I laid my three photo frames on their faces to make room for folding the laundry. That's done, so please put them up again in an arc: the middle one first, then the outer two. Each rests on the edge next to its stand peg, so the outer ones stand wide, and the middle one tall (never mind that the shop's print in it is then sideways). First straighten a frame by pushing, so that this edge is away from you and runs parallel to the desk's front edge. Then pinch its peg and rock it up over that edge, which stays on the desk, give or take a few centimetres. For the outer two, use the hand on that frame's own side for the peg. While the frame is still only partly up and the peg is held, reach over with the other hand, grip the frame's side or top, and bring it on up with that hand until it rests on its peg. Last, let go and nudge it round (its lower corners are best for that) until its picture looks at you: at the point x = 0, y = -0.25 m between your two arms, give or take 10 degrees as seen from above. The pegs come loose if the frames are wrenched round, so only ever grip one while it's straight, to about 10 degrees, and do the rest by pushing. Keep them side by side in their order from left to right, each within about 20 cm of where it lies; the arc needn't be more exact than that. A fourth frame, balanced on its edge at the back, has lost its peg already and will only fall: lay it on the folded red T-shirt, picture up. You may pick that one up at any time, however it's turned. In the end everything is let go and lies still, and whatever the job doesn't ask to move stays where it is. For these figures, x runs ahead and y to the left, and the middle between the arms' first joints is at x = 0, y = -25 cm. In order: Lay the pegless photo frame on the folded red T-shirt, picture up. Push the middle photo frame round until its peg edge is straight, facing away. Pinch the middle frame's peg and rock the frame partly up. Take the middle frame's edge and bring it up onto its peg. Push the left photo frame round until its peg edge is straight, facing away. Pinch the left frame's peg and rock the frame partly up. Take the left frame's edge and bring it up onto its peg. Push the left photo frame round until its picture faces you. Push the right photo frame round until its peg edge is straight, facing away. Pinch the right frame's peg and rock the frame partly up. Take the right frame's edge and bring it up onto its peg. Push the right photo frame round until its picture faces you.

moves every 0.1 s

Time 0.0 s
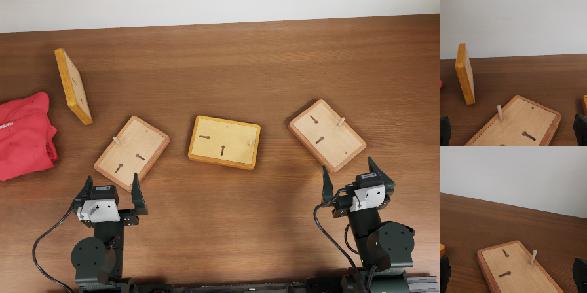C570 R562684308486511598598485516092 L441685303495512599600501505092

L492500513493498499494
L484499525487497497494
L485498524486497497500
L485488527489498497493
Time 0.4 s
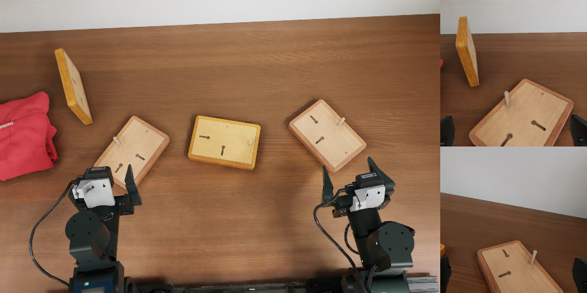C570 R562684308486511598598485516092 L437690309491531595600500509085

L484482532490498496493
L484479529494497497500
L483483530492497497494
L481484532490496497494
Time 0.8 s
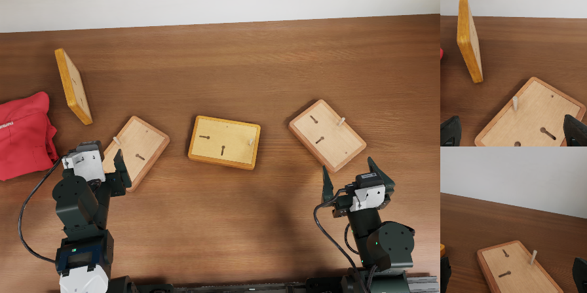C570 R562684308486511598598485516092 L432690318490547588599498513075

L483481529492497497500
L481484530491496497495
L478484533489495497495
L481484530492496498500
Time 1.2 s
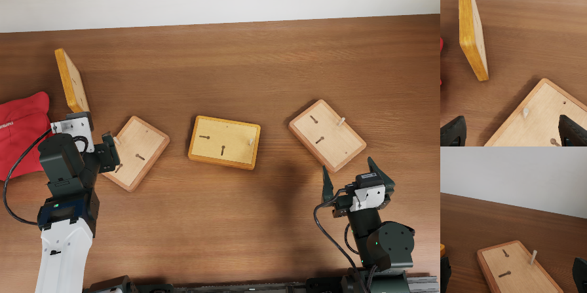C570 R562684308486511598598485516092 L427689328489562578599497516070

L479484531492495498500
L477485532489494497500
L478486530492494498500
L476485532492494498500
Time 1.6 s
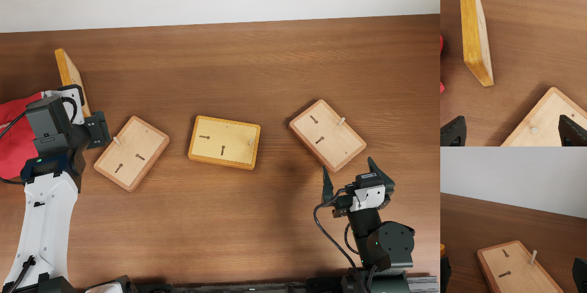C570 R562684308486511598598485516092 L422688337490574567598496519070

L474486533488493498500
L476487531491493499500
L475487532491493499500
L473488532488492498500
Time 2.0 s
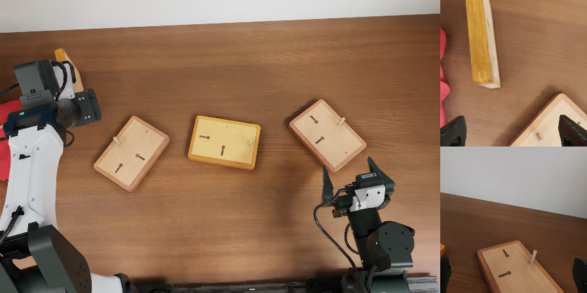C570 R562684308486511598598485516092 L417687346491585552597496524070

L474488531492493499500
L475491530493493500500
L477492526491494500500
L476492529492494500500
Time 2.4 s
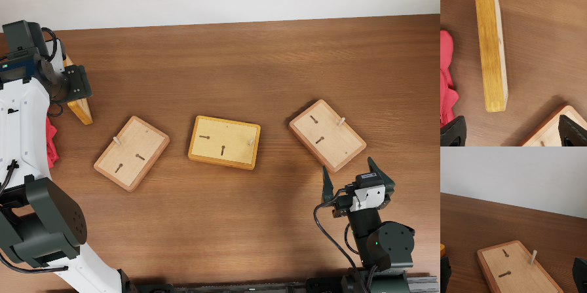C570 R562684308486511598598485516092 L412686355491592538596498528070

L479495522495494500500
L483501516499495501500
L486503511500496501500
L488505509500496501500
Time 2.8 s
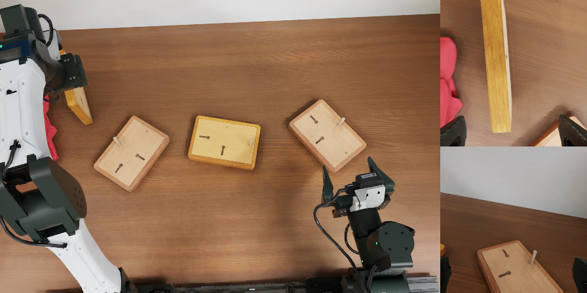C570 R562684308486511598598485516092 L409687360491594534595498530070

L489506507500496501500
L489506506500497501500
L489505506501497501500
L489505507501497501500
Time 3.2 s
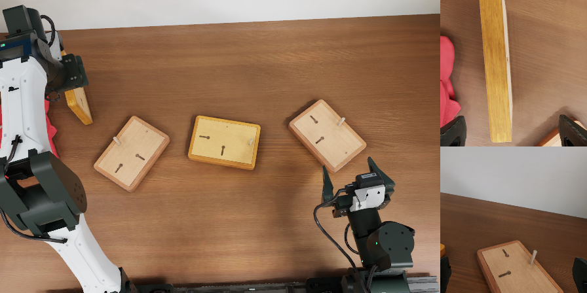C570 R562684308486511598598485516092 L409690361491594532595498531070

L489505508501497501500
L490503507501497501500
L490500506502497501500
L491496505502497502500
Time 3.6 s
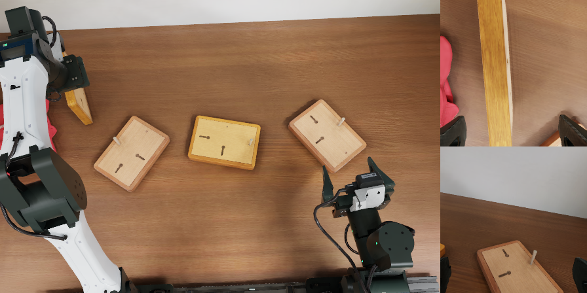C570 R562684308486511598598485516092 L408692361491595531595498531070

L490495505503497502500
L491495505503497502500
L491496504502497501500
L492497503501497501500
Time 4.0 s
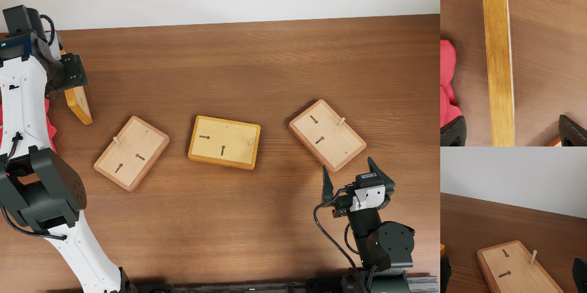C570 R562684308486511598598485516092 L407691362490594533595499532070

L495498502
L498501500
L500502499
hold
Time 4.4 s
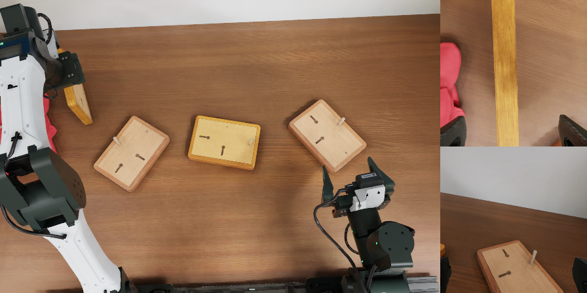C570 R562684308486511598598485516092 L406691363489594533594499534070

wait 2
L499510503
L496521507
L495527509
L495530506
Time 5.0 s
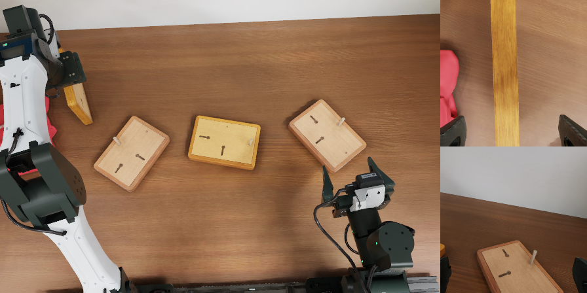C570 R562684308486511598598485516092 L404695366488593535594499534070

L497528502
L499521500
L499518499
L499516500
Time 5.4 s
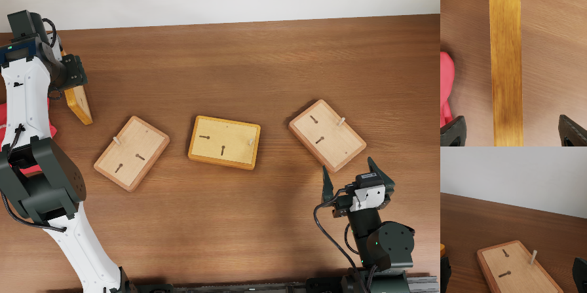C570 R562684308486511598598485516092 L403700367488593534594499534070

L499517500
L500519499
L500519499
L500518499
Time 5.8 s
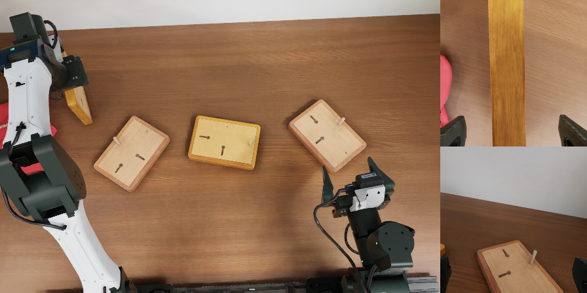C570 R562684308486511598598485516092 L403703368488593534594499535070

L500517498
L500514498
L501511497
L501509497499502499460
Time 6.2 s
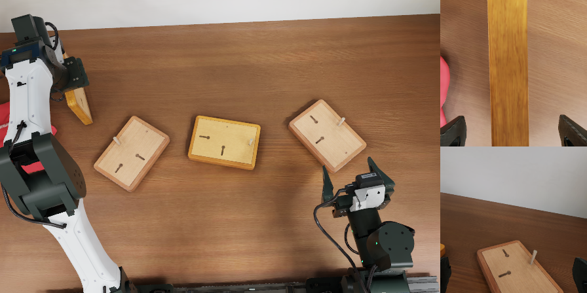C570 R562684308486511598598485516092 L402704368488593534594499535059

L501508497499502500460
L502508497499502499460
L502505497499502499470
L502502499500501500480
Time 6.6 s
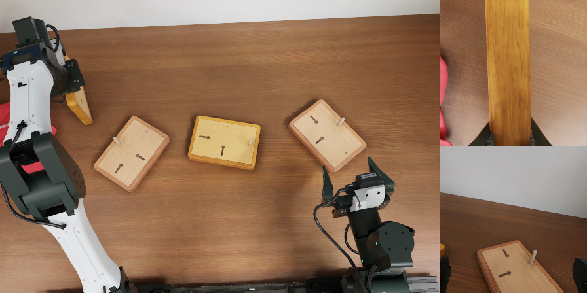C570 R562684308486511598598485516092 L402706368489594533594499534021

L501502499500501500480
L501502499500501500480
L501502499
L501502499
L501502499
L501502499
L500502499
L500502499
L501502499
L501502499
L501502499
L500502499
L500502499
L501502499
L501502499
L497491495500506506490
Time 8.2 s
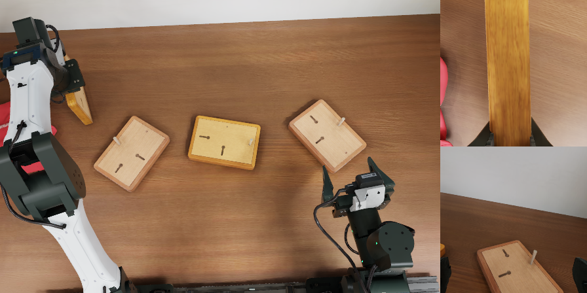C570 R562684308486511598598485516092 L403706368489593534594499534021

L494480490501511512490
L490470487502515517490
L486460484502516522490
L483451485504517524490
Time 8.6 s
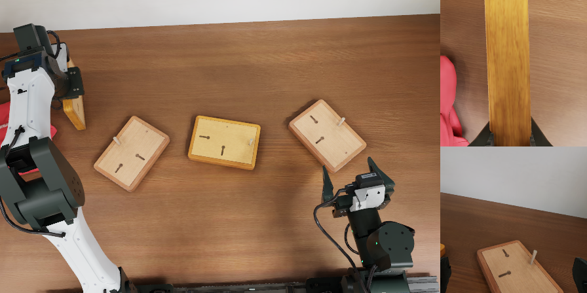C570 R562684308486511598598485516092 L402706365485593535597508521021

L482441487507517525490
L481436489509517525490
L481438488510517525490
L479449486509517525490
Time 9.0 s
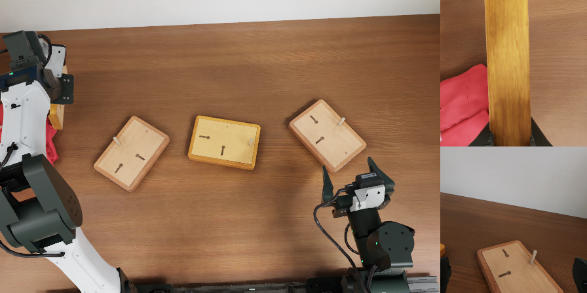C570 R562684308486511598598485516092 L397697360472585544595530503021

L479460483507517525490
L479468481506517524490
L480472481505518524490
L480472481506518524490
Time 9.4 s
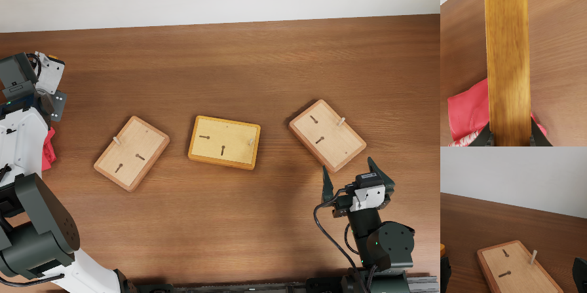C570 R562684308486511598598485516092 L390696354464576553586549488021

L480473481506518524490
L480475481505519523490
L482476483505519523490
L483476484505520523490
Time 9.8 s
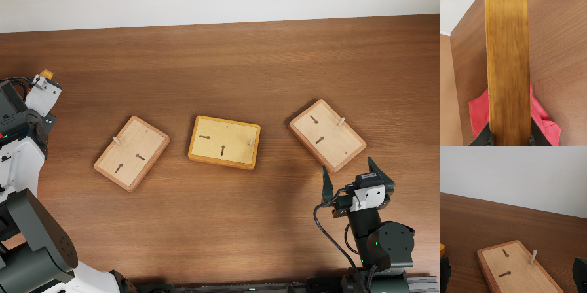C570 R562684308486511598598485516092 L383697347458566562571566477021

L484476485506520523490
L485475486506520523490
L486474487507521523490
L487473488507521524490
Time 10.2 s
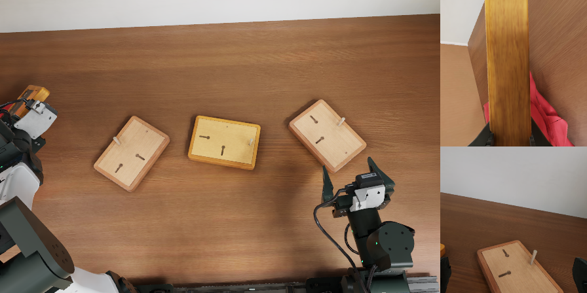C570 R562684308486511598598485516092 L376699340458556571552579468021

L488473489507522524490
L489477489507522523490
L490480491507523523490
L496491496506520518490
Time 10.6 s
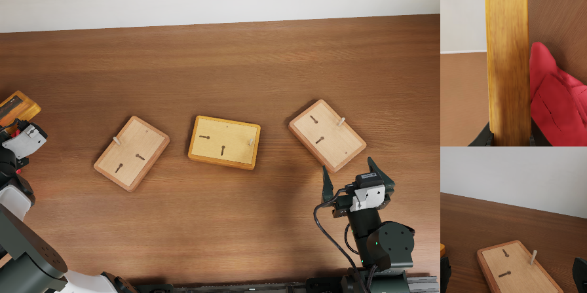C570 R562684308486511598598485516092 L369697334459543581527590466021

L502503501504516513490
L506512504502513507490
L506507505502510505490
L503500505503507504490
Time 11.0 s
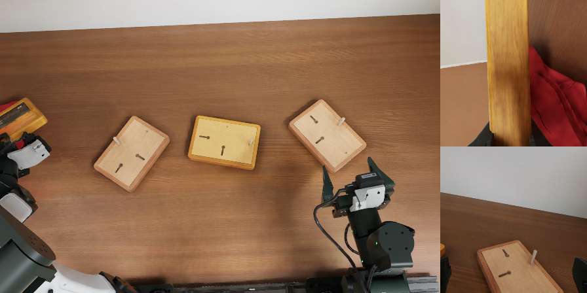C570 R562684308485511598598485516092 L369704333465541584518591463021

L502496506504505503490
L502496506504503502490
L502498506503503501490
L501498505503502500490
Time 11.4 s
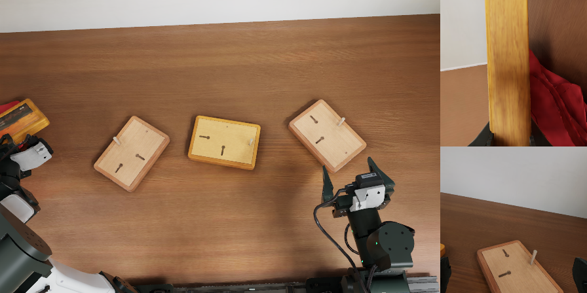C570 R562684308485511598598485516092 L369706333465539585515592464021

L501499505503502500490
L502500505503502500490
L502498505502502500490
L502497504502502499490
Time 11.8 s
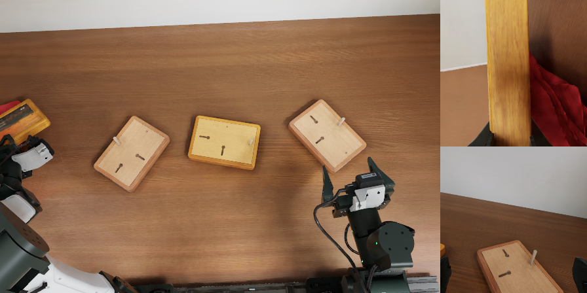C570 R562684308485511598598485516092 L369707333465538585514592465021

L502496504502502499490
L502496504502502499490
L502496504502502499490
L503496504502502498490
L502496504502502498490
L502496504502502499490
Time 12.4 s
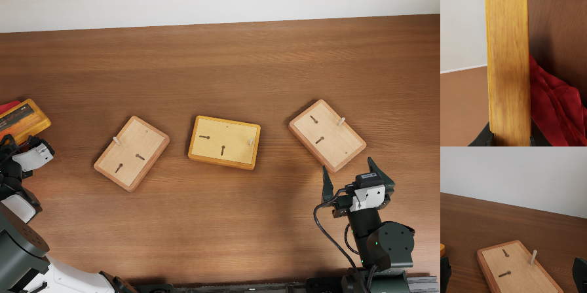C570 R562684308485511598598485516092 L369707333466538586513593465021

L501496504
L500496503
L499496502
L499496502
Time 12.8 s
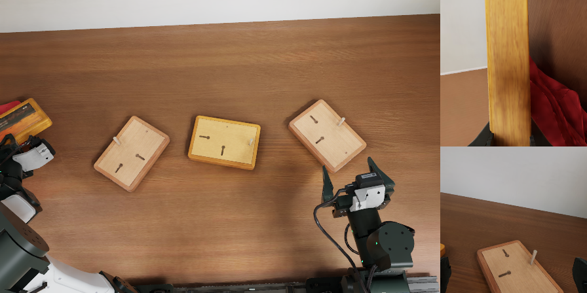C570 R562684308485511598598485516092 L370707334467538587514593465021

L498496502
L498496502
L498497502
L499498501
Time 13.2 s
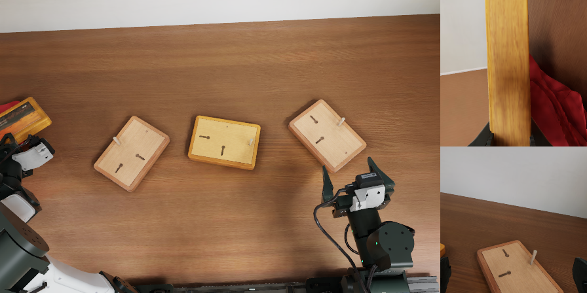C570 R562684308485511598598485516092 L370706334467537587515593466021

L499498501
hold
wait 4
L493480492
L487461484500498500490
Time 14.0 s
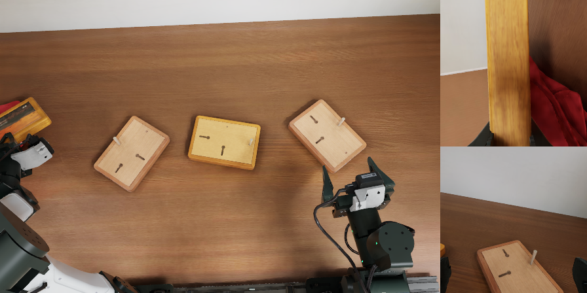C570 R562684308485511598598485516092 L369706334469540586517592464021

L477445486502497502490
L466437492504495505490
L468459509504496506490
L476482518504497506490
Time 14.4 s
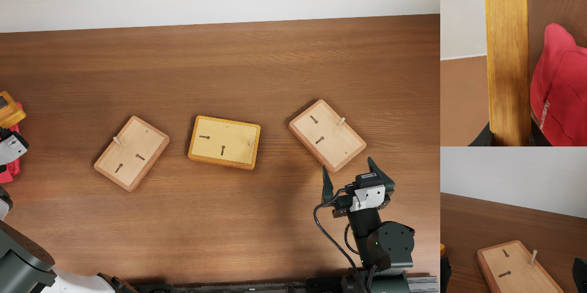C570 R562684308485511598598485516092 L359693333464538585517592466021

L483503518502497503490
L489523512
L496526509
L498518507
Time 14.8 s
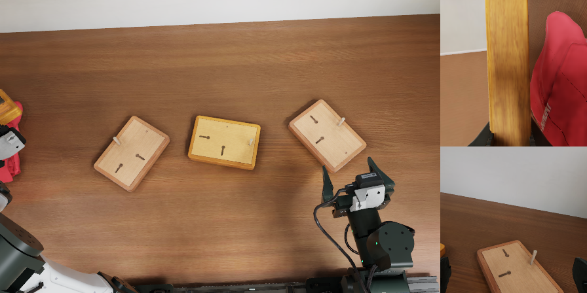C570 R562684308485511598598485516092 L355699336462538584518592466021

L499509505
L501508504
L501508503
L502510503
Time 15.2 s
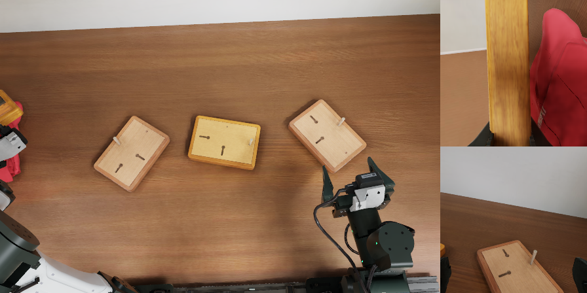C570 R562684308485511598598485516092 L354702337461537584517593467021

L503512502
L504511501
L504512501
L505511500
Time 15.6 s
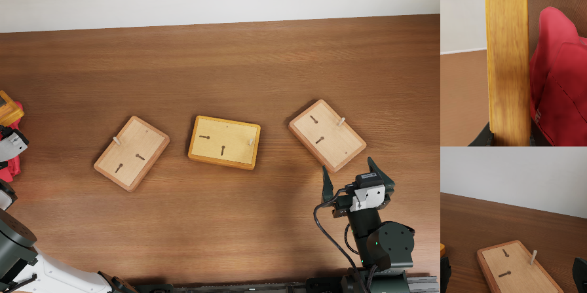C570 R562684308485511598598485516092 L354704337461536585516593467021

L506511500
L506508500
L506507500
L506507499
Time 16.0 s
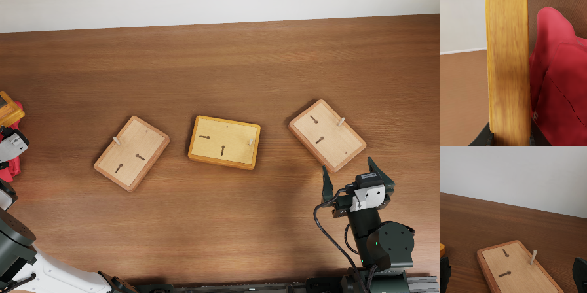C570 R562684308485511598598485516092 L354705337461536585516593467021

L506507499
L506507499
L504506499
L502503499
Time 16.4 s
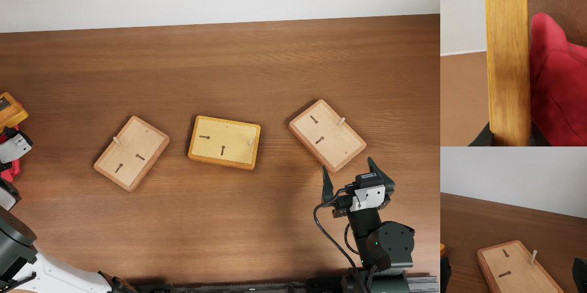C570 R562684308485511598598485516092 L355706337461537584517593467021

hold
hold
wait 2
L495489494
L491479489
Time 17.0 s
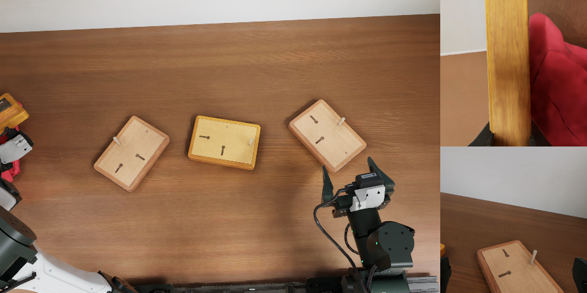C570 R562684308485511598598485516092 L356707337462539584518592466021

L486479484
L481477482502500503490
L479480481503500504490
L480482483502500504490
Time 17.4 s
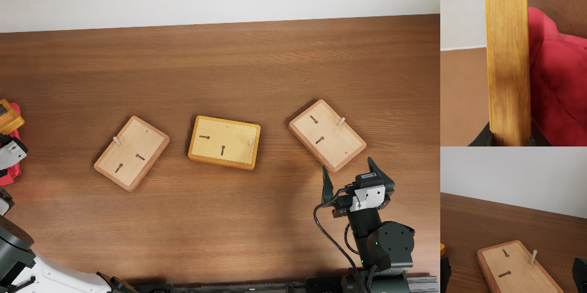C570 R562684308485511598598485516092 L353707332463539584520592466021

L485482489502500504490
L488486493502500504490
L490489495501500504490
L490492495501500504490
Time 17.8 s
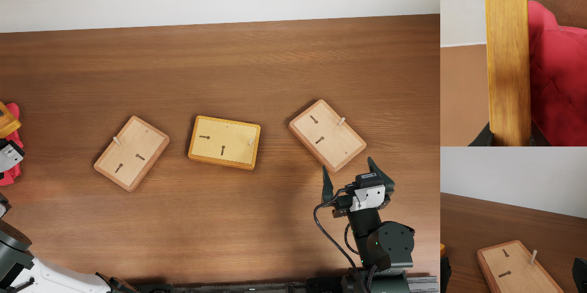C570 R562684308485511598598485516092 L352706331462539584519592466021

L489495495501500504490
L490498494501500503490
L491501495
L493500496
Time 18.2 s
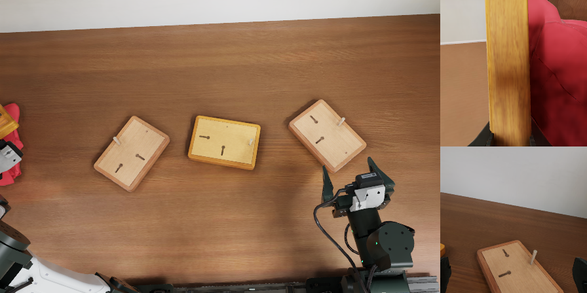C570 R562684308485511598598485516092 L351706330461538584518593467021

L493499496
L494498496
L494498496
L494498496
L494498496
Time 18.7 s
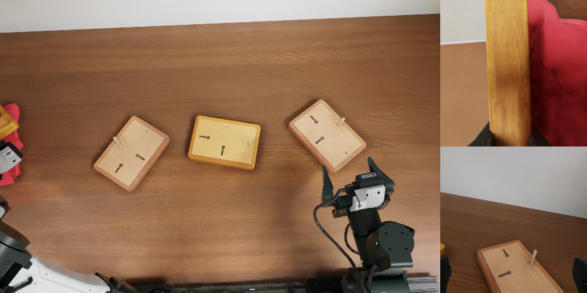C570 R562684308485511598598485516092 L350707330462538584518593467021

L494498497
L495498498
L496498500
L497497500
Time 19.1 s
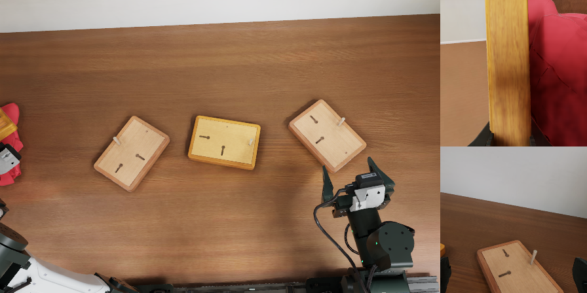C570 R562684308485511598598485516092 L349707329462537584517593467021

L498498501
L499498501
L499498501
hold
hold
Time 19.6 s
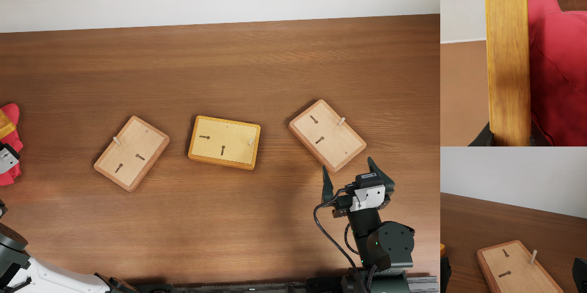C570 R562684308485511598598485516092 L349706329461537584517593467021

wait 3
R493504501495502502491 L500498501500500500514
R486507502491504504491 L500496501500500500511
R485507503488508505487 L504493493500500500509
R492500505489514507491 L509492483
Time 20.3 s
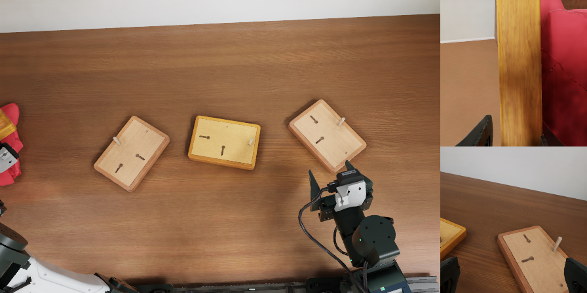C570 R553691308480525595596488523077 L348706329461537584517593467032

R498495506491516507487 L516488471
R500493507493517508491 L523484462
R501490506496515508500 L525483466
R499490506496514508491 L533481480498504499493
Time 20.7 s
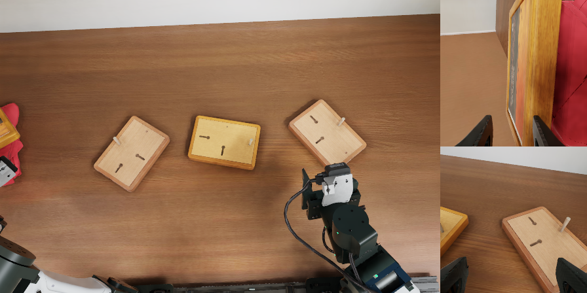C570 R550694308488537592598492516064 L352701319459537583517593467030

R497489506497512509491 L542482493494505496493
R494491506495511509500 L547479500493505496500
R497492504497509507500 L536483503495504499500
R495492505498509507491 L535486505494503499492
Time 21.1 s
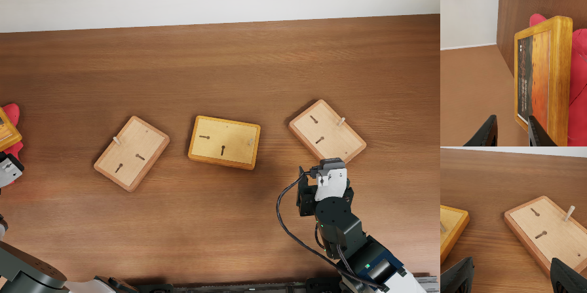C570 R547695309493544589599497510056 L362693318464543583519590461023

R494492505497509507491 L537492506491502496492
R491494505495509507500 L542484510491502496500
R493492505498508507500 L530480508494501500500
R492491505498508507491 L527476509495501501493
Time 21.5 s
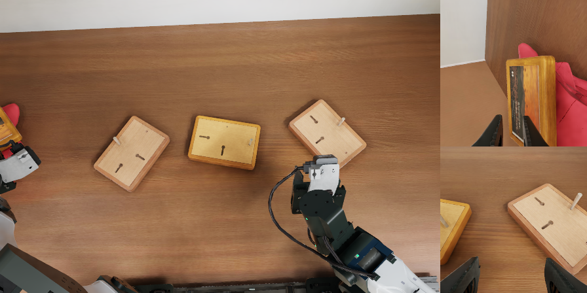C570 R545697309496552585600500505048 L374690321470553579523584451016

R492493504497508507491 L531479509493500498493
R489493506496508508495 L538478512492501497500
R491492506498507507500 L527479509495500499500
R490493505498507507491 L527482509495499499500
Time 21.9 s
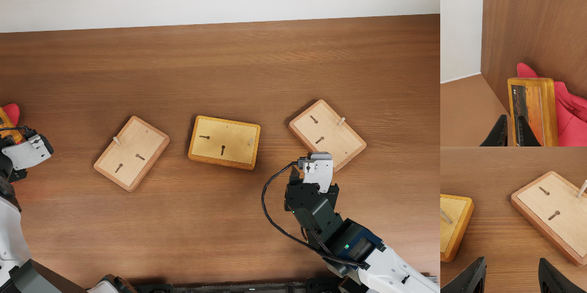C570 R542698309498558581600503500039 L384684324475561575523579443011

R489494505497507507491 L533488508492499497500
R487495505495508507500 L541488511491500496500
R490493505497507506500 L530487508495499498500
R488493506498506507492 L529490508495499498495
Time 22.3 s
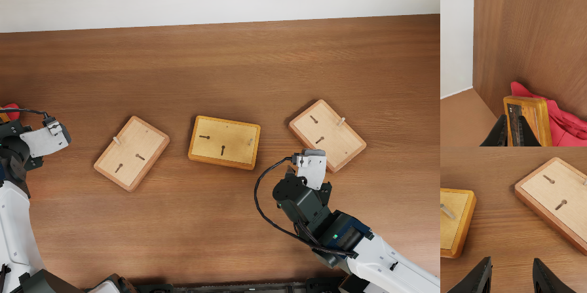C570 R539700310500564577600505495030 L395682328480569569525572435009

R487494506497506507492 L534496507492499496495
R485497505495506507500 L542497511491500495500
R486496504496505507500 L531498509493499497500
R485496504496505508492 L530506509492498496496
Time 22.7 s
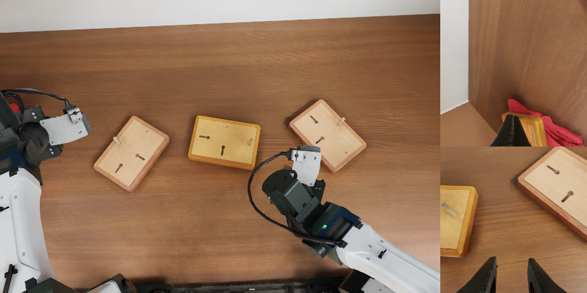C570 R536701310502569572599507490023 L407678332485575565524566429001

R484497504495505507492 L533515508489498495500
R482498504494506507500 L540518510488499494500
R485497504496505507500 L530514507491499495500
R484497504496505508493 L529514507491498496500
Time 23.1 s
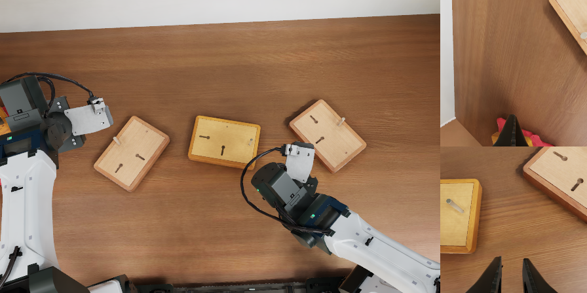C570 R533702311503574567598510485016 L418682335490582557526557422000

R484498504494505507493 L533517508490499495500
R482500504493505507500 L540521510489500495500
R484499504495504507500 L531519507490499495500
R484499503495505507500 L531518506490499496500
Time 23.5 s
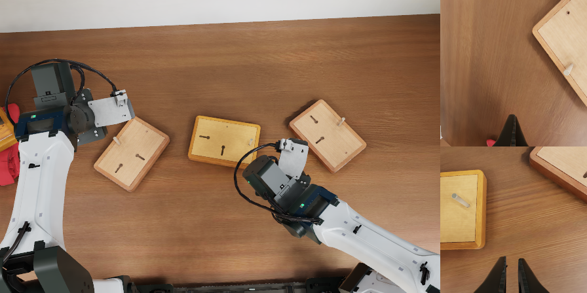C570 R529704311502580560597512481011 L429686339495587549526548416000

R484499503494505506500 L533518507490499496500
R482500504493506507500 L541520509489500495500
R484499504495505506500 L532519506490499496500
R484499503495505506495 L531519506490499496500
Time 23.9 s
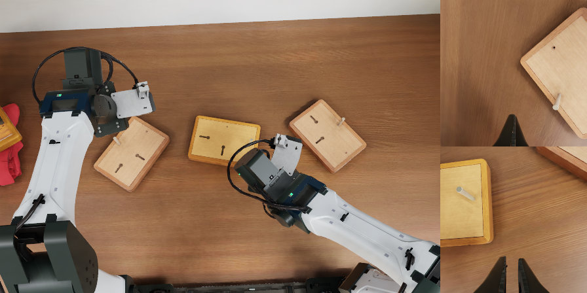C570 R525705311502584554596513476009 L440690343500591540526539412000

R484500503494505506495 L534518506490500496500
R482501504494505506500 L541521508489501495500
R485500504495504506500 L534519504490500496500
R485500503495505506496 L534519504490500495500
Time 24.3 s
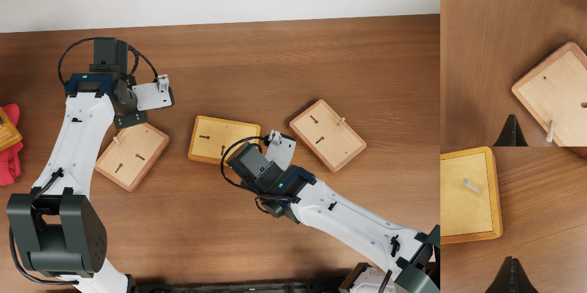C570 R522707312501588547595515472001 L450694346504595532526530408000

R485500503493505506500 L537519505489501494500
R483502504493506506500 L544521508489502493500
R485501504494505505500 L538520504490502494500
R486501504494505505500 L538520502489501494500
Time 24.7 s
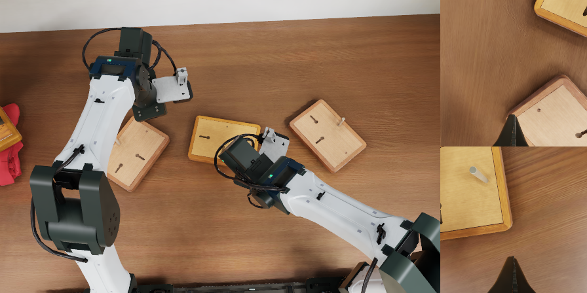C570 R518709312499592540593515467000 L460698350509597523525521405000

R485501504493505505500 L540519504489501494500
R484502505493506506500 L546521507488502494500
R487501505494506505500 L538520502489502495500
R488502504494506505500 L538521501489502495500
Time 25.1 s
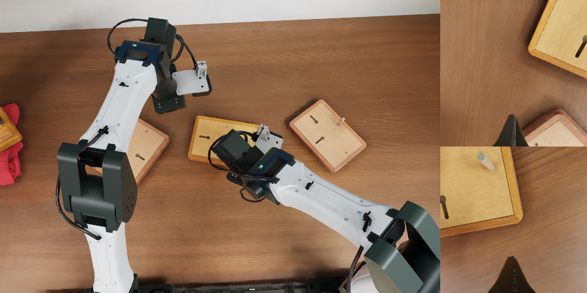C570 R514710312497594533592515463000 L472702354513598514523511403000

R486503505493506505500 L539520502489501494500
R485505505492506505500 L546522505488502493500
R488504504494506504500 L539521501489502494500
R490508504495505504500 L537525500489502495500
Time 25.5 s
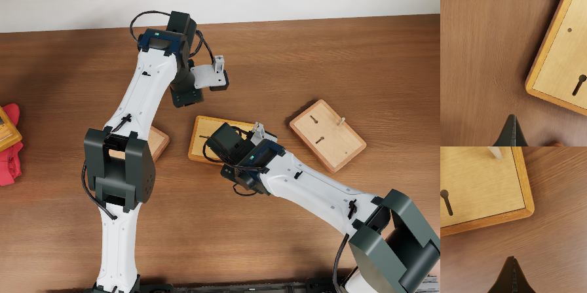C570 R510712312496597526590515459000 L482707358519598506522502402000

R492511504497504503500 L534524500489502495500
R493513504497504503500 L534526501490502495500
R493511505498504503500 L531526498490502496500
R496511504499503502500 L523525495492501497500
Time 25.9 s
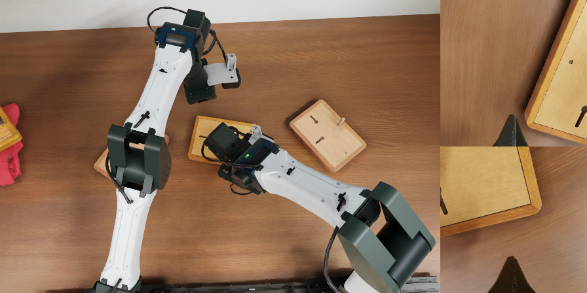C570 R509716312495597523589515457000 L489711360522598499520494402000

R498511504500503501500 L515524494495500498500
R499510503 L510522492495500499500
R502512501 L508521488494500500500
R503512500 L508518489495501500500
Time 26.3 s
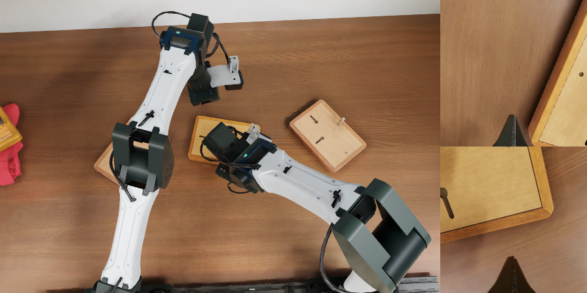C570 R507718313493597524588517456000 L491716361523597498520493402000

R504513499 L507519488495501500500
R504513499 L507518488495501500500
R504513499 L507516488495501500500
R505511499 L508511489496501499500
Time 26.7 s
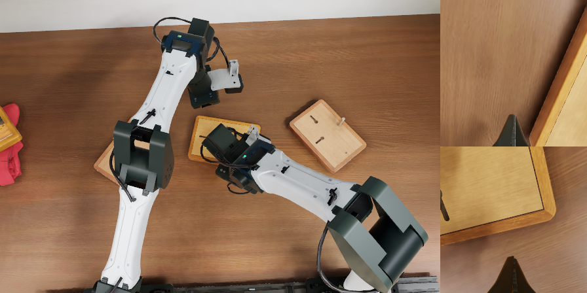C570 R507720313493597524588517456000 L491720361523597497520492402000

R505509499 L508510489496501499500
R504507499 L507508488496501500500
R504507499 L507505489496501500500
R504507499 L507505489496501500500
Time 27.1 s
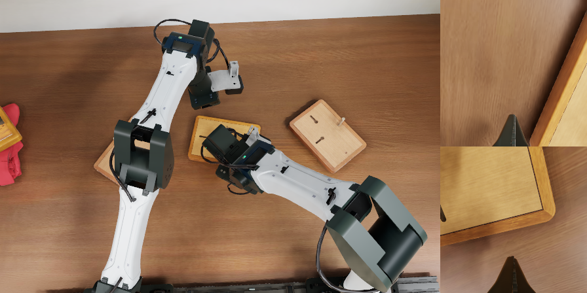C570 R507720313493597523588517456000 L492721361523597497520492402000

R504506499 L507504489496501500500
R503503500 L506505490497501500500
L504503493
L501499497
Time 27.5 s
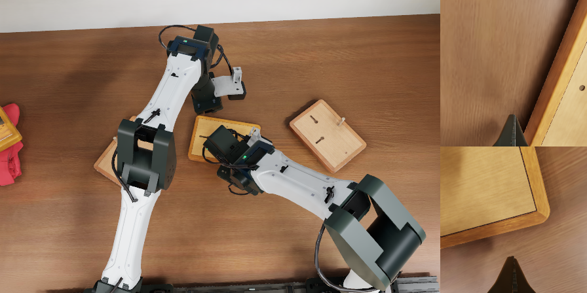C570 R508721313494597522588516454000 L493724357523597492519488403000

L501494502
L500494503
L500494503
L500494503
L500494502
L500494502
L500495501
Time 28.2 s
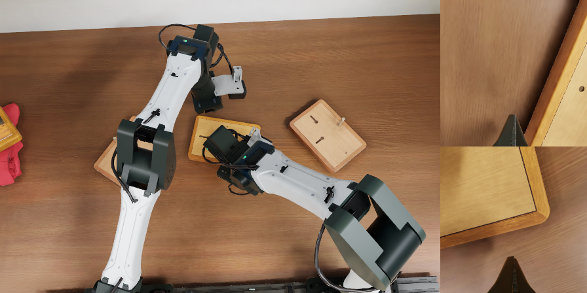C570 R508721313494597522587516454000 L493723358523597494519489402000

L499498500
hold
hold
hold
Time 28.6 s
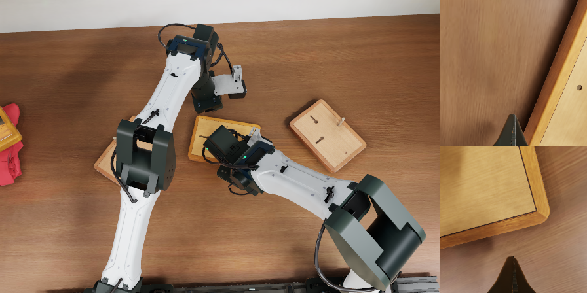C570 R508721313494597522587516454000 L493722358523597494519489402000

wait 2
R499508501 L500508500
R497515502 L501516500
R499517500 L501517499
R501514498 L500514497
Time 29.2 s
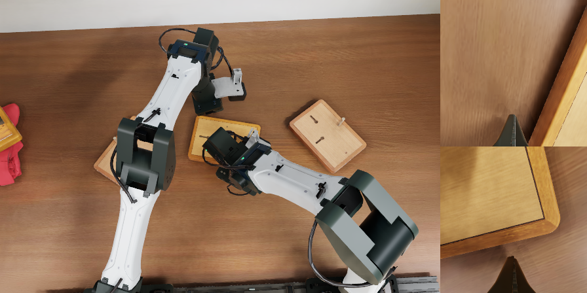C570 R507726313494597523587516454000 L494726358523597495519490402000

R500506499 L500509499
R499502500 L500506498
L500504499
L500504499
L500504499
L500504499
R501501503 L498504495
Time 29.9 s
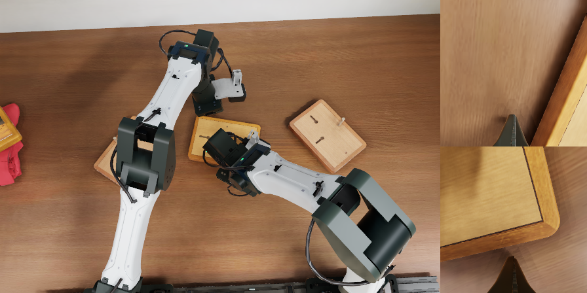C570 R508727313494597523587516454000 L494727358523597494519490402000

R504502507 L496505492
R507501508 L493500490
R508499508 L491498490
R509498508499499502500 L489498492495497498500
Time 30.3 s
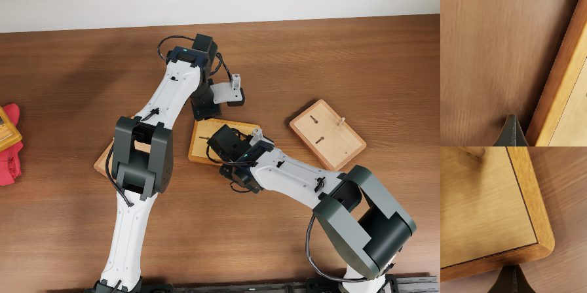C570 R510727316495597523586516452000 L493728355523597494519489402000

R510498508499499503500 L487498492493495495500
R511498509498499503500 L484498492493492498500
R509497509498498504500 L482498490493490503500
R508497509498498504500 L483498488494489509500
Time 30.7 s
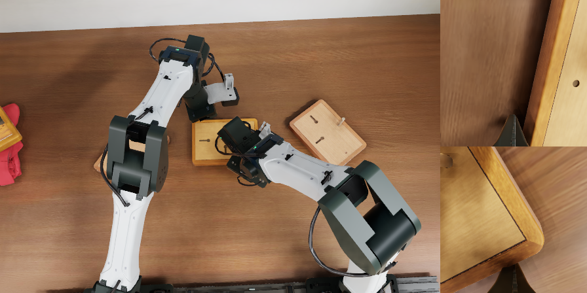C570 R514728319494597522585517450000 L489728353525596490526483405000

R508497510498498504500 L484498489496489512500
R506497511498497503500 L483498489497488513500
R505497512497497503500 L482498488498487513500
R503497514497496503500 L485498487500486509500
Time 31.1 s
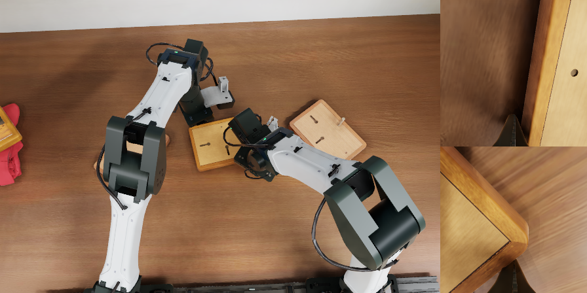C570 R518728322492598520584517449000 L485728349516598489538483409000

R503497515497496502500 L487498488501486506500
R502497516497495501500 L490497488502485504500
R501498516497494501500 L490497487502484502500
R500498517497494501500 L490498487501483501500
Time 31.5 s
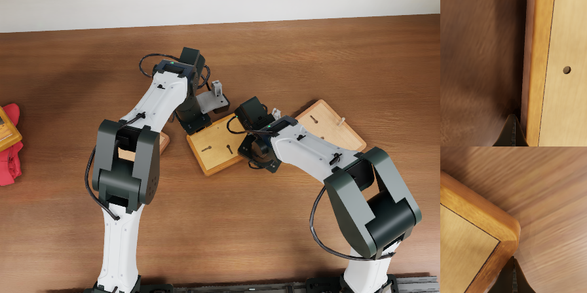C570 R520728327492598517585515450000 L482727345515599494551487415000

R499498517497493501500 L491498486501482501500
R498498518498492500500 L492498487501481501500
R498498518499491500500 L493498486500480500500
R497499518499490500500 L493499487500479500500
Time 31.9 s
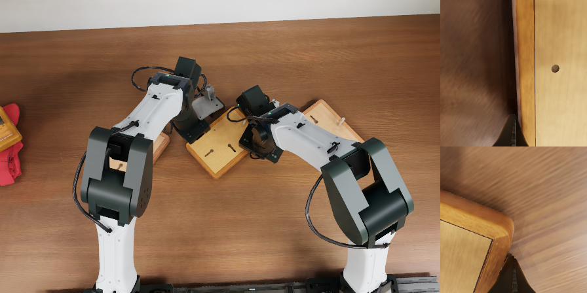C570 R521728332493599514588513453000 L481727341517599499565488425000

R497499517499490500500 L494499487500478500500
R496499518499489500500 L495499486500477501500
R495500517499488500500 L496499486500477501500
R494500517500487500500 L497499486500476501500
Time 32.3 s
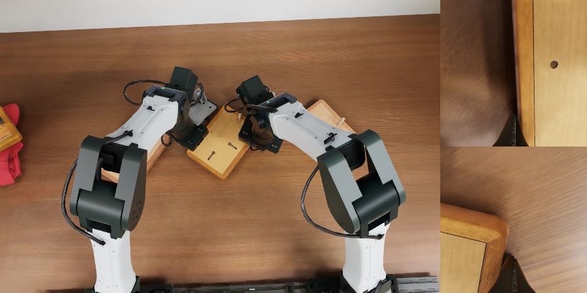C570 R520728337493599513591512461000 L480727337517598504580488441000

R494500516500486500500 L499500486499476501500
R494500515500485500500 L501500486499476502500
R493500515500484500500 L502501486499476502500
R492500515500482500500 L503500486499476502500
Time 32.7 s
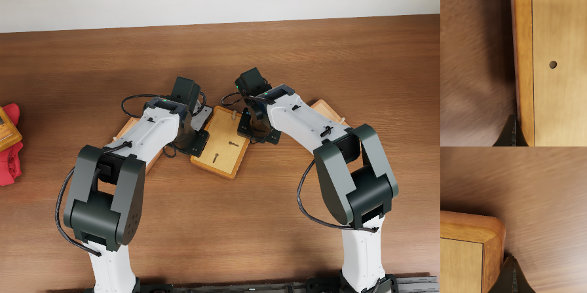C570 R519728342493599513596510472000 L480727332516598507591488461000

R491501515500481500500 L503500487499475501500
R490501513500481500500 L503500489499477501500
R490501511500483501500 L503500491499479502500
R491501509500484501500 L503501492499482502500
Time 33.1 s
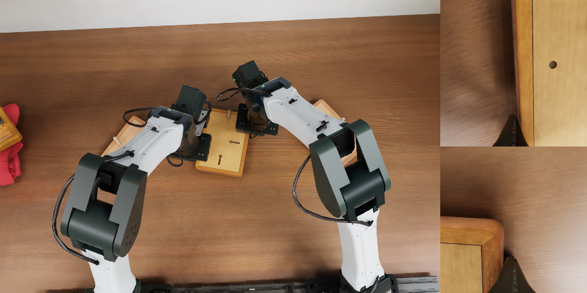C570 R518728345493599513599509486000 L481726328514599509597488479000

R491500507499485502500 L503501493500484502500
R490500507499485502500 L503500493500485502500
R489499507499484502500 L503500493500486502500
R490499505499487502500 L502500496500489502500
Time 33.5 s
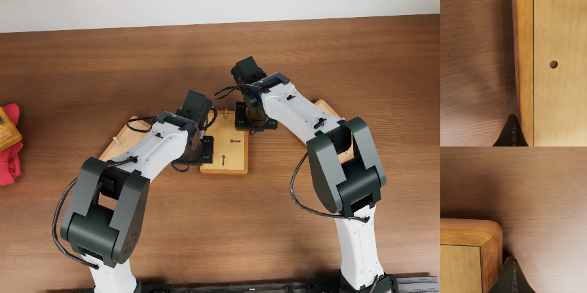C570 R517728348493599513600507499000 L483726325512599510599488495000

R491499503499491503500 L501501499500493502500
R492499501499494503500 L499501500501496502500
R492499501499496504500 L499501501
R493499501498497504500
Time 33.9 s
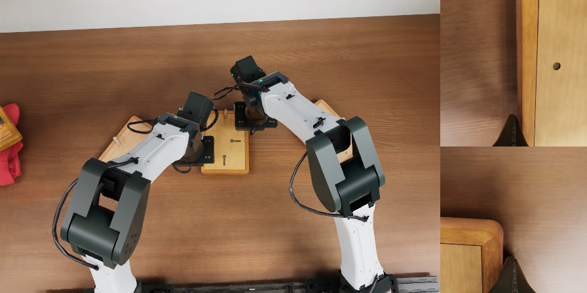C570 R517728349492599513600507503000 L483726325512599510599488500000

R493499500498497504500
R493499500499497503500
R494499499499498502500
R496499499
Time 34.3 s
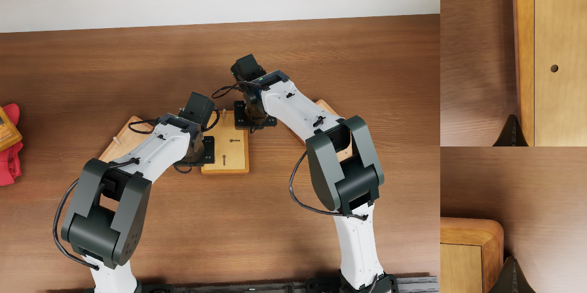C570 R516728349490599512599509505000 L483726325510599511599490500000

R498499500
hold
hold
hold
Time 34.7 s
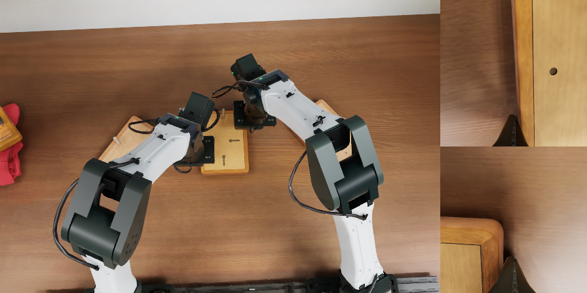C570 R515728349489599511599510506000 L483726325510599511599490500000

hold
R508495496 L493496503
R515491493 L485492507
R519481490 L481481509
R522470488 L479470511
R519454493 L486456515502501498500
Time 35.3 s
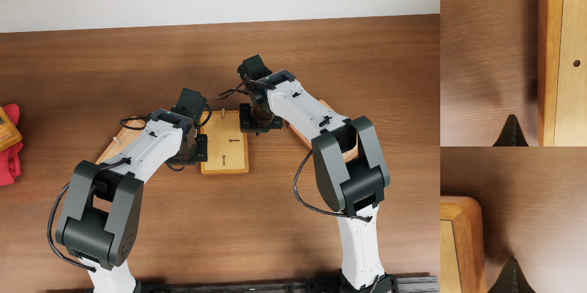C570 R520726345490599506599510505000 L478722325508599508600492501000

R512441498505500501500 L492448515504501497500
R506449503513494503514 L502460517512504497514
R501461508520489505508 L509475518519506497511
R503474503522485505510 L512488515521508498517
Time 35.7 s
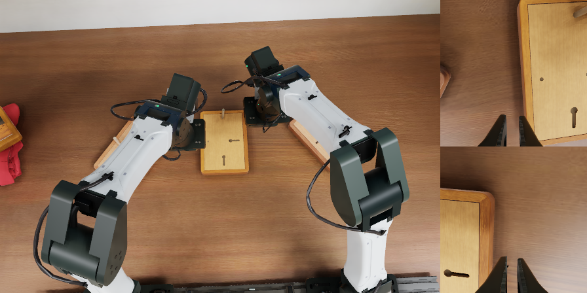C570 R520715346485597517598513513010 L480710332513596525599487496014

R506485494520483503500 L512498505518510501509
R507488492519482502511 L512501504519510502512
R507487493519481502507 L511499505520510502508
R506485494520481502510 L511498505520509503509
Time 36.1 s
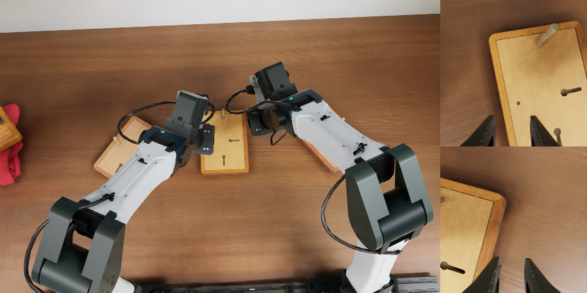C570 R520715346475591532593514533022 L486709336520586547598487483030

R505485494521481503508 L511498506520509503505
R505486492520481502511 L511499506520509504500
R505487492520481502507 L510501505520509504500
R504487492520481503510 L510502507520509504500
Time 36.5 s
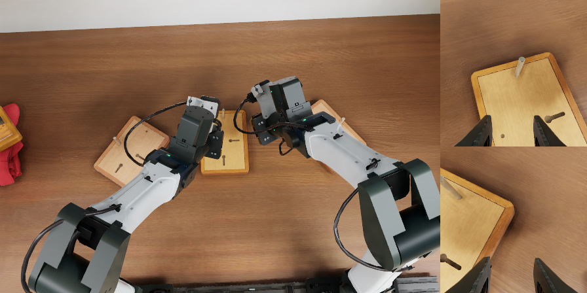C570 R520713345463581545585509552035 L492706339527569567595490472033

R503487492520481503508 L511504509520508505500
R503489492514486502500 L506507506512506506500
R502489492511490501506 L502520504503504507500
R502488494510492501506 L499527506498502507500
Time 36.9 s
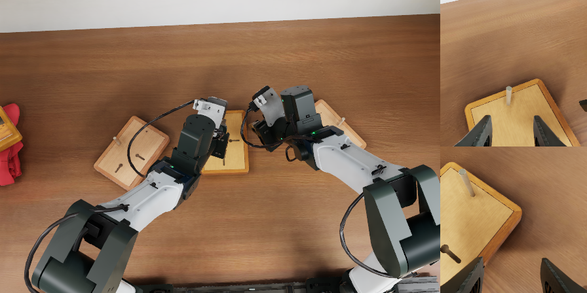C570 R520713344454574549576504565045 L496704342531557576594496465033

R503487495510494501500 L500527508497501506500
R504488496509495501500 L500523509497501505500
R503489496508496501500 L501516511499500503500
R503489496507496501500 L502510513
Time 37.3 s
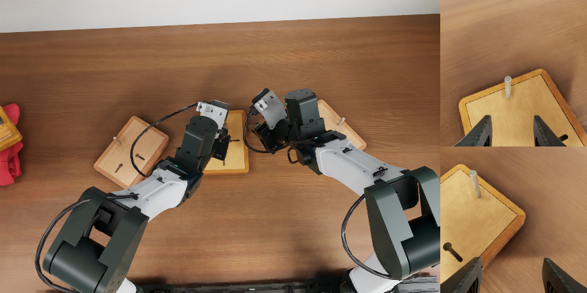C570 R520713344450571550572501569046 L496709343530559575593498464033

R504489496507497501500 L502509514
R504488496507497502500 L502510515
R504488497506498501500 L501509513
R504488497505499501500 L500508510
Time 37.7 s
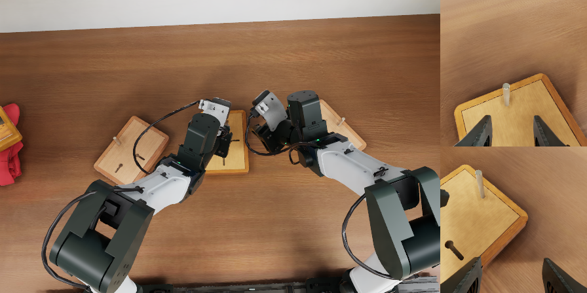C570 R520712343448569550569500572046 L497711345530559575593498464033

R504488497505500501500 L499506509
R504488498505500501500 L498506508
R505489498504501501500 L498506508
R503491499503501500500 L499506508
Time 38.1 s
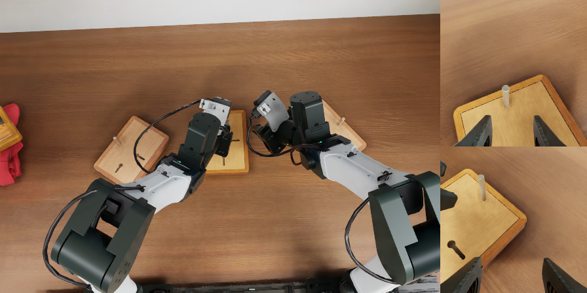C570 R520710343447567552569498572046 L498711346530559575593498464033

R502495499 L499505506
L498502504
L498501502
L498501502
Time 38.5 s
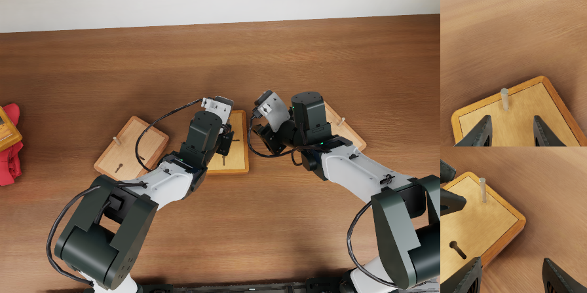C570 R520709343447566553569498572046 L498712347530560575593499463033

L498501501
L498501501
L498500501
hold
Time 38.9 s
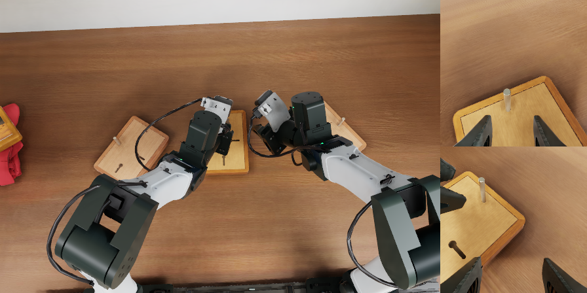C570 R521709343447566553569498572046 L498712347529560575593499464033

hold
hold
hold
hold
R506499486504496501500 L501505505
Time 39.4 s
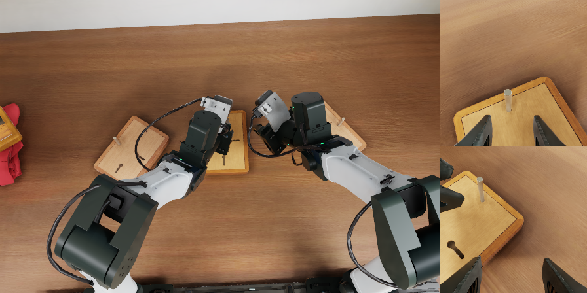C570 R521709342448566554570497572046 L498712347529560575593499464033

R512498473507493502500 L503509510
R516497463509490503500 L504512513
R509497472507490503500 L503508510
R507497470510486504506 L505508514
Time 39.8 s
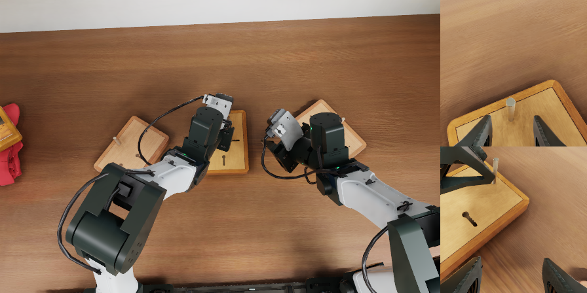C570 R527708333444560557566491575048 L498716351528561574594500465033

R508496467514483505506 L507510519
R505498471510486504500 L506509514
R500497476511483504500 L504506505
R498496480514481504500 L503500501
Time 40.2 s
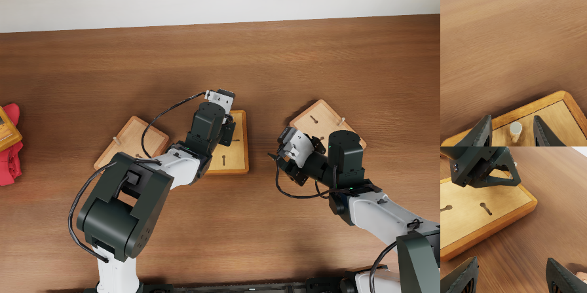C570 R530707326435550558557482580052 L499719355527561575594500466033

R497497484516479505500 L504497501
R493498487517476505500 L503498501
R488501495516476505500 L503499500501502499479
R486506498514475505500 L502500500501502499479
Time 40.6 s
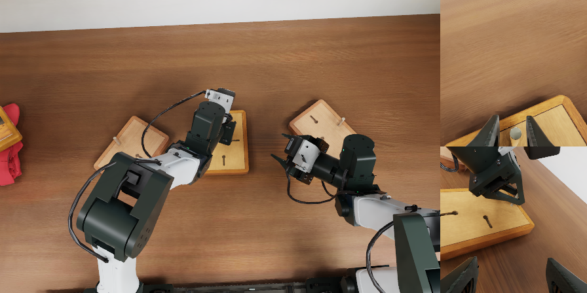C570 R530705325423535554543465583052 L499718356528559575594500465018

R484506504514476505500 L502501499500501500478
R484500511516476505500 L501503498499501500488
R484496515518476506500 L500502499495500500495
R485497515519477506500 L500501501491500500495
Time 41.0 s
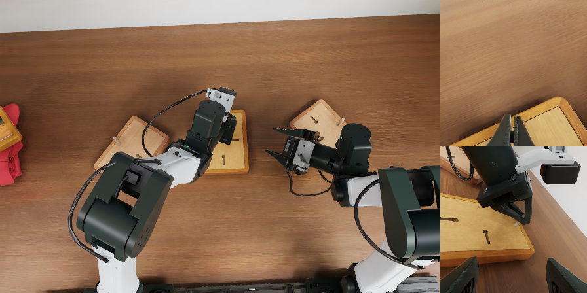C570 R526705330412522542527450582052 L500718356528561574593500464006

R485499514518477506500 L500500503485500499495
R486501513516477506500 L500501504482500498495
R487501513516477505500 L500501504480499497495
R488502512516478505500 L501501506481499497496
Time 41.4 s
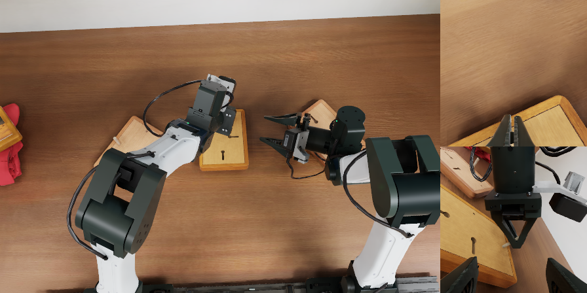C570 R522703337404510527514435574052 L499718358528575560593494464006

R491503506512483504500 L502501504487499497496
R494506499505488503500 L502501505487499497496
R497507495500492502500 L502502505483499497496
R498507497498495501500 L502502506480499497496
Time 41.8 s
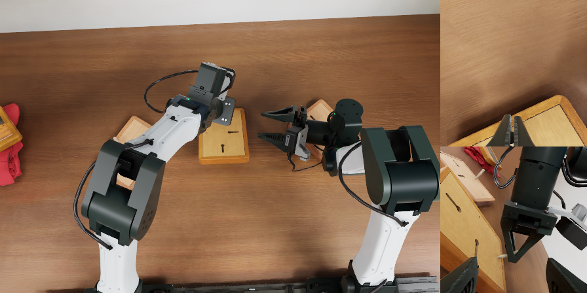C570 R521702338402506519509428569052 L499718359528585545593487467006

R499508499498496501500 L503502507480499497496
R499508500498497501500 L503503507480499497496
R499507500498498500500 L504503508480498496496
R499504499 L504502506487498496496
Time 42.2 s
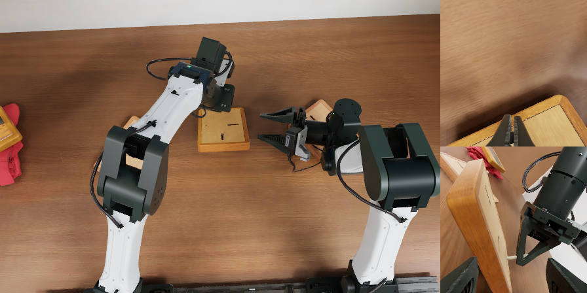C570 R520704338401506516508429570052 L499719362528593524594479471006

L504503506488498497496
L503503503484499498496
L504503503488499497496
L504501504495499497496
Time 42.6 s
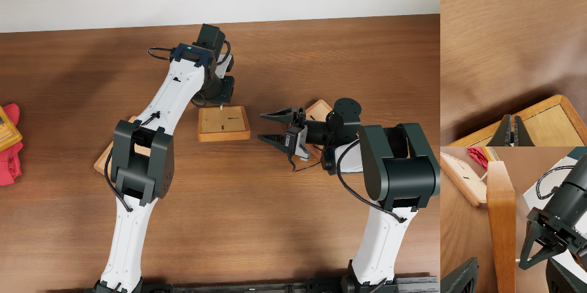C570 R520704338401506516507429570052 L499720363529595511594475475006

L503501500
L502501498
L503501497
L502501497
L502501497
L502501497
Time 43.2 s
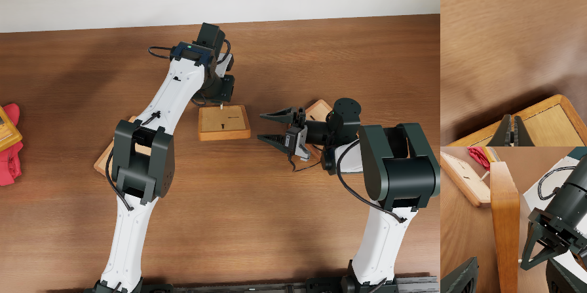C570 R520704338401506516507429570052 L499720364529595511593474475006

L502501498
L502501498
hold
hold
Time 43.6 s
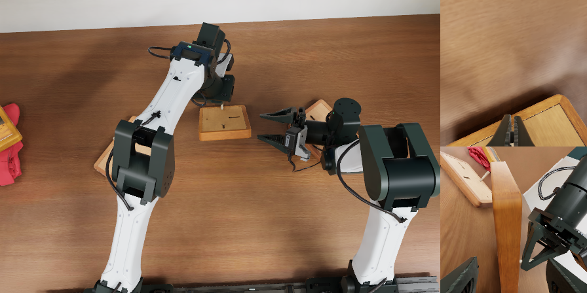C570 R520704338401506516507429570052 L499720364530595511593474476006

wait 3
R496501501501494500500
R492501502502488500500
R486499502505486501500
R482496497510486502500
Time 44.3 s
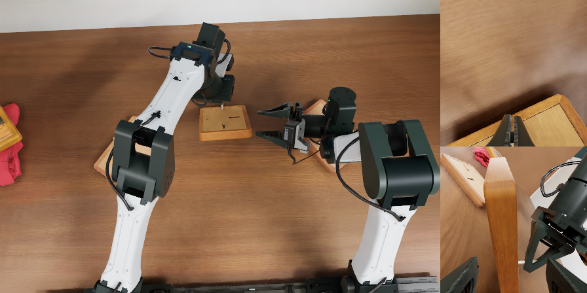C570 R518705341401507509502431573052 L499720364530595510593473476006

R481499494507487502500
R487500493504491501500
R490499495505494501500
R490498495505496501500
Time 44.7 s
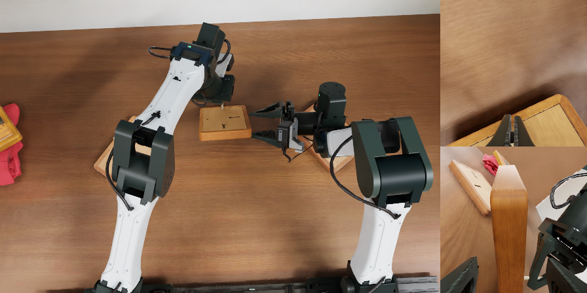C570 R515706340400506502497429570052 L500720363530595510593473476006

R488498496503497501500
R488499497501497501500
R489501497497498501500
R490502498497499500500
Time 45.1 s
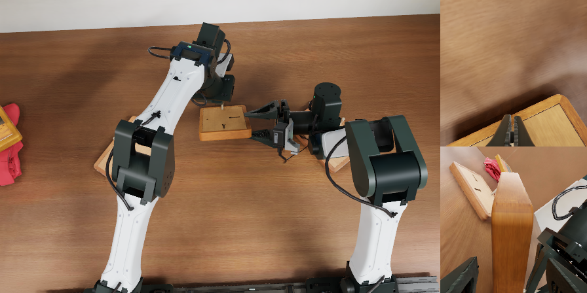C570 R512705339400505499496425566052 L500720363530595510593473476006

R493502499496500500500
R495502500497500500500
R497502500497500500460
R497502500497500500460
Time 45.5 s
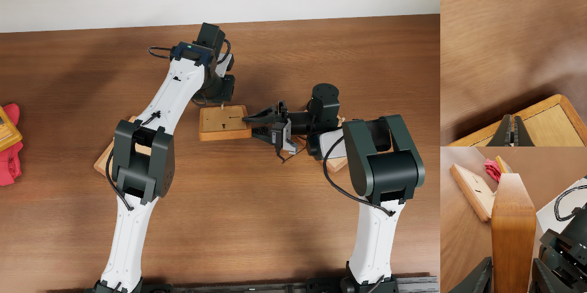C570 R511705339400505499495427568026 L499720363530595510593473476006

R497500500498500500469
R497500500499500500480
R498500500499501500485 L500494503
L501493505503499499500
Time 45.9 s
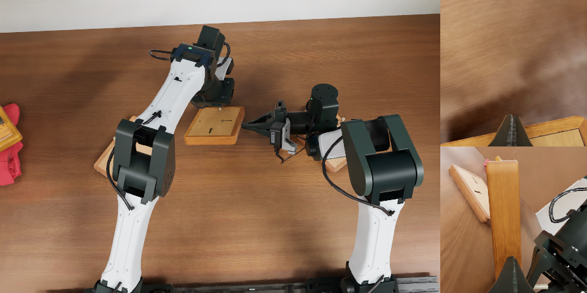C570 R510705339400505499496427568000 L499722362530595507593473477004

L500493505503500500500
R500502499 L500494504
R500502499 L500494504
R500502499 L500494504
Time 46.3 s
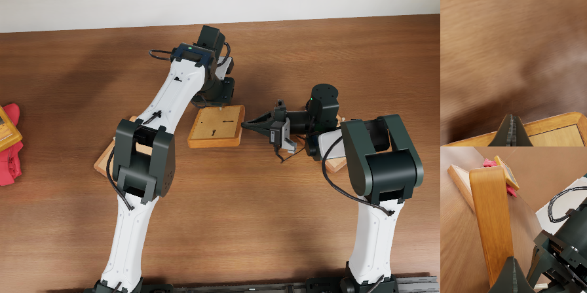C570 R510705339400505499496427569000 L499721362530595508593473477004

R500502499 L499494504
R500502499 L500494504
R500501498 L500494504
L500494503
L500494503
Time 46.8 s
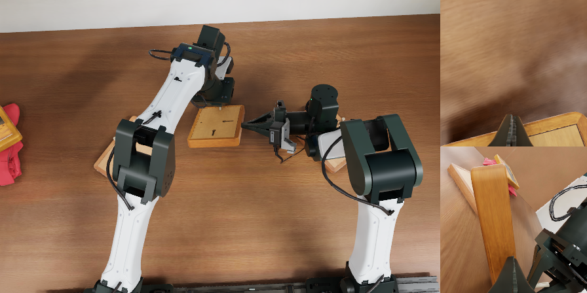C570 R510705339400505500496428569000 L499721362529595508594473477004

L500495503
L501495502
L501495502
L501496501
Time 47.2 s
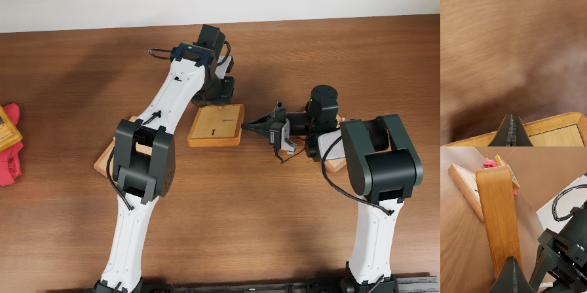C570 R510706339400505500496428569000 L499721363529595509594474477004

L500497501
L500498500
L501498499
L501498499
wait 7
R500499500500499500540
R500499500500499500540
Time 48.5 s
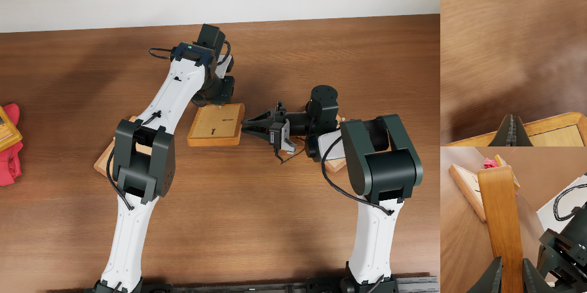C570 R510706339400505500496428570028 L499721363529595509593474476004

R500499500501499500528
R500498501502499500506
R500497501
R500496501
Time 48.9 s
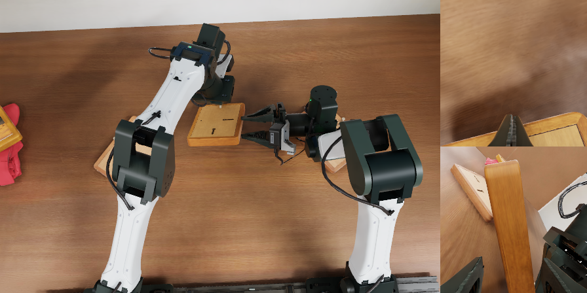C570 R510707338400506499495429570044 L499720363530595510593473476004

R500495502
R500495502
R497496502501500500516 L499502499
R494496502501500500516
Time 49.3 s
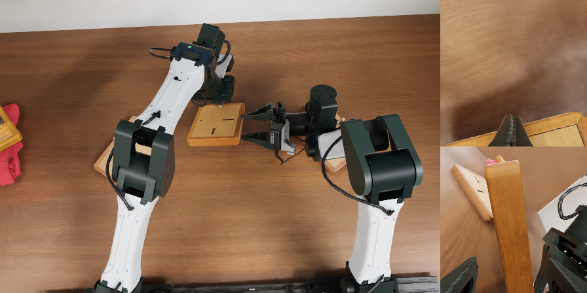C570 R510706338400505498495428569056 L499720363530595509593473476004

R494497501501500500507
R493497502
R493498503
R495499504
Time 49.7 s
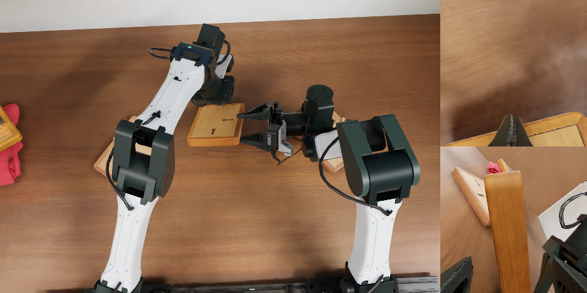C570 R507705337400505496494426567060 L499720363530595509593473476004

R497501505498503499500
R499502506498503499500
R499502506498503499500
R499502505498503499500
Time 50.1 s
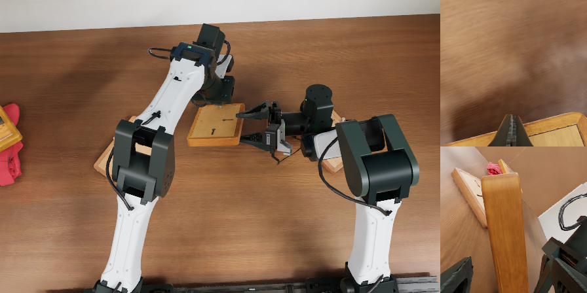C570 R507705338400505497494426567060 L499720363530595509593473476004

R500502505498503499500
R500502504498503500500
R500502502
R500503501497501500500
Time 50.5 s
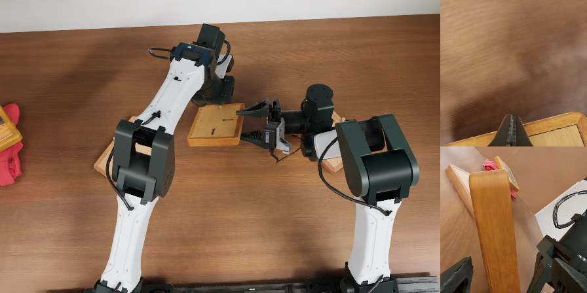C570 R507704339400505499496426567060 L499720363530595509593473476004

R500506499497500499500
R500505499
R500503499
hold
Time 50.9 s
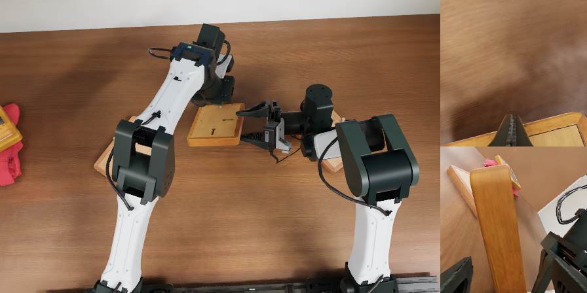C570 R507705339400506499495428570060 L499720363530595509593473476004

hold
R502503498503501500500 L501503501500498503497
R504505496505502500500 L502505501500497507497
R504506495503502500500 L500504503500497507497
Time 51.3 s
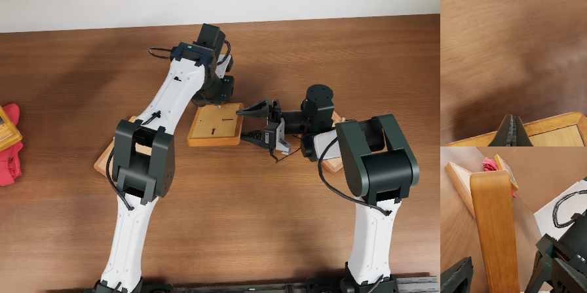C570 R507704339400505500496424565060 L499720363527596510594476478004

R506510493501502500500 L503505503500497508497
R508511493502502500500 L504511503500497509497
R508512493 L503517502499497509497
R508513492500503499500 L502524501497497511497
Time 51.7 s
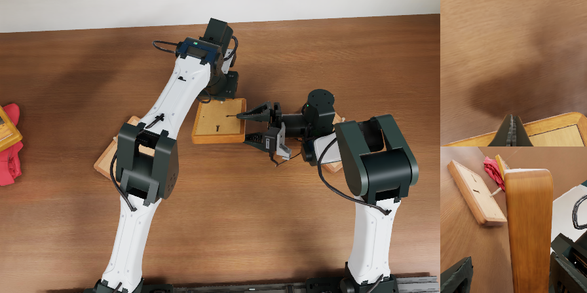C570 R507705337400504500497421561060 L500716364522597514596482479004

R509512492502503500500 L500529500496496512497
R509511494501503500500 L500530500496497510497
R508511497497503499500 L499527499497498507497
R506510498496502499500 L499523499497498505497
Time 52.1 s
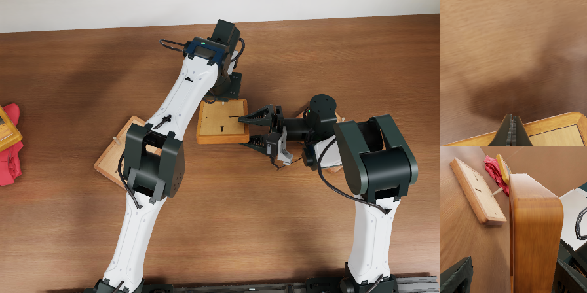C570 R508706336400504501497418557060 L500718365516598514597487481004

R506508498496502499500 L498522498496499505497
R506508498496502499500 L499522498496499504497
R506508498496502499500 L500522499497499504497
R504505498497501500500 L500522497497500503497
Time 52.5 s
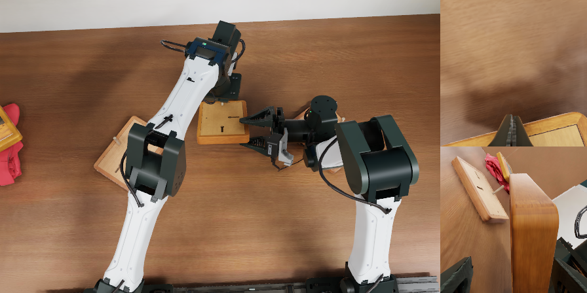C570 R509707336400505502498419559060 L500720365514598512598489482004

R502503499 L501515497498500502497
R501503499 L501507499
R501502499 L500503500
L500503500
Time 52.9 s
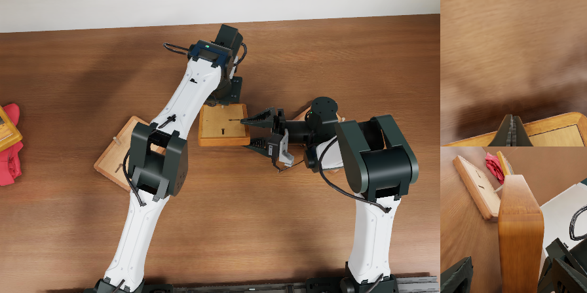C570 R510708336400505503498420560060 L500723364512599511598490482004

L500503500
L500502499
L499502499
L499502498
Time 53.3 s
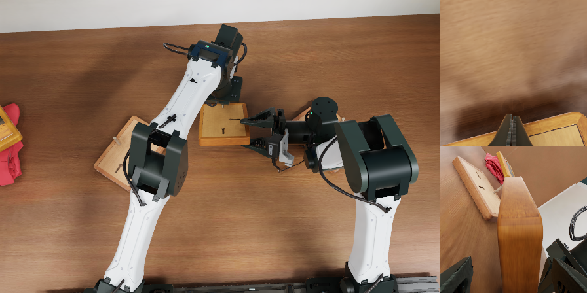C570 R510708336400504503498420560060 L500723364513599512598490482004

L499502498
L499502498
hold
hold
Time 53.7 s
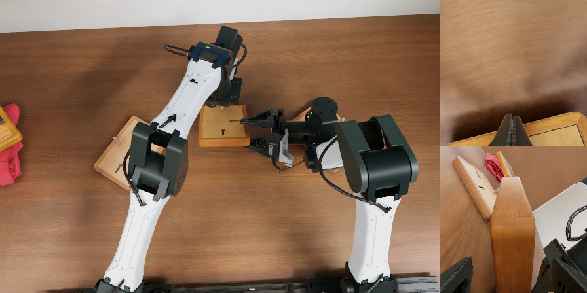C570 R510708336400504503498420560060 L500724364512599511598490482004

L500498501
L500498501
R497500501501501500480 L500498501
R494500502502501500480 L500498501
R494501501501501499491 L500498501
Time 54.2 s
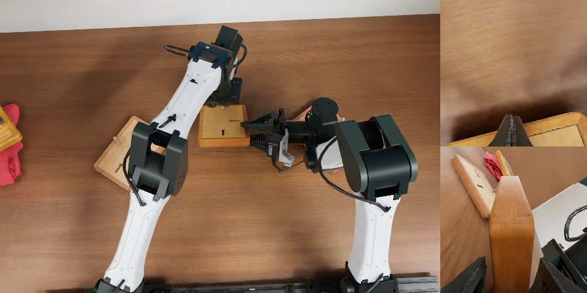C570 R510708336400504504499419559041 L500724364512599511598490482004

R495501501500501499460 L500498501
R496499500501500500460 L500498501
R496498499501499500480 L500498501
R496499499501499500480 L500498501
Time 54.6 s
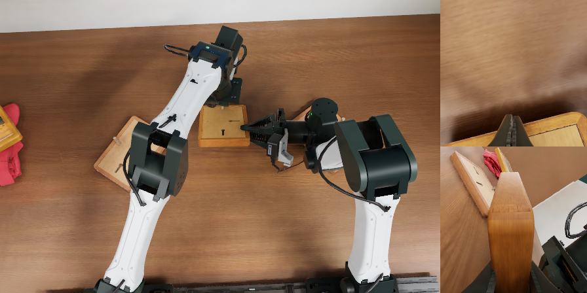C570 R510709336400505505499420559021 L500724364512599511598490482004

R496498499501499500480 L500498501
R496498499 L500498501
R496498499 L500498501
R496498499 L500498501
R497498499 L500498501
R497498499 L501498501
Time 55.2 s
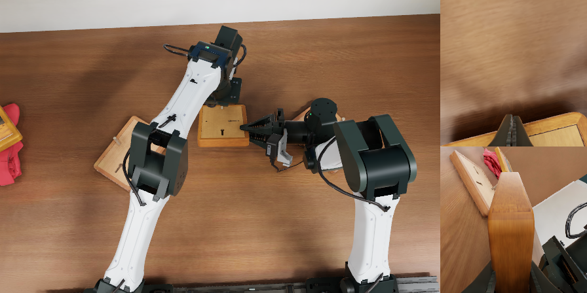C570 R509709336400505505499419559021 L500724364512599511598491482004

R498498499 L501498501
R498498500 L501498501
R499498500 L502498501
R499498500 L502498501
L502498500
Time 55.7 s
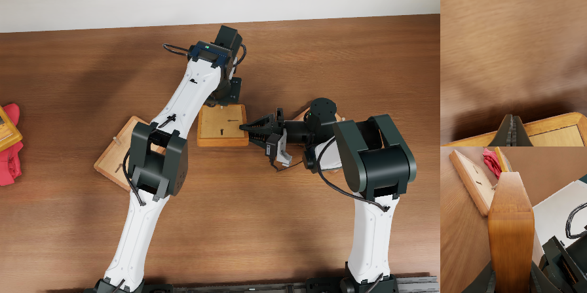C570 R509709337400505505499419559021 L499724364511599511598491482004

L502499500
L502499500
L502499500
L502499500500500499527
L502499499499500499527
L501500499499500500517
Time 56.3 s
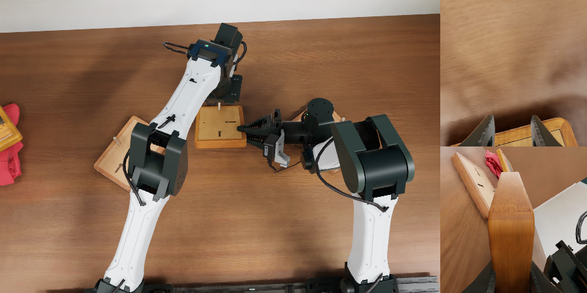C570 R507709336400505504498419559021 L500721365513598513598489482030

R504498502 L498505497
R505498503 L498508496
R505498503 L497508496
R504499502 L495493496
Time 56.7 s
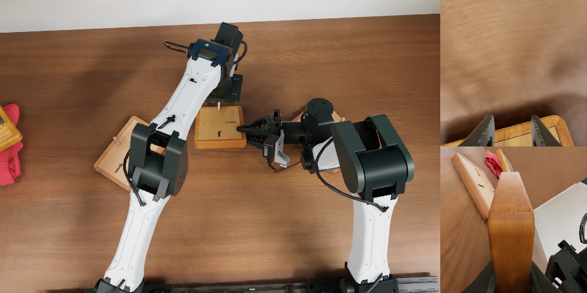C570 R507709336400505504498419559021 L500721364513598512598489482030

R503499501 L493478496
R502499501 L494464501
R502499501 L496469507503501499500
R502498503498501500490 L483481505504500499500
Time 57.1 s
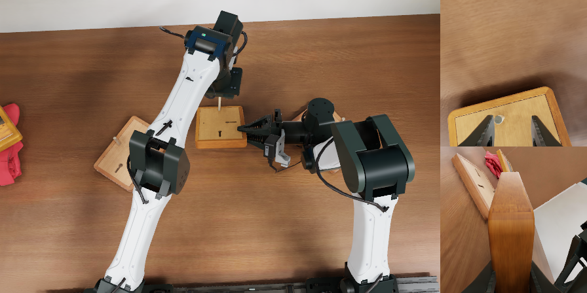C570 R508709336400505503498420559021 L500711363512599511598490482030

R501495505495501500490 L468493500
R501493507493501500490 L455488493
R500494506494501500490 L460471500504500499500
R501492508491501500490 L460462505507501498500
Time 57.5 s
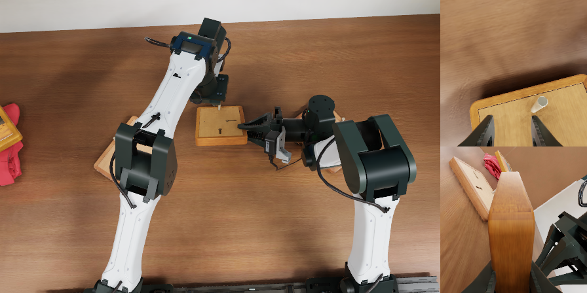C570 R508707337400505503498423564021 L490714360511599505598490484030

R501491511489501500490 L457466502507501499500
R501489513486501500490 L452473498505502500500
R501491511489501500490 L459478499505501500500
R500491511488501499490 L462474496505499499500
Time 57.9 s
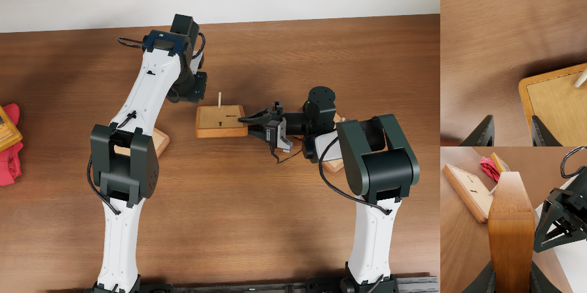C570 R508705340400505502498431573021 L478711359511599506598490485030

R500491512487501499490 L463470490505497499500
R500489514487501500490 L460464487505495498500
R501493510490501500490 L467466492506496498500
R501493511489501500490 L471464489507493498488
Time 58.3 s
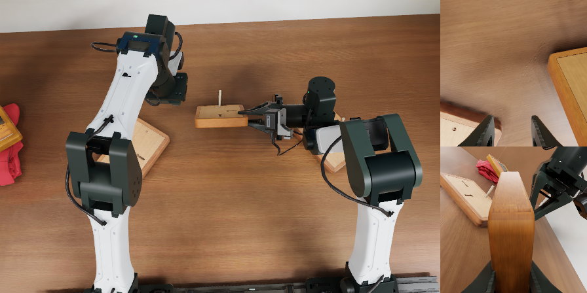C570 R508703343400506501497442581021 L468705355511599508599490490027

R500492513488500500490 L474463483506490498488
R500491515486500500490 L473459477505486498495
R500493511489500500490 L476463484505487498500
R500494511489500500490 L475464482504485498492
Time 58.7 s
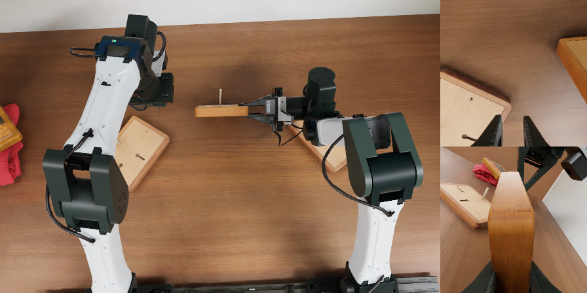C570 R508701347400506501498454589021 L462697350511599512599489500017

R500494513488499500490 L474468476502484498492
R500494515487499500490 L470466471502481497500
R500496511492499500490 L477470480504485498500
R499498512491498501490 L476474477504484498500
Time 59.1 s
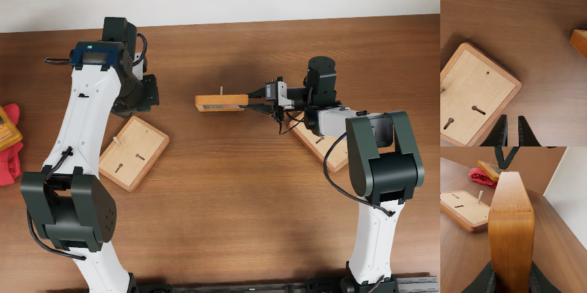C570 R508698352400507501498466594021 L455690343511598514598487514011

R499499514487498501490 L474480471502482498500
R499500514486497501490 L471483471502482498500
R499503515484498500490 L469486471504480498495
R499504516484497500490 L469492469504479498495
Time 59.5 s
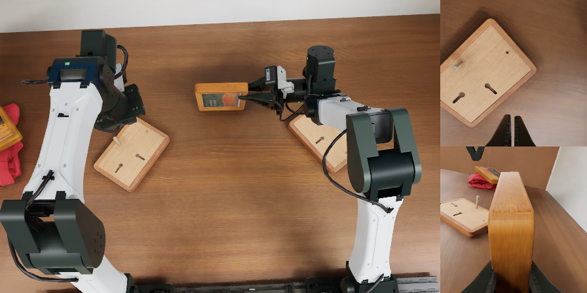C570 R508697357400508499498484599021 L447687334510598515594486531004

R498503514487497501490 L472496472503481498500
R499503514489497502490 L472504473503481498496
R499504513487497501490 L473511473504481498500
R499505514485497501490 L472515470502480498500
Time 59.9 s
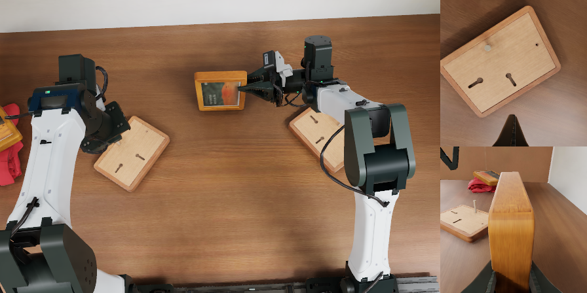C570 R508697362400508498498500600021 L439691326508598518586484548000

R499505514487497501490 L473517470502481498500
R499505514487497502490 L474520473503482498500
R499506513488497502490 L476523472503482498500
R499506509490497502490 L482516478502486499500
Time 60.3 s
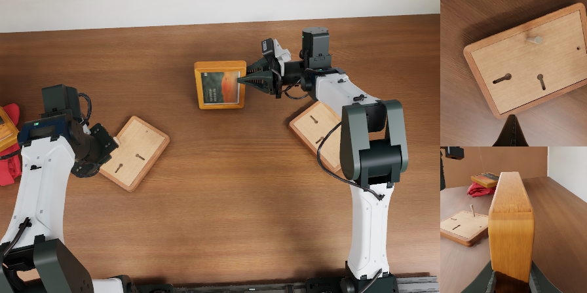C570 R508697368400508497498514599021 L432700317506598519576483563000

R498506508490497502490 L483514479502487499500
R498505508490497502490 L482513482503488500500
R498505507490497502490 L481514480503487499500
R499505506492496502490 L484512482503489499500
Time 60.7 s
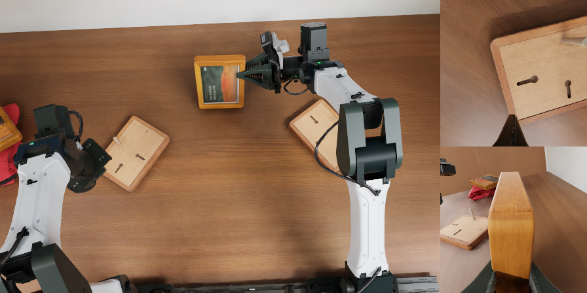C570 R508698371400509496499526596021 L427706312505598520567482572000

R499505504493496503490 L487509485503491500500
R499504504498497503490 L490506488503493500500
R499504501500497503490 L492502492503494500500
R499504503497497503490 L494499495503496500500
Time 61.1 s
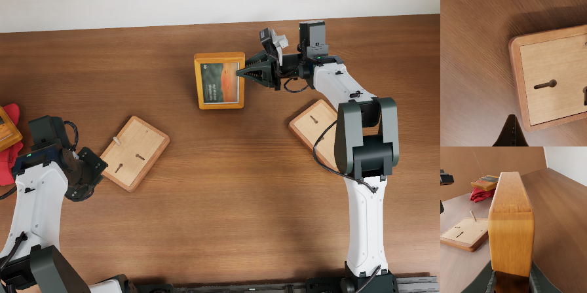C570 R508698372400509495498531595021 L425709309505598520563481575000

R499505505495497503490 L495497497503497501500
R499506506492497503490 L496496497503498501500
R499507505491497503490 L496496497503498501500
R499507505491496503490 L496496497503498501500
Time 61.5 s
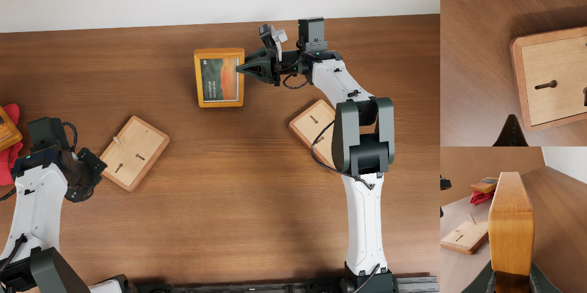C570 R507699375400508495499538592021 L424709308504598521562481576000

R499506504492496503490 L497497498
R499505502497496503490 L498499498
R499504499501497503490
R499503498503497504490
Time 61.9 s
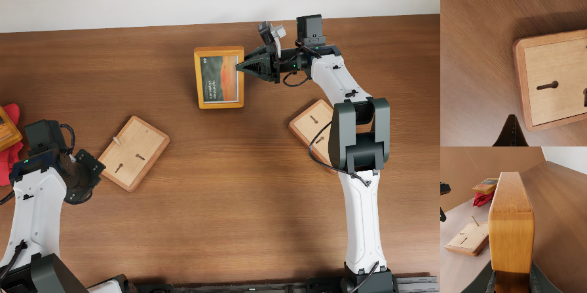C570 R507700377401509494499545589021 L424709308504597523562480576000

R499503498503497504490
R499503497502497504490
R499504496501497503490
R500505496500497503490
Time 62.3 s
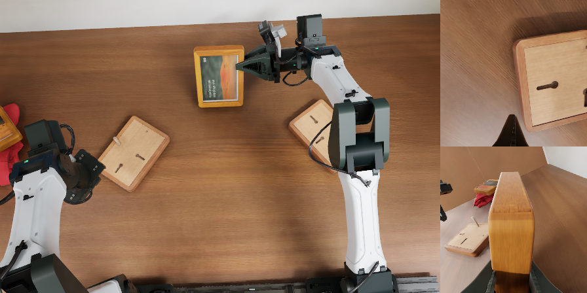C570 R507699377400507493496543590021 L424709308504597523562480576000

R499505497
R499502499
hold
hold
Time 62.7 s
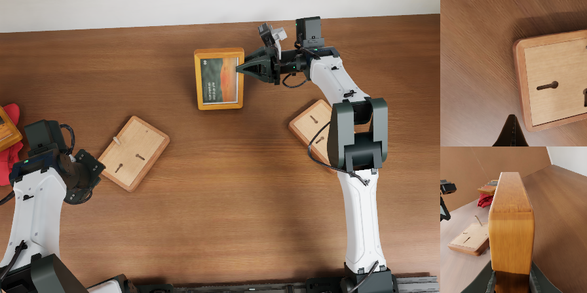C570 R507700376401505491494543590021 L424709308504597523562480576000

hold
hold
hold
R500500502500501499525 L500502501
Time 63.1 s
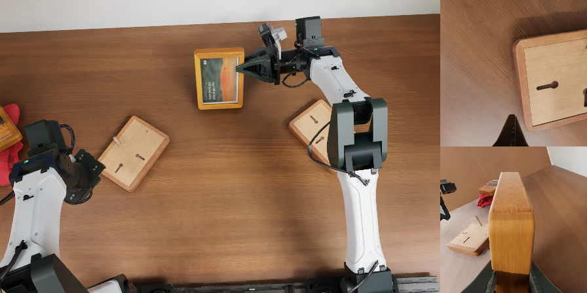C570 R507700376401505491494542590023 L424709308504597523562480576000

R500500504500501499525 L500503501
R499501504500501499540 L500505501
R500504504499501499528 L500507500
R514508508497504498517 L500508500
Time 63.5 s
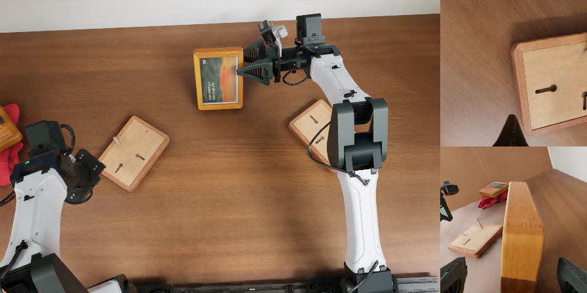C570 R507698377401504491493540591070 L424709309503597524562479576000

R528509513497507498500 L500509500
R527510513497507498500 L501507499
R532510505499510498500 L501509499497500499500
R532511495498512498500 L501510499497500499500
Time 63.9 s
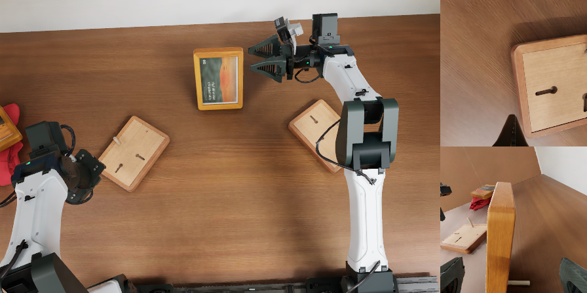C570 R517700380400503498499534594072 L423710309503597525562478576000

R524508475493513498493 L501511500497500499500
R516493464487514498493 L501512499496500499500
R510486460482515498500 L501512498496500499500
R506487475483513498500 L501511498496500499500
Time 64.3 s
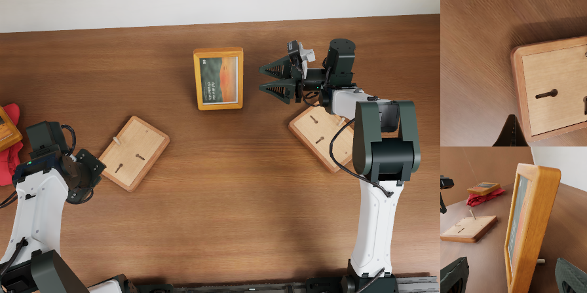C570 R522701367400503505506533594066 L423711309503597525562478576000

R500494477486514496483 L501511498497500499500
R495499474491516493483 L501512499497500499500
R493497471495516492491 L501512498496500499500
R480496481499513487478 L501512498496500499500
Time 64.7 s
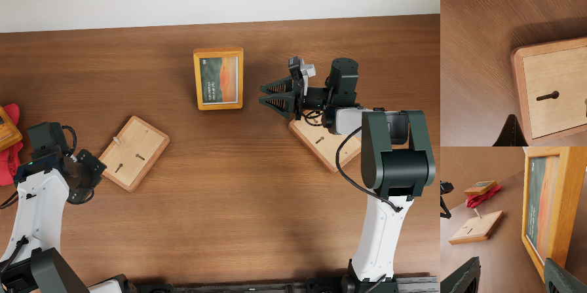C570 R521702357401509513516545588043 L423712310503597526562478576000

R468499489500510483478 L501513499496500499500
R460503495503508479473 L501513499497500499500
R460505499507507477483 L501513498496500499500
R467502506509507479492 L501512498496500499500
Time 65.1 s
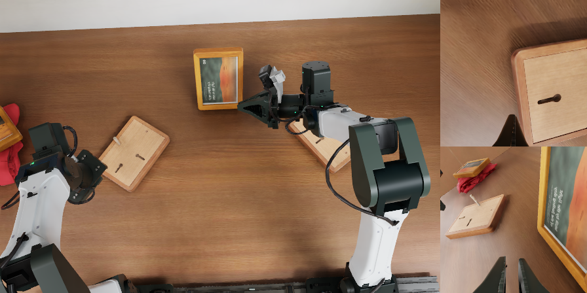C570 R507705351404527512524549584012 L423713310503597526562478576000

R468498511510507479495 L501512499496500499500
R467496511509506478495 L501513499497500499500
R467495510508506479500 L501513498497500499500
R466495509509505479496 L502513497496500499500
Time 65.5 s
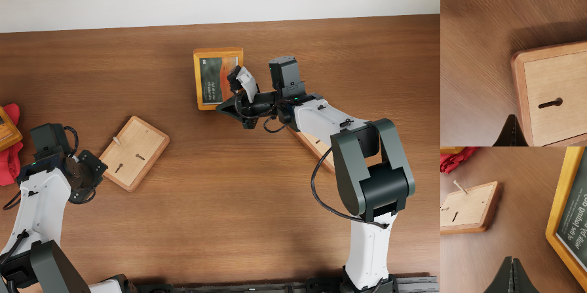C570 R494707350411544511531543585002 L423714310502597526562478576000

R467498509508506479500 L501512498496500498500
R470501509507506480500 L501512498496500499500
R469506508505506479500 L501512498496500499500
R468514508503506478500 L501512498497500499500
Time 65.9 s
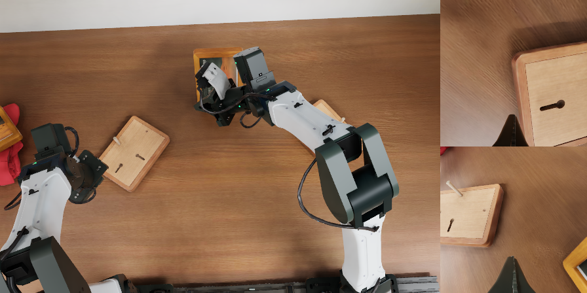C570 R481704350420559511537534586000 L423716311503597526562478576000

R470519507502506478500 L501512498497500499500
R470521506502505478500 L502512498496500499500
R470519507502506477500 L501512498496500499500
R471516509504506479500 L501512498496500499500
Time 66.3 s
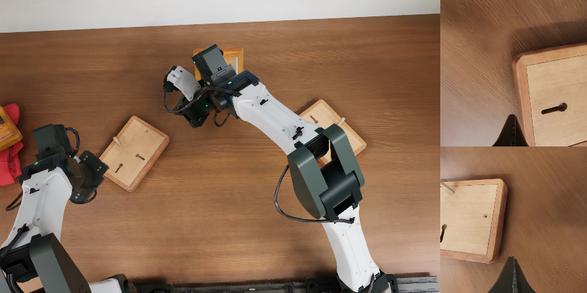C570 R468708349433574508541528587000 L423717311503597526562478576000

R472518508504506480500 L501512498496500499500
R477521508503506482500 L501512498496500499500
R482523509503506483500 L501512498497500499500
R488521509503506486500 L502512497497500499500
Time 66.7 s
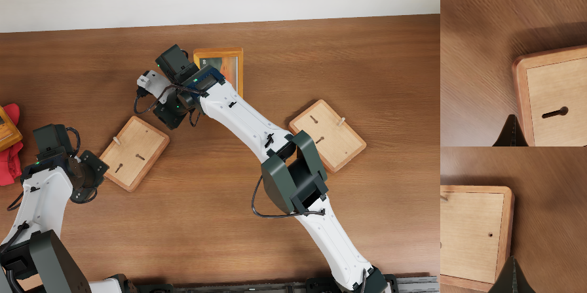C570 R458712348445583506544522587000 L423718311503597526562478576000

R495521509504506490500 L502511497496500499500
R501520509504506493500 L502510497496500499500
R505520507503506494500 L501510498496500499500
R505520507503506495500 L501510498497500499500
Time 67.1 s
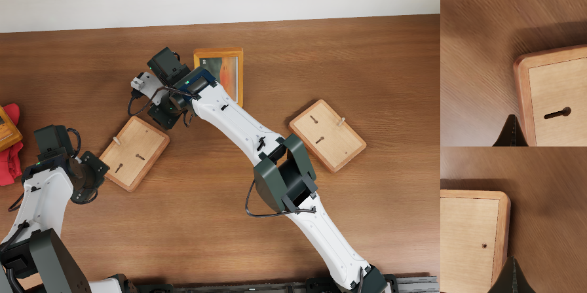C570 R455714350447584509545519587000 L423718311503597525562478576000

R506524504501505494500 L501510498497500499500
R508526501500505493500 L501509498497500499500
R507526501500505494500 L502510497496500499500
R507528500500505494500 L502510498496500499500
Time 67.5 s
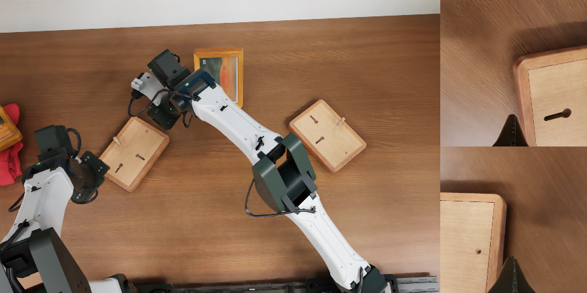C570 R455717351447584510546518587000 L423719311503597525562478576000

R508525499500504493500 L502510498496500499500
R508520499500504493500 L501506499
R507517500500504494500 L501504499
R507517500500504494500 L501504499
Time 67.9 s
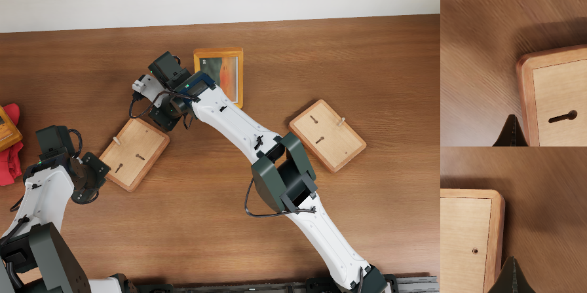C570 R455718350447584510546519587000 L423720311503597523561479576000

R507517500500504494500 L501503500
R507517500500504494500
R507516500500504494500
R504512500500503496500
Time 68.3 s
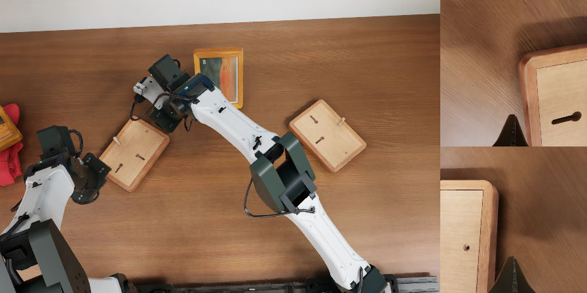C570 R457721350451586511549517586000 L423721310504597522561480577000

R502506500
R501502501
hold
hold
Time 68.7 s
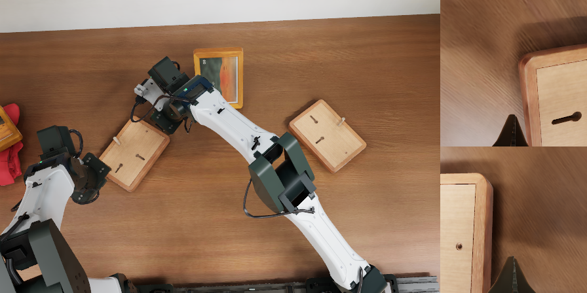C570 R457722350453587512551516585000 L423721310504597522561480577000

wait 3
R498507498 L499507501
R496514497 L499516501
R498517495 L500518500
R498513495 L502518493
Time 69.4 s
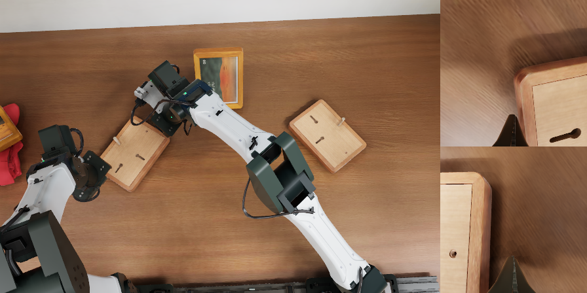C570 R456726350452587513550515585000 L422724313503597524561479576000

R500509497 L503513491
R501505498 L503509492
R501504499 L503507492
R500503499 L503507492
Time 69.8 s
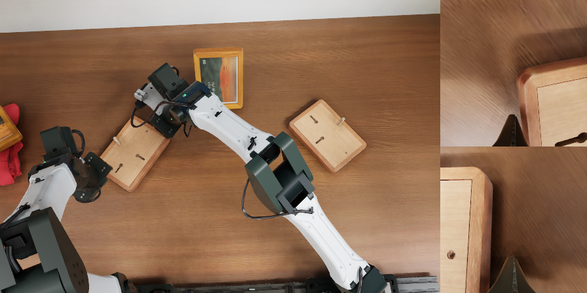C570 R456727350452587513550515585000 L422725312503597524561479576000

R500503499 L502506492
R500502499 L502504494
R499503495 L502503501
R498504491 L502502507
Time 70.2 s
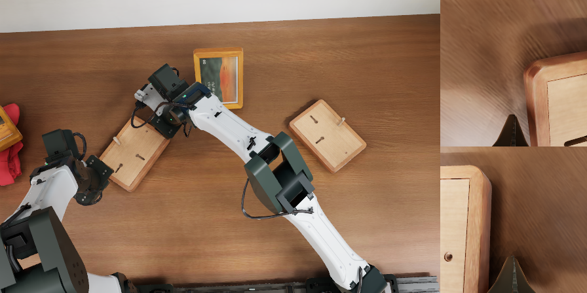C570 R456728350451586513550515585000 L423727311504597522561480577000

R500501487 L501500510
R503498483 L499497514
R505497477496505496500 L494496515501504501500
R506497473493510494500 L489496514501508501500
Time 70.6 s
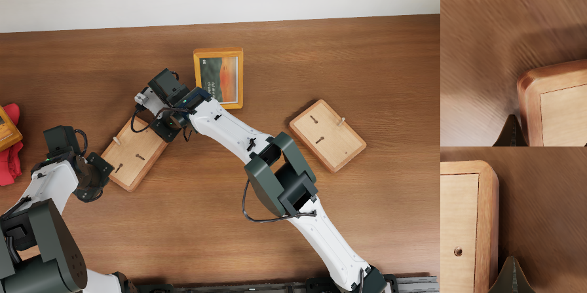C570 R456728347452587514553515584000 L423728313504598522562480576000

R507496473492515494500 L486496513501512502500
R507496473491518494500 L485496512501515502500
R506496472491519494500 L485496513501518502500
R505496472491520494500 L486496513501520501500
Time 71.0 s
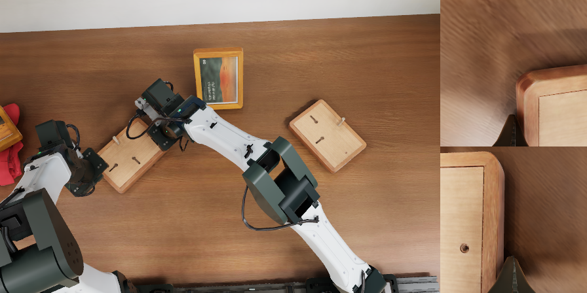C570 R457728342460590517567516572000 L419728316505598520571482568000

R505495471491520495500 L488496515501521501500
R504495471491520496500 L489497516502522501500
R504495471491519496500 L491497518502523500500
R502495471491518497500 L493497518502523499500
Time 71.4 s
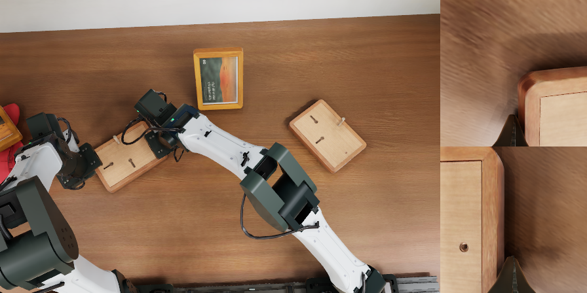C570 R459728336468593519581517556000 L415728319508598518583484553000

R501495471491517498500 L494498519502523499500
R501495470491516498500 L496498519503524499500
R501495470491514499500 L498498520503524498500
R500495470491513500500 L500499519502524498500
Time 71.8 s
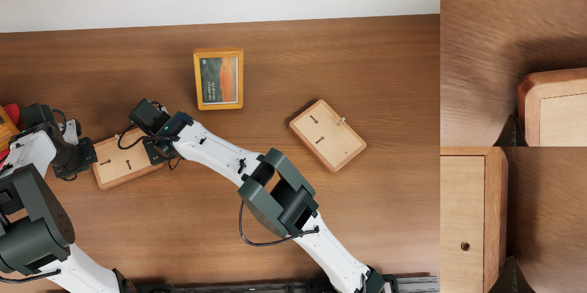C570 R459728331473595518590518541000 L413728324511598516593484534000

R500495475492509500500 L502499515502517497500
R499495476493508500500 L503499514503516498500
R499495477494506501500 L504499513502515498500
R500495476494506501500 L504499514502515498500
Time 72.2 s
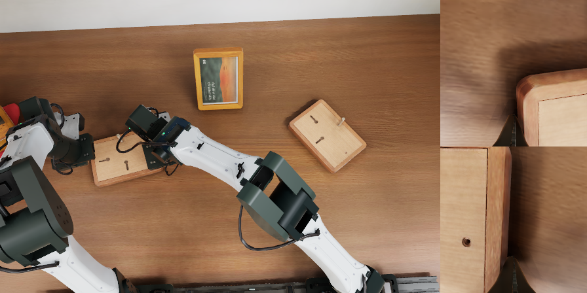C570 R459728327475595517593519531000 L412728327513598515597484521000

R500495479494503500500 L504499511502512498500
R500495482494503500500 L505499511501512498500
R500495481494503501500 L507499512501512497500
R498495479493503501500 L507499515501513497500
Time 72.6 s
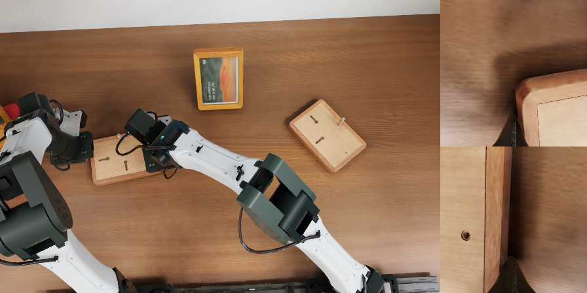C570 R459728325476596516595520526000 L412728329515598513598483512000

R499495478493502501500 L508499514501513497500
R499494481494501501500 L508499511501510497500
R499495483495499501500 L508499508502507497500
R499495484495498501500 L508499506502505497500
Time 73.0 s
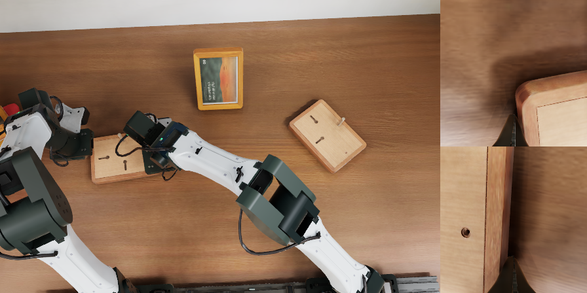C570 R459728323476596515595520523000 L412728331516598512598483506000

R500495484495498501500 L508499506501504497500
R500495484495498500500 L509499505501504497500
R500495484495497500500 L508499505501503498500
R498495489497498501500 L506499503501502498500
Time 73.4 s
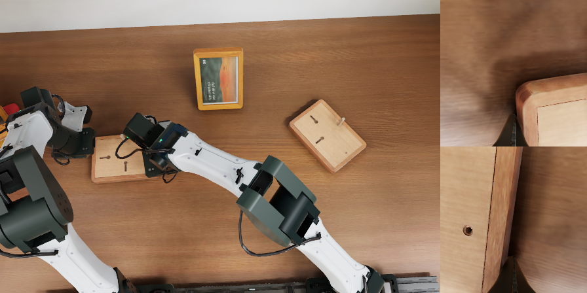C570 R460728321477597512595520523000 L414728332518598512598482502000

R498495494 L503499502
R498495496 L501499501
R497495498
R497495499
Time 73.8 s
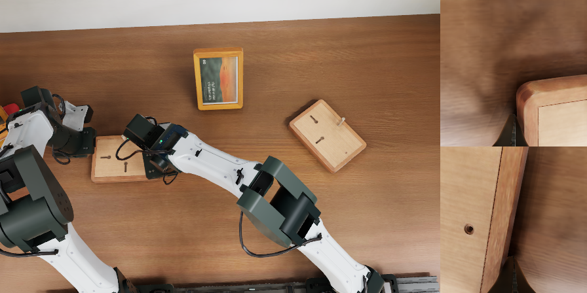C570 R460728319477597510595520523000 L414728332519597513598481501000

R497495500
R497495500
R497495501
R498495502
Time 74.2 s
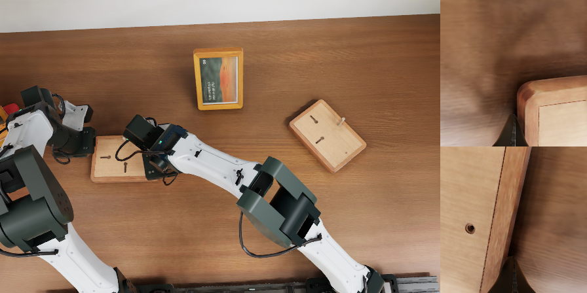C570 R460728319477597510595521523000 L414728332519597513598481501000

R498495502
R498495503
R498496503
R498496503
R506492506 L493496496
R513488510 L485492492
R517477513 L480481491
R519469517 L475471493
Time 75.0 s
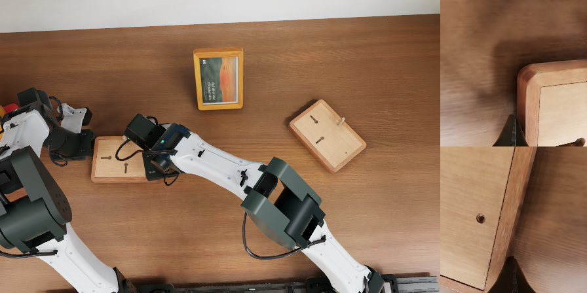C570 R461724317475596508594523524000 L414726329523597508597477502000

R520461518 L475458498504500504500
R517455518503501499500 L478447502505500505500
R508465518510495502514 L491453504515499508514
R502475519517490505509 L502463504524498511511
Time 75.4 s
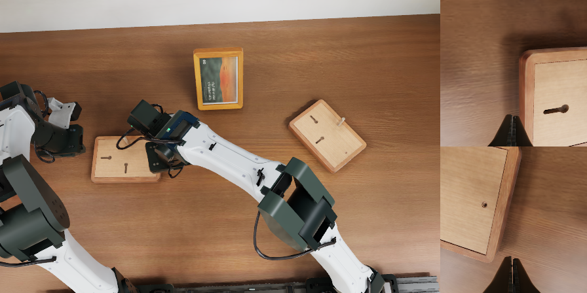C570 R463712319472596510593525527007 L411716329521597514598479500008

R505489517520486504511 L515475494525497510517
R512502512520485500500 L523483488522496507509
R514508512521484498511 L527488489522496505512
R514506511521484497508 L527488489522495505508
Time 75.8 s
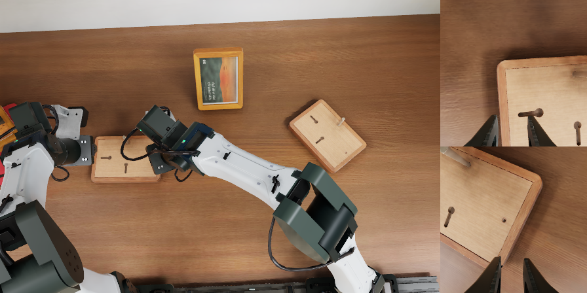C570 R462711321460589522585527546020 L419712328513590541599487496026

R512502511522484497511 L527487489522494505509
R511500511523484498508 L526488489522494505505
R511501511523484498511 L525489489522493505500
R512503511523485497508 L523491488522492505500
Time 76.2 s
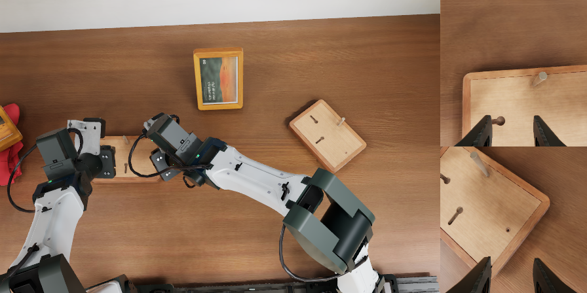C570 R462710322449580532573520565034 L431709326509576565600493494033

R512505511522485497511 L521493490521491505500
R512505510521486497507 L516496492519490505500
R512505510516490496500 L506499493513490504500
R512504510513493496506 L496504498506490503500
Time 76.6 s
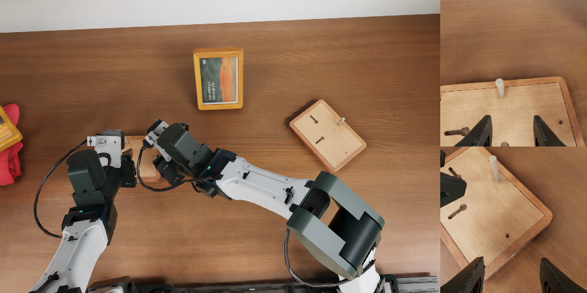C570 R462710322442573537562509578044 L440708325507562578600497494033

R510502511511495497506 L489504505503491502500
R510502510510496497500 L489505508502492502500
R509502510508497498500 L490507506501494502500
R509502510507498498500 L491502507502494503500
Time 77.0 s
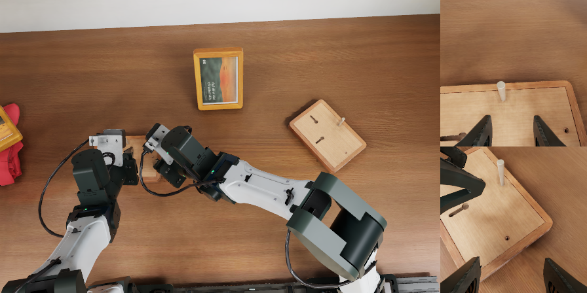C570 R461710322440570539557503582048 L439710327505561579600496497033

R510503510506499498500 L491501507503494503500
R510502511506499498500 L491500508503494503500
R510502511506499499500 L490500508503494503500
R510502511505500499500 L490499506502495503500
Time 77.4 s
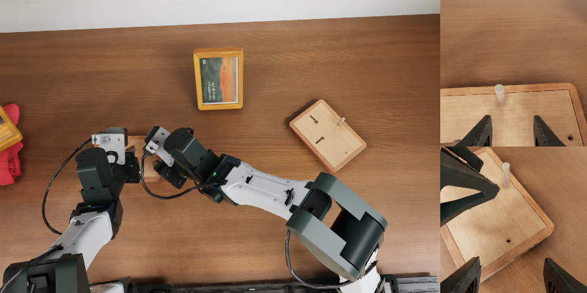C570 R461710322437567539552500585048 L440713328504561579600497497033

R511502511503501498500 L490495505503495503500
R511502512503502498500 L490492505503495503500
R510502512502503498500 L490492505504495503500
R510502512502503498500 L490491505504495503500
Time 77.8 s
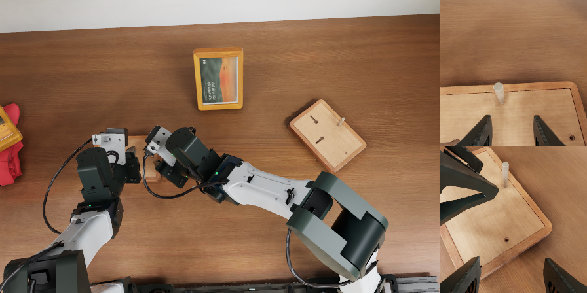C570 R462710322437567539552499586048 L439713329504561579600497497033

R509502510502503498500 L490492505503495503500
R506502506502502498500 L491494503502496502500
R503502503 L493494503502497501500
R502500503 L495494503502498501500
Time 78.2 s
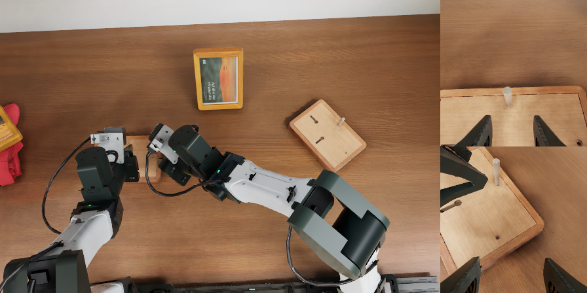C570 R463711324438567540552497585048 L438713329501561579600499500033

R501500502 L497495502
L498496501
L499497501
L500497501
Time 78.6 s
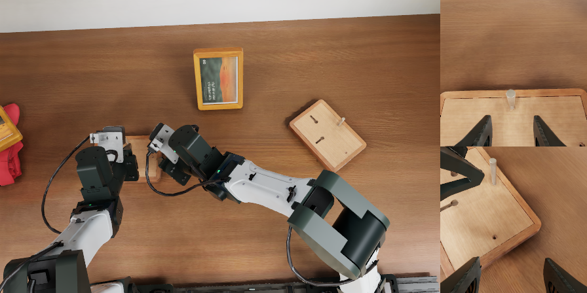C570 R464711324439567541553496585048 L437712329500560580600499501033

L501497501
L500497500
L500498500
hold
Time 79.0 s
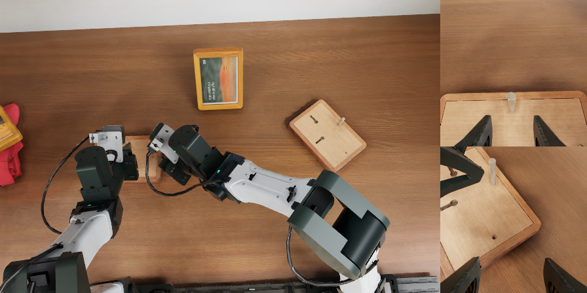C570 R464711324439567541553496585048 L437711330500559580600499501033

hold
hold
R509499494505495502500 L501507508
R518499488511490503500 L501514516
R522501485515485502505 L501523521498501499500
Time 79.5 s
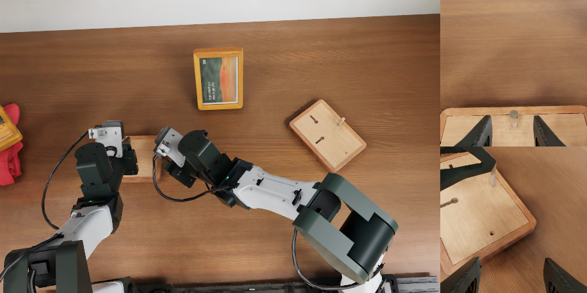C570 R467710323434561545551491586049 L437711334499556583600500501033

R518502486516482502505 L501530519496501499500
R510503489516480501500 L502523511496501499500
R506505489516479501500 L502516504496501499500
R499503492517479501500 L503510499497501500500
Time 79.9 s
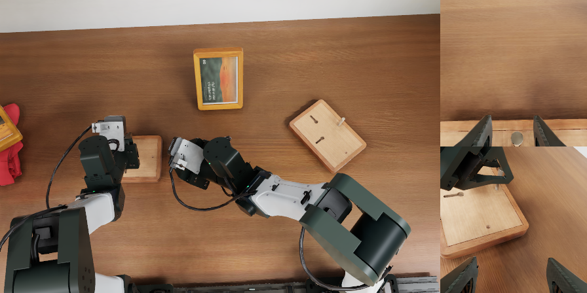C570 R471708322424547545538476589053 L436715338499557582600500501033

R496506493517478501500 L503510499
R493512495516478500500 L503511498497501500479
R493522495515478498500 L503511498497501500479
R492526495514478497500 L503508498497501500478
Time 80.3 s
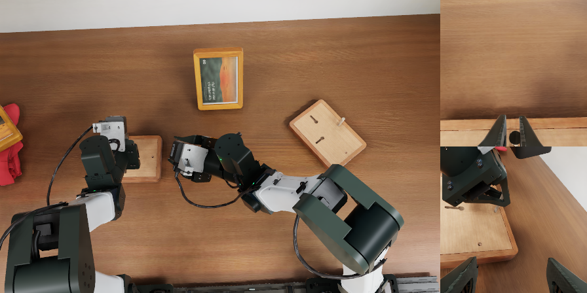C570 R469705324415534540524458587053 L437717338500558581600499501010

R490522496515478498500 L502505498498501500488
R487516498516478500500 L501503500495500500494
R484510501518478502500 L501502502491500500494
R484508501518478503500 L501501503485500500494
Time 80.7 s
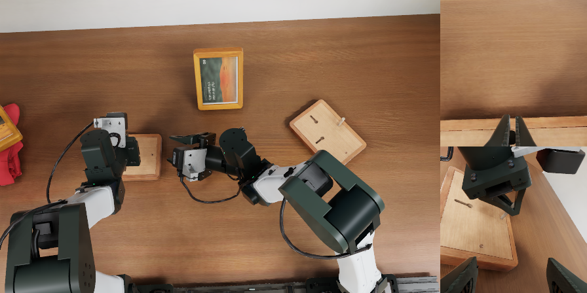C570 R467707326408526530510442581053 L437717340500564577600499500007

R485510501518478502500 L501501502481500500494
R489511498512483501500 L500501503480500500494
R493511495506488500500 L500501503480500500494
R495510494502492499500 L499502506480500500494
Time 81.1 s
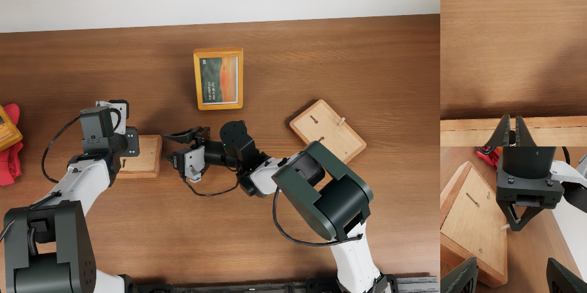C570 R464707326404520520501432573053 L437717341501581558600499500007

R495510496500494499500 L499502508480500501494
R496511498499496499500 L499502509481500501494
R496511499498497499500 L499502509481500501494
R498511499498498499500 L499501506488499501494
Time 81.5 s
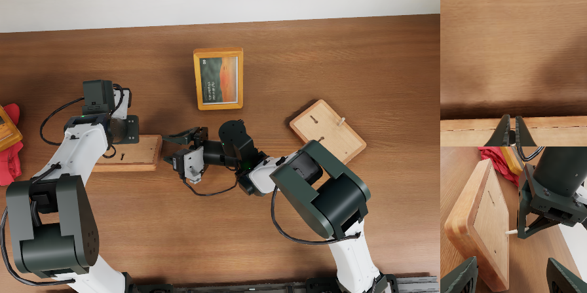C570 R464708326404520517499431573053 L437718343501593537600499500007

R499508499 L499501506488499500494
R500504500 L499502505485499500494
L498501507489499500494
L499501508488499501494
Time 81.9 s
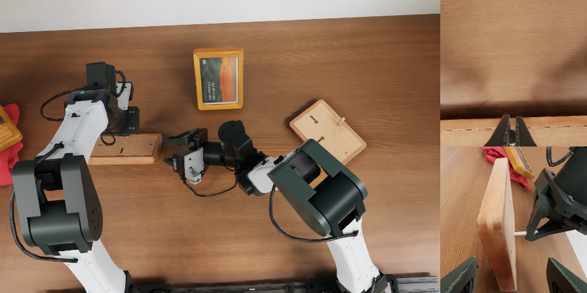C570 R463709325404521516498432573053 L437719345502598522600498500007

L499502505484499501494
L499501506489499501494
L498500506496499501494
L498499501
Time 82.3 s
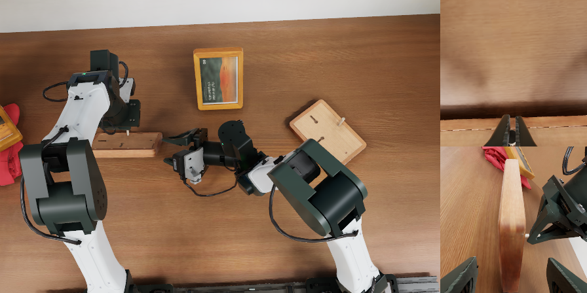C570 R463709326404521516498432573053 L437720347502599511600498500007

hold
L498499499
L499499499
hold
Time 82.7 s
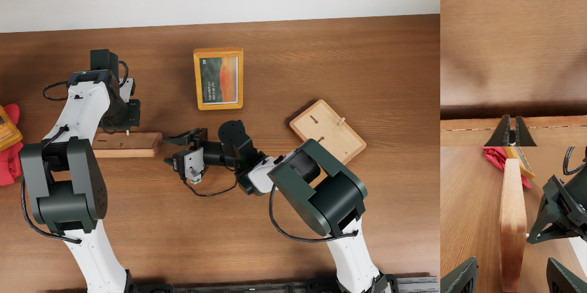C570 R463709326404521516498432573053 L437720346501599510600499500007

hold
hold
hold
hold
R491501501
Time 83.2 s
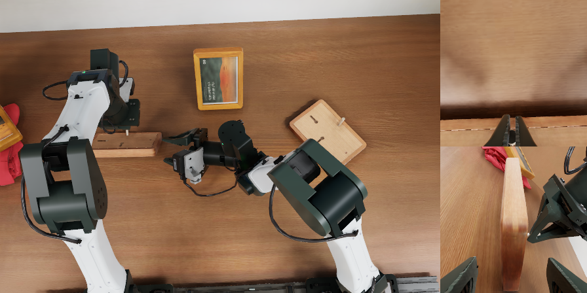C570 R463709326404521516498432573053 L437719346501599510600499501007

R484501502498500500500
R481502503
R481501501
R486502498
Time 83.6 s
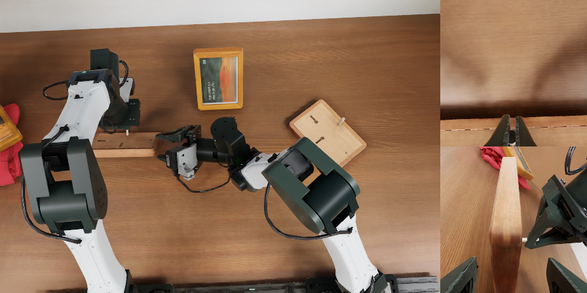C570 R459709328403520516497432573053 L437719346501599510600499501007

R489502498
R490503499497501500500
R488503499497501500500
R487503499
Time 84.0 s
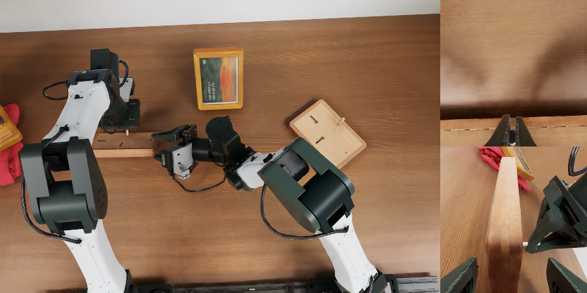C570 R456710328403520516498432573053 L437719346501599510600499501007

R487503498
R488502499
R492502498
R494502498
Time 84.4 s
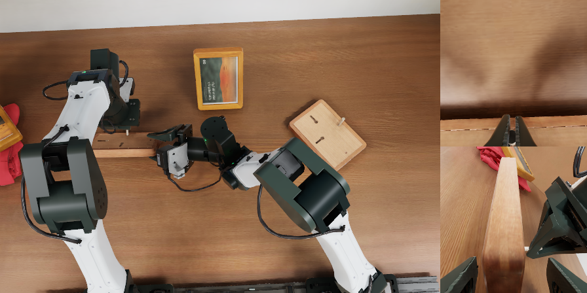C570 R454710329403520515498432574053 L437719346501599510600499501007

R496502497498501499460
R496502497498501499460
R496501497498501499468
R496499498499501500479 L500501498
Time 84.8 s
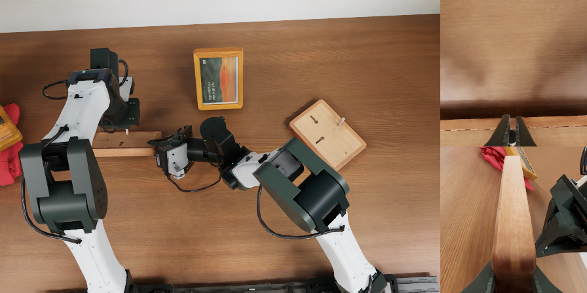C570 R454711328403521515497433574022 L437719347500599511600500501007

R497499499499501500480 L500501498
R497499499499501500480 L501501498
R497498499 L500501498
R498498499 L500501498
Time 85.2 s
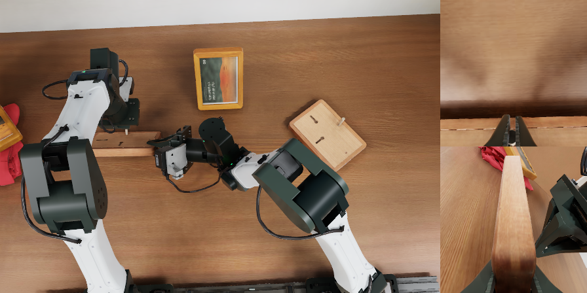C570 R453711328404521516497433575022 L436719347500599510600500500007

R499499499 L501501498
R499499500 L502501498
L502501498
L502501498
L502501498
L502501498
L502501498
L502501499
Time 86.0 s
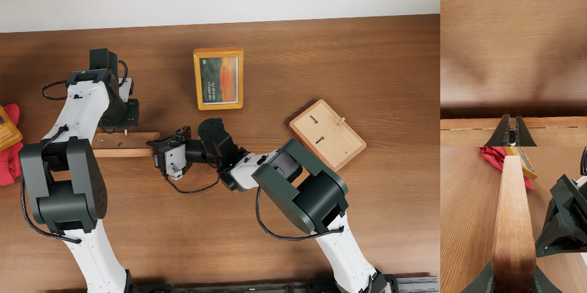C570 R453711328404522516497434575022 L436719346499600510600501501007

R500498501 L502500499
R500498501 L502500500
R501498501 L502500500
R501498501 L502500500
R500498501 L502499500
R500498501 L502499500501500499524
R500498501 L502499500501500499524
R501498500 L501499500500500500516
L495497502
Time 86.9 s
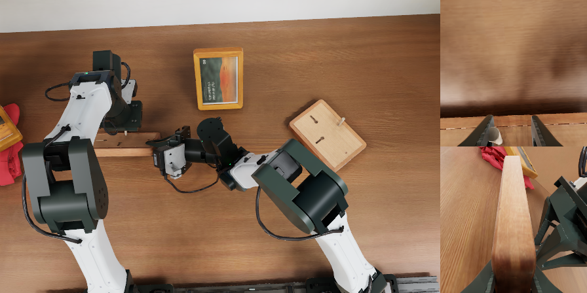C570 R453711328404522516498435576022 L439720345503600509600497500030

L492496503501499503500
L493496503502499503500
R501500499 L493481503505500502500
R500501498 L494467501509501501500
R500502498 L495461502510501501500
R500500499498499500490 L496455500512502501500
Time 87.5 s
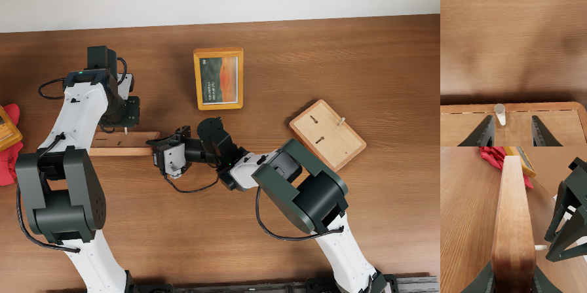C570 R453711328404522517498435576022 L438712347502599517600498500030

R500499500494499500490 L497456498511503500500
R500498501493499500490 L497465496509503500500
R500495504487498500490 L498464491511503499500
R500493506482498500490 L499464485513504499500
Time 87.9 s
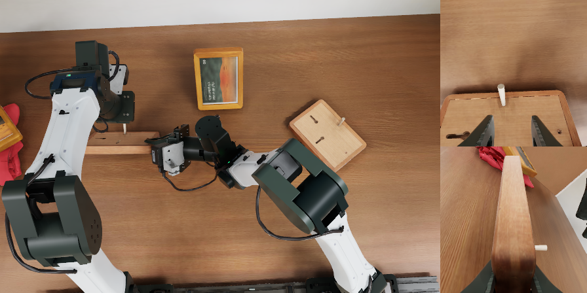C570 R452711329404523515498439579022 L439700345502596527600498498030

R501493503483498500490 L498471488511503499500
R503493504480498500490 L501475482514504499493
R503493505478497500490 L503484474516504499493
R503493507475497501490 L505493461516505498490
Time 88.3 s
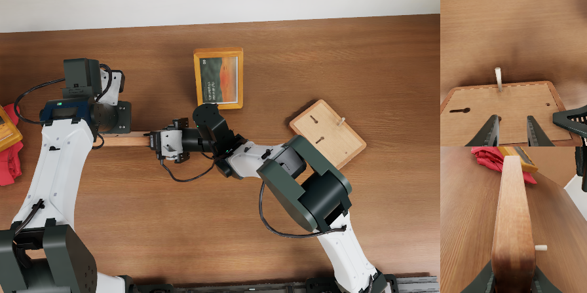C570 R452709332404526511498454589021 L440692338504590543600498495022

R503494507475497501490 L506494459517505498493
R502495504480497501490 L505498470512504499500
R502496505480497501490 L508508473512504499494
R501497506478496501490 L510517474514505499494
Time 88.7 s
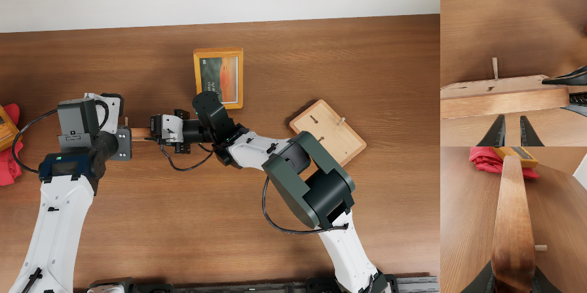C570 R452707335404529506498474597021 L442691328506580559600498492013

R500498508477496502490 L513530474513505499494
R500499509477496502490 L516535482513505499500
R500500506481496502490 L513533489508504499500
R500499506481496502490 L515538491505504499500
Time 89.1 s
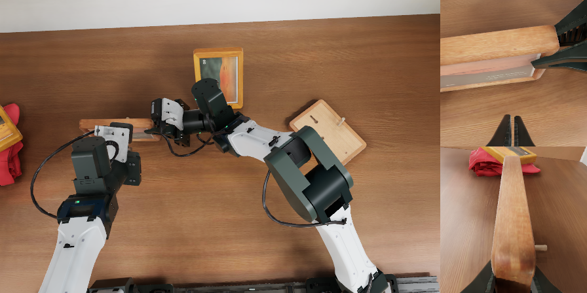C570 R452707339404530500499494600021 L445701323509570571599499489006

R500500505481495502490 L515536497507504499500
R500500506482496502490 L514537496505503498500
R501500505484496502490 L512541493501502498495
R501500504486496502490 L510535494501502499495
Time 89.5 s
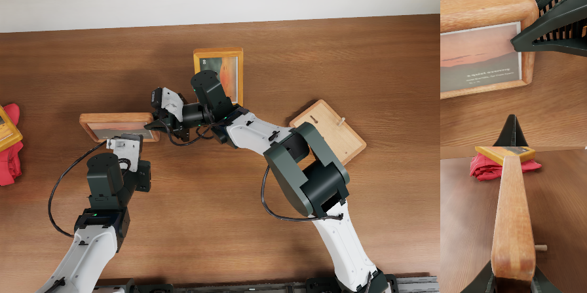C570 R452707342404529496499509600021 L449709323512561578599500486000

R501501502487496502490 L509531495500502499500
R501501502489496502490 L507528494499501500500
R501501501490496502490 L505524494499501500500
R501501501492496502490 L504520494
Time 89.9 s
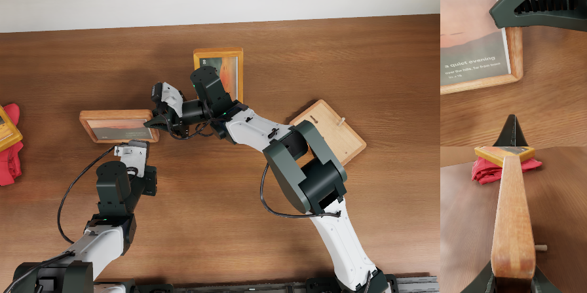C570 R452707343404528493498518598021 L451716323514558580599499484000

R502501500493496502490 L503518495499500500500
R502502503490496501490 L503513496
R502503505487496501490 L501511495
R501504506485496501490 L500508495
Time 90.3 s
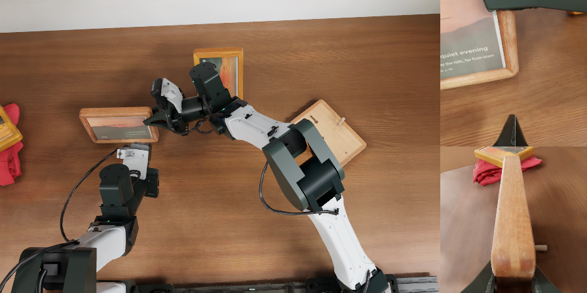C570 R451707344405528491498526596021 L452718323514558580599499483000

R502504504487496502490 L500507496
R502504501490496502490 L500507496
R503503498493496502490 L500506497
R502503497495496501490 L500506497
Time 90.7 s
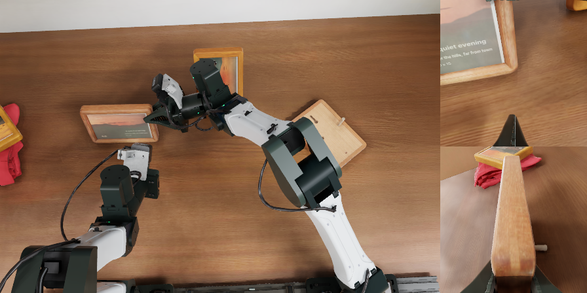C570 R451707346404527489498533594021 L452719322514559580599499483000

R502502497496496501490 L500504498
R502503498497496502490 L500502499
R502503498498497502490
R502502499
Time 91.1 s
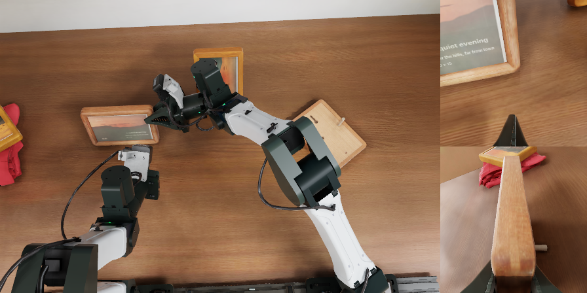C570 R452708345404526485495536593021 L452719322513559579599499484000

hold
hold
hold
hold
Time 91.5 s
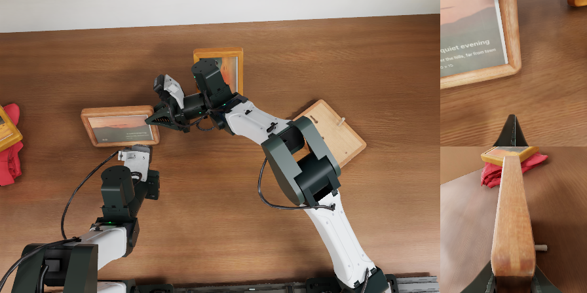C570 R452708345404525484494536593021 L452719322514559579599499484000

hold
R500500500500500500516
R500500500500500500516
R500500500500500499527
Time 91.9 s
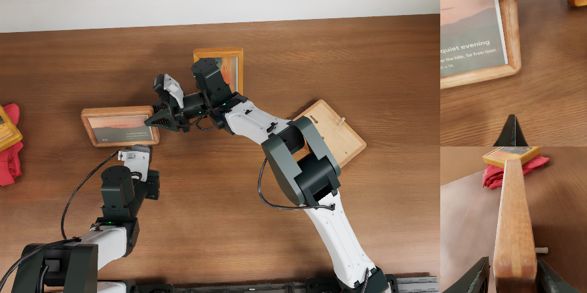C570 R452707345404524484493536593039 L452719322513559579599499484000

R501503500500501499515
R501504500500501498507
R501504500
R501504500
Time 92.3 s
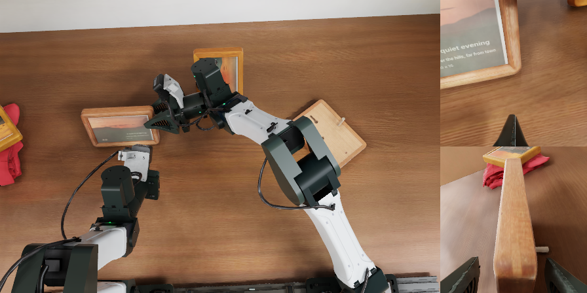C570 R452708345404525483493537593050 L452719322513559579599499484000

R500502501
R515499503
R529494505
R535491506
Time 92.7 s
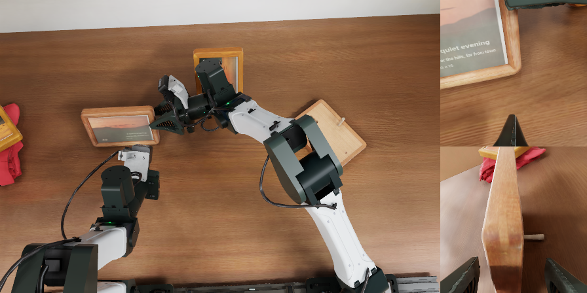C570 R455710345405527484495538592050 L452719322513559579599499484000

R541483501499505500500 L501504509
R541475494498509500500 L502509517
R530473491498508500500 L501508518
R531478493494512498492 L501507522
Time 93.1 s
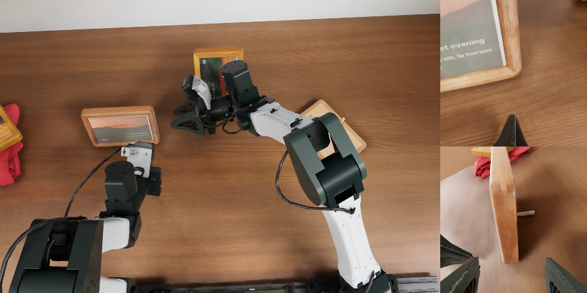C570 R469709345405529491504542591048 L453723325514560579599499483000

R536485493491516496492 L501507526
R529489495491514496495 L501506521
R531488498491515496494 L500502518
R534489496491517495495 L499498520
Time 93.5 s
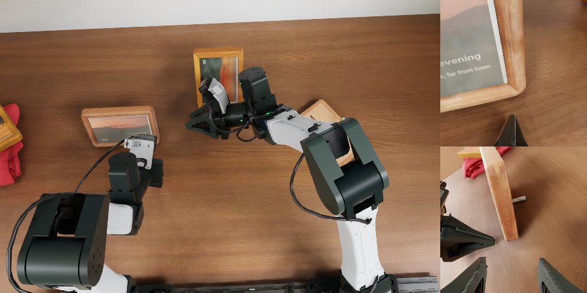C570 R479709342406534501519550584039 L453725331514560579599499483000

R528489496493514496500 L499496518
R531488497493516496495 L499498517500495500500
R535490495491518495495 L499501517499490500500
R529491495493515496500 L499501515500490500500
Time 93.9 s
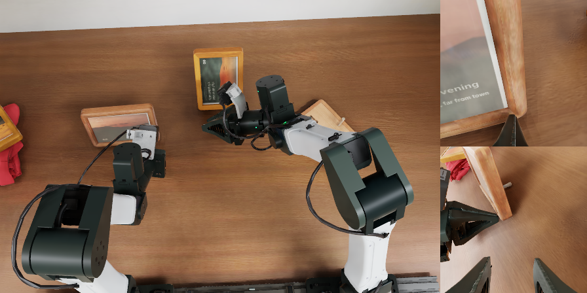C570 R489708341409540512535556575033 L454725337511559580599499486000

R532490497493516496495 L496500516500487500500
R536494494490518495495 L493501517500484500500
R530496494491514496500 L493500515500487500500
R532494495492516495495 L492500516500486500500
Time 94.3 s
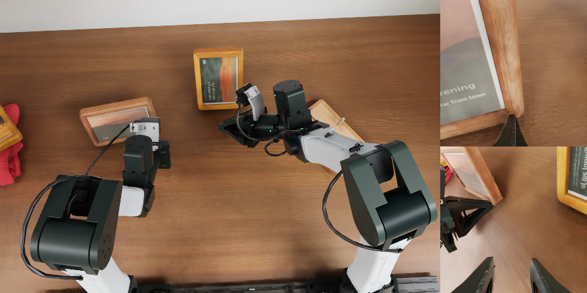C570 R499707339414546522548559564028 L454725341503559580600499498000

R537495492490518494495 L491501517500484501500
R531496492492515496500 L493500515500487501500
R533494495493516496495 L491499516501485501500
R537498492490517495495 L489499517500483501500
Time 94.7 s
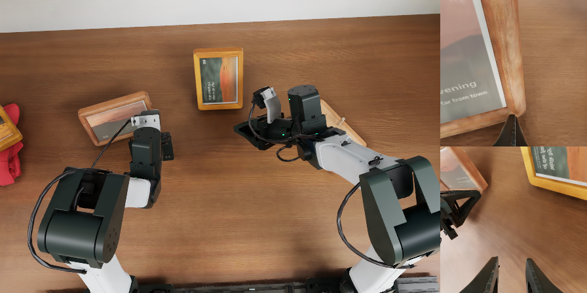C570 R509707337421554529561562550021 L454725346492560580600500510000

R530498492492514495500 L491500515501486501500
R532495494493516495495 L490499515501485500500
R537497491491518494495 L488500516501484500500
R531498492493515496500 L490499514501487500500
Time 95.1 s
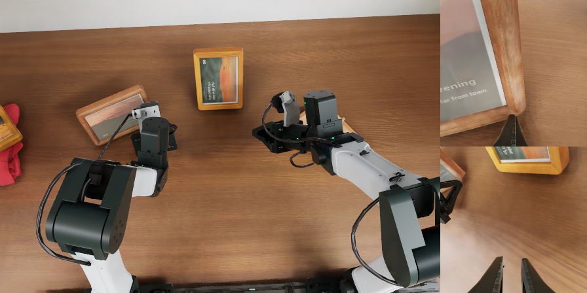C570 R520707335430562535571562534016 L452725351482560578598500522000

R533498494493516495495 L489498515501486501500
R537500490491517494495 L488500516500484501500
R531500491493514495500 L490499514501487501500
R533498493494516495500 L492498508502491501500
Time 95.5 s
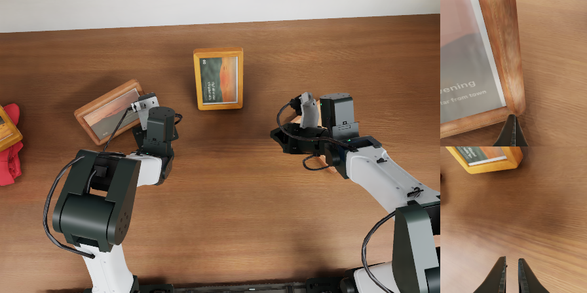C570 R529707333439569539578560517011 L451725355473560575594500533000

R537500490491518494500 L493499502501494501500
R531500491493515496500 L495501501500496501500
R533499493493516495500 L496501501
R538501489491517494500 L497501502
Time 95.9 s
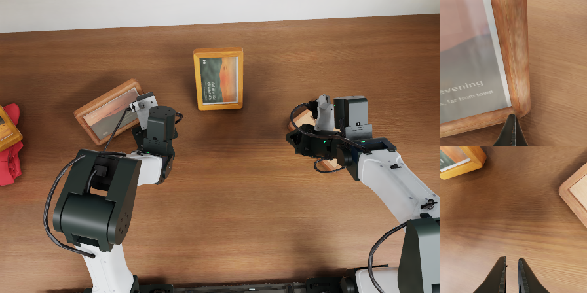C570 R538707331447575540582557502011 L450725355471560575593500536000

R531500492493514495500 L497501501
R533496495495516494495 L498501501
R536496493493517494495
R531494496495515495500
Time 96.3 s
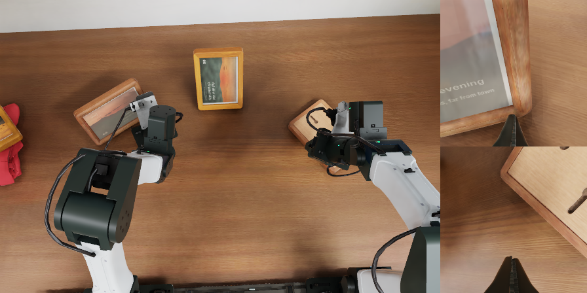C570 R550710326459584536584550480003 L449725355470559575593501537000

R533492500496516494496
R537490499495517493500
R531490501497514494500
R534489501497515493500
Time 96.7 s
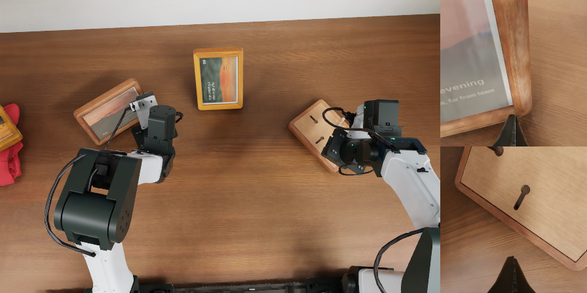C570 R560710324469589533583542464000 L449725355470559574593501537000

R538490498495517492500
R532491500497515493500
R532492500497515493500
R531493498495514494500
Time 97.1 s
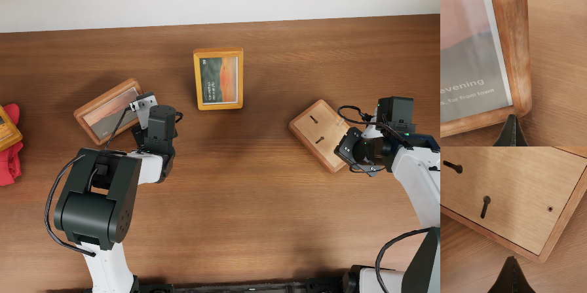C570 R569709322478593530579535450000 L449725356470559574593501537000

R532494497495515494500
R523495501497511495500
R519499499496509495500
R518500498496509496500
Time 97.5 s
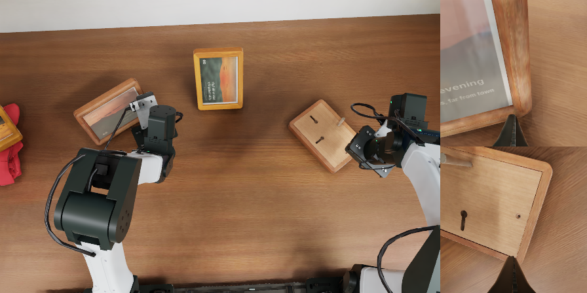C570 R575708321485595528575529441000 L449725356470559574593501537000

R519499498496509496500
R517498499497508496500
R515498500498507496500
R514499499498507496500
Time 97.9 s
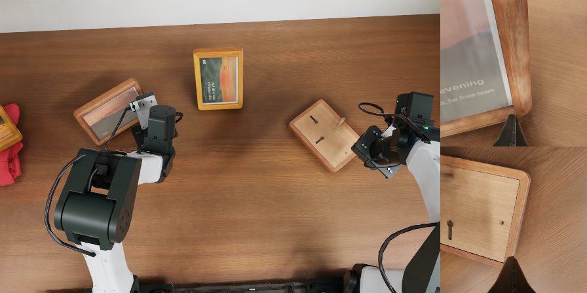C570 R579708320489596525572525435000 L449725356470559574593501537000

R514499499497507497500
R514499499497507497500
R512499500498506497500
R508499500499504498500
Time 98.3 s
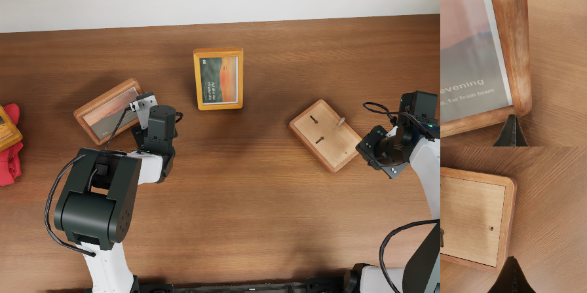C570 R582708320492597523570522432000 L449725356470559574593501537000

R506499501499503498500
R505498501499503498500
R505498501500503498500
R504498501
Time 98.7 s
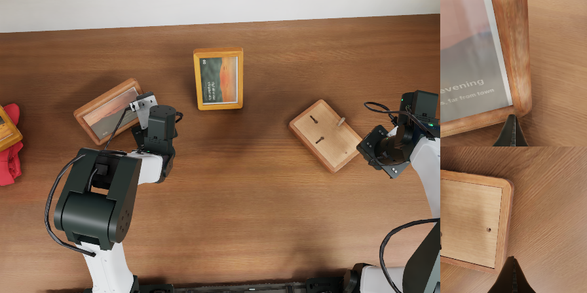C570 R583708320493597523569521431000 L449725356470559574593501537000

R503499501
R503498501
R502498501
hold
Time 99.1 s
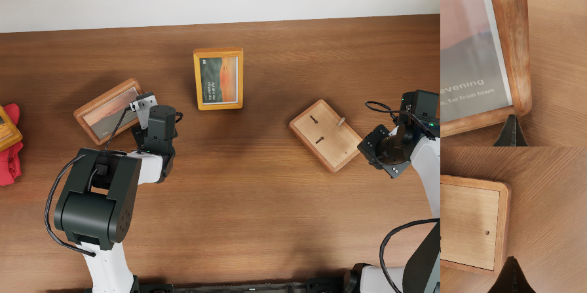C570 R583708320494597523568521430000 L449725356470559574593501537000

hold
hold
R500501500 L510494490500501500500
R500502501 L519488479500502500500
R500504501 L527481471500503500500
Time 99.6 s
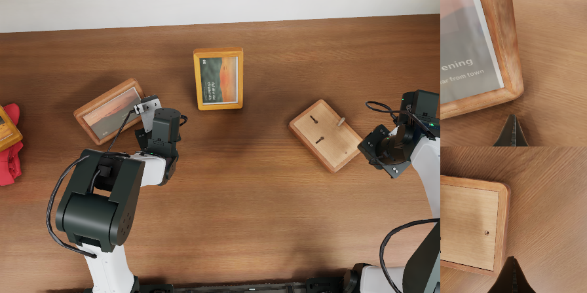C570 R584708320494597523568520430000 L453726352471562573594503534000

R500504501 L519477477503501499500
R500505501 L523476490503504499500
R500507500 L528483495500509499500
R500508500 L534485497499511499500
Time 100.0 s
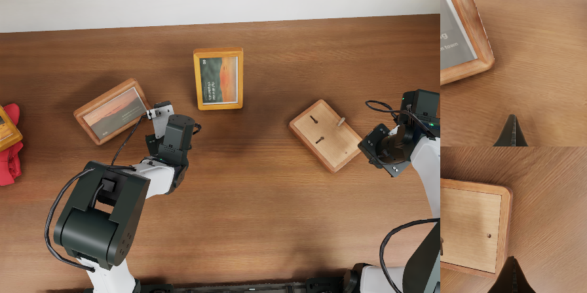C570 R584708321495597524568521430000 L461724347476565572596505528000

R499510499 L541479505500515498500
R499511498 L546476510501518497500
R499512497 L541476510501517497500
R498513496 L543478509500518497500
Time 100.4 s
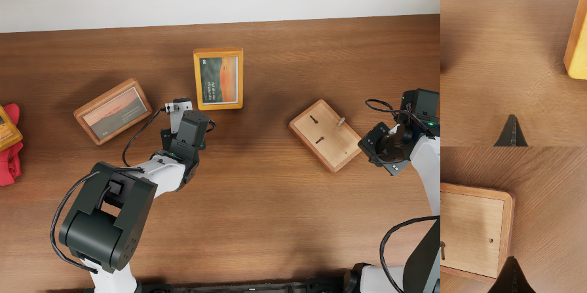C570 R584709322495597525568522430000 L473723348488568572599504513000

R498514495497499501500 L545480509499519497500
R498514494497499501500 L543481509500518497500
R498515493497499501500 L545484507498519498500
R498515493497499501500 L546490505496520499500
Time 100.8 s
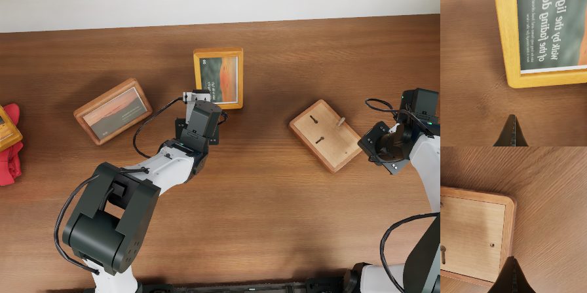C570 R584709323495596526568522430000 L485718351501571571600502496000

R497516492496499501500 L542493505497519499500
R497517492496499501500 L544496504496520499500
R497517492497499501500 L545498502495521499500
R497516492497499501500 L543497503496519499500
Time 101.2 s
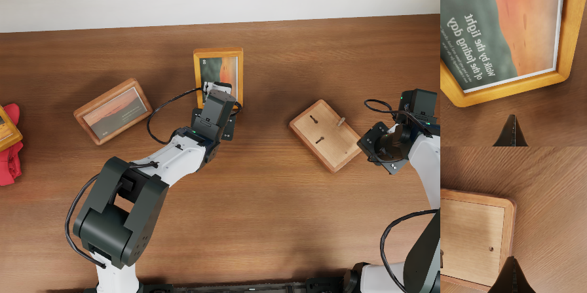C570 R585711323495596526568522430000 L497717354514574566598500479000

R497516491496499501500 L545495503496520498500
R497516492496499501500 L547495503495521499500
R497516492496499501500 L543495502496519499500
R497516492497499501500 L545495502496520498500
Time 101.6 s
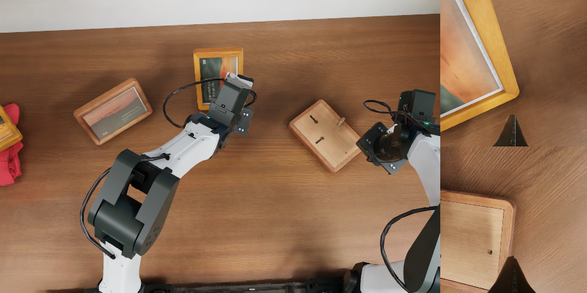C570 R585712324495597526568522430000 L509716356525578558593498463000

R497517492497499501500 L547495501496521498500
R496516491496499501500 L543496502496519498500
R496517491496499501500 L545495501496520498500
R497516491496499501500 L548495501496521498500
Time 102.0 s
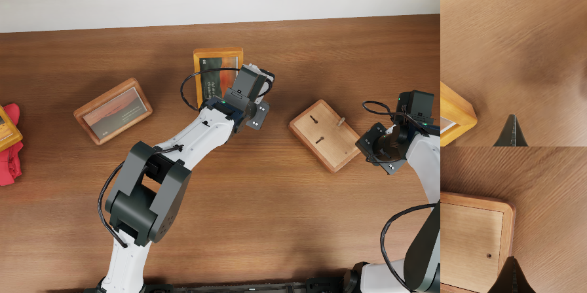C570 R585714324495597526568522430000 L521715358534581547585495448000

R497516491496499501500 L544495501497520497500
R496516491496499501500 L545495500497521497500
R497517492497499501500 L547495500496521498500
R497516491497499501500 L543495500497519497500
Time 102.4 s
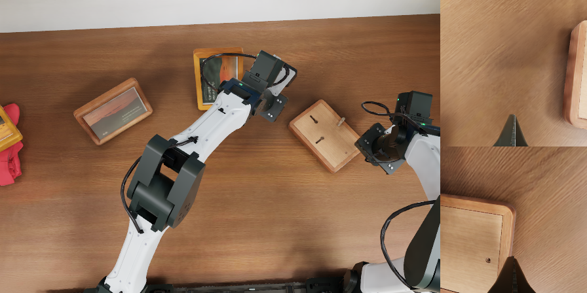C570 R585715325495597526568522430000 L534714360542583536575491434000

R496516490496499501500 L543499499497519497500
R496516491496499501500 L540503498496519497500
R497516491497499501500 L537505500497517497500
R496515491497499501500 L529505497498514497500
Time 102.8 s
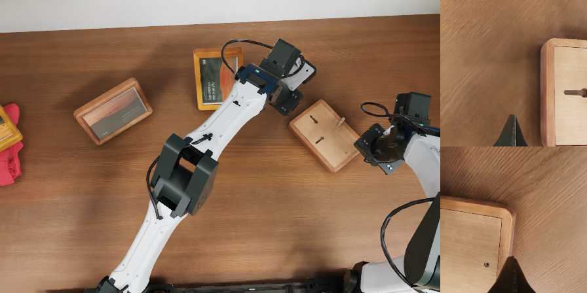C570 R585716325495596526568522430000 L544715361547585525564487424000

R496514490496499501500 L520508496500510497500
R497514491496499501500 L514509495501507497500
R497514491496499501500 L510510495501505497500
R497513492497499501500 L508514494499504499500
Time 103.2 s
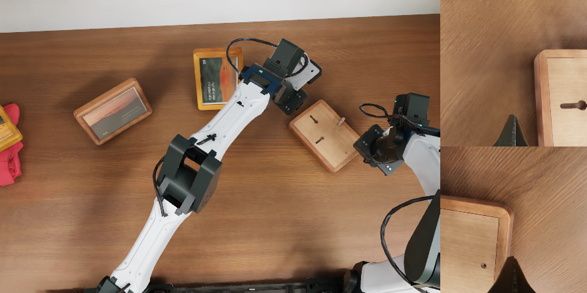C570 R585717325495597525568522430000 L547716362550583524560487421000

R497512492 L505518491497504500500
R497512491497499501500 L505516492498504500500
R496513490497499501500 L505516492498503500500
R496513490497499501500 L505518492498503500500
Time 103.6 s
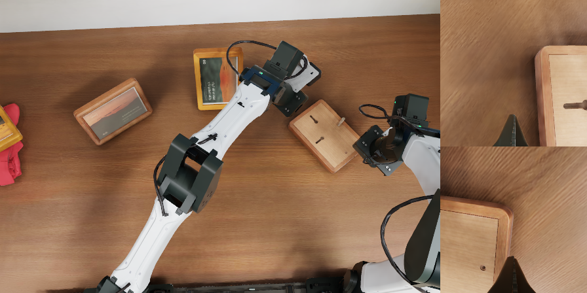C570 R585719324495597525568522430000 L547718362550583524560486421000

R497510492497499501500 L505517492498503500500
R498505496 L505515491498503500500
R499502499 L504513491498503500500
L504512491498503500500
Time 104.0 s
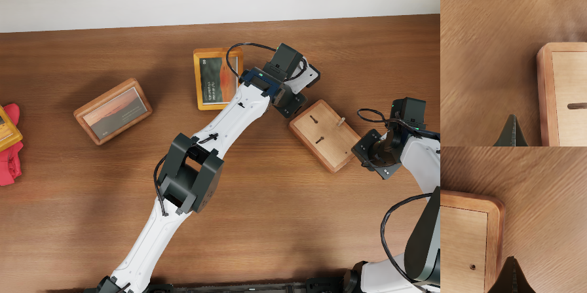C570 R584721322494597523568520429000 L547720362550583524560486421000

L505510492498503500500
L505508492498503500500
L504507493498503500500
L503507494
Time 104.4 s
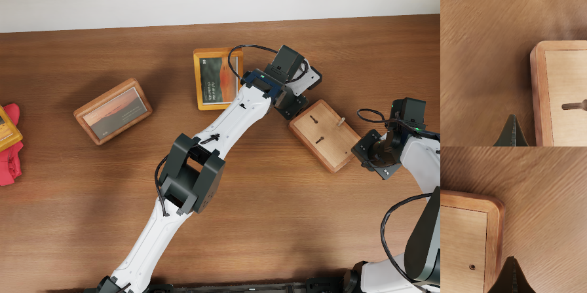C570 R584721322494597523568520430000 L548721360551583522558485420000

L500506497
L499504499
hold
hold
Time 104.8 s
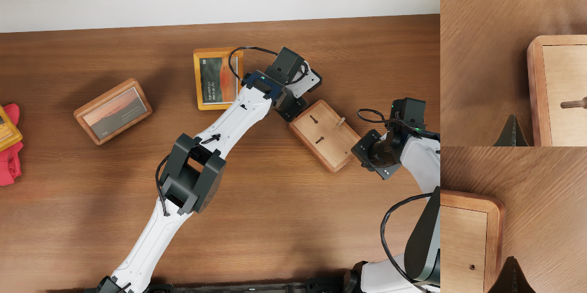C570 R584721322494597523568520430000 L548723360551583520557485419000

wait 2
R501509499 L502505500
R502518498 L504512499
R501519496 L503514499
R501514495 L502514498
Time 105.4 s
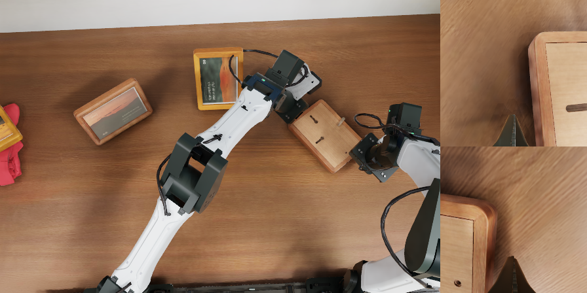C570 R585726322494597523568520430000 L549726359551584520557485419000

R501506499 L501508498
L502502500
hold
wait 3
R499500504 L503501496
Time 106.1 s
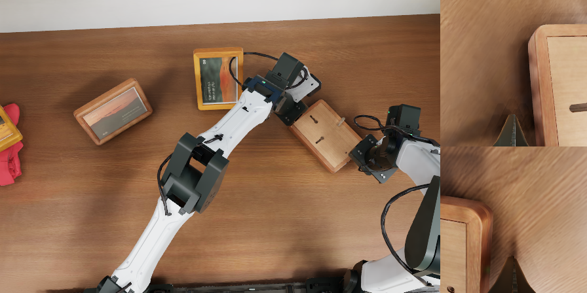C570 R585727322494597522568520430000 L549727359551583520557485419000

R498501508 L504503492
R498499512 L500501488
R500495516 L497498484
R506495517501496499500 L495497478494493505500
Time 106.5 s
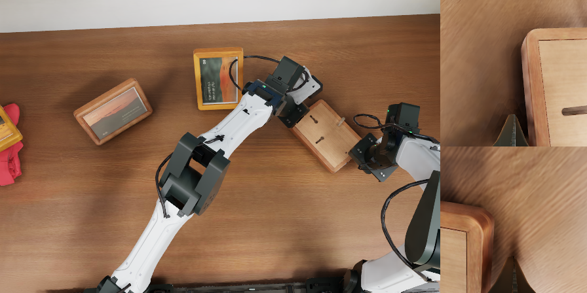C570 R585728323494597522568520430000 L550727358553582522557485419000

R510495516500492499500 L494497474491486507500
R512496516500487499500 L494496473490481508500
R514496516501484498500 L493496472489478508500
R513496517502481498500 L493496473490477507500
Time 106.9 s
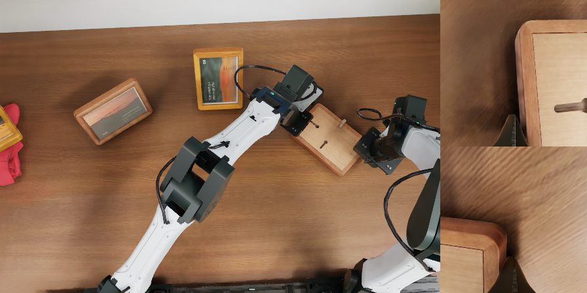C570 R589728327493598520576518437000 L549727351543587523570484430000

R511497517501479498500 L494496474490476506500
R509497518501477499500 L495495474490476505500
R507497520502476499500 L496495474491476504500
R505497521502476500500 L497495473491478503500
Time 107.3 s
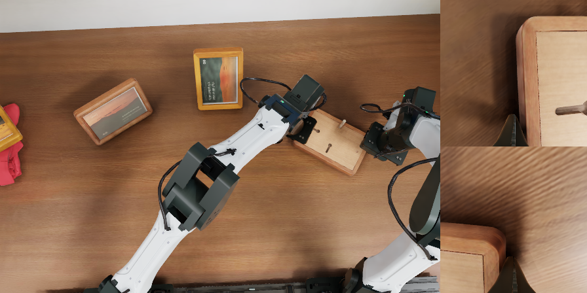C570 R593728331490598518587517454000 L548727345533591524584483448000

R503498521502475500500 L497495472491479502500
R500498522502475501500 L498495472492480501500
R498499522502474501500 L499495473493481500500
R496499517502481502500 L499495479495486500500
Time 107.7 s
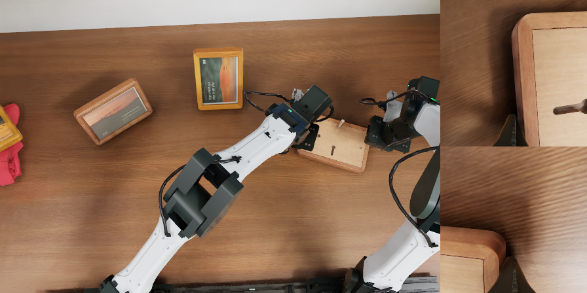C570 R594728336487598515595516475000 L548727339528593524592482466000

R494499516502483502500 L499495480494488500500
R493499515502484502500 L498495481494489500500
R493499515501484502500 L499494480494490500500
R493499512501488502500 L499494482495493501500
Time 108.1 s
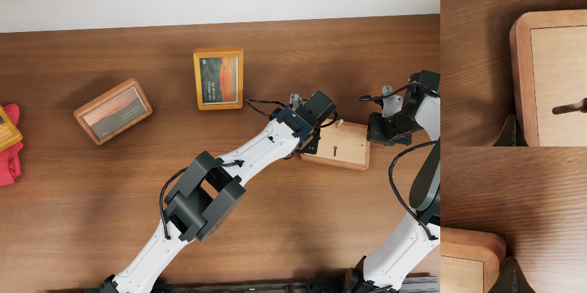C570 R595728339485598514598517489000 L548727336525594524595480476000

R492499512501489502500 L499494483495494501500
R490499512501489503500 L499494484495495500500
R489499514500487503500 L499494483495495500500
R488498515500486503500 L499494482494495499500
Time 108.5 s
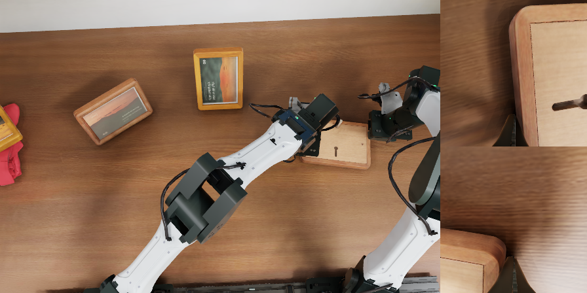C570 R595728341483598512598517496000 L548727334524594523596480481000

R488498513501489502500 L499494484495496499500
R489498510502493502500 L499494486496497500500
R489499507501496502500 L499494488497499500500
R490499507501497503500 L499494488497500500500
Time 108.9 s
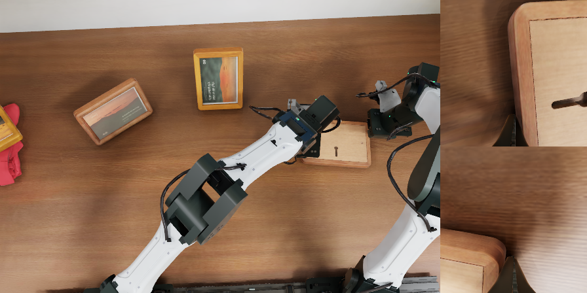C570 R594728342483598511598517503000 L548727333524595522597480485000

R490498507501497503500 L499494489
R490498507501497503500 L499494489
R491499505501498502500 L500494492
R493499503 L501494496
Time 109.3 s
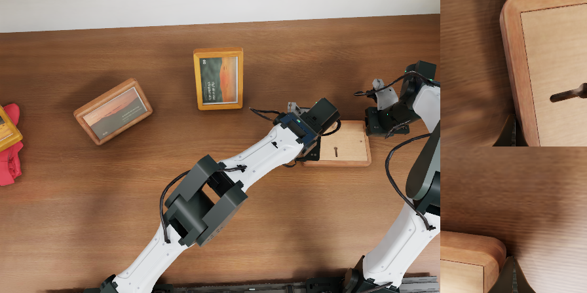C570 R593728343482598511598518505000 L548727330522596519597480485000

R496499501 L501494500
R497499501 L502494501
R498499501 L501495501
R498499501 L501495501
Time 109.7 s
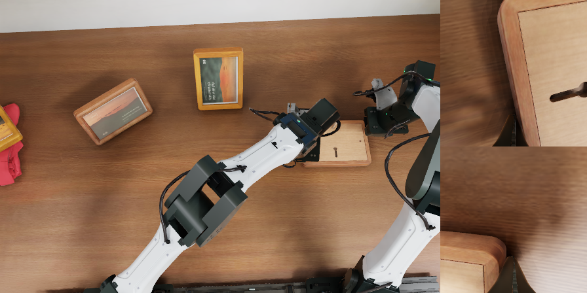C570 R592728344481598511598519505000 L547728329522596518597480485000

L502495502
L502495502
L502495503
L502495502
L502495503
L502495502
R507495497 L494491506
R515491494 L487487509
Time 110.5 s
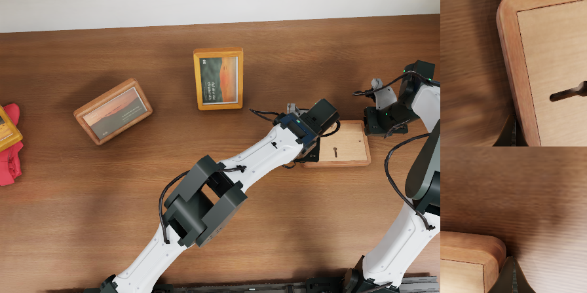C570 R592728343480597511598519506000 L547727329522596518597480485000

R520480493 L482477511
R524470493 L480468514
R526457497503500497500 L480459516
R524446501505500495500 L482454517503498500500
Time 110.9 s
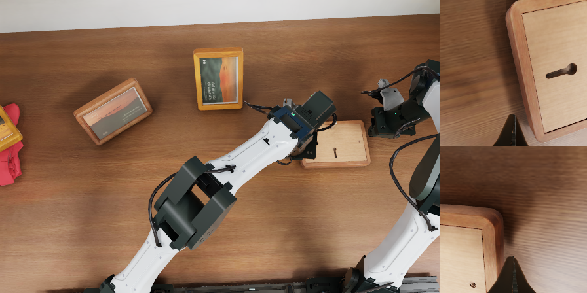C570 R593722340475597505597525505000 L543718328523596515597480485000

R511452502515501493514 L491463518510504498514
R500463499523503491511 L495474518516510496509
R488475489524504492517 L493488515519514498511
R481485481521506494509 L487501509518516502500
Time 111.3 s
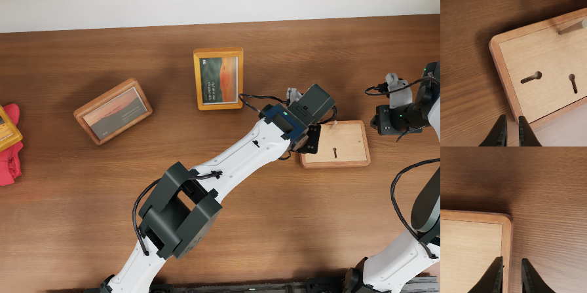C570 R591712341481594529598516510018 L545709331534591526592474471013

R477490481520507495513 L486506508519516504510
R478490480520508495508 L487505509520516504508
R480489481521509495509 L488501510521516503511
R482490481521509496505 L488499510521516503508
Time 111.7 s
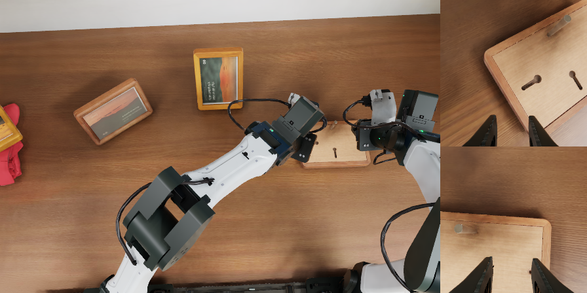C570 R580710338485583554599510513031 L545710331543583536584478451028

R484492481520510496500 L488500509521516504511
R486494481519511495500 L488502508521516504508
R487496484519513495500 L488502508521516503510
R492498487518514495500 L489503506519516504507
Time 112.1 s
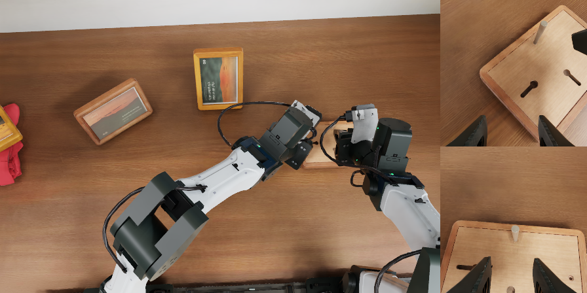C570 R568707334486566574599505515033 L545709331552573544573488433042

R502501490512514496500 L489503507514511504500
R512506496506514496500 L489502508511508504506
R517506503503512496500 L489501510509506502505
R518507506502511496500 L489500511508504502500
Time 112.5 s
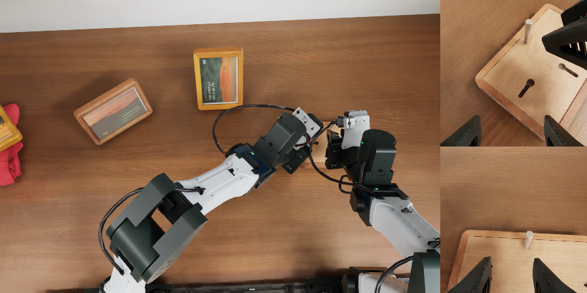C570 R566708335489560579599503511033 L546710330557569545565496424048

R517511504500510497500 L489500511507503502500
R516507504501509497500 L489500510507502501500
R516505505501509497500 L489500511506502501500
R515504506501508497500 L489501511506502501500
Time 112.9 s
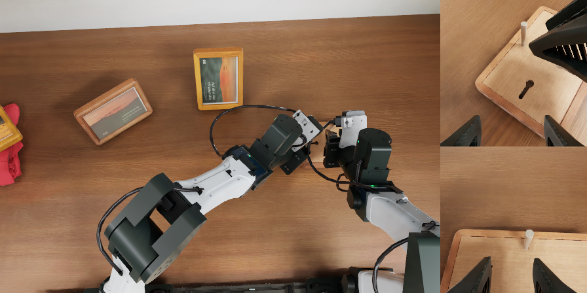C570 R566712336490561579599503510033 L546709330560566546561500421048

R515502507502508497500 L489501511506501501500
R516498506503508497500 L489502510504500502500
R516495505503508496500 L489502510503499502500
R516493505503508496500 L489500511503498501500
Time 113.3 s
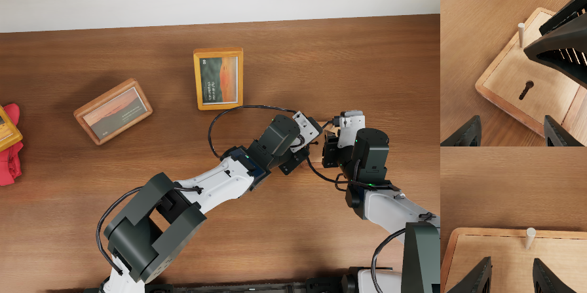C570 R566713337490561578599503510033 L546710330561565546559502419048

R516493504503508497500 L489500511502498501500
R516493504503508497500 L489501511502497501500
R516493504503508497500 L491500509502498501500
R514494504503507497500 L495500505
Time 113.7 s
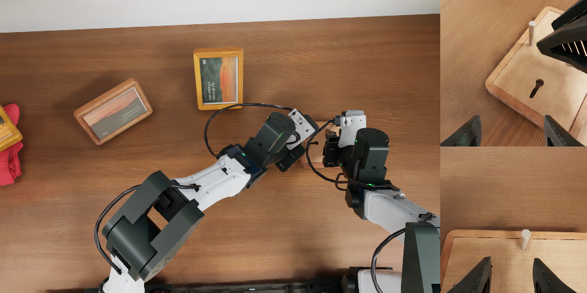C570 R567713337493560579600502507033 L543710333560564547560503420048

R511495503502506498500 L497500503
R507496502501504499500 L499500502
R504497501
R502497501
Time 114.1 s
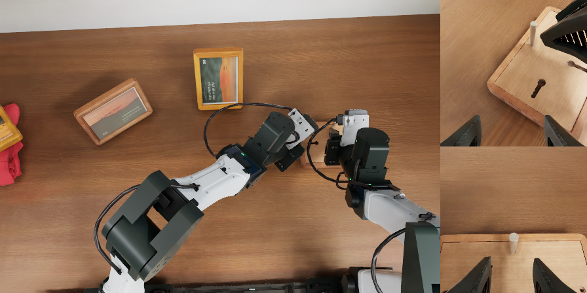C570 R569712338497560580600500503033 L543710333560564548559504420048

R501497501
R501497501
R500498500
hold
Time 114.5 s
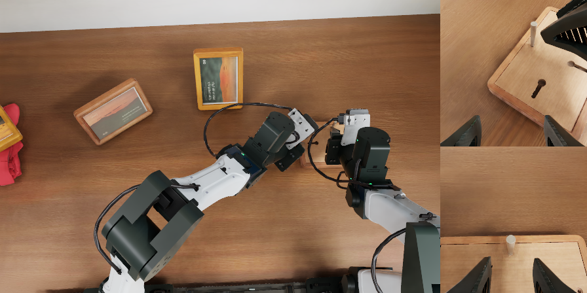C570 R569712338498560580600500503033 L543710333560564548560504420048

hold
hold
hold
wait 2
R499508508500498500500 L492500492505505499500
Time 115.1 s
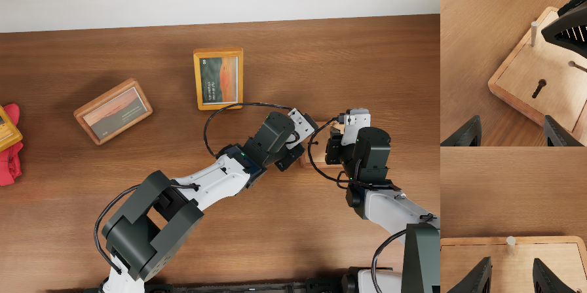C570 R569711338498559581600500503033 L543709333561563549560504420048

R499514516 L484500485511510498500
R500521522499497499500 L481501482514515500505
R498526522498496499500 L485500483516518500505
R498519515498496500500 L493500486517520500500
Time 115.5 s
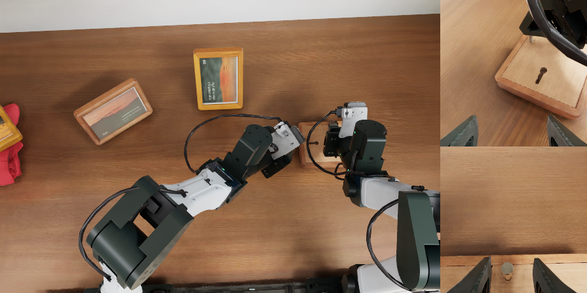C570 R570716345497558581600500503033 L537709330568552552551516416053

R498513507498497499500 L497502488517521500500
R498507502499497499500 L503502491517521501500
R498506502 L506505493516522501500
R498507501499497499480 L509510495516522502500
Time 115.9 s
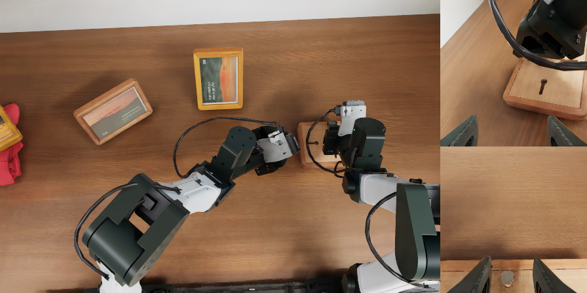C570 R570717346496559581600501504028 L537703330579538549538534414053

R498507501499498499480 L509519496515522502500
R498506500499498499478 L511524497514522503500
R499503500500499500487 L512521498514522503500
R499501501496499500494 L515514501516523501500
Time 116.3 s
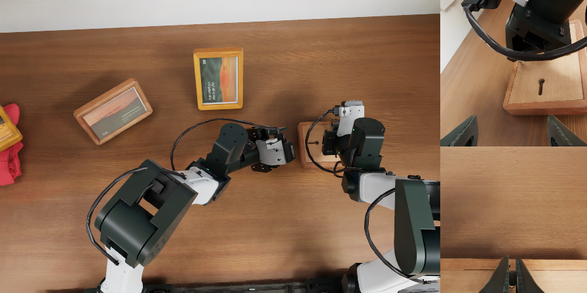C570 R569718346495559580600500506007 L538706331586531540522549416053

R500500502492499499494 L516508503518523499500
R500499505486500499494 L516510502518523499500
R500499504482501499494 L515512500517523500500
R500499504480501499494 L512513497511517500500
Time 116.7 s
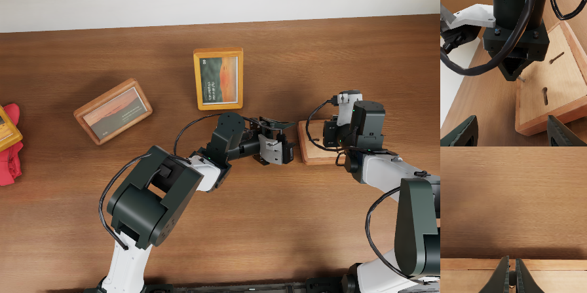C570 R569718348495573568600501507007 L542705334593522529508565424053

R500500504480501499494 L508511496506512500500
R500500508481502498494 L506512495502508501500
R500500509481502498494 L505512497500505501500
R500501509481502498494 L504513499498504501500
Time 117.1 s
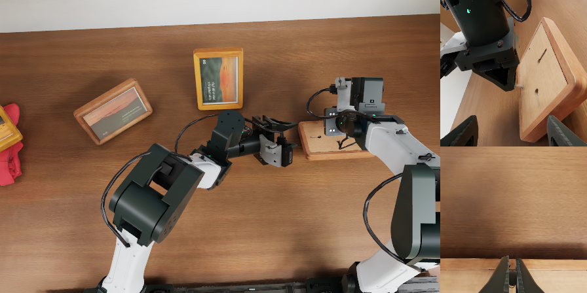C570 R569718350495588547600502507007 L543705333595520524504569428053

R500501509481501498494 L504514499498503501500
R500501507488501498494 L502512499498502501500
R499501507489501497494 L501508499
R498502505485501497494 L501503500
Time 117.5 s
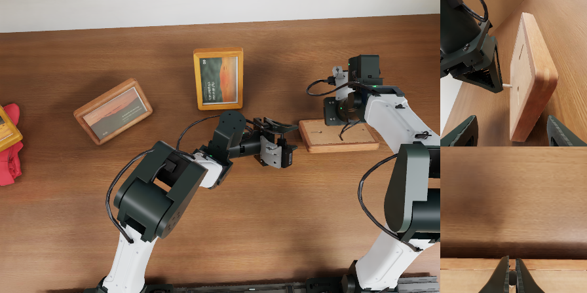C570 R570719352496595530600503507007 L543708333595521522502568426053

R498501505488501497494
R499501507488501498494
R499502505484501498494
R499502506488501497494
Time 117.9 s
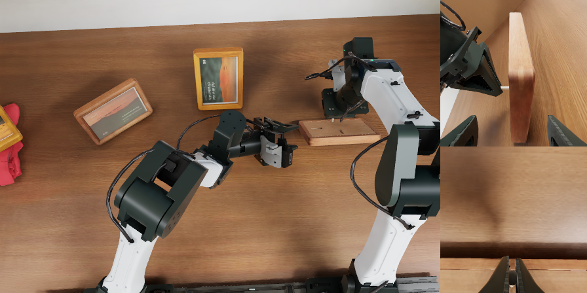C570 R569720354496599512600503506007 L543708333595521522502568426053

R499501506496501497494
hold
R499500498
R499500498
R499500498
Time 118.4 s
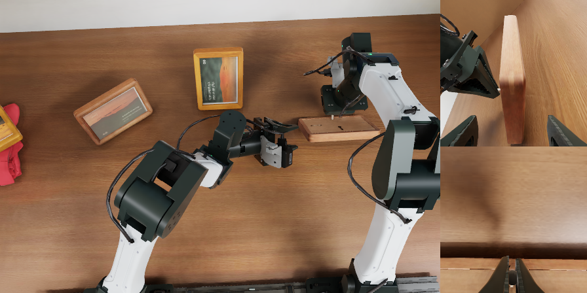C570 R569720355497599511600502507007 L543708333595521522502568426053

R499500498
R499500498
hold
hold
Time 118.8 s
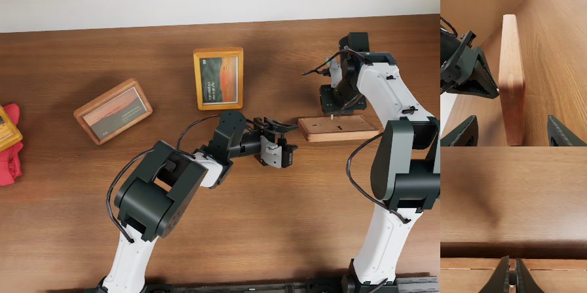C570 R569719355498599511600501506007 L543708333595521522502568426053

hold
hold
L509502502
L516503504
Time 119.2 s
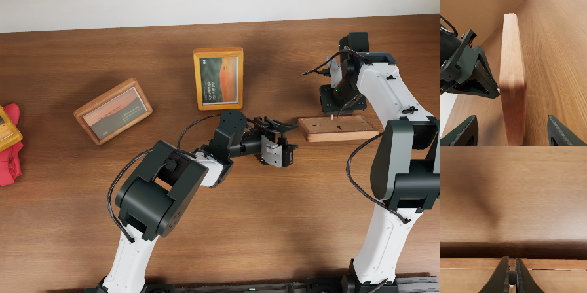C570 R569719355499599511600501505007 L544708334595521522502568427053

L520503505
L521502501500499500500
L516501498
L513501499
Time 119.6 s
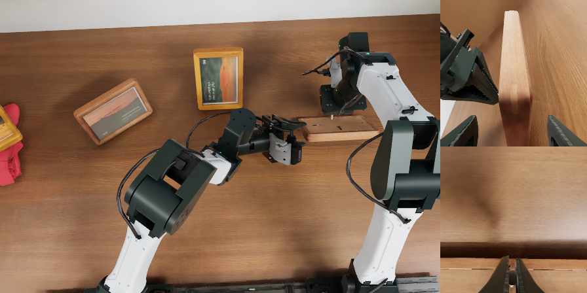C570 R569719355499599511600501505007 L549709335595521523502569427053

L511501500
L512501500
L513502499
L513502499
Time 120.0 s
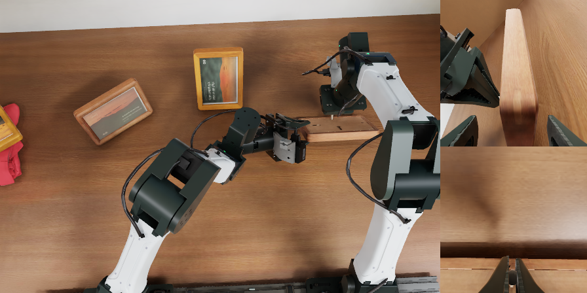C570 R569719355499599511600501505007 L551710337595521524503569427053

L513502499
L510501498
L508500497
L506500496
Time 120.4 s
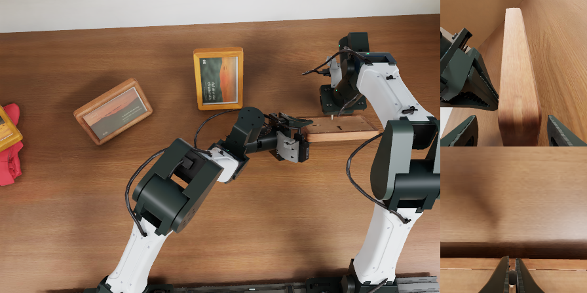C570 R569719355499599511600501505007 L553710337595521524503569427053

L505500496499500500460
L505500496499501500460
L505500496499501500469
L504496498501500499479
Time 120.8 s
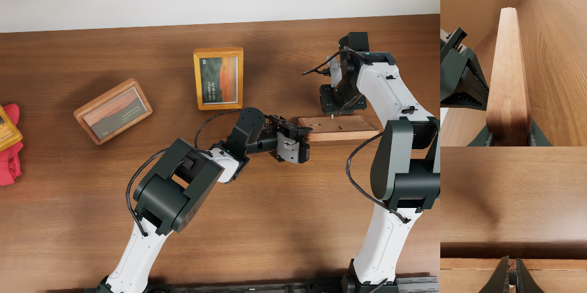C570 R569720355499599511600500505007 L553711336595522523502568426022

L504496498501500499480
L504496498501500499480
L503496498
L503496498
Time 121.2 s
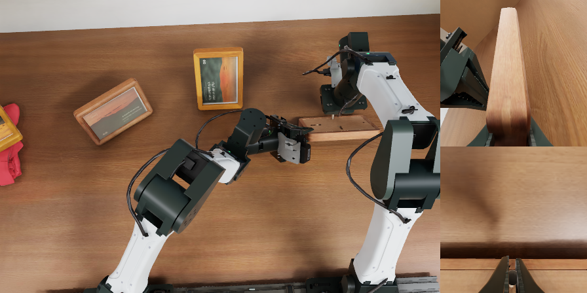C570 R570720355500599511600500505007 L554711336595522523503568426022

R498501499 L502497499
R498501499 L501497499
R499501498 L501497500
R499501498 L501497500
R499501498 L501497500
R499501498 L500497500
R499501498 L500497500
R499501498 L501497499
R499501498 L500497499
R499501498 L500497500
R499501498 L500497500
R498501498499500501524 L500497500
R499501498499500501524 L500497500
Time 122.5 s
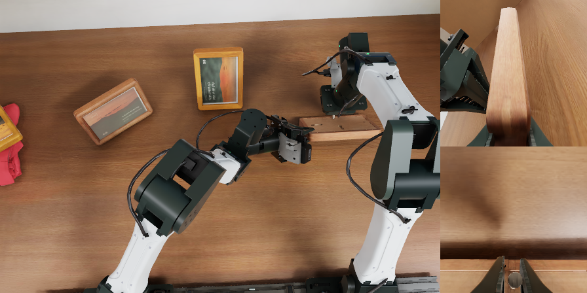C570 R569720354499600510600500506021 L554711336595521523503568427022

R499499500500500501516
R502497504 L498501501
R503497504 L497501503
R503497504 L497501503
R503482504505500499500 L497501503
R503467503509499500500 L498502503
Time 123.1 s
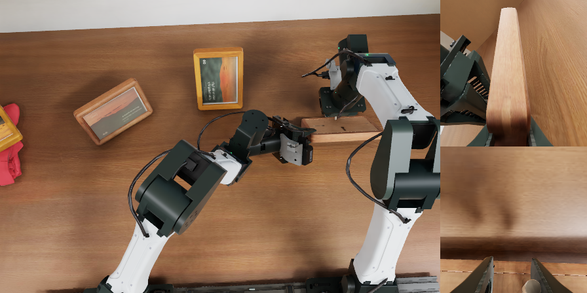C570 R569720353498600509600502506030 L555711335595521523502568427022

R503461503511498500500 L499502502
R503449503514498501500 L499500504496499500490
R502446504515497501500 L498498506493499500490
R501453502513496501500 L498497506492499500490
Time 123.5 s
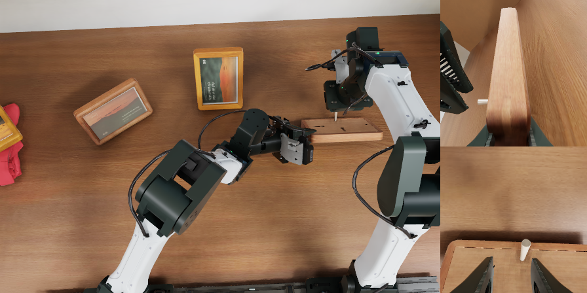C570 R568707354497598520600502507030 L555711335595523522501566425022

R501454496514496502500 L497493509487499499490
R501455490516495502500 L496491511482499498490
R502462491514496502500 L495491510483498498490
R501468483516495502493 L494491510480498498490
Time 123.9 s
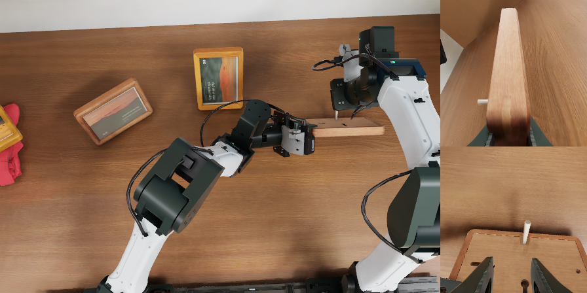C570 R568696351494594533599503511028 L556710338595525518501556417022

R500476474517495502493 L494491512477498498490
R498484461517494502490 L494490513474498498490
R497486459519494502493 L494491513473498497490
R498490470514495502500 L495493509480498497490
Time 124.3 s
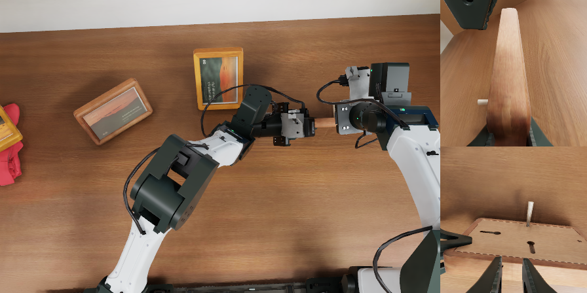C570 R566693339490586550599503516017 L555708342595528514503536407022

R496500473513495502494 L496494510480499497490
R494508475516495502494 L497496511478500498490
R491522474516495502494 L496497514476500497490
R489528481515495502500 L495501514476499497490
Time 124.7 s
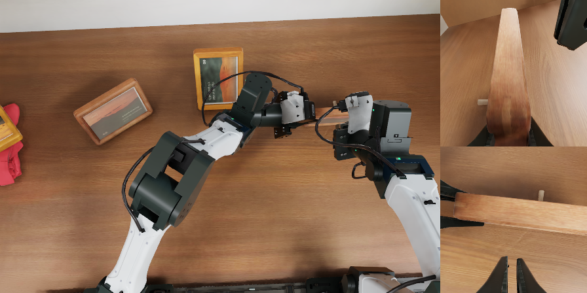C570 R565697332486575565598502519008 L555704345596528509504518402022

R490526487510496502500 L495506510479500498490
R489531490507496501500 L496508508479500499490
R487528497510496501500 L497507509479500499490
R488529497508497501500 L497505509481500498490
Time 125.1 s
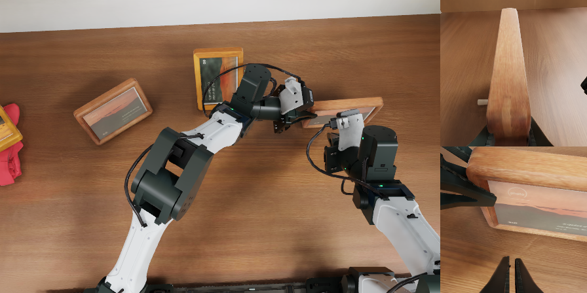C570 R561706331482565574597500523006 L555705348596529504505499400022

R490534493503497501494 L496505509483500498490
R492530494502498502494 L495507507484500499490
R493524496502499502500 L496508506485500499490
R493521495501499502500 L496508505487500499490
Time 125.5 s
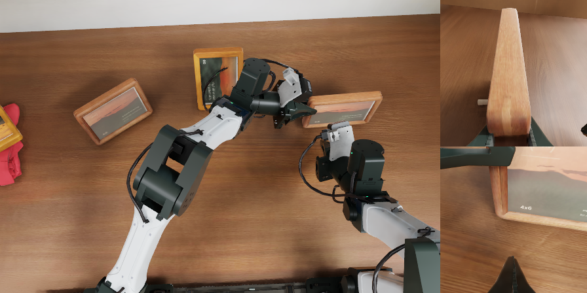C570 R559715330480561577597500526000 L555705350596528501505487401022

R494517496501499501500 L496507505489500499490
R496514497501500501500 L496507504490500500490
R497511498 L495507504491500500490
R499508497 L495508506489500500490
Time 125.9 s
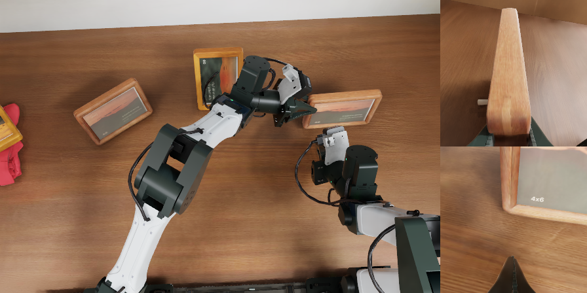C570 R557719330478560577596500527000 L555705351596528499505480402022

R500504498 L495509509486500499490
L495511510483500499490
L495511508485500499490
L495509504489501500490
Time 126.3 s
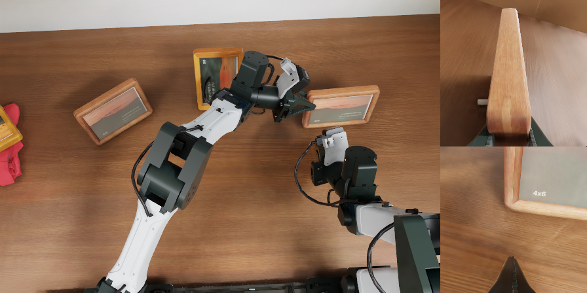C570 R557720330478560577596501527000 L555706353596527497506469405022

L496506501493501500490
L496505501495501499490
L496505501496500499490
L496505501496500499490
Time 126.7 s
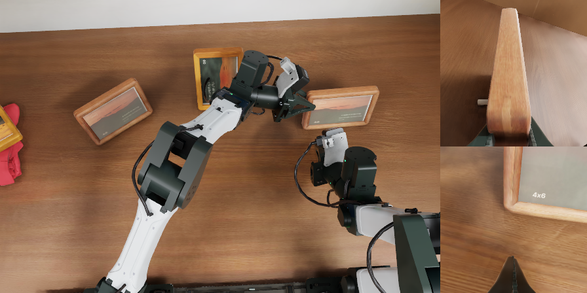C570 R557720329478560577596501527000 L555706353596526495505466406022

L496505502
L497505501
L499503501
hold
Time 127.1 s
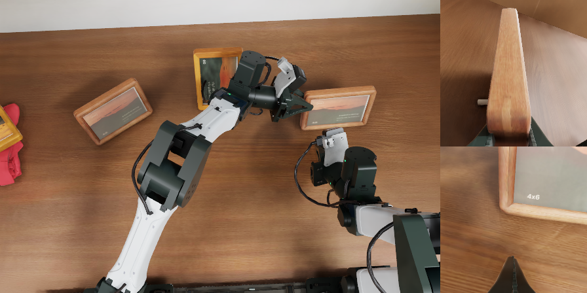C570 R557720329478560577596501526000 L554708354596526495505463407022

hold
hold
L500500500501500500516
L500500501501500500516
L500500500501500501527
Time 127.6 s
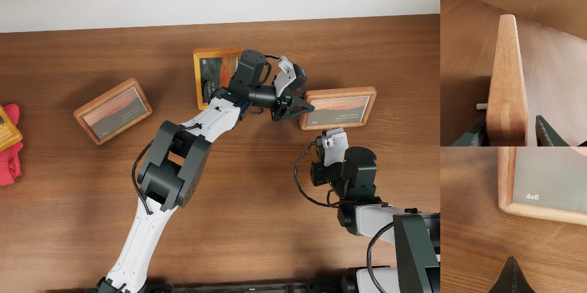C570 R557720329479560577596501526000 L554706354597525494504464407040

L499504500500499502514
L499505500499499502506
L499505500
L499504500
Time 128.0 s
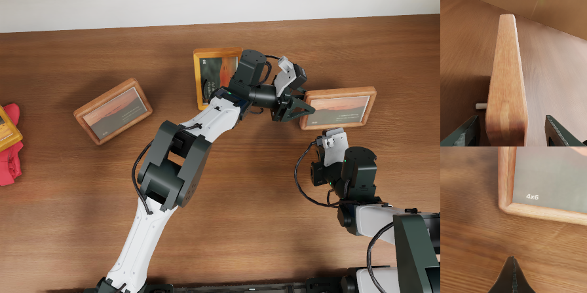C570 R557720329479560577596501526000 L554707354597525494504464407050

L499504501
L485499501
L471495502
L463491501
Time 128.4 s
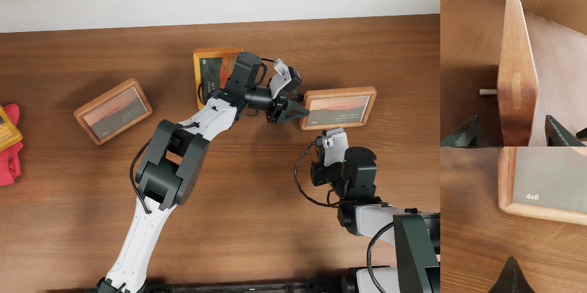C570 R557720329479560577596501526000 L549711354596528495507461408050

R499503507501499500500 L459478496502495501512
R497507515 L461465489504492501512
R496510518 L466460485505490502506
R494505525501498500500 L466463486505487503513
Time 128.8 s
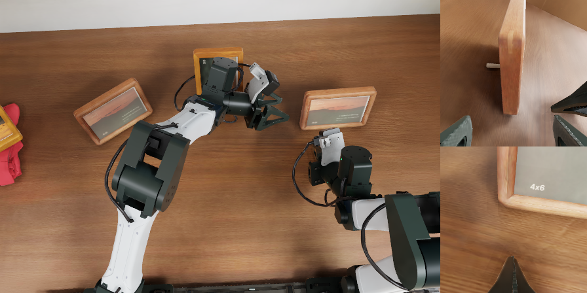C570 R556725331478561576596501527000 L536708350595532502516460409065

R494500530503498500500 L462472486503485505513
R495500529503498500500 L462479488501484506506
R496498526503498500500 L462480489500483507509
R497495525503499500500 L461479488500481507509
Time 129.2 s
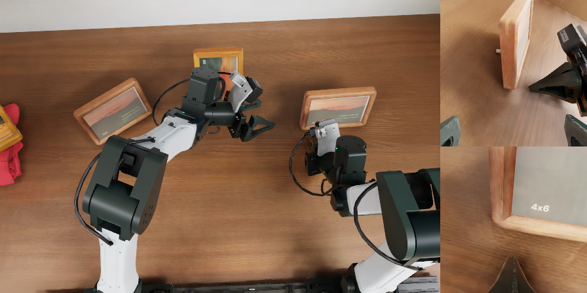C570 R555727338478561576596501527000 L524704345591539516532462413080

R497493523503499500500 L463480488500482506505
R497493523503503500500 L461481488500482506506
R496494522502507500500 L459483487500481507506
R497495521501510500500 L461485487499482507500
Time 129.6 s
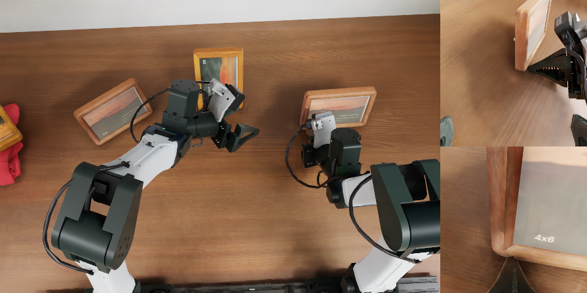C570 R553726343479560577597500526000 L512700340583547531549465420088

R501495522501513500500 L460485486499481507500
R503496524501514500500 L459486486499481507500
R504496523501514500500 L460488485499481506500
R505496523501515500500 L459487486499481506500
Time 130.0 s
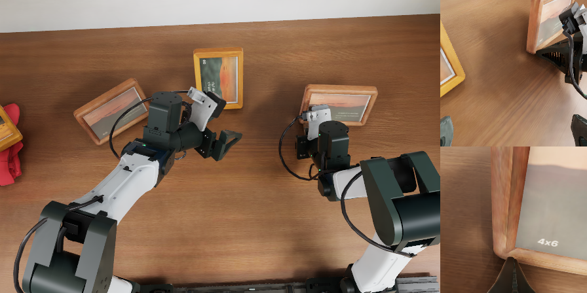C570 R553727348488560579599500515000 L500696335573553543564469430088

R505495523501516500500 L457489484499481507500
R505495522502515500500 L459490485499481506500
R506493523502515500500 L459489485500481507500
R507495522502515500500 L458491484499480507500
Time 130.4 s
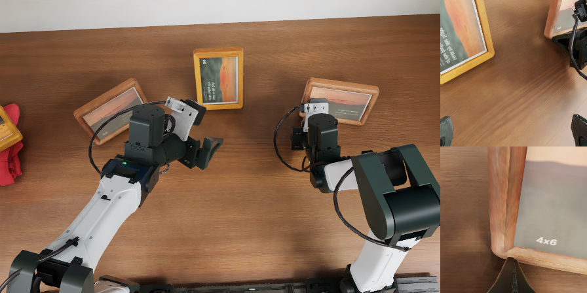C570 R553727353499561580600499502000 L488693329560560553578474442088

R507493523502515500500 L459492484499481506500
R507495522502515500500 L458492485499481506500
R508494523502516500500 L457493483499480507500
R508494521502515500500 L459494484499481507500
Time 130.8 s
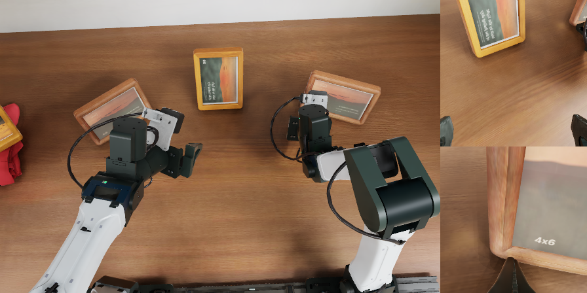C570 R554727358509561579599499489000 L476690324545565561588480457088

R509494521502515500500 L458493484500481507500
R509494521502515500500 L456494483499480507500
R509494520502515500500 L458495483499481507500
R507494515503511500500 L458494483500481507500
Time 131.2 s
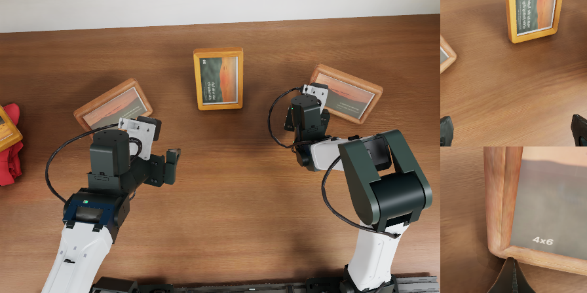C570 R555727363519561577597499477000 L463687319528569566595487473088

R505494510503507500500 L458495483499481507500
R504495507502504499500 L460495483499482506500
R502495507502503499500 L472497489500486504500
R502495508 L477495492501488504500
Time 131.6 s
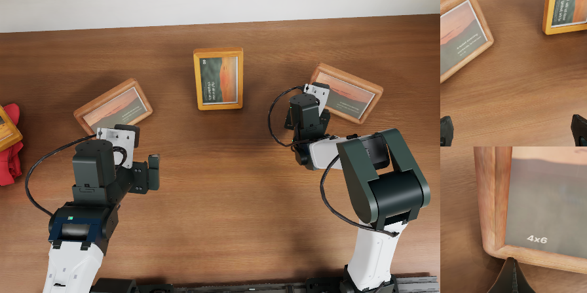C570 R556727363522560577596499473000 L453686314514572568599493487088

R501495508 L479496491501489503500
R501495506 L478495491501489503500
R501496504 L480494492501490503500
L484495493501492502500
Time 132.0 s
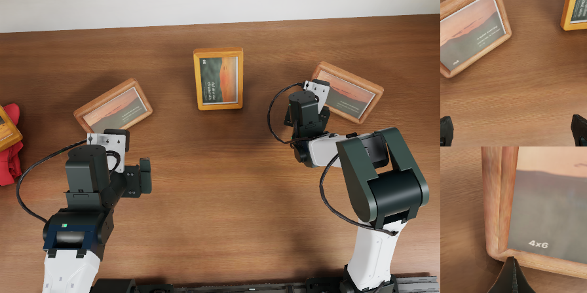C570 R556726365523559577596499472000 L448685311506573568600497495088

L486494495502493502500
L487492496502493502500
L488493496502494502500
L487492496502494502500
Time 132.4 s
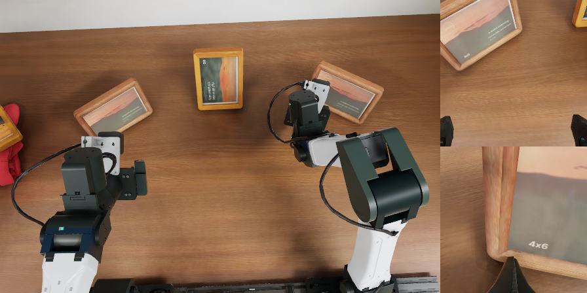C570 R556726365524559577596498472000 L445686310502574567600498499088

L489491497503494501500
L492491499503495501500
L495491500503497500500
L496492500503497500500
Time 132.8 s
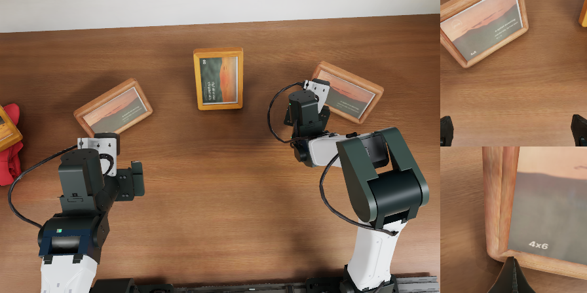C570 R556726365524559577596498472000 L443685309499574567600499502088

L496491500503497500500
L497491501504498500500
L498492501503498500500
L498495501
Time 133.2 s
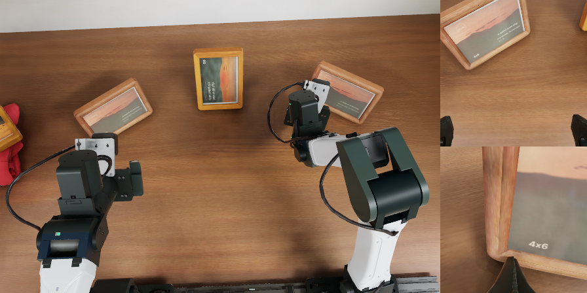C570 R556726365524559577596498472000 L442684309498573568600500503088

L499497501
hold
hold
hold
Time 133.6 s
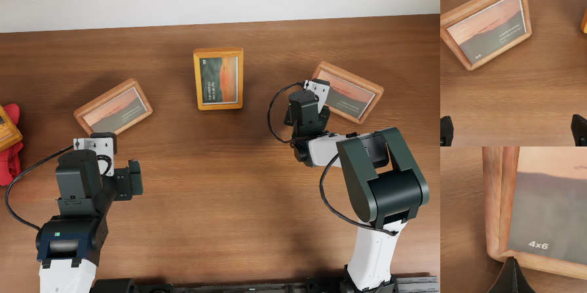C570 R556726365524559577596498472000 L442683309498573569600499504088

R495494487499499500514
R489487475499499500507
R485479465
R487475471503500501500
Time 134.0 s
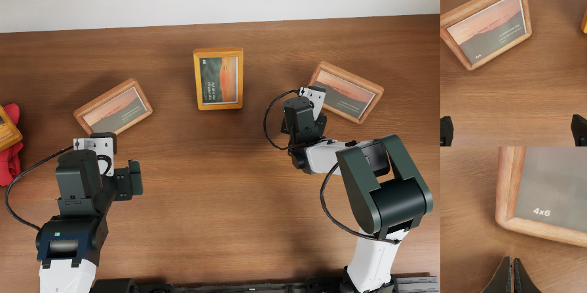C570 R553724358522561576597497474005 L442683309498573569600499504088

R498465465503498502516
R507461452499496501517
R512453443498494501529
R509447446500491503521
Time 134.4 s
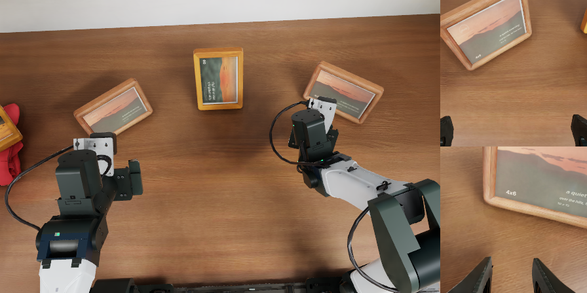C570 R556711343521564574597496476036 L442683309498573569600499504088

R509451446499489503530
R510456445498487502521
R511459446497486502530
R511460446497485502521
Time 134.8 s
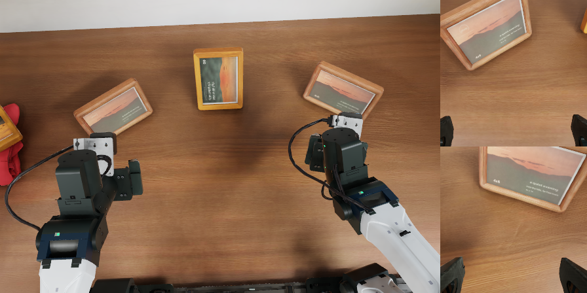C570 R561695324513568572599497485076 L442683309498573569600499504088

R511465456495481502520
R510466468495477503510
R501474487498479503505
R490482498502482503500
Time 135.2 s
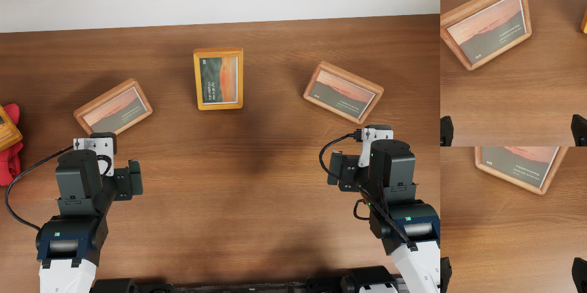C570 R568687313504573568600498497091 L442683309498573569600499504088

R486492500502487502500
R490496499502491501500
R493495500502494501500
R495495500502496501500
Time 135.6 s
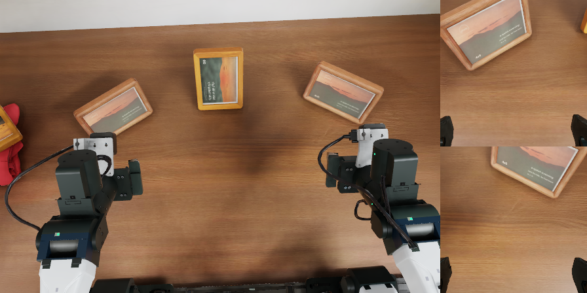C570 R565687313497574568600499504091 L442683309498573569600499504088

R497495500502497501500
R498495500
R499497500
hold
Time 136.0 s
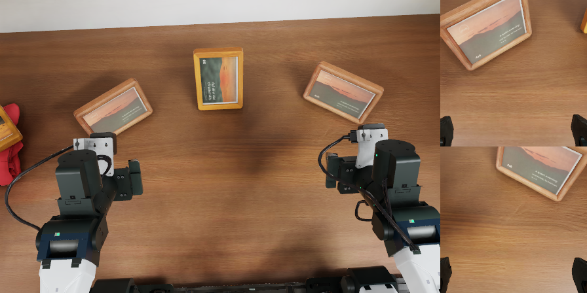C570 R565686313495573569600500507091 L442683309498573569600499504088

hold
hold
hold
hold
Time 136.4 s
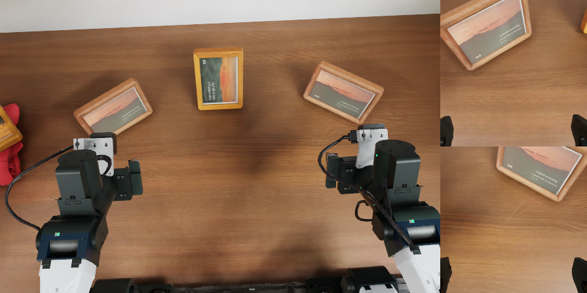C570 R564686313495573569600500507091 L442683309498573569600499504088

hold
hold
hold
hold
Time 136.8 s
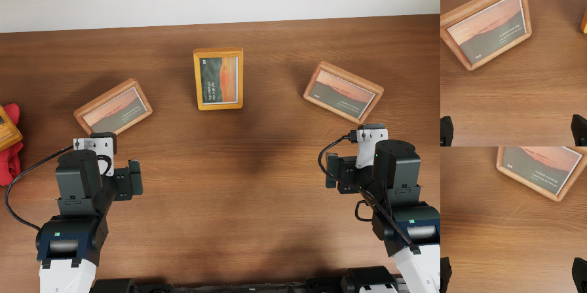C570 R564686313495573569600500507091 L442683309498573569600499504088

hold
hold
hold
hold
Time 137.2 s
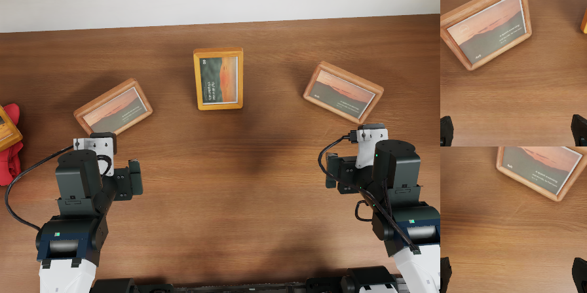C570 R564686313495573569600500507091 L442683309498573569600499504088

done
